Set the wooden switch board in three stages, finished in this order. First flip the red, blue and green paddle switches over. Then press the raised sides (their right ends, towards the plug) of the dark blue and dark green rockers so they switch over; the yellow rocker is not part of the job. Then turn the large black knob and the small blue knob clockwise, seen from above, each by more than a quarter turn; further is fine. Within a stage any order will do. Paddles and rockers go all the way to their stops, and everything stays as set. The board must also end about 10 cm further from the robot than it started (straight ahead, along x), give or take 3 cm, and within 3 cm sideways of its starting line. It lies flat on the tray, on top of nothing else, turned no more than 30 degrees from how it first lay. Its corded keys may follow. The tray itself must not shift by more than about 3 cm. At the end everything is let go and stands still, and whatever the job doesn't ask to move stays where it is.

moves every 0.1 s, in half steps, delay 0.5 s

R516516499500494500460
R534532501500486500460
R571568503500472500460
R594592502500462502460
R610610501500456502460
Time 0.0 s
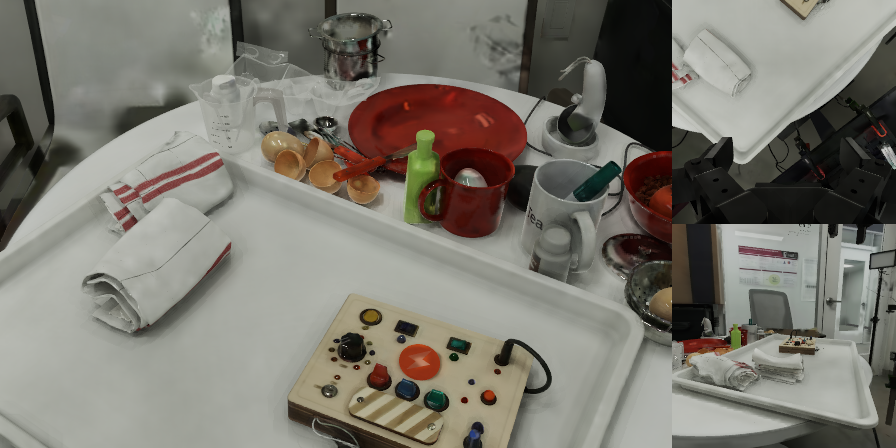C540 R440548347500600500521500402085

R610610501500456502460
R610612501498456502473
R608612501498454502488
R606612501500454502500
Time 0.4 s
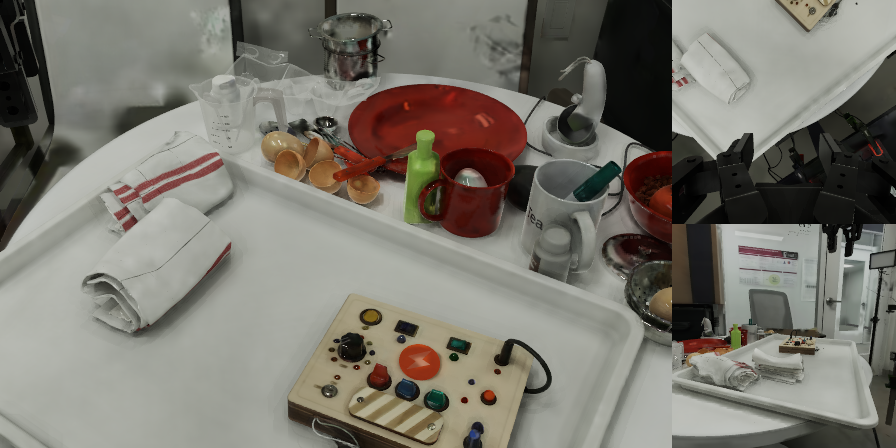C540 R454560348501600501539500408034

R606610501500456502500
R608612501500456502500
R610610501500456502499
R596598500500460502499
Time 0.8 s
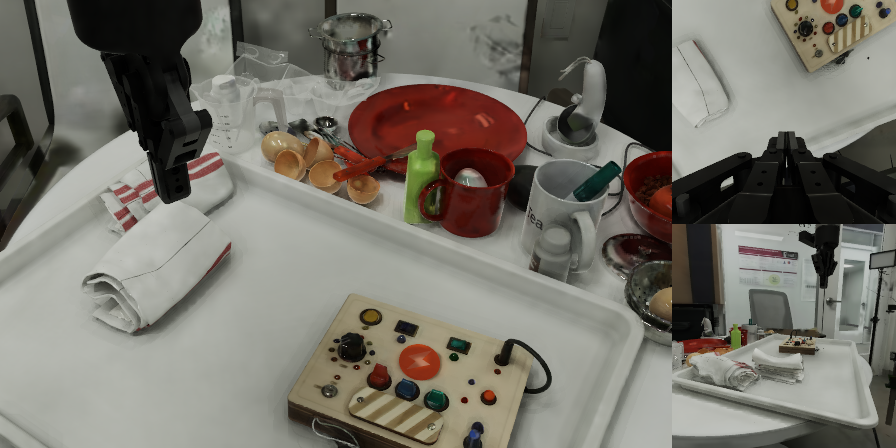C540 R475579349501600500564500423001

R584584500500466500499
R555556500500478500499
R537538498500486500499
R513516499
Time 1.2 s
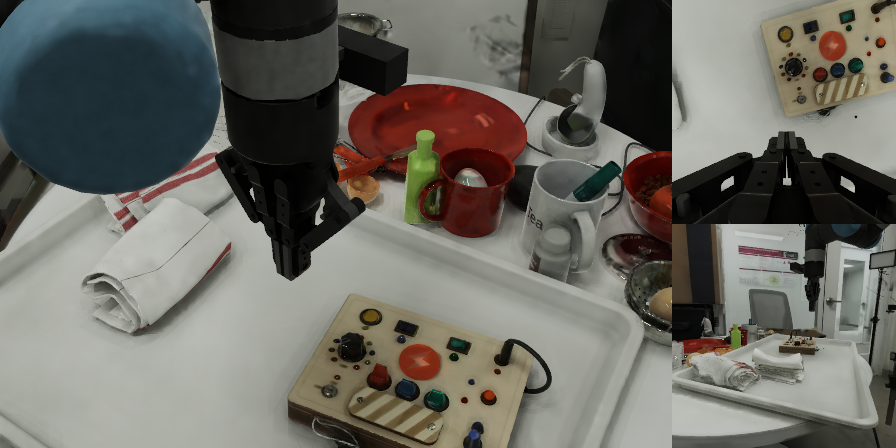C540 R493597349500600500581500442001

R505510497
hold
hold
hold
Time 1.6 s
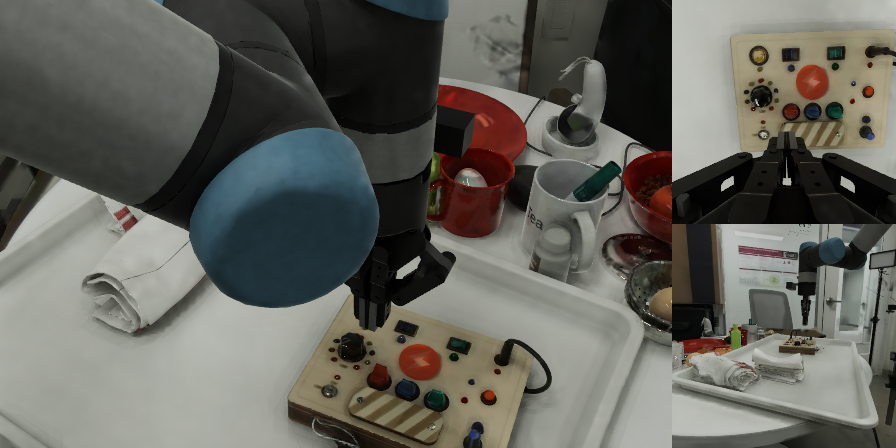C540 R505608350500600500590500456001

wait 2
R506528510
R516552520
R518564531
R513558536
R506548530
R502544519
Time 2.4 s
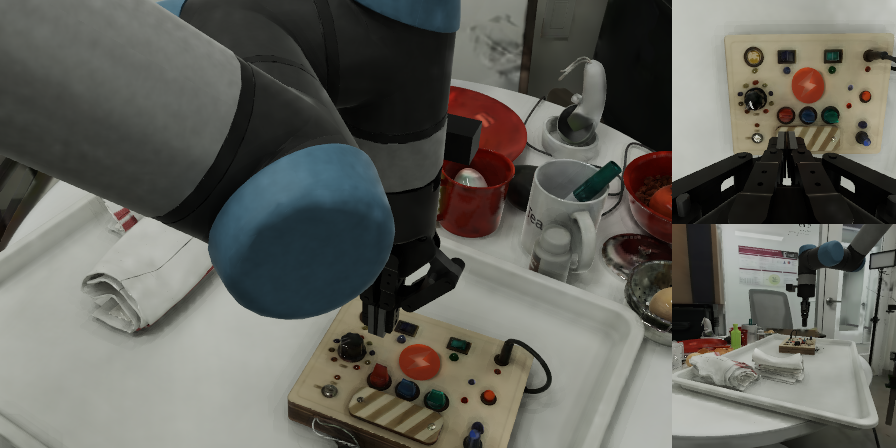C540 R506610350500600500590500457001

R498528502
R493516494
R491506486
R491502484
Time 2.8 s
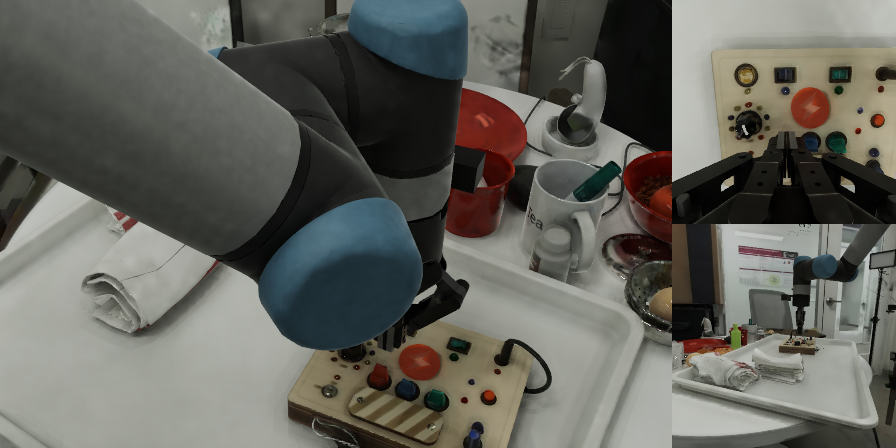C540 R508622355500600500590500457001

R492498482
R491496484
R494496490
R497494495
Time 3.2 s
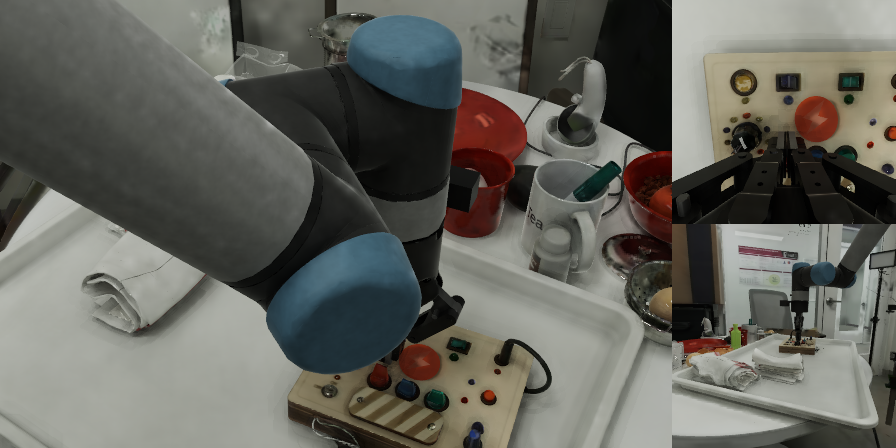C540 R508625354500600500590500457001

R504482501
R507468504
R511468480
R512476454
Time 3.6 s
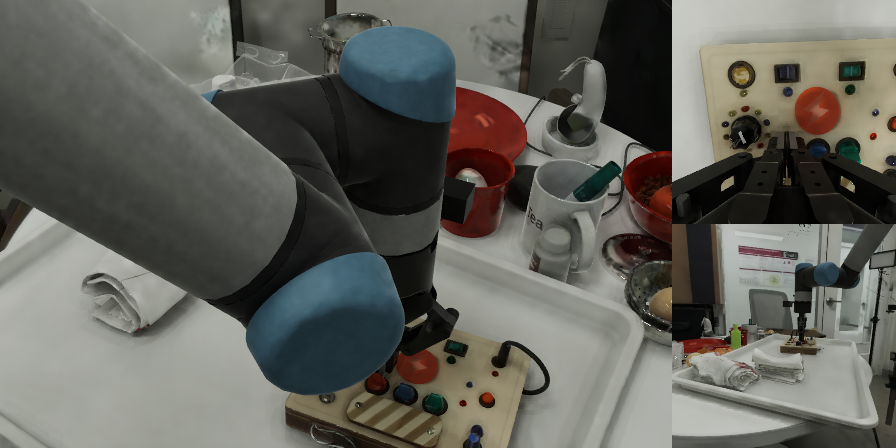C540 R506625352500600500590500457001

R509492439
R504502444
R501516467
R503522484
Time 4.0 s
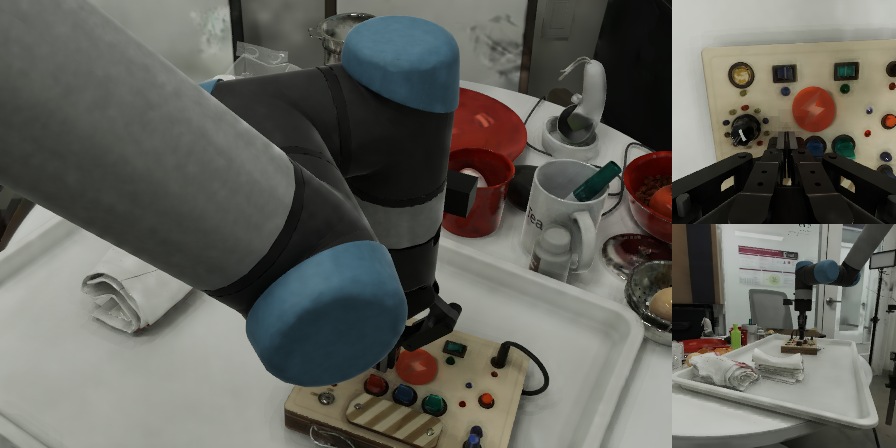C540 R507622351500600500590500457001

R507518506
R507510514
R508502520
R508500520
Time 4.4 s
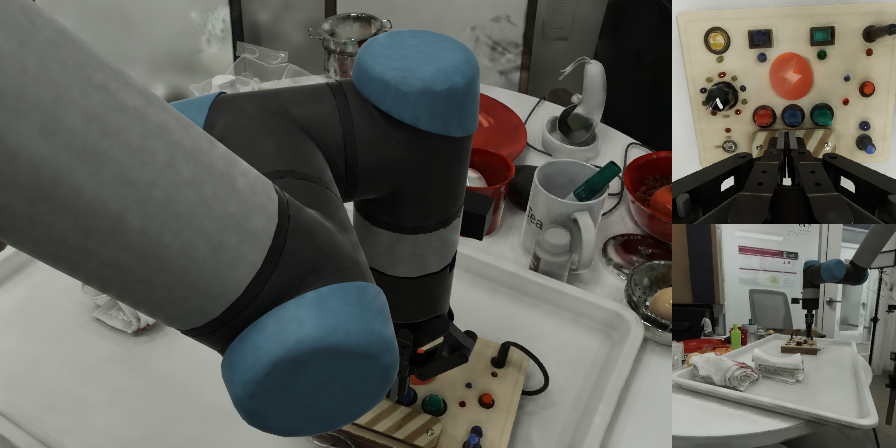C540 R508623341500600500590500457001

R506500518
R506500518
R503500513
R500500508
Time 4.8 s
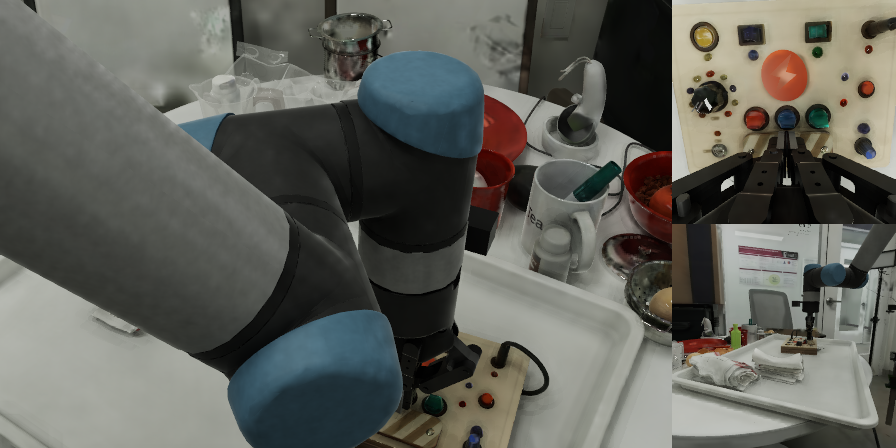C540 R510625343500600500590500457001

R498500489
R497500475
R511500468
R527498471
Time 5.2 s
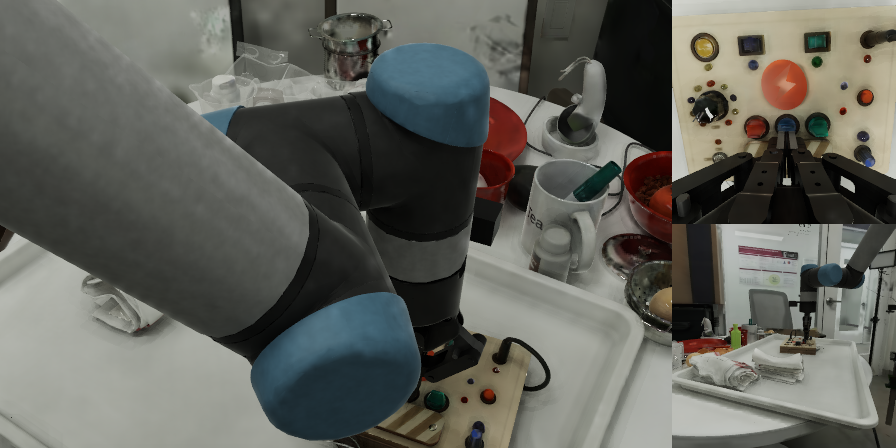C540 R511625345500600500590500457001

R532498486
R525498499
R515498514
R512498519
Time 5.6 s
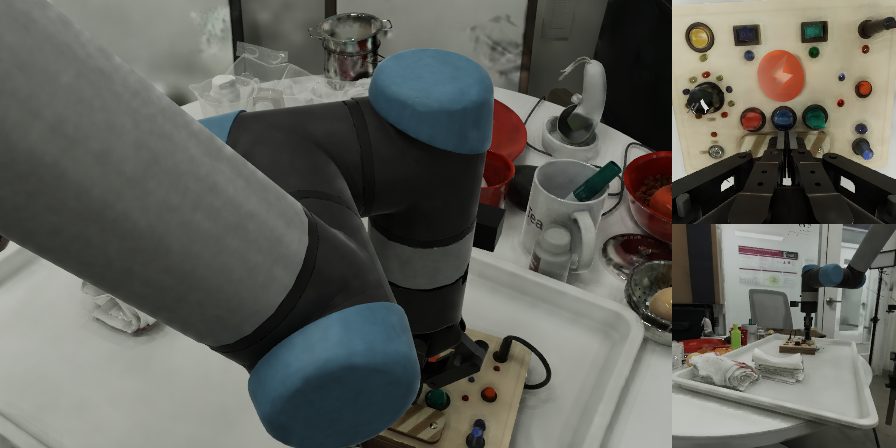C540 R511625341500600500590500457001

R510500521
R508500520
R505500513
R500498508
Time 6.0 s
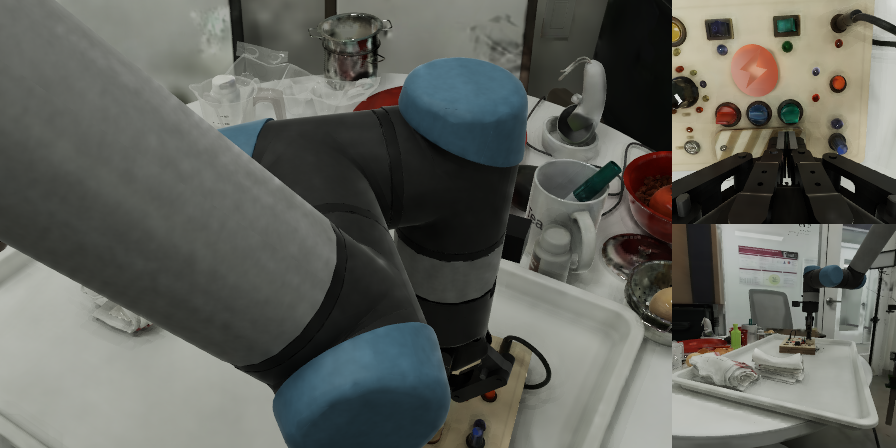C540 R516625340500600500590500457001

R498486502
R496472499
R508470520
R522476542
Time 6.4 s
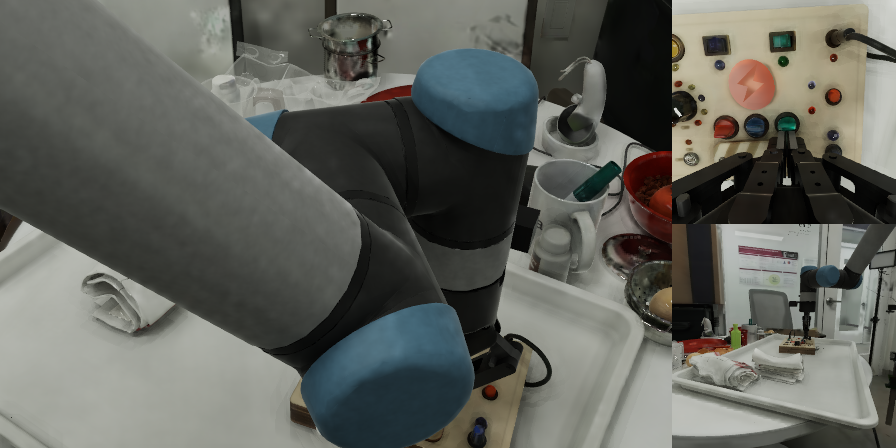C540 R518625343500600500590500457001

R540492570504496509499
R546502582508492520499
R541518576509494523499
R528526559508498520499
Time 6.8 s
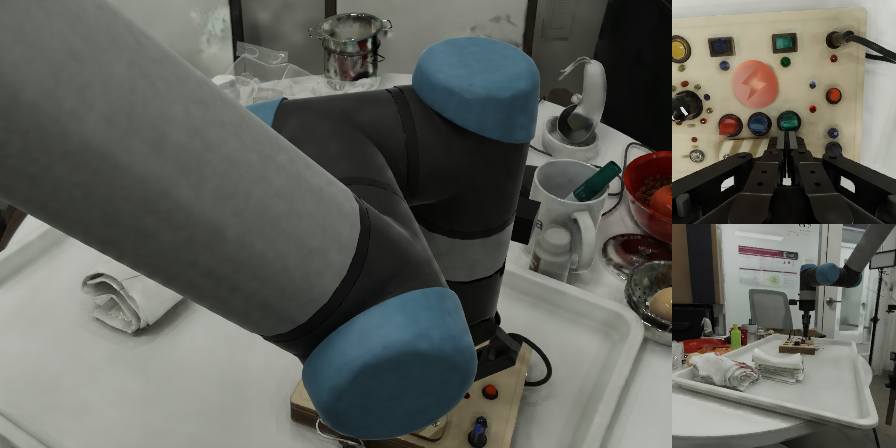C540 R518621345500600500590500457001

R515526534506500511499
R508518520503498507499
R500508508
R499504506
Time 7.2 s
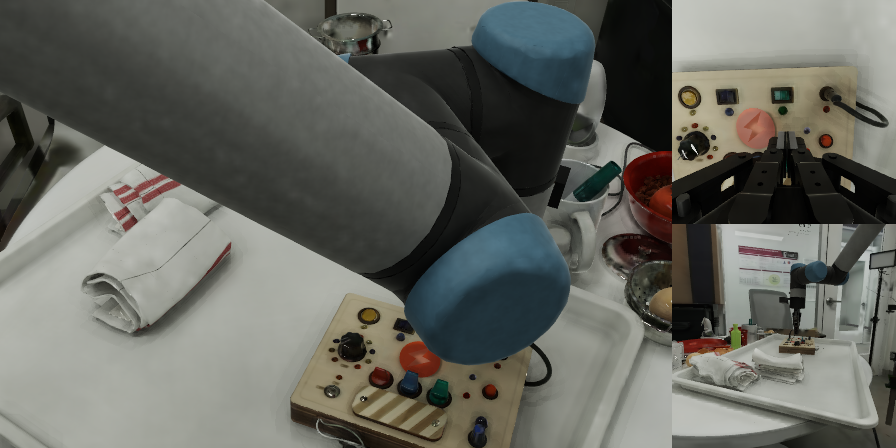C540 R525622356491599504591510460001

hold
hold
hold
hold
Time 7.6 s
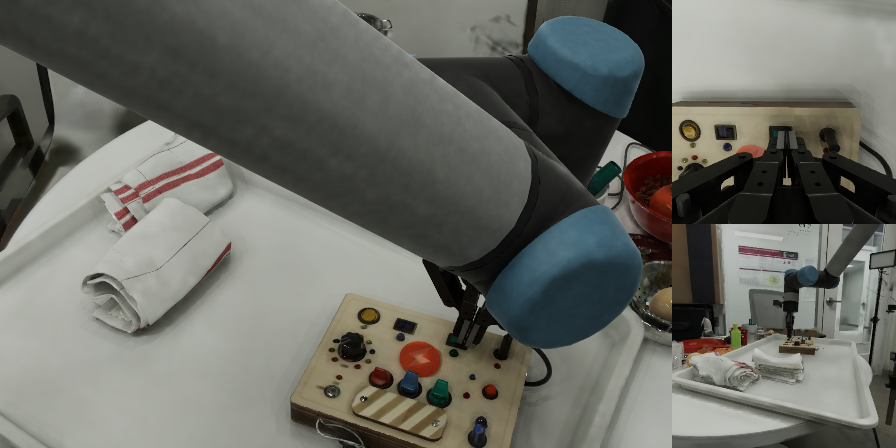C540 R528626361485599506590516460001

hold
hold
hold
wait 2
R500502502
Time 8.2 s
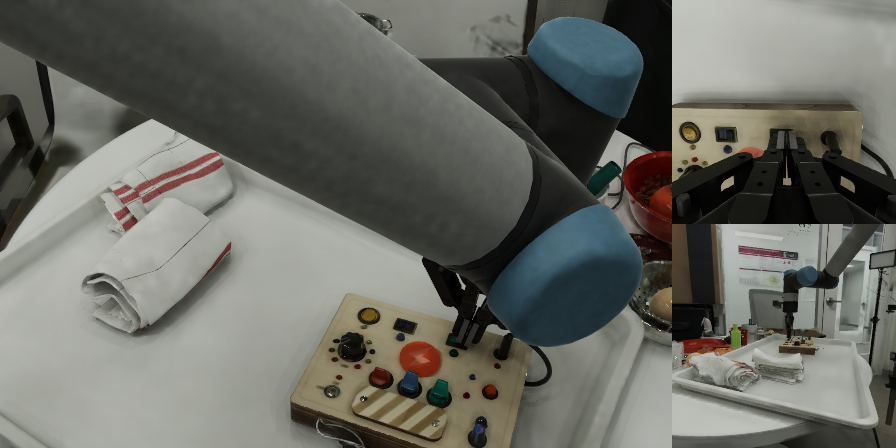C540 R527626361485599506590516461001

R500504502
R500504502
R500504500
hold
R500504500
R500504500
R500506500
R498506500
R498506500
R498504500
R500500500
hold
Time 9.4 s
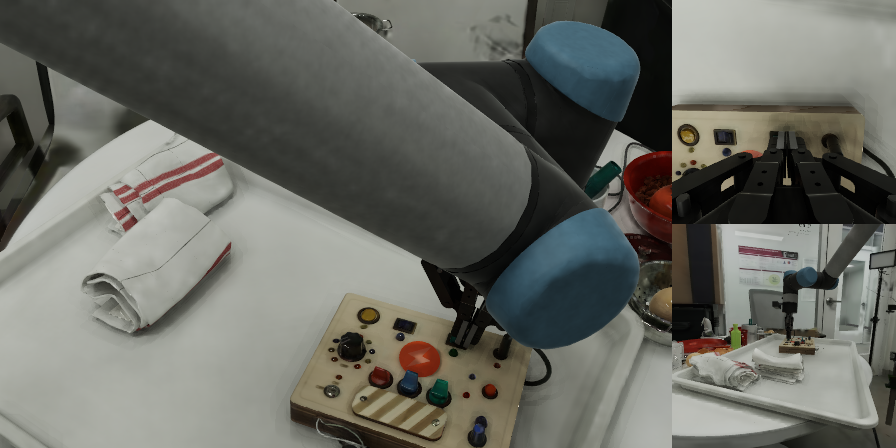C540 R527627361485599506591516461001

hold
hold
hold
R496494501500500498499
R491486502499498496499
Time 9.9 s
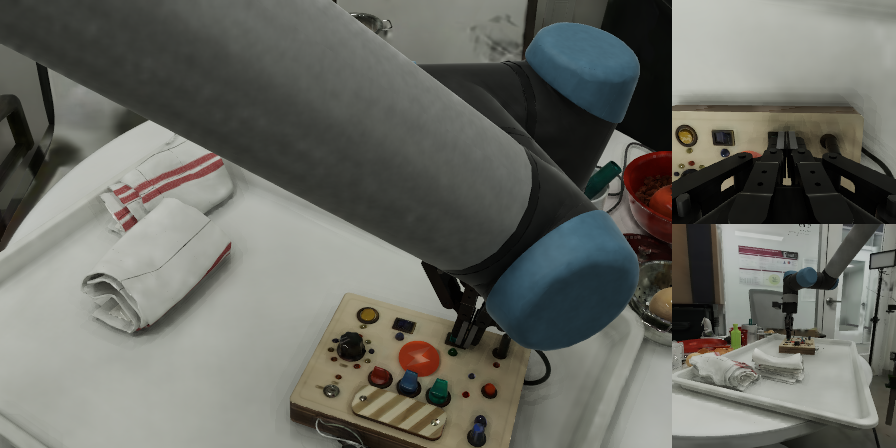C540 R528627361485599506591516461001

R476484509496498489499
R462484516493498484499
R453492520494500482499
R455494521494500482499
R466498515495500487499
R475498511496500489499
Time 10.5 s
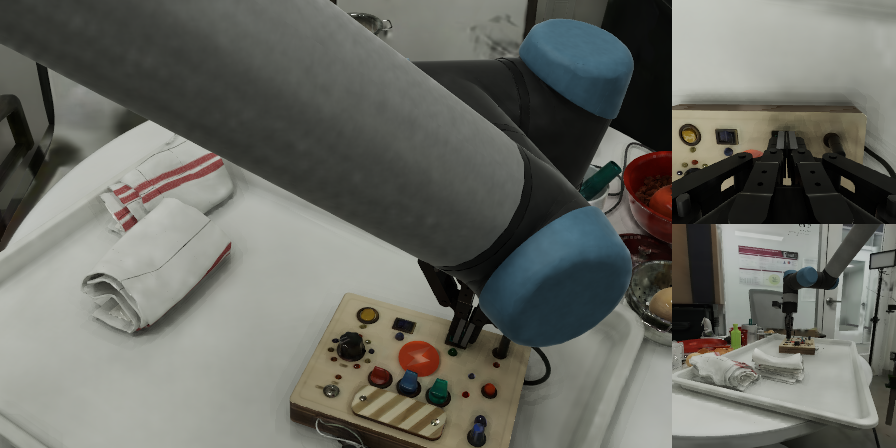C540 R525626362489599504591512461001

R489498506
R493498503
R500496500
R500496500
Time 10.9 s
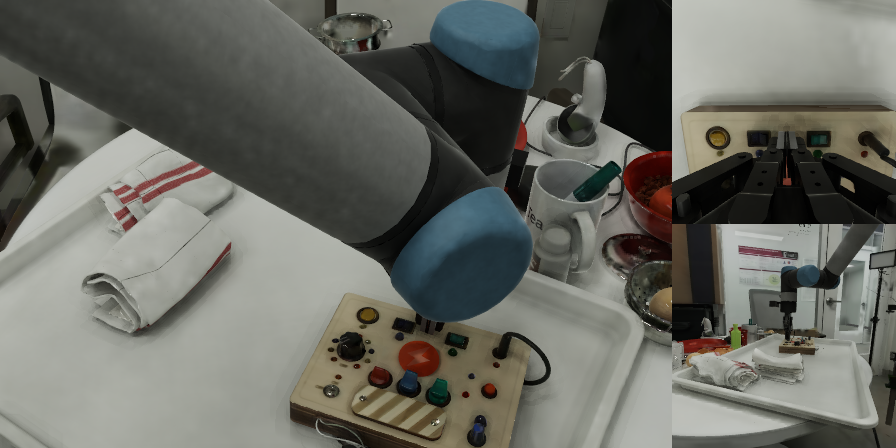C540 R517626366497600501592503461001

R500494500
R500494500
R500496500
hold
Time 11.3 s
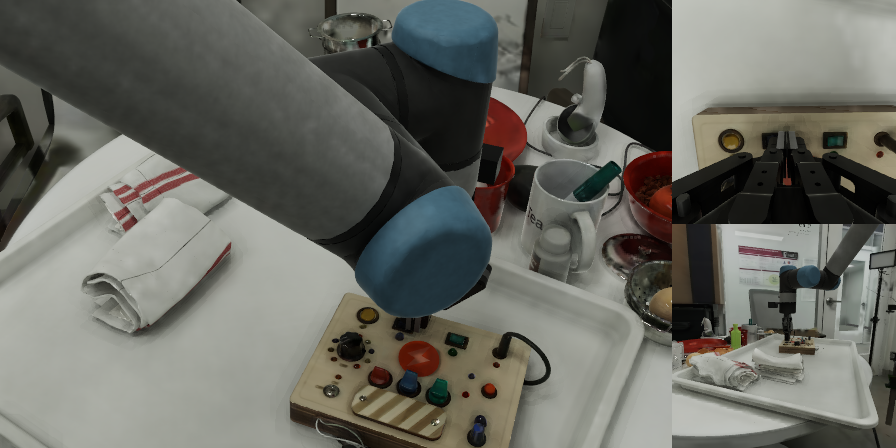C540 R516627366500600500592500461001

hold
R500500500
R500502500
R500504500
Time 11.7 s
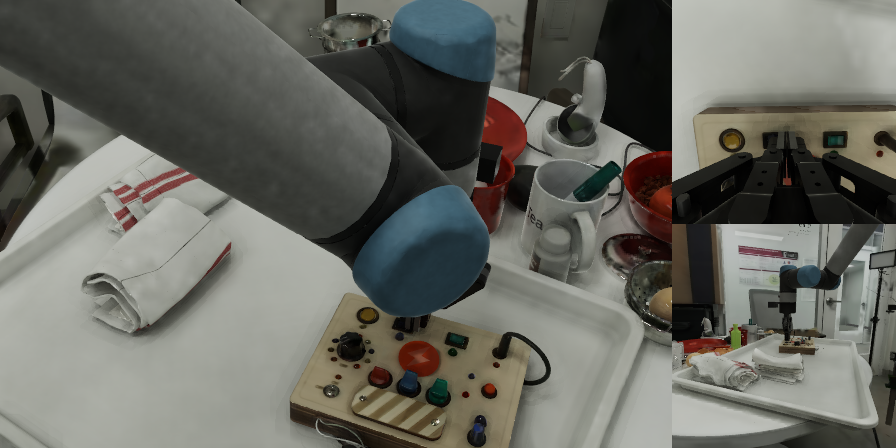C540 R516626366500600500592500461001

R500506498
R500508498
R498508500
R498508500
R498510498
R500510498
R498510498
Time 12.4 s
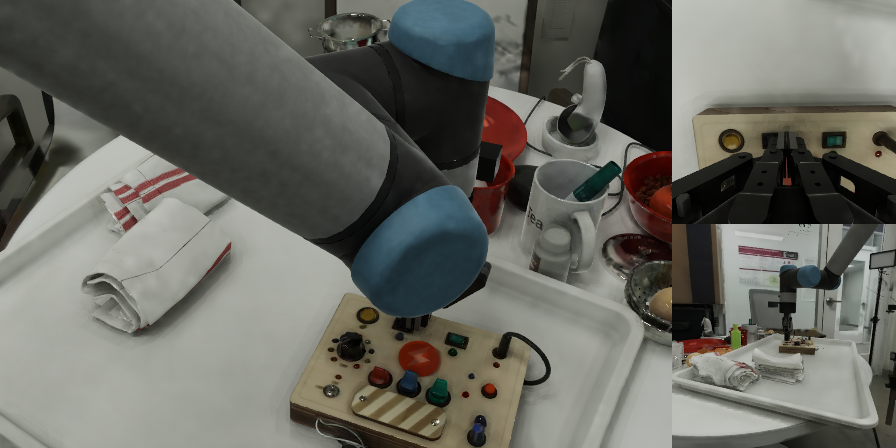C540 R516626366501600500592500461001

R498510498
R500510498
R500508498
R500506498
R500506498
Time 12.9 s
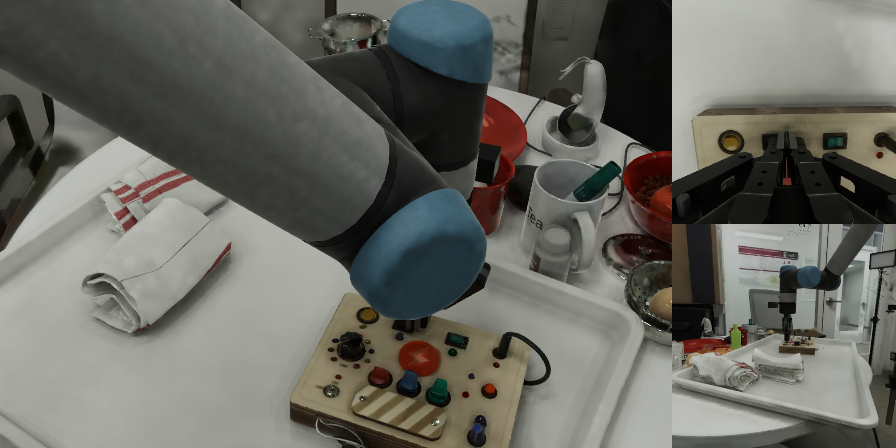C540 R516627366501600500592500461001

R500506498
R500506498
R500506498
R500506500
R500506500
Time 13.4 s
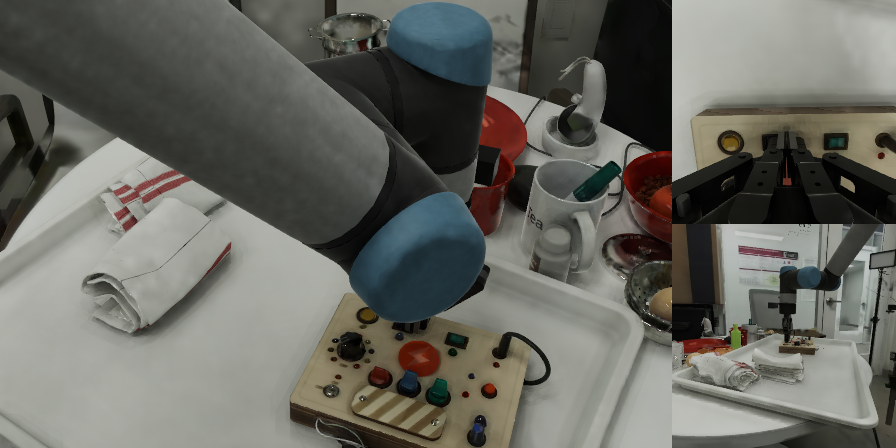C540 R516627366501600500592500461001

R500506498
R500504498
R500504500
R498506500
R498504498
R498504498
R500500500
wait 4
R498488500500498500514
R497476497500496500507
R483466492500478500523
R470466487500462500512
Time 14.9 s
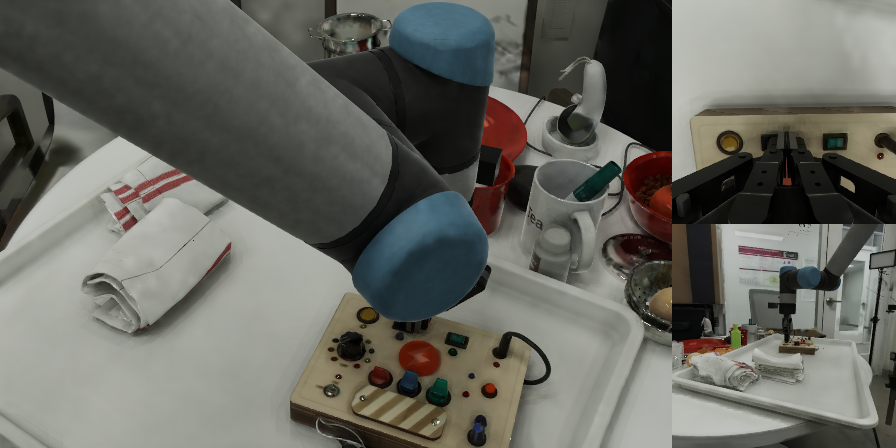C540 R516627366500600500592500461001

R443474479500446500529
R428482472500440498517
R432492473500444498513
R447498478500454498500
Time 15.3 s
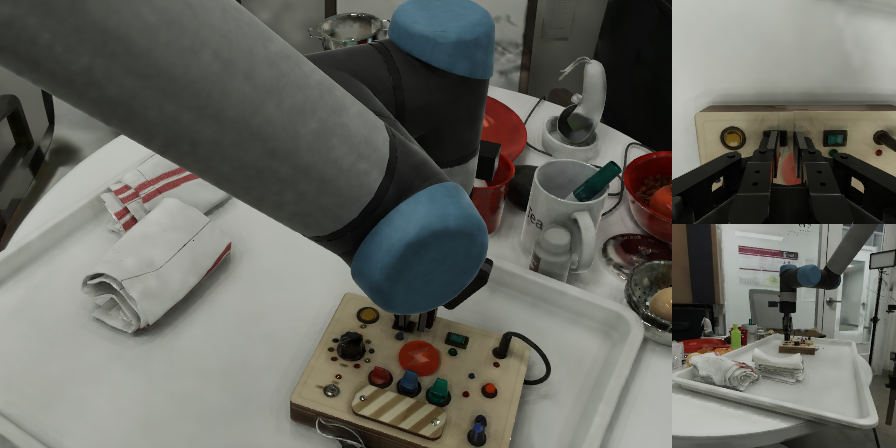C540 R515624366500600500593500464009

R472500490500474500500
R487498495500486498500
R500496500
R500496500
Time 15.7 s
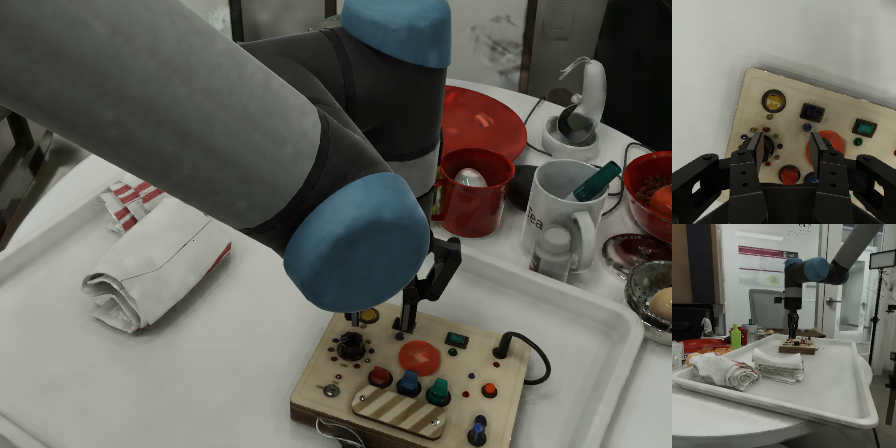C540 R502622361500600500600500503039

R500496500
R500496500
hold
hold
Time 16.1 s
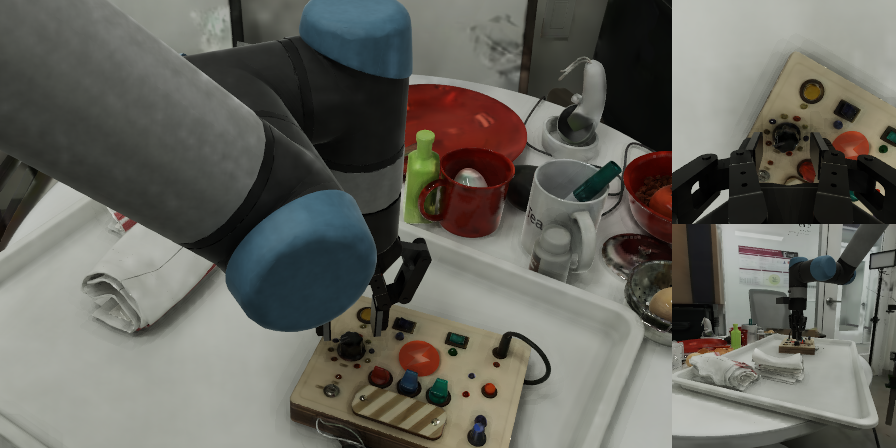C540 R500622360500600500599500512039

hold
hold
R500510500
R500522500
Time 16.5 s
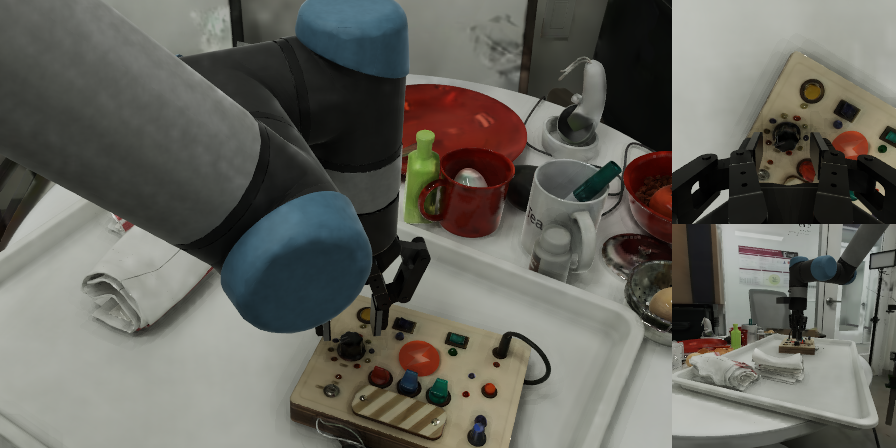C540 R500622360501600500599499512039

R500528500
R500526500
R498516500500500502486
R498510500500502502486
R498506500500504502487
R498504500
R498504500500522502500
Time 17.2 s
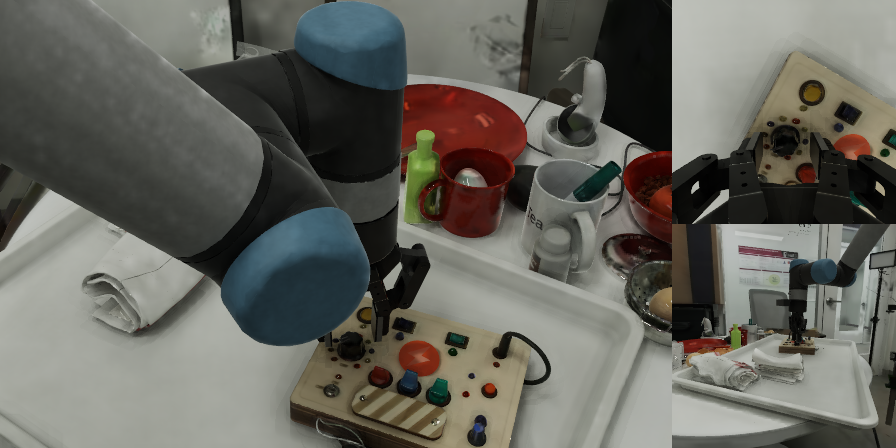C540 R500625360501600500599499512039

R498504500500540502500
R500504500500580502500
R500504500500604502500
R500504500502622502500
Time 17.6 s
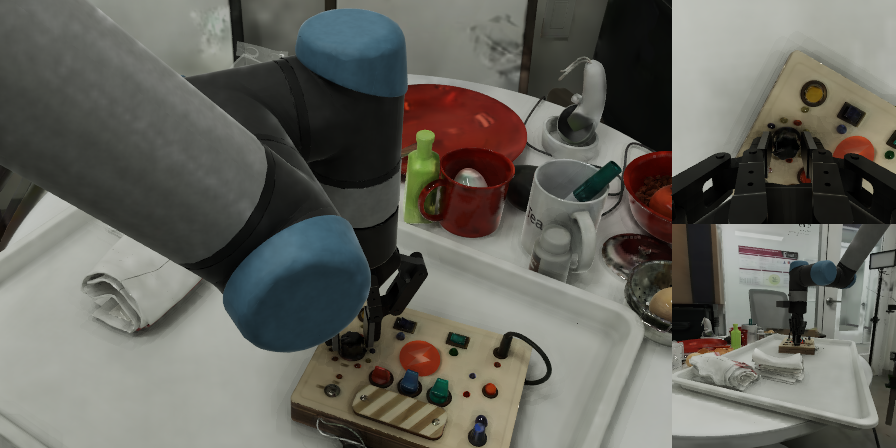C540 R500626360501600500599499511025

R500504500500622500500
R500504500500624500500
R498504500500624502500
R498504500502622502500
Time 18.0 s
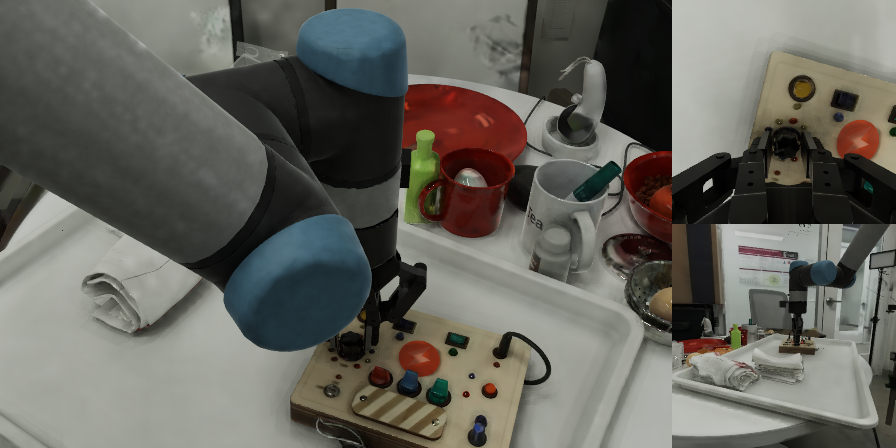C540 R500626360500600500591500460025

R500504500502622502500
R500504500500610500500
R500504500500596502500
R500504498500564502500
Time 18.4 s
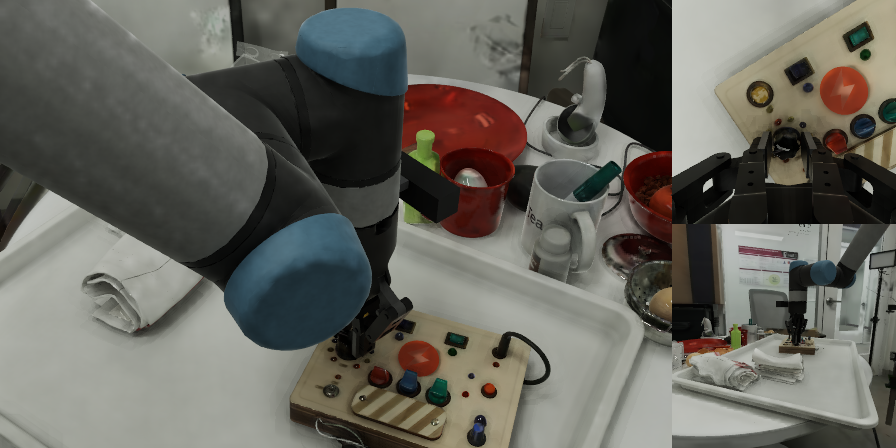C540 R500626360501600500545500410025

R498506498500540502500
R500506498500516500500
R500504498500508500500
R498504500
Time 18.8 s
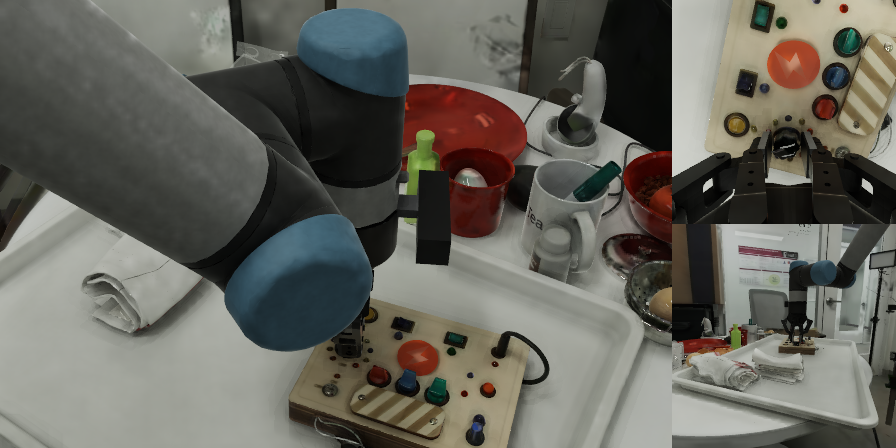C540 R500626360501600500475500403025

R498506498
R498504498
R498504498
R498506498
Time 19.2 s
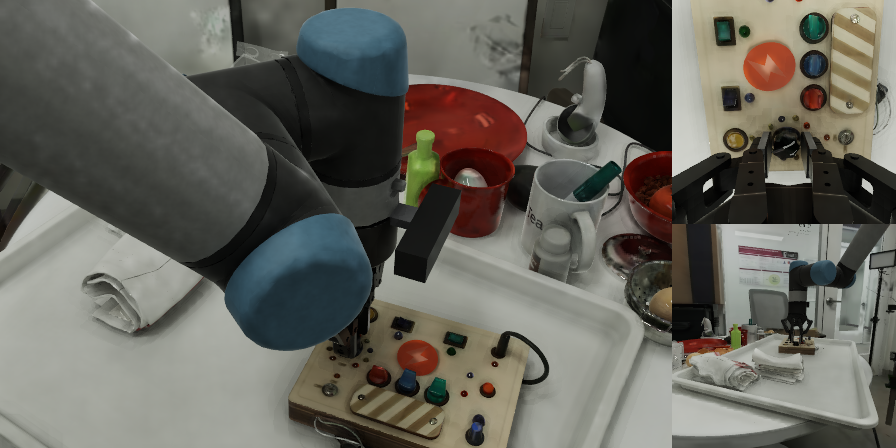C540 R500626360501600500459501409025

R498504498
R498504500500502502514
R498504498500504502514
R498498498500500502513
R500488500500496500500
R502478498500478500495
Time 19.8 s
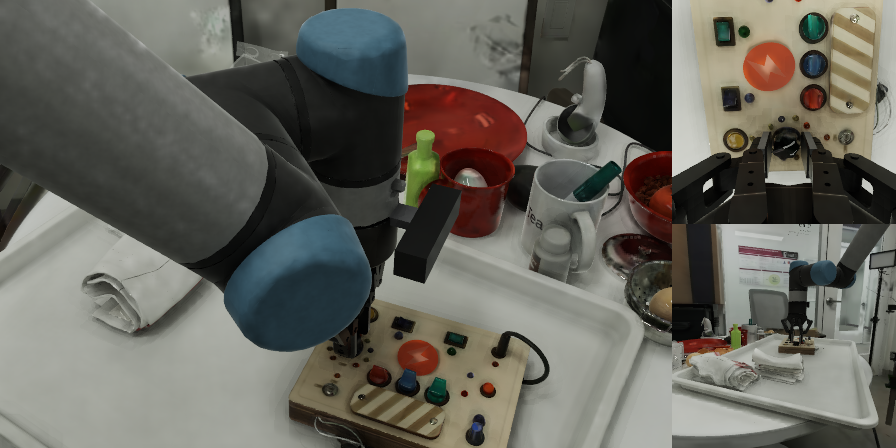C540 R500626360501600500459501409025

R507470495500462500495
R519470486500426500495
R532470476500402498500
R548478459500380498500
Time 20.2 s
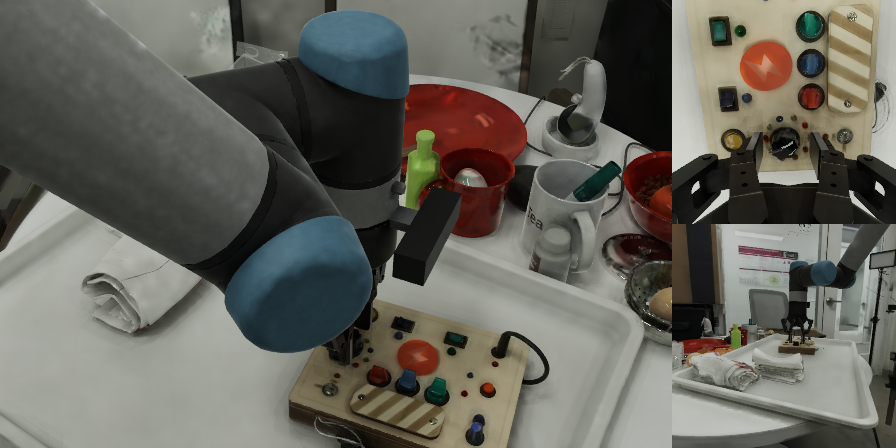C540 R499625360500600500460500408038

R558482449500376498500
R569490439500372500500
R574494434500370500500
R574502432500372500500
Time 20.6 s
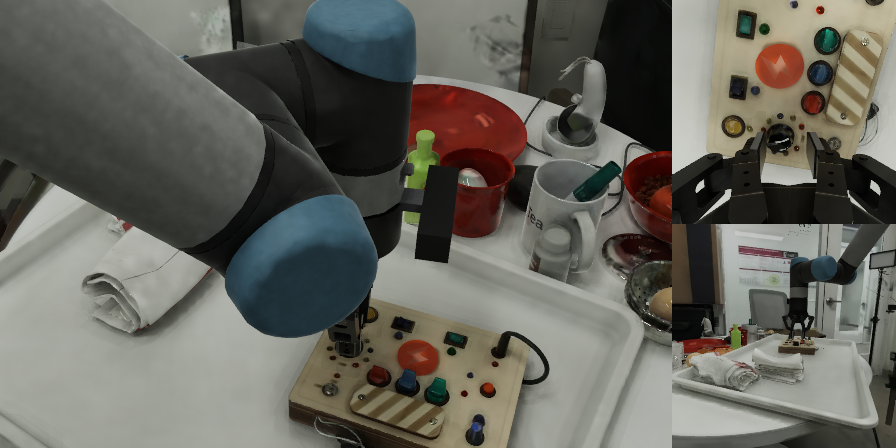C540 R501621357499600500498500400033

R574504432500372500500
R561510444500388500500
R551512456500404500500
R530512476500438500500
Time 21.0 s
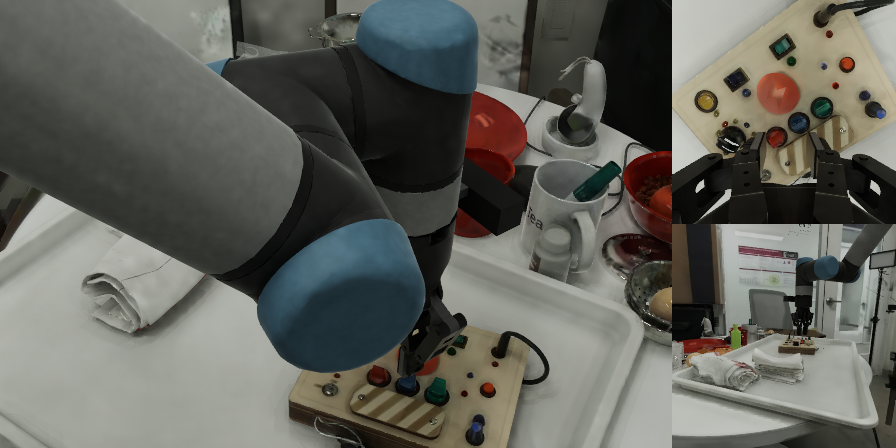C540 R512619347500600500571500430033

R519508486500462500500
R507502495500488500500
R507500497
R504498499
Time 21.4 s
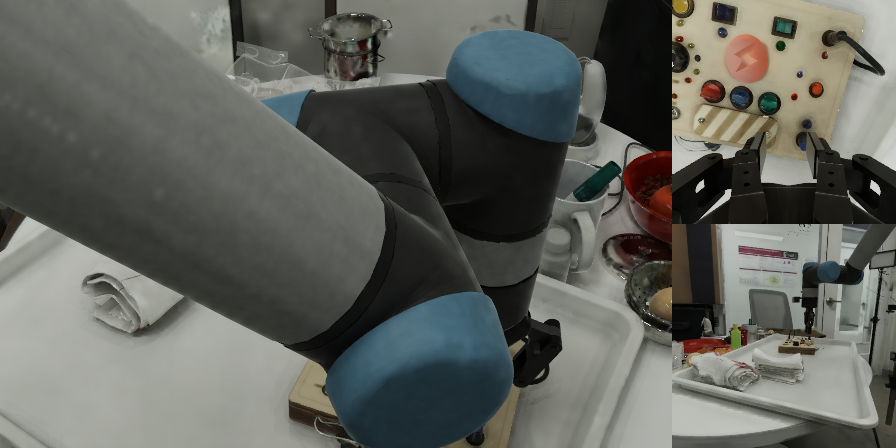C540 R523621337500600500600500496033

R504498499
R504498501
R504498501
hold
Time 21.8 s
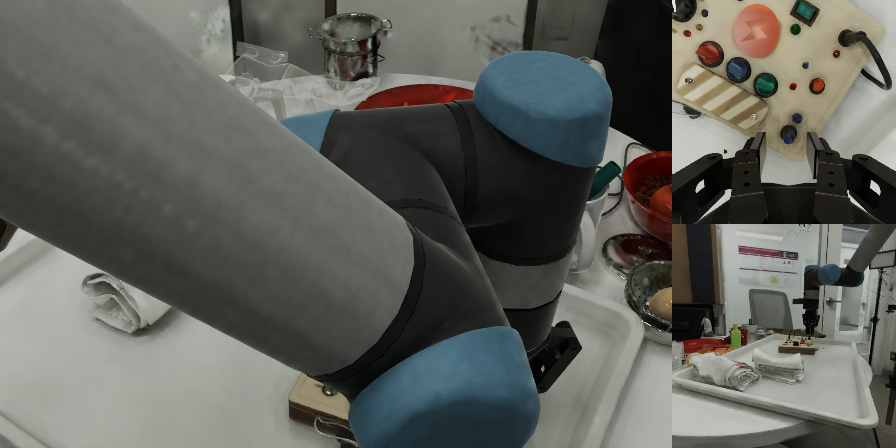C540 R525622335500600500599500512033

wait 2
R500514500
R498526502
R498528502
R498522502
R498512502500502500480
R496508501500502500480
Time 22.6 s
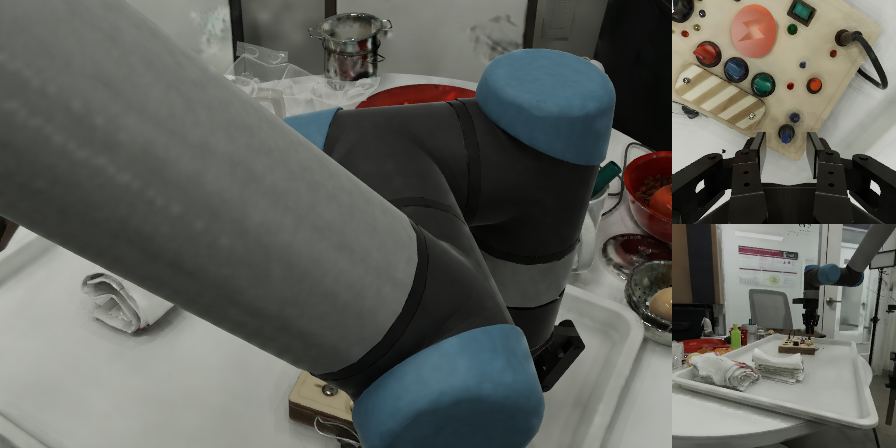C540 R526623335500600500599500512033

R496502501500504500483
R496502501500504500500
R494498501500522500500
R494500501500540500500
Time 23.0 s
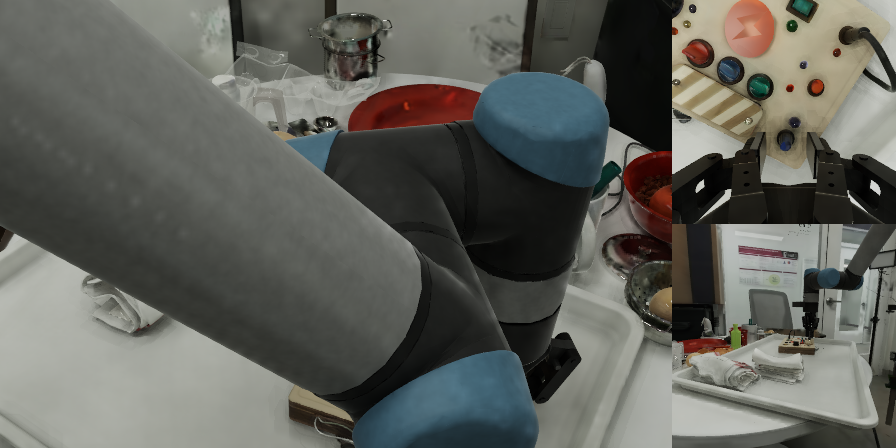C540 R526626335500600500599500512031

R500500500500500500500
R500500500
R504498501500476500500
hold
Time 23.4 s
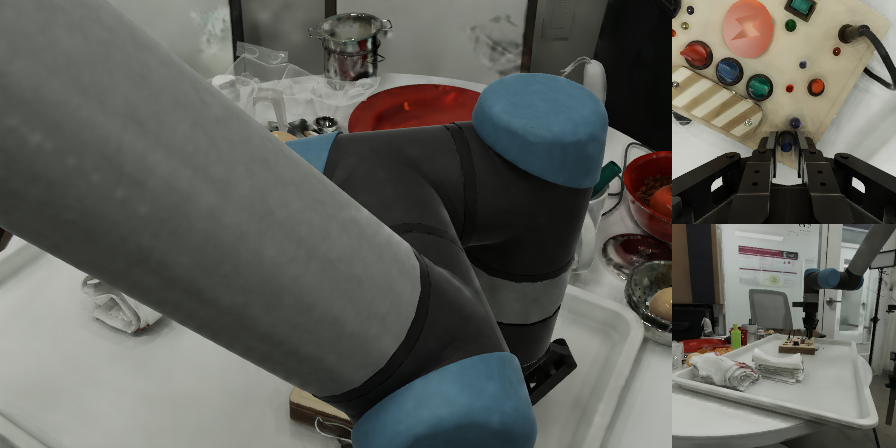C540 R526626335500600500600500507014

hold
hold
hold
R500500500500520500500
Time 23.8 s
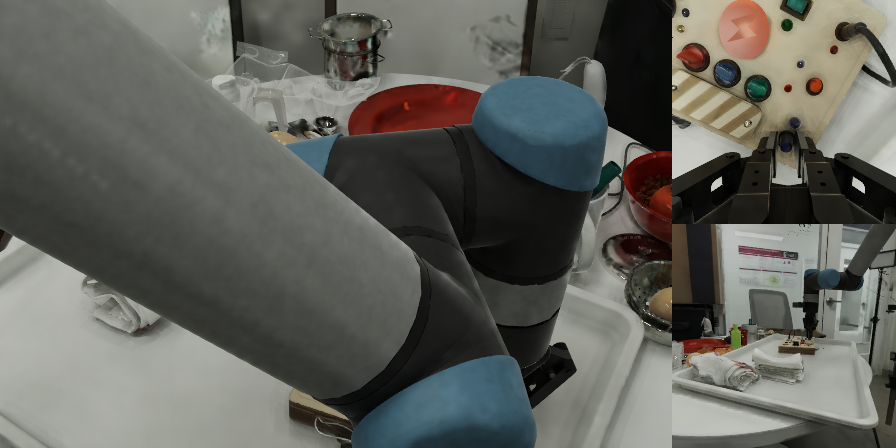C540 R526626335500600500600500507014

R500500500500538500500
R500500500500578500500
R500500500500602500500
R500500500500622500500
R500500500500622500500
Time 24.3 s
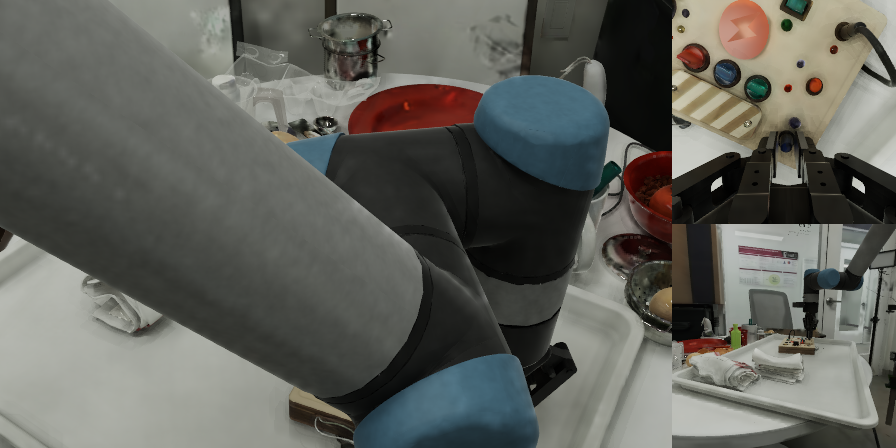C540 R526626335500600500600500505014

R500500500500622500500
R500500500500622500500
R500500500500620500500
R500500500500622500500
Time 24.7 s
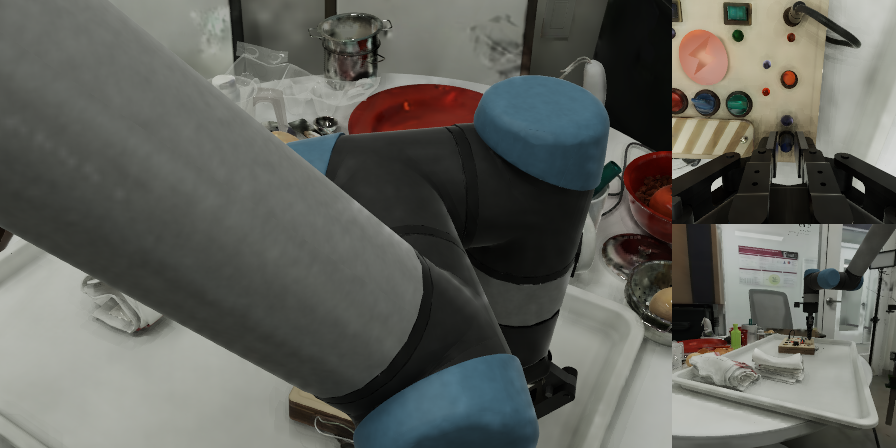C540 R526626335500600500580500440014

R500500500500608500500
R500500500500594500500
R500500500500562500500
R500500500500540500500
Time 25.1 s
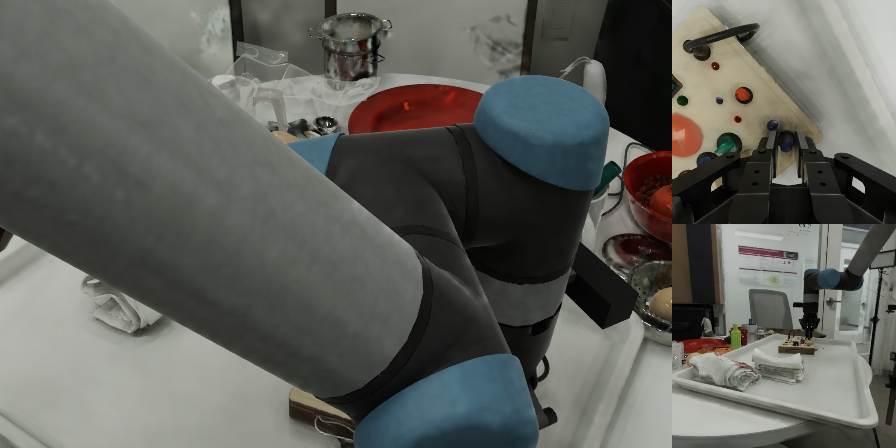C540 R526626335500600500515500401014

R500500500500516500500
R500500500500506500500
hold
hold
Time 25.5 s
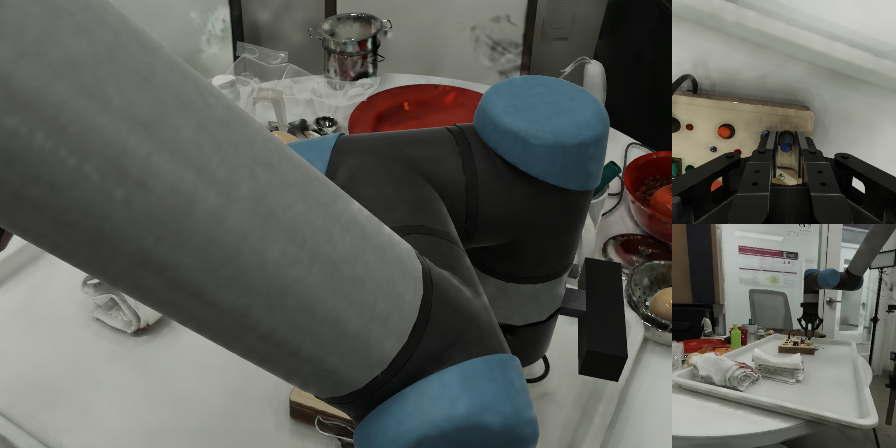C540 R526626335500600500462500408014

R500498500500502500519
R500498500500504500519
R500492500500500500518
R500486500500496500506
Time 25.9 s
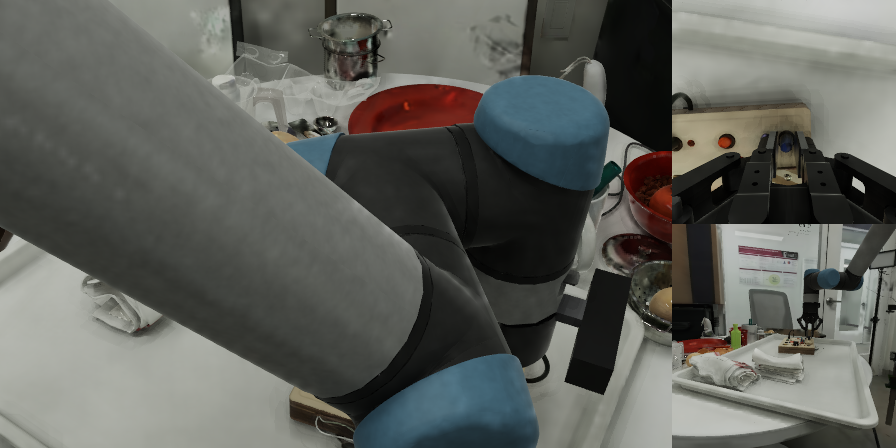C540 R526626335500600500457500410014

R492478500500476500505
R483476502500460498505
R459474501500422498518
R440478503500394500515
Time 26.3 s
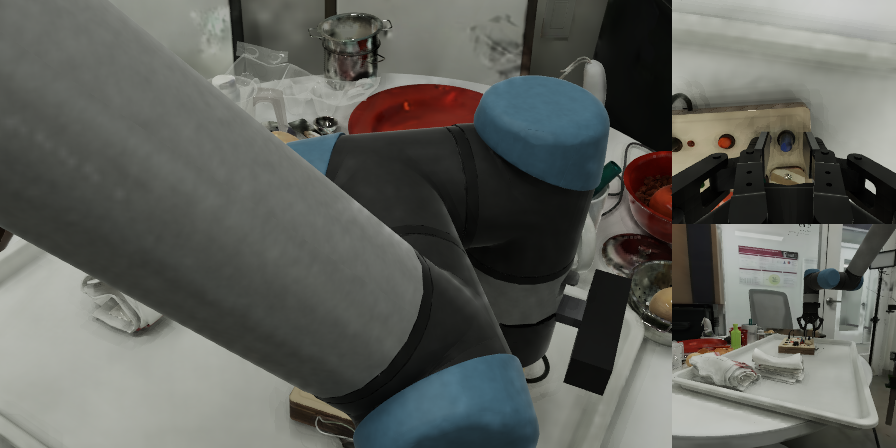C540 R526625335500600500457500410033

R418486503500370500531
R409494505500366500522
R403506503500368500532
R405514504500372500522
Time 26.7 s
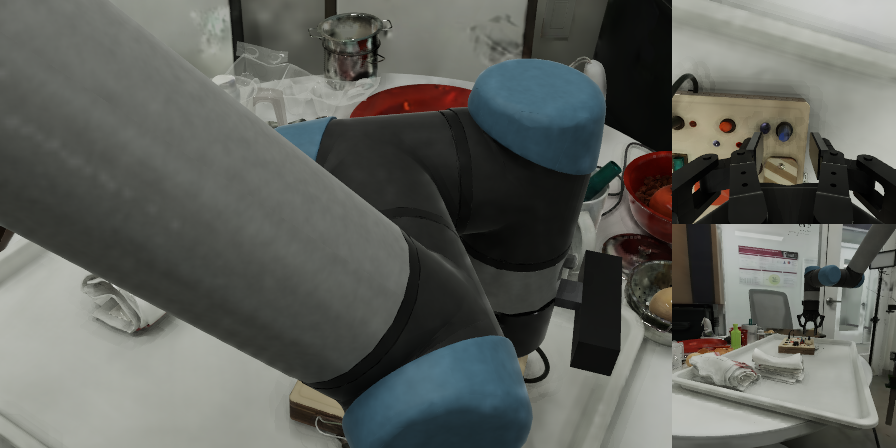C540 R523622335500600500479500402038

R423520504500396500515
R442520504500420500506
R471512504500460500500
R485504501500484500500
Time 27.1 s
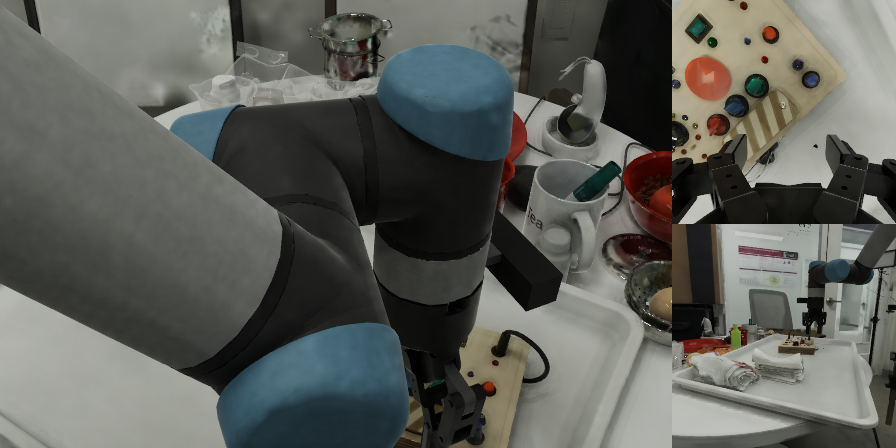C540 R505621335500600500567500426074

hold
hold
hold
hold
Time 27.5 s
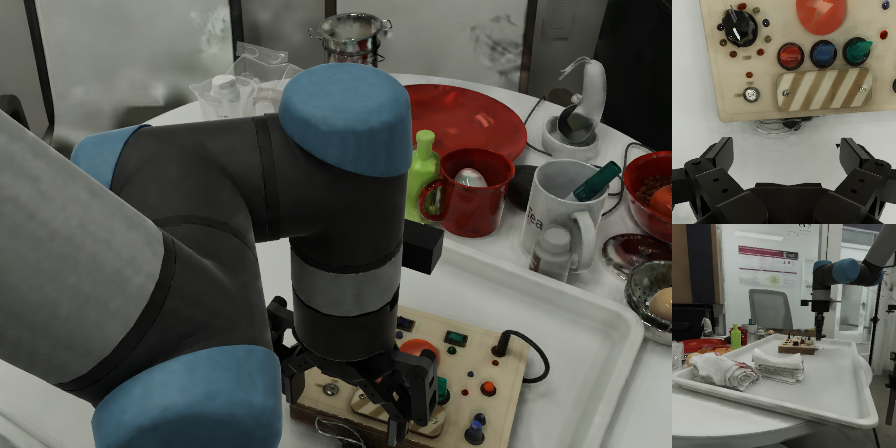C540 R496625336499600500593500462085

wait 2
R500518502500498500500
R502534502
R502548502
R500548502
R499538506
R500526508
R505514513
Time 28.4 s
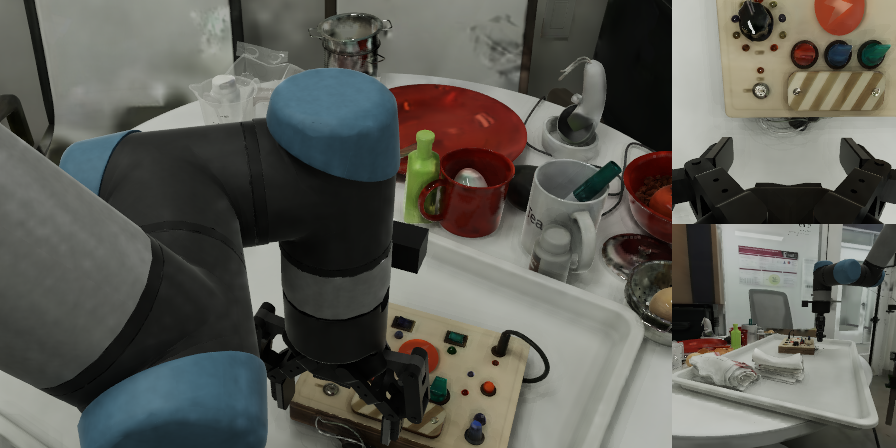C540 R496627336500600500593500463085

R511508517
R519504525500504500500
R524504530500506500500
R528504539500510500500
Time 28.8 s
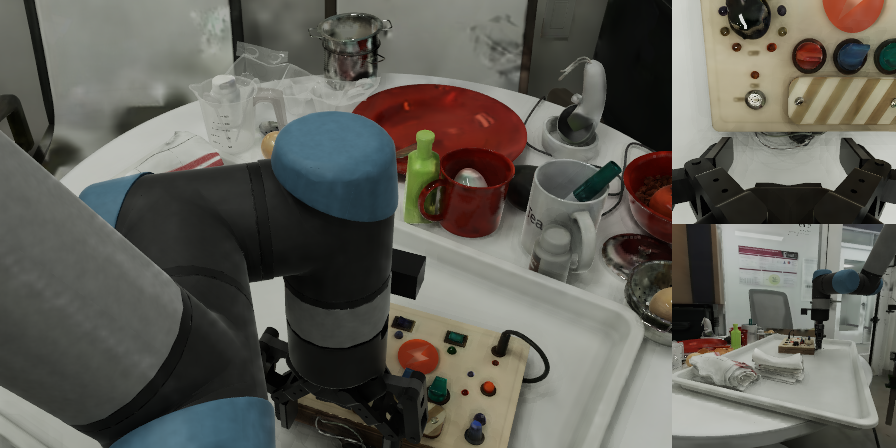C540 R496633337500600500593500463085

R532504542500510500500
R533504546500512500500
R535504546500512500500
R531504544500510502500
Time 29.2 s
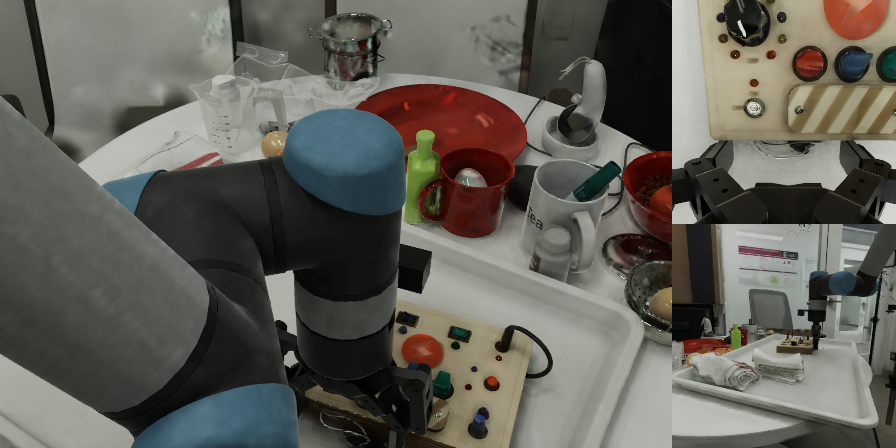C540 R500634341500600500592500460085

R530504541500510502500
R524504532
R521504525
R515504516
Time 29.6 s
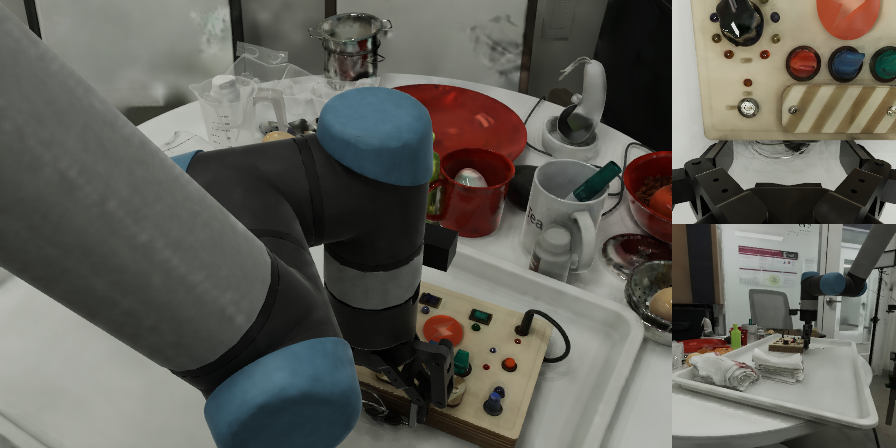C540 R505634350501600500589499454085

R512506511
R505506505
R502506502
R500504502
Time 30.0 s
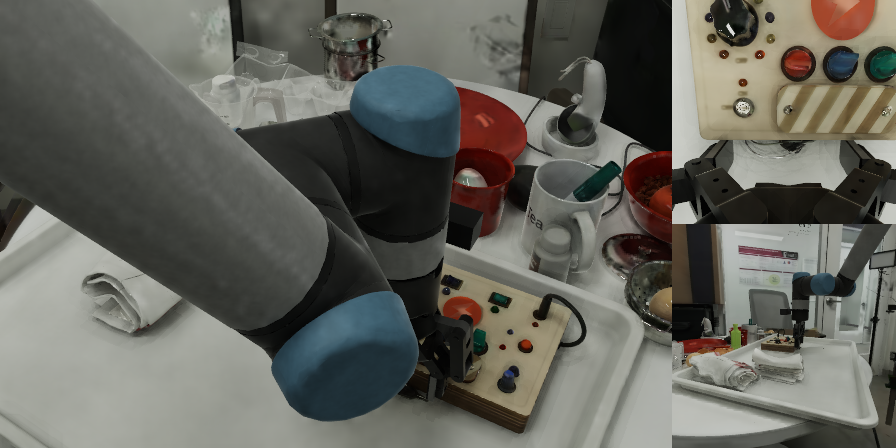C540 R509634355500600500587500451085

R500504502
hold
hold
hold
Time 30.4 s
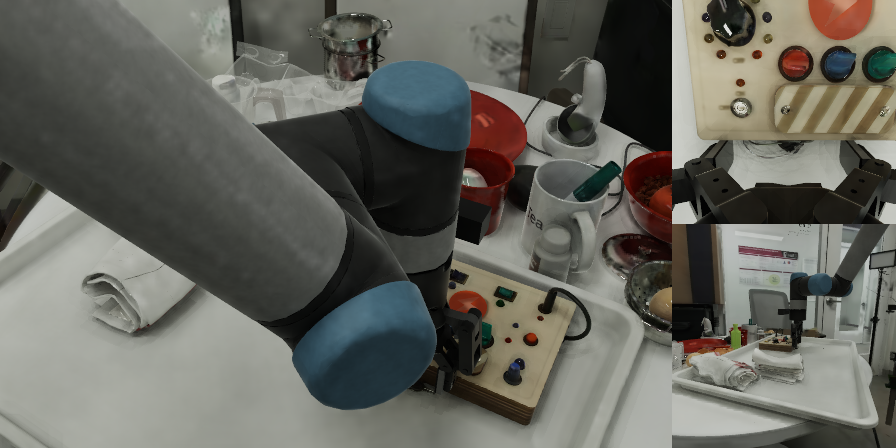C540 R511634356500600500587500451085

hold
R498498498
R497494493
R496472491
R496448491
R495418493
R499402494
R501394494
R503398495
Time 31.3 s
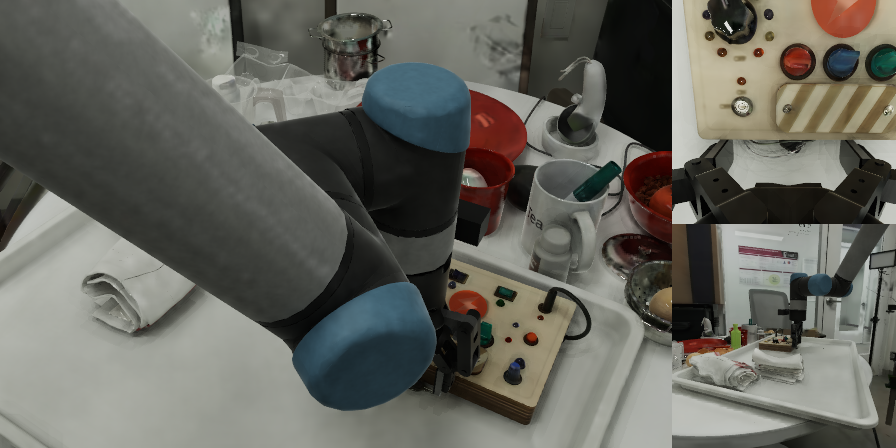C540 R510633355500600500587500451085

R503422497
R505442497
R505470497
R504482499
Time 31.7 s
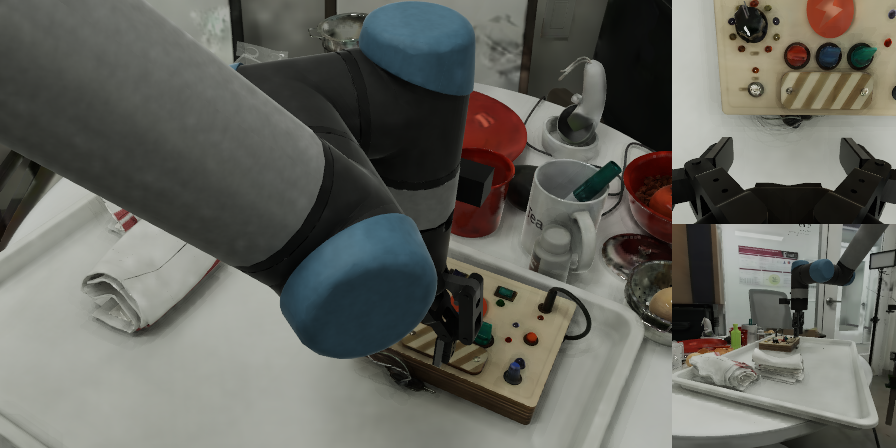C540 R509618355499600500587501451085

R502492498
R502492498
R503494497
R503494497
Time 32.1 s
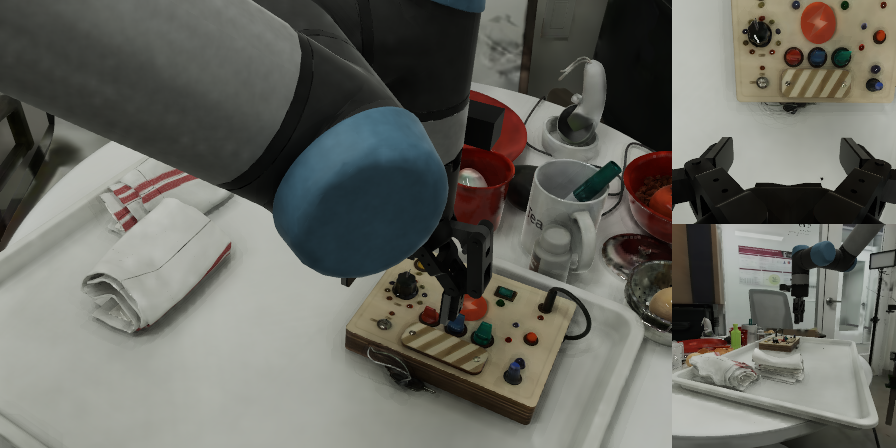C540 R509607355499600500587501451085

R502496498
hold
hold
hold
R506504511500502498460
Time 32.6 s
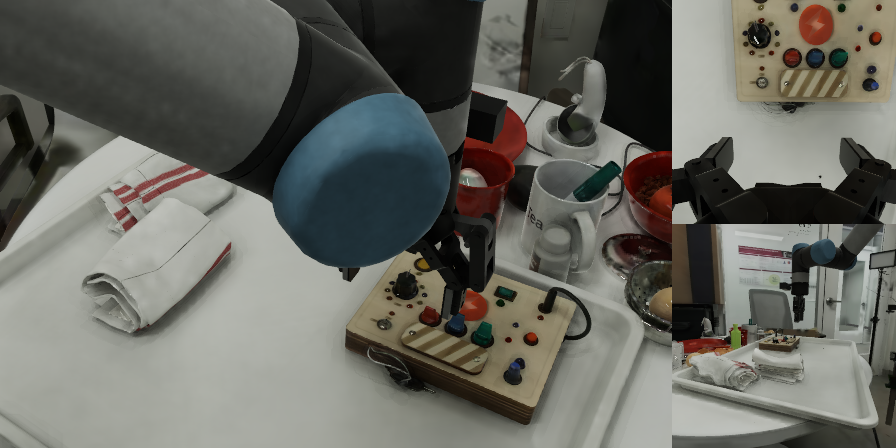C540 R510606354500600500587500451085

R514508521500504498460
R526522542500504500460
R535532555500502502460
R541544566500500502460
R542546569500500500460
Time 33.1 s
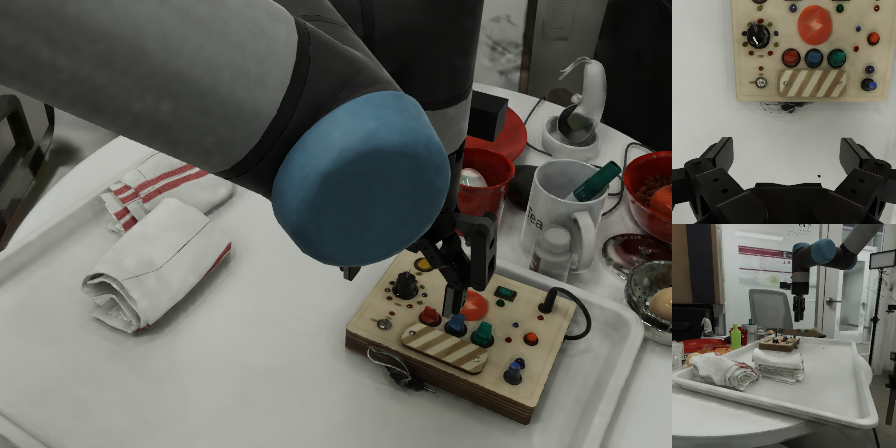C540 R510606355500600500587500450082

R536550561500500500473
R531550554500500500488
R519546533
R512542521
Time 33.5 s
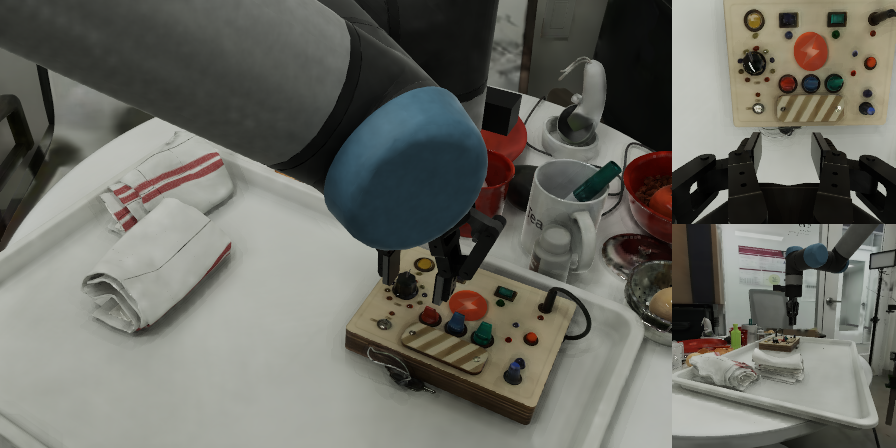C540 R517611365500600500586500449019

R501532504
R498526500
R497516497
R498512500
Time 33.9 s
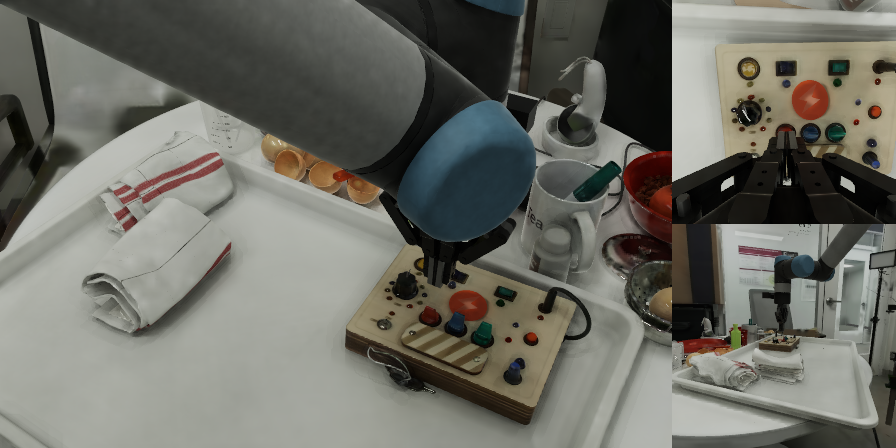C540 R522619373501600500586499449001

R498510500
R496510499
R496510499
R496508499
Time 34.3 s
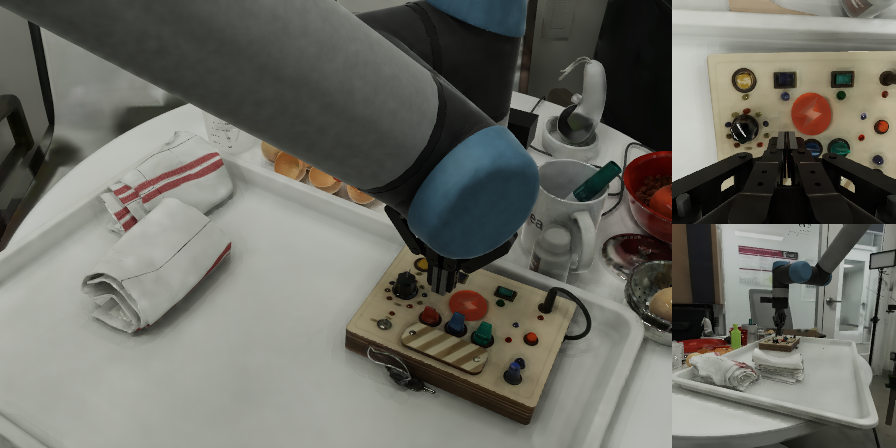C540 R523622373501600500586499449001

R498506500
hold
hold
hold
hold
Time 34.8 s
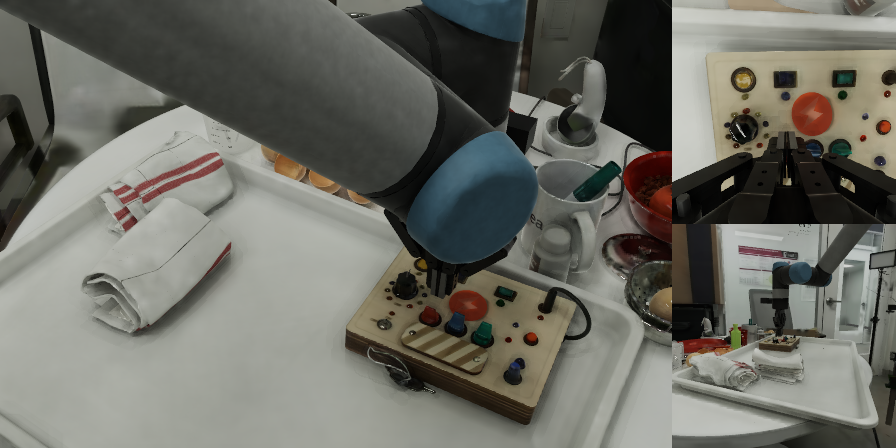C540 R523622373501600500586500449001

R498502500
R498504498
R497504497
R497504497
R497502497
R499502496
R499502496
R499502496
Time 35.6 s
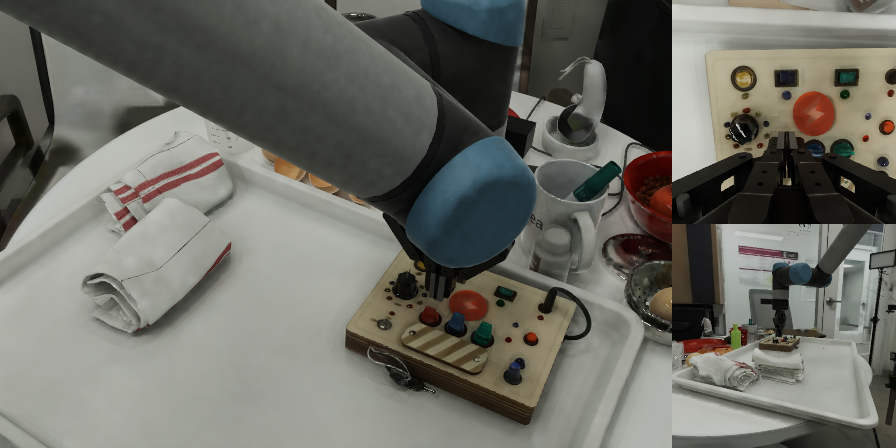C540 R522623373501600500586500449001

R499500496
R499500496
R501500494
R501500496
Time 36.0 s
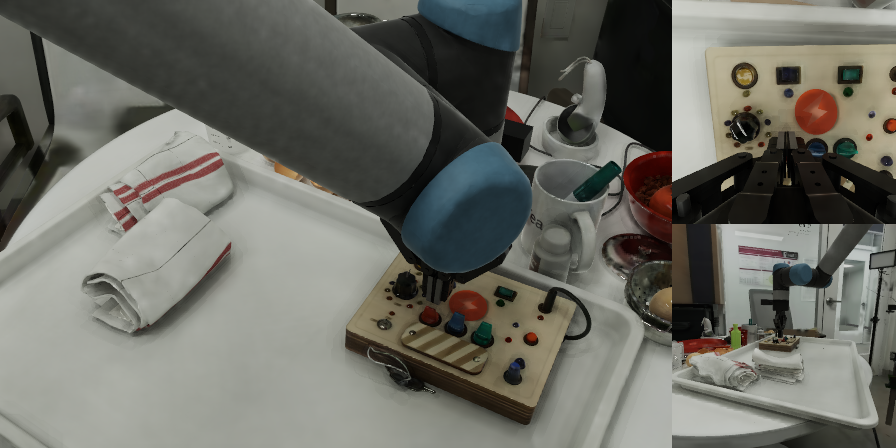C540 R522624373500600500586500449001

R501498494
R501498496
R501498496
R501498496
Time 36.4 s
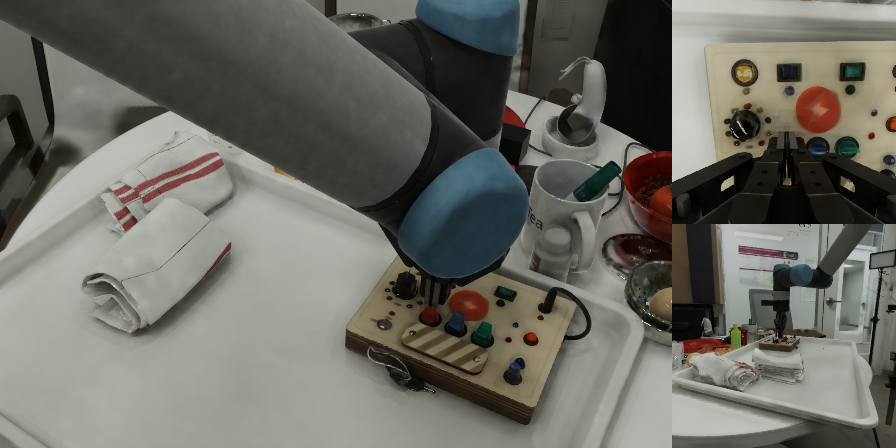C540 R521625372500600500586500449001

R499498496
R499500496
R499498496
R501498496
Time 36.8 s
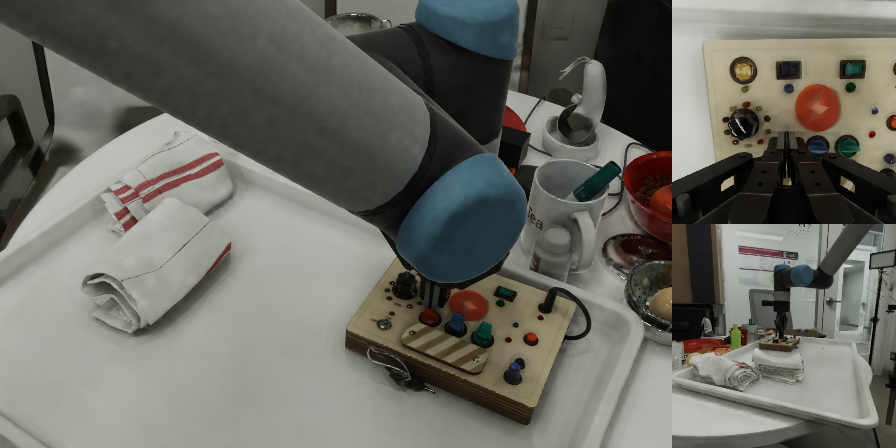C540 R521625372500600500586500449001

R499498496
R501498496
R499500494
R501498494
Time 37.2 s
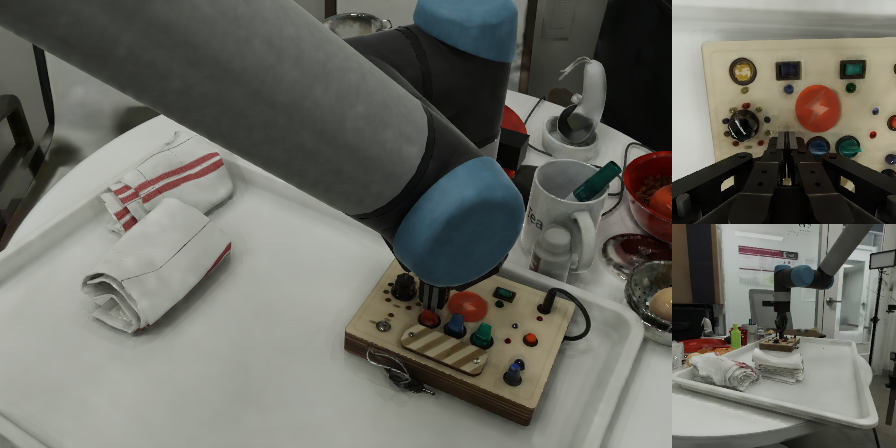C540 R521625371500600500586500449001

R499498496
R501496496
R500496498
R502496498
R502496498
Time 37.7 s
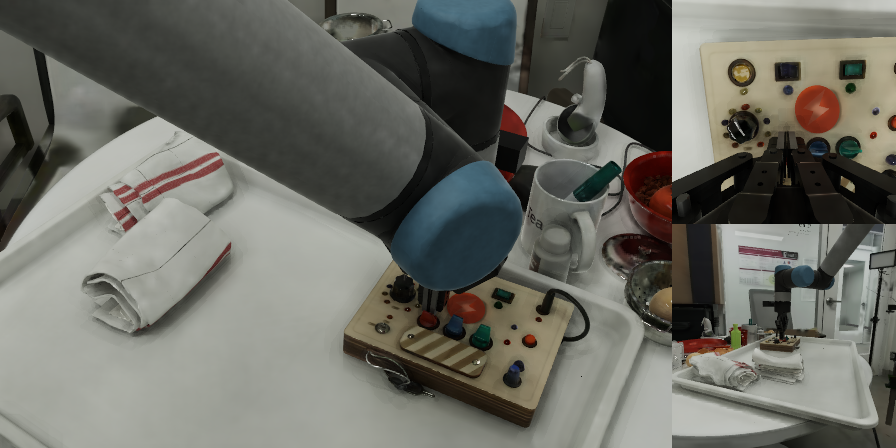C540 R520626371500600500586500449001

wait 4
R502496502500498502499
R503494505500494502499
R503480505
R500472502
R491462486
R484462472
R484470470
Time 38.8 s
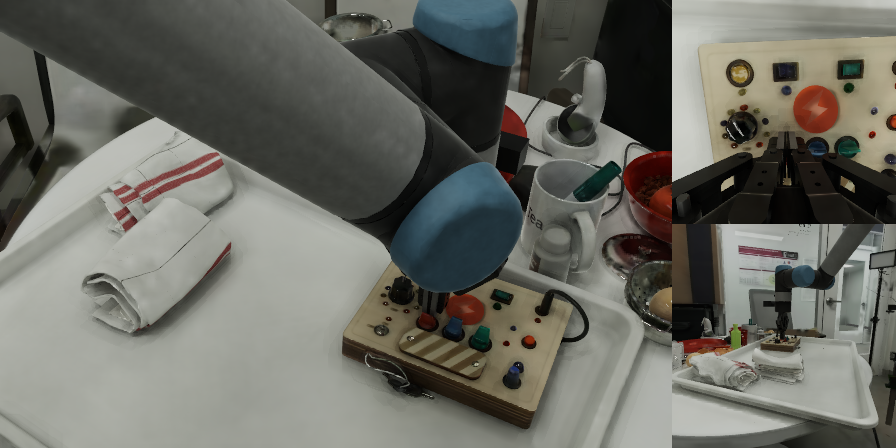C540 R521625371500600500587500450001

R488482479
R494494490
R497498497
hold
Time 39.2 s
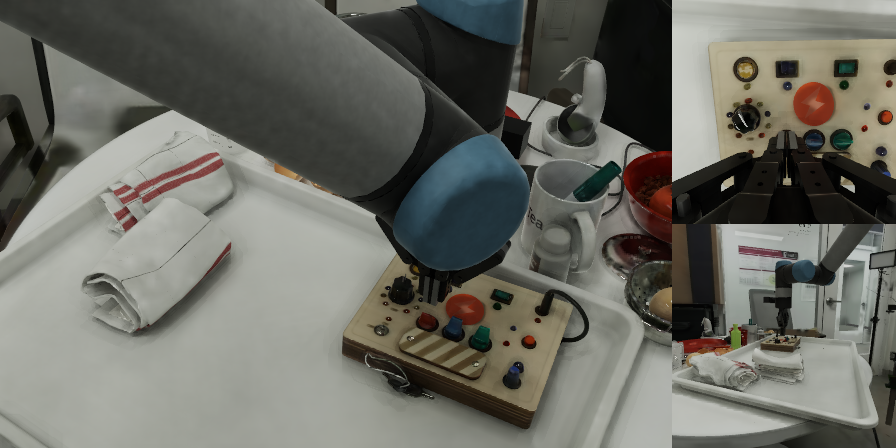C540 R519619368500600500587500451001

hold
R509502506
R520504512
R543512528497500493499
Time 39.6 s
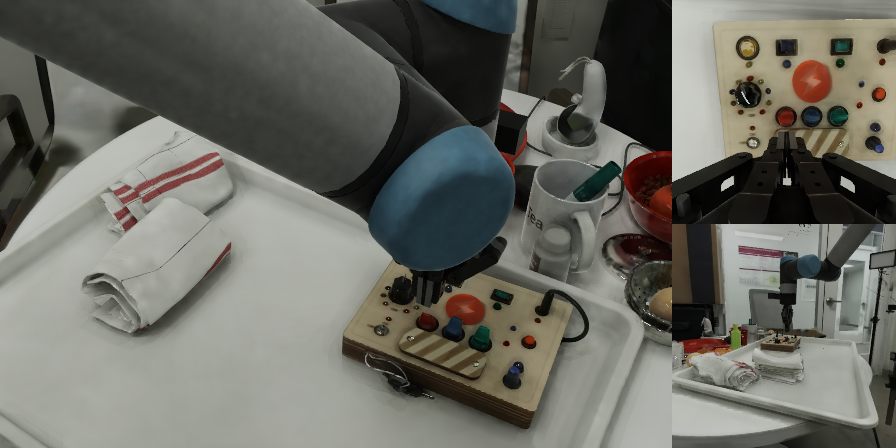C540 R518617366500600500587500451001

R559518537494500489499
R572528544491500486499
R574532545491500486499
R561534540493500486499
R548532533494500489499
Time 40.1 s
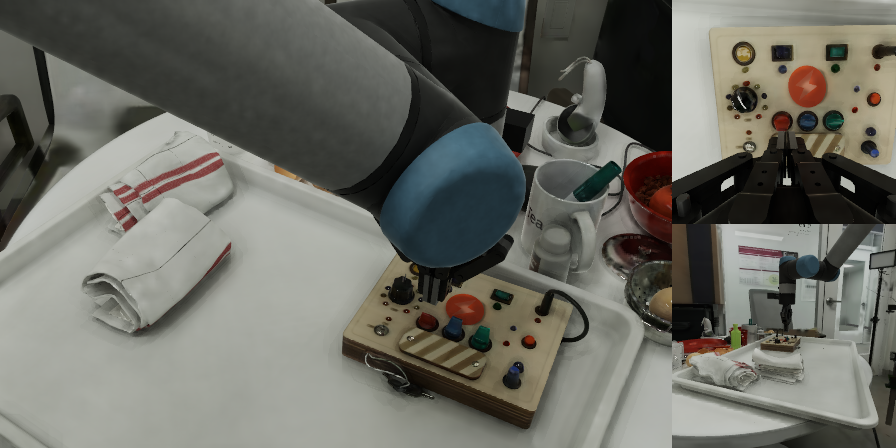C540 R521617367501600500587499451001

R526526522495500493499
R517522516
R504514509
R503510507
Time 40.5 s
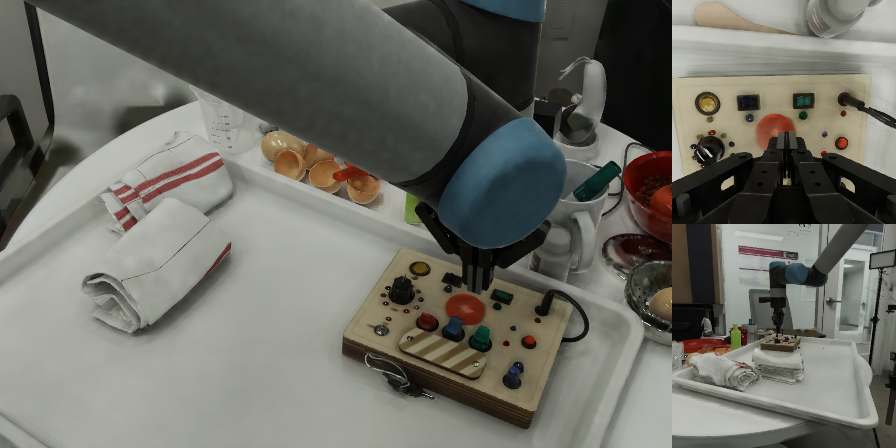C540 R534621375510599494587488451001

R499506504
R499506504
R500504502
hold
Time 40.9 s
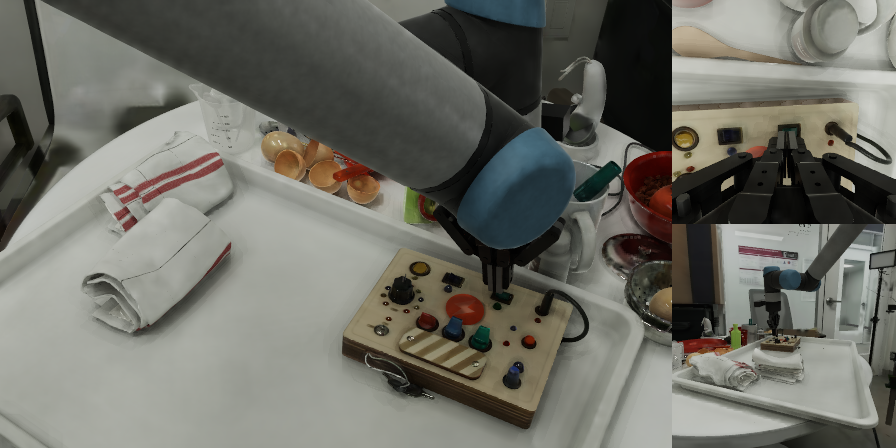C540 R538625377514599492586484452001

hold
hold
hold
R500502502
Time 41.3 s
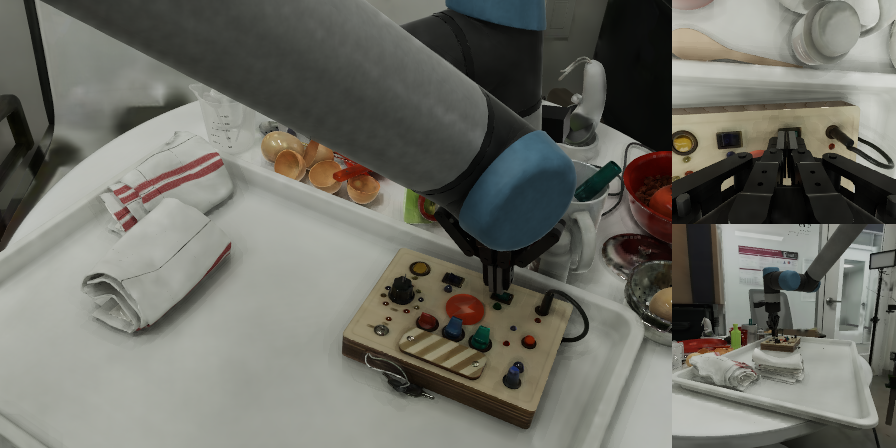C540 R538625378514599492586484452001

R500504502
R500506502
hold
R500504500
hold
R500504500
hold
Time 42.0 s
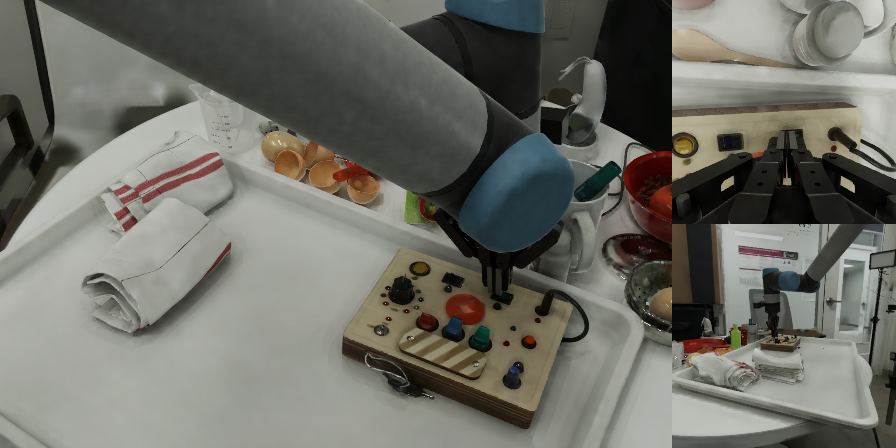C540 R538626378514599492586484452001

R500504500
R500504498
R500504498
R500504498
R498504498
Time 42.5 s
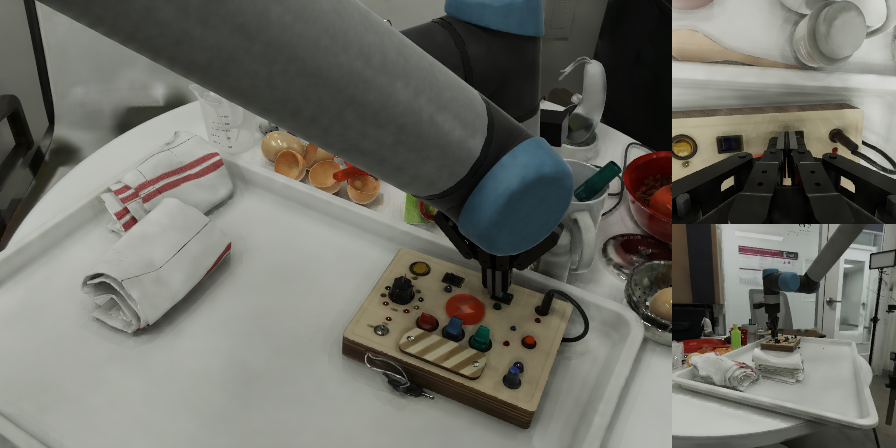C540 R538627378514599492586484452001

R498504498
R498504498
R498504498
hold
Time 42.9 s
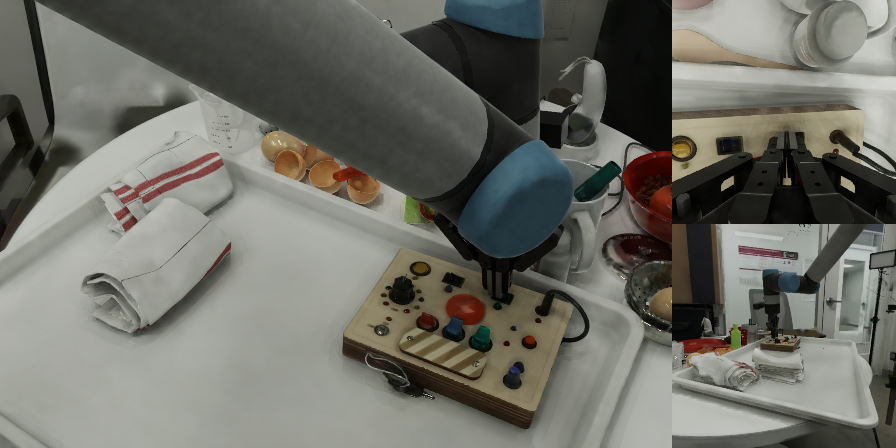C540 R538627378514599493586484452001

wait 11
R498504498
R498504498
R498506498
R498506498
R498506498
R497508497
R497508497
R497510497
R497510497
R497510497
R497512497
R497512497
R495512497
R500500500500500500499
hold
R498506498
R498506498
R498504500
hold
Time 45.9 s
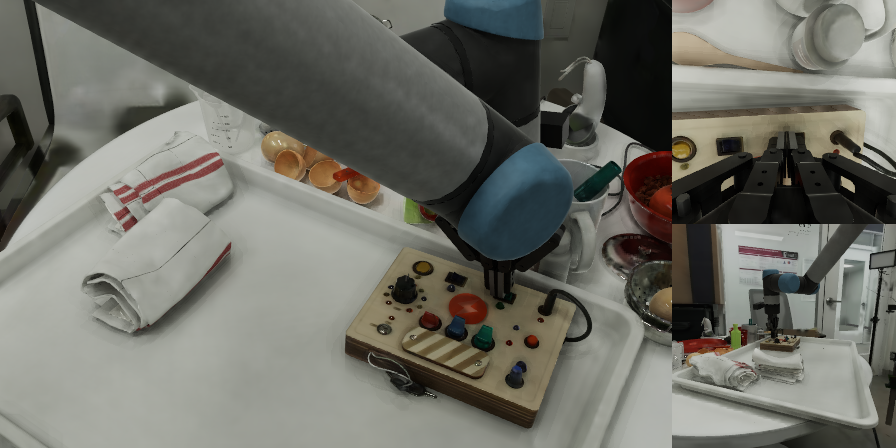C540 R539627378515599493586483452001

hold
R501494496501500506499
R501486494502500511499
R508484493510500521499
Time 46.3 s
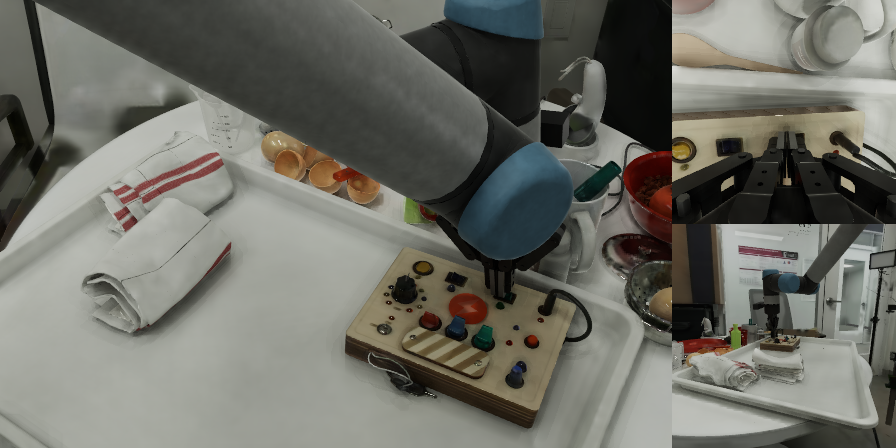C540 R539627378515599493586484452001

R511486494515500526499
R516490493520500531499
R516496493518500531499
R513500495513500523499
R509500496509500516499
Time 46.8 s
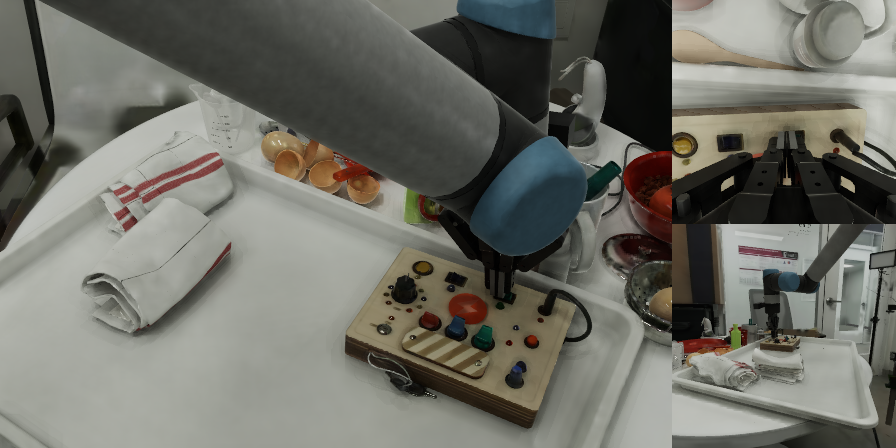C540 R539626378506600496587493451001

R505500497505500507499
R504498499
R504498499
R504498499
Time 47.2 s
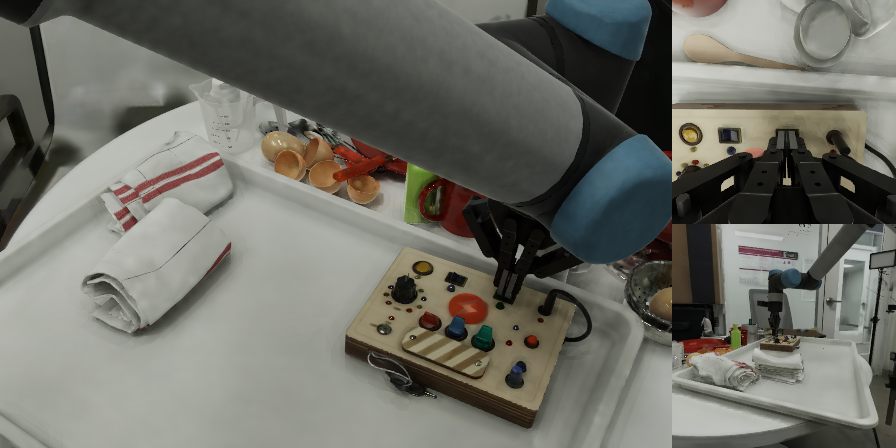C540 R541626377488599506587513452001

R504498499
hold
hold
hold
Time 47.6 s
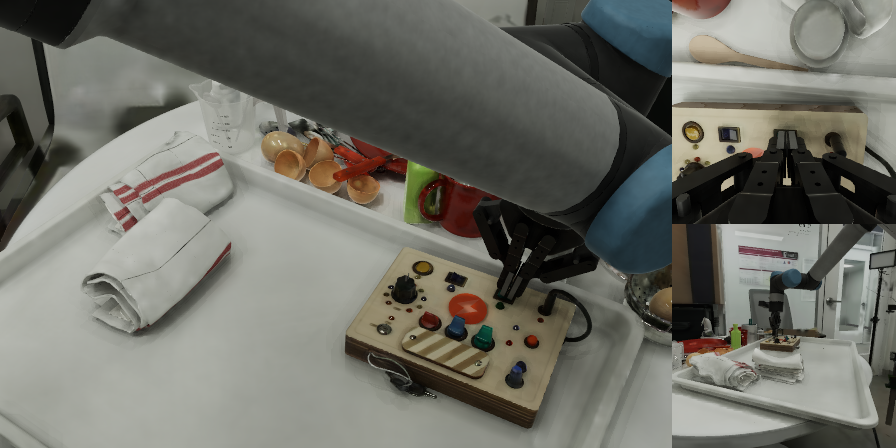C540 R541626376486599508586516452001

R500502498
R500504498
R500504498
R500504500
R500504500
R500506500
R500504500
R500504500
R498504500
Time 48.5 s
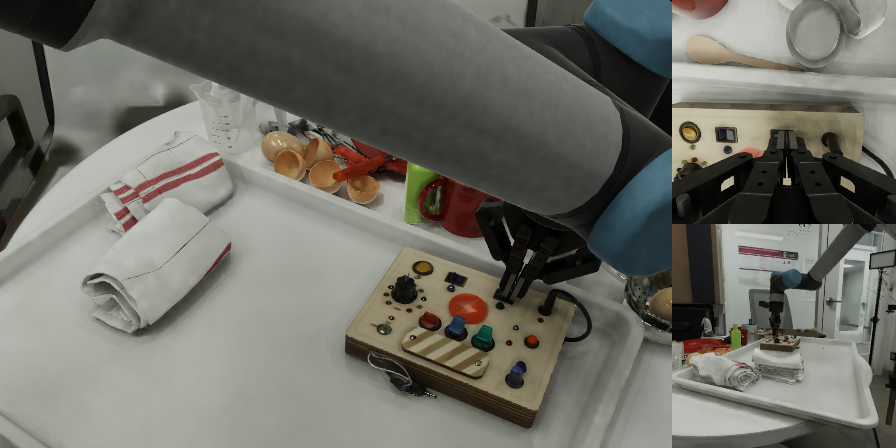C540 R542626376486599508586516452001

R498506500
R498506500
R498506500
R498506500
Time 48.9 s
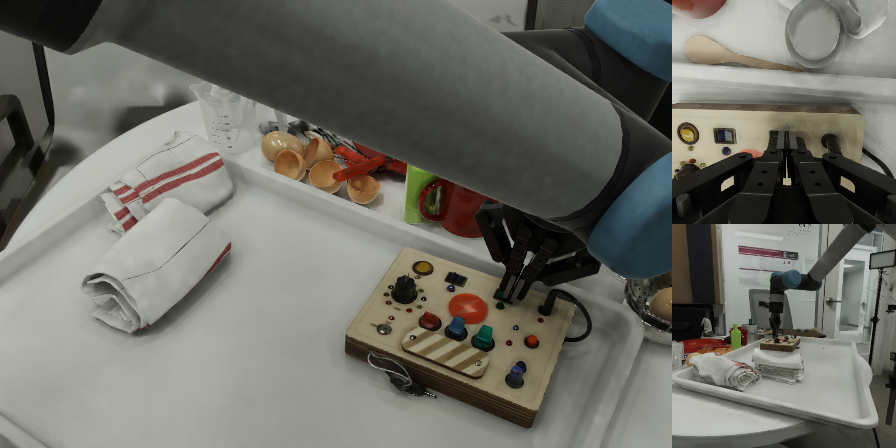C540 R542627376486599508586516452001

R498506500
R498506500
R498504500
R498504500
R498506500
R498506500
R498504500
R500500500
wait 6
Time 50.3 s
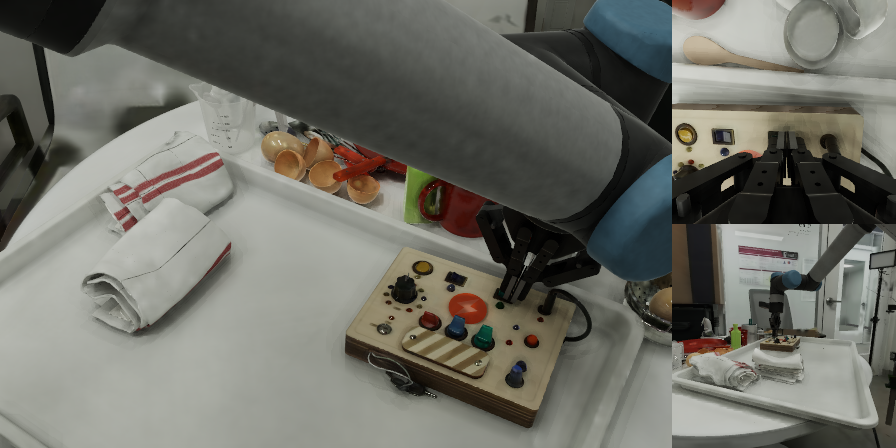C540 R542627376486599508586516452001

R496490501499500496499
R493480503496502491499
R479468504488522481514
R468462507483540474507
R441466508486578481523
R426474509493602492512
R412484508500624498529
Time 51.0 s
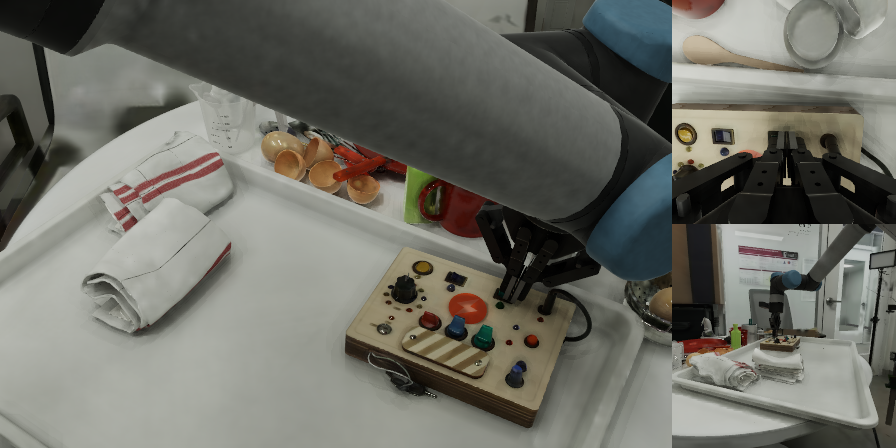C540 R542626376488599507586514451001

R410488509500626498517
R421492507500624498513
R435496506500618498500
R458498505500596498500
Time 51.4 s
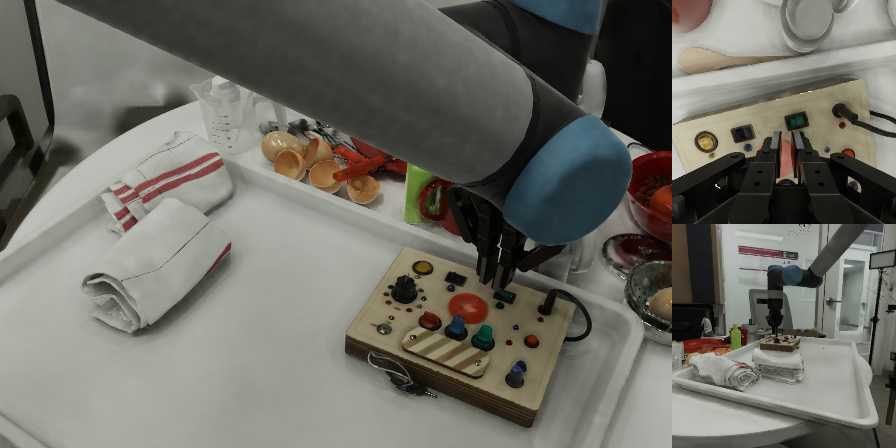C540 R531622377499600500551500414024

R468498505500576498500
R485496505500546498500
R493494505500528498500
R499492504500510498500
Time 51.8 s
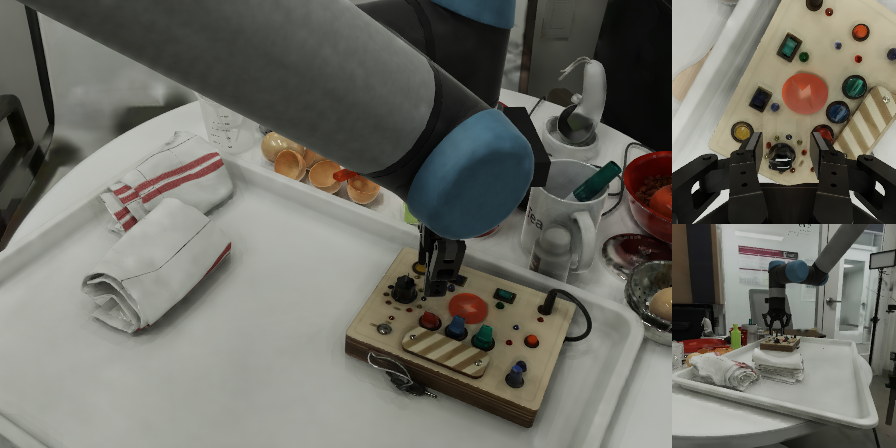C540 R517622377500600500476500403039

R499492504
R499492504
R499492504
R500494502
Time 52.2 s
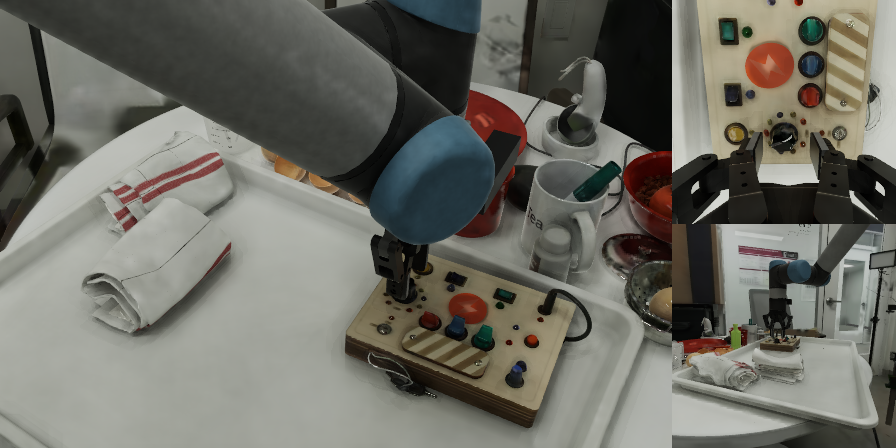C540 R514623378500600499448499414039

hold
hold
hold
hold
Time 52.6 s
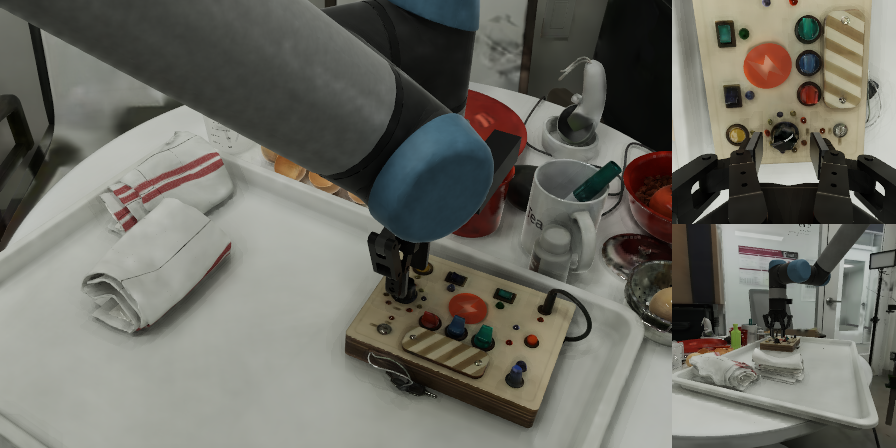C540 R514622378500600500448500415039

R498514500
R498526500
R498530500
R498526500
R498518498502500502486
R498512498500498502486
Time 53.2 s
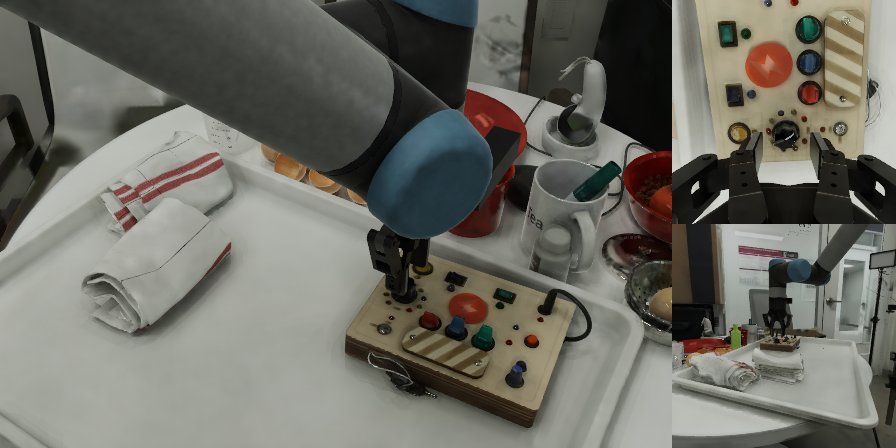C540 R514622378501600500448500415039

R498508498500496502487
R498506498
R498506500500478502500
R498506498500460502500
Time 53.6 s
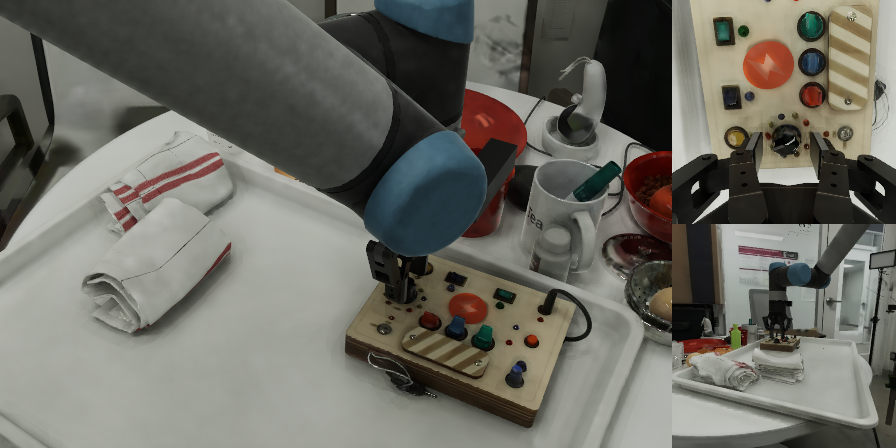C540 R514625378501600500448501415038

R500506498500416502500
R500506498500390500500
R500506498500384500500
R500504498500400500500
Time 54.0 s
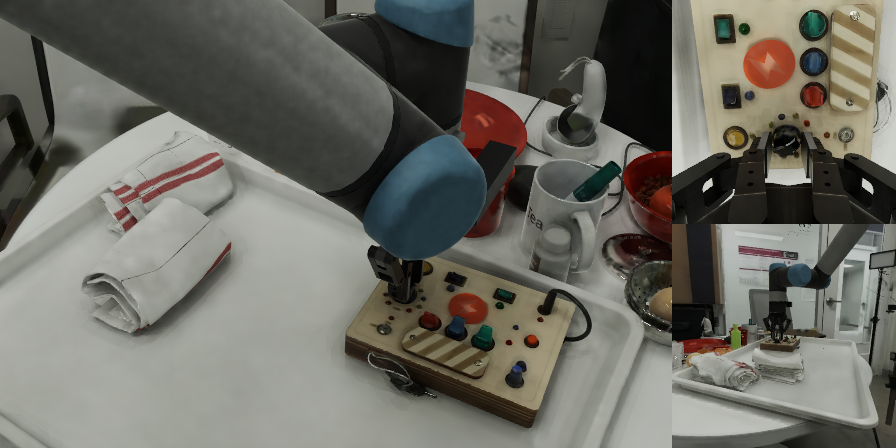C540 R514626378501600500455500411025

R500504498500432502500
R500504498500456502500
R500504498500502502500
R500504498500532500500
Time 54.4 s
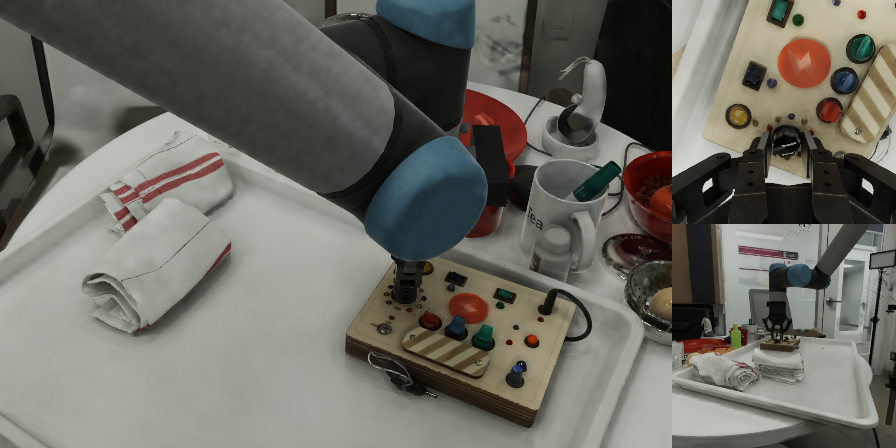C540 R514626378501600500517500401025

R500504498500578500500
R500504498500604502500
R500504498500622502500
R500504500500622502500
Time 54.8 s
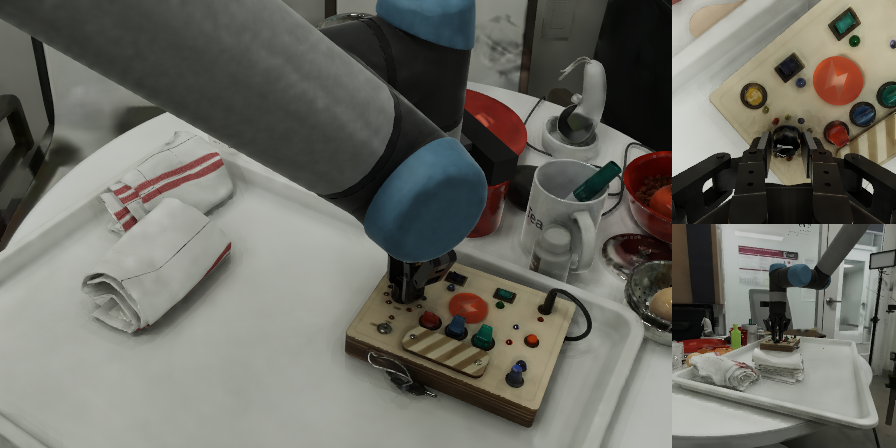C540 R514626378500600500540500409025

R500504500500610500500
R500504500500596502500
R500504500500562502500
R500504500500540502500
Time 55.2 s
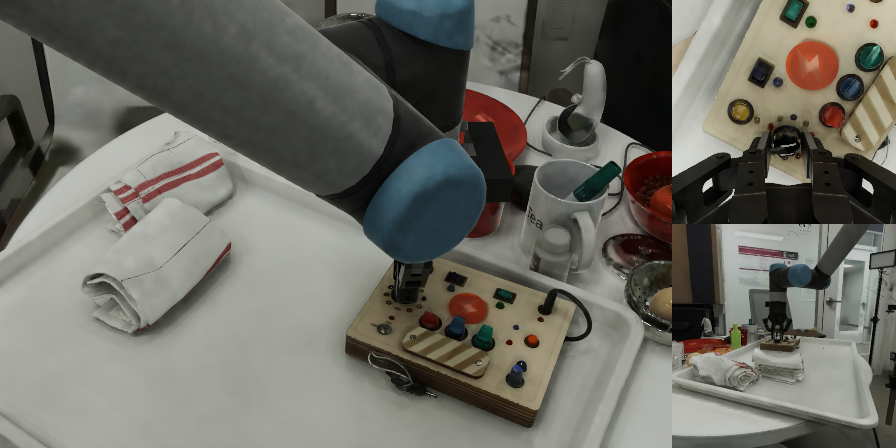C540 R514626378500600500482501402025

R500504498500514500500
R500504498500506500500
R500504498
hold
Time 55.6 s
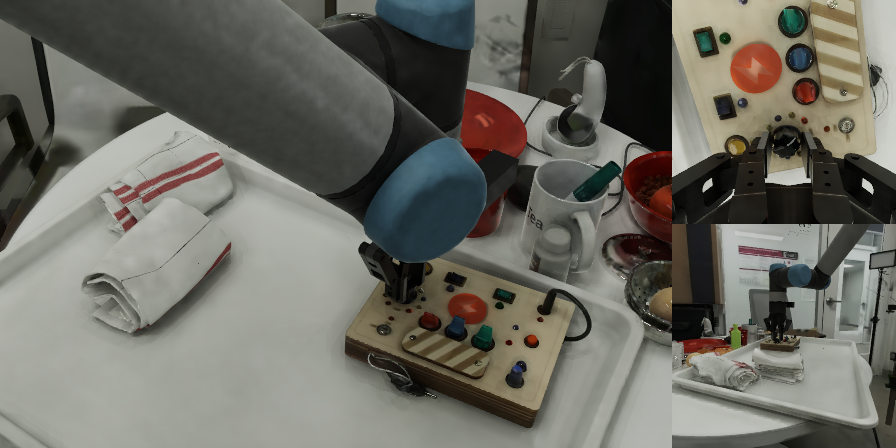C540 R514626378500600500426500432025

R500504498
hold
R500504498
hold
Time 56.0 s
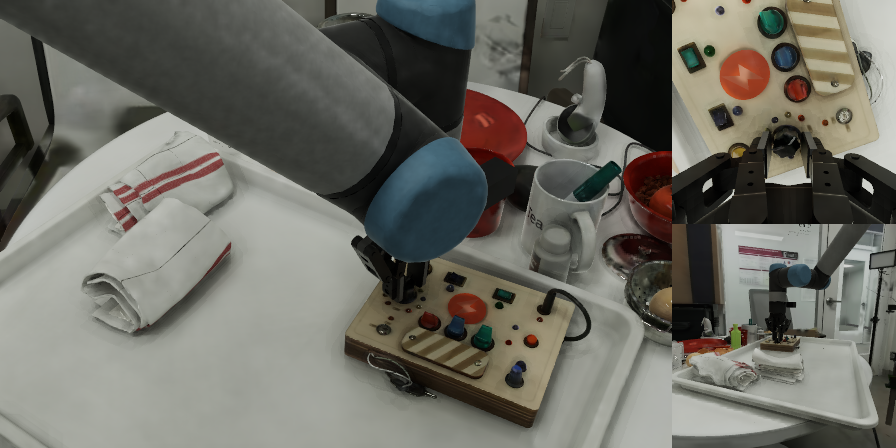C540 R514626378500600500423501436025

R500504498500502500514
R500504498500502500514
R500496498500500502513
R500486500
R500462498500498500512
R502442498500498498512
R505420495500498498540
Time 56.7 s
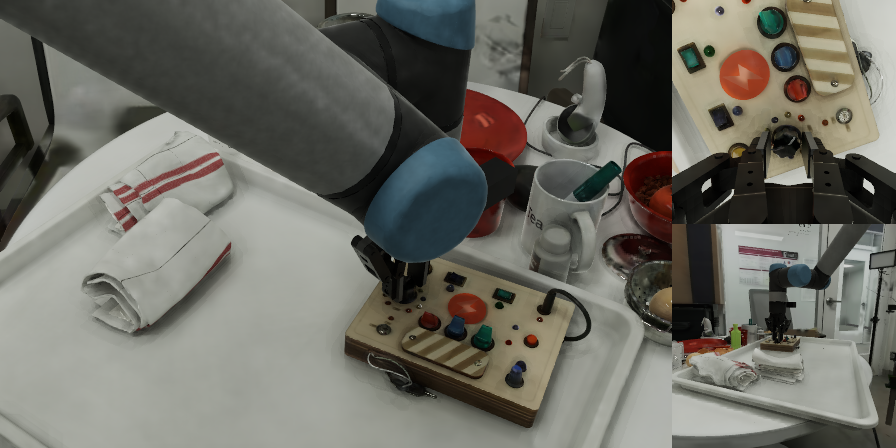C540 R514626378500600500423501436038

R506412491500500498534
R506418491500500498533
R506432491500500498520
R507456495500500498509
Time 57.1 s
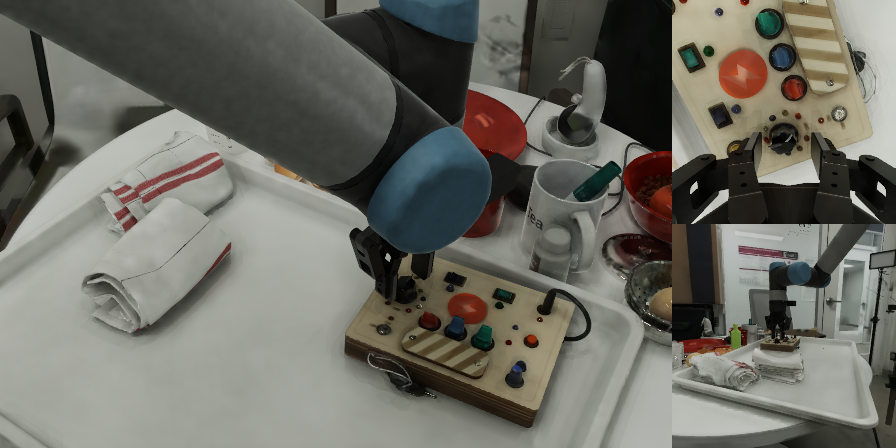C540 R514620377499600500424500435051

R507470497
R504484501
R504488501
R504490501
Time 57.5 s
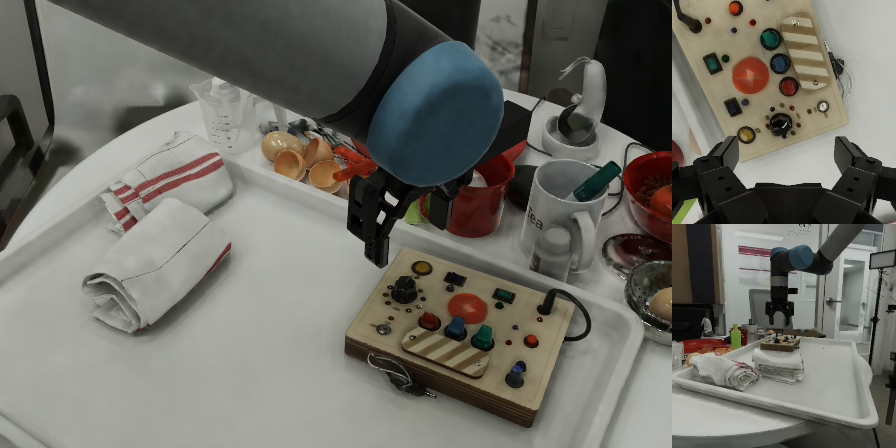C540 R514608376499600500424499435085

R504490501
R502490500
R502494500
R502496500
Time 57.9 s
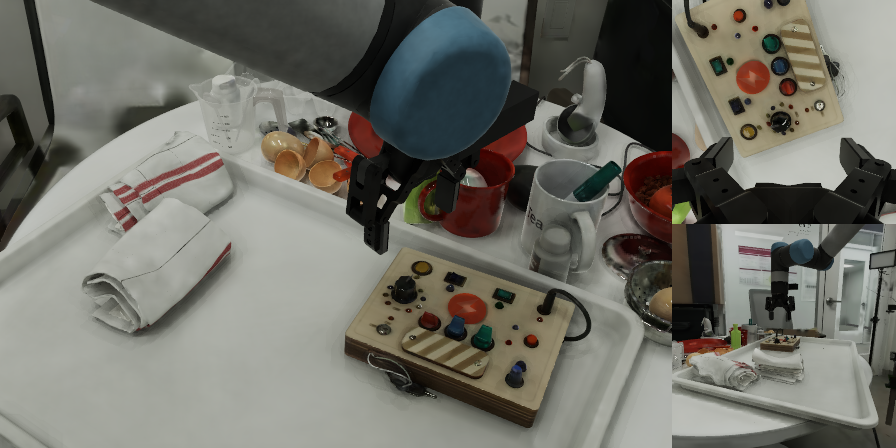C540 R514606376500600500424500435085

hold
hold
hold
hold
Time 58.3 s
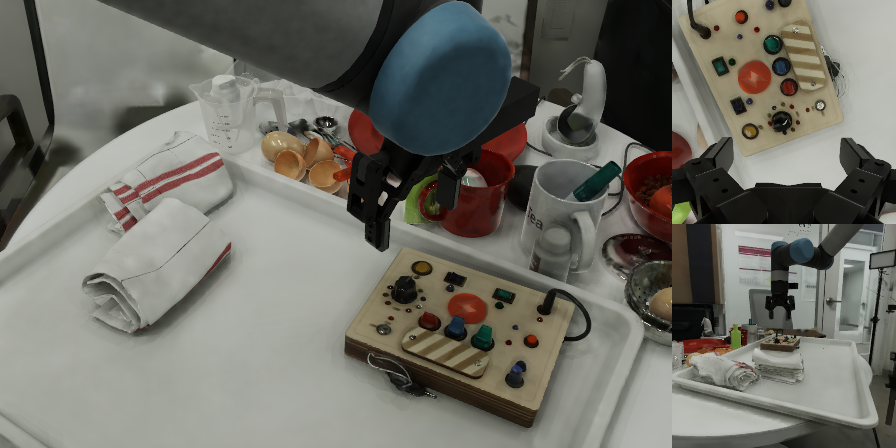C540 R515605376500600500424500435085

hold
hold
hold
hold
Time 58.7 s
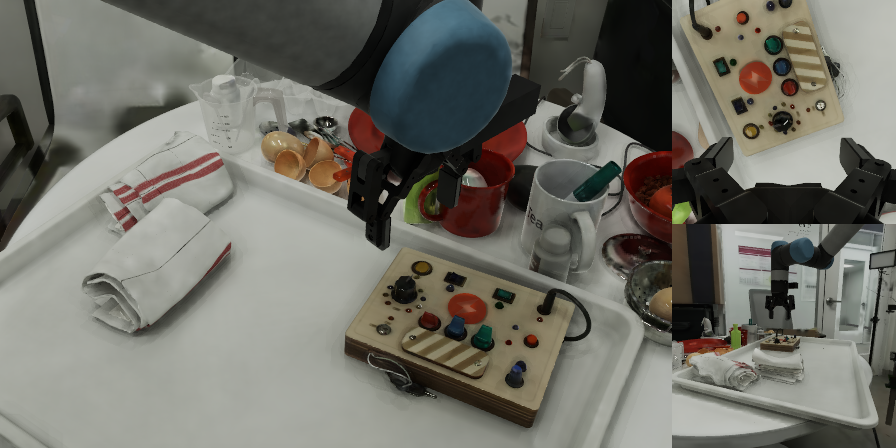C540 R515605376500600500424500435085

hold
hold
hold
hold
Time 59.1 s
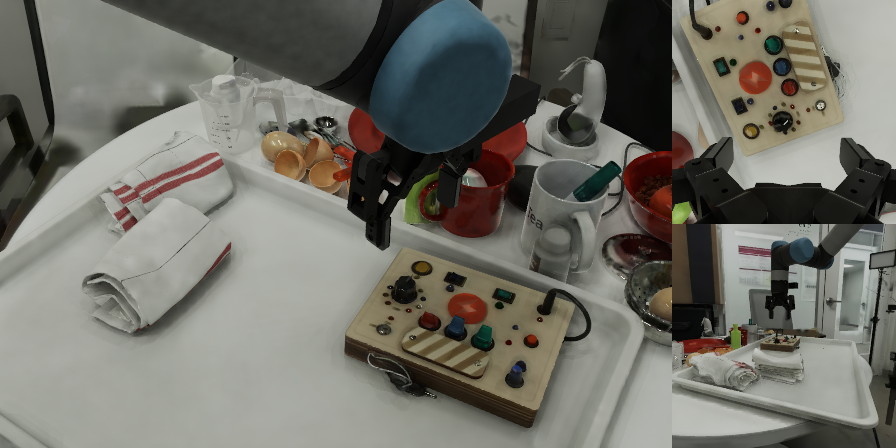C540 R515605376500600500424500435085

hold
hold
hold
hold
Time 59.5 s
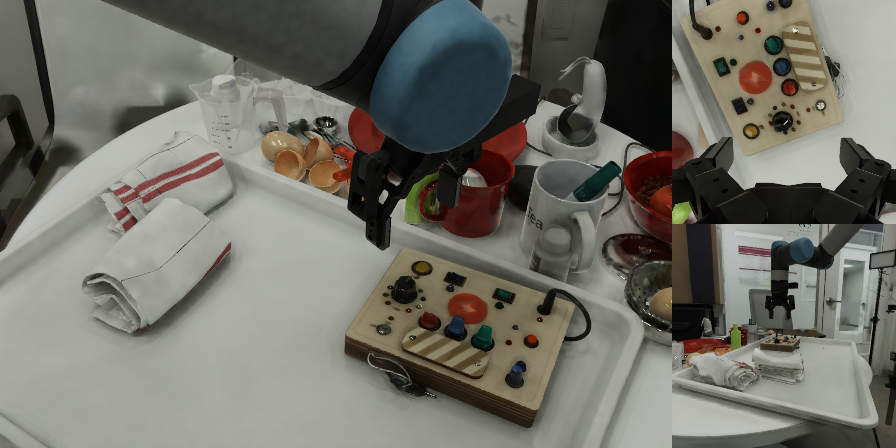C540 R515605376500600500424500435085

done
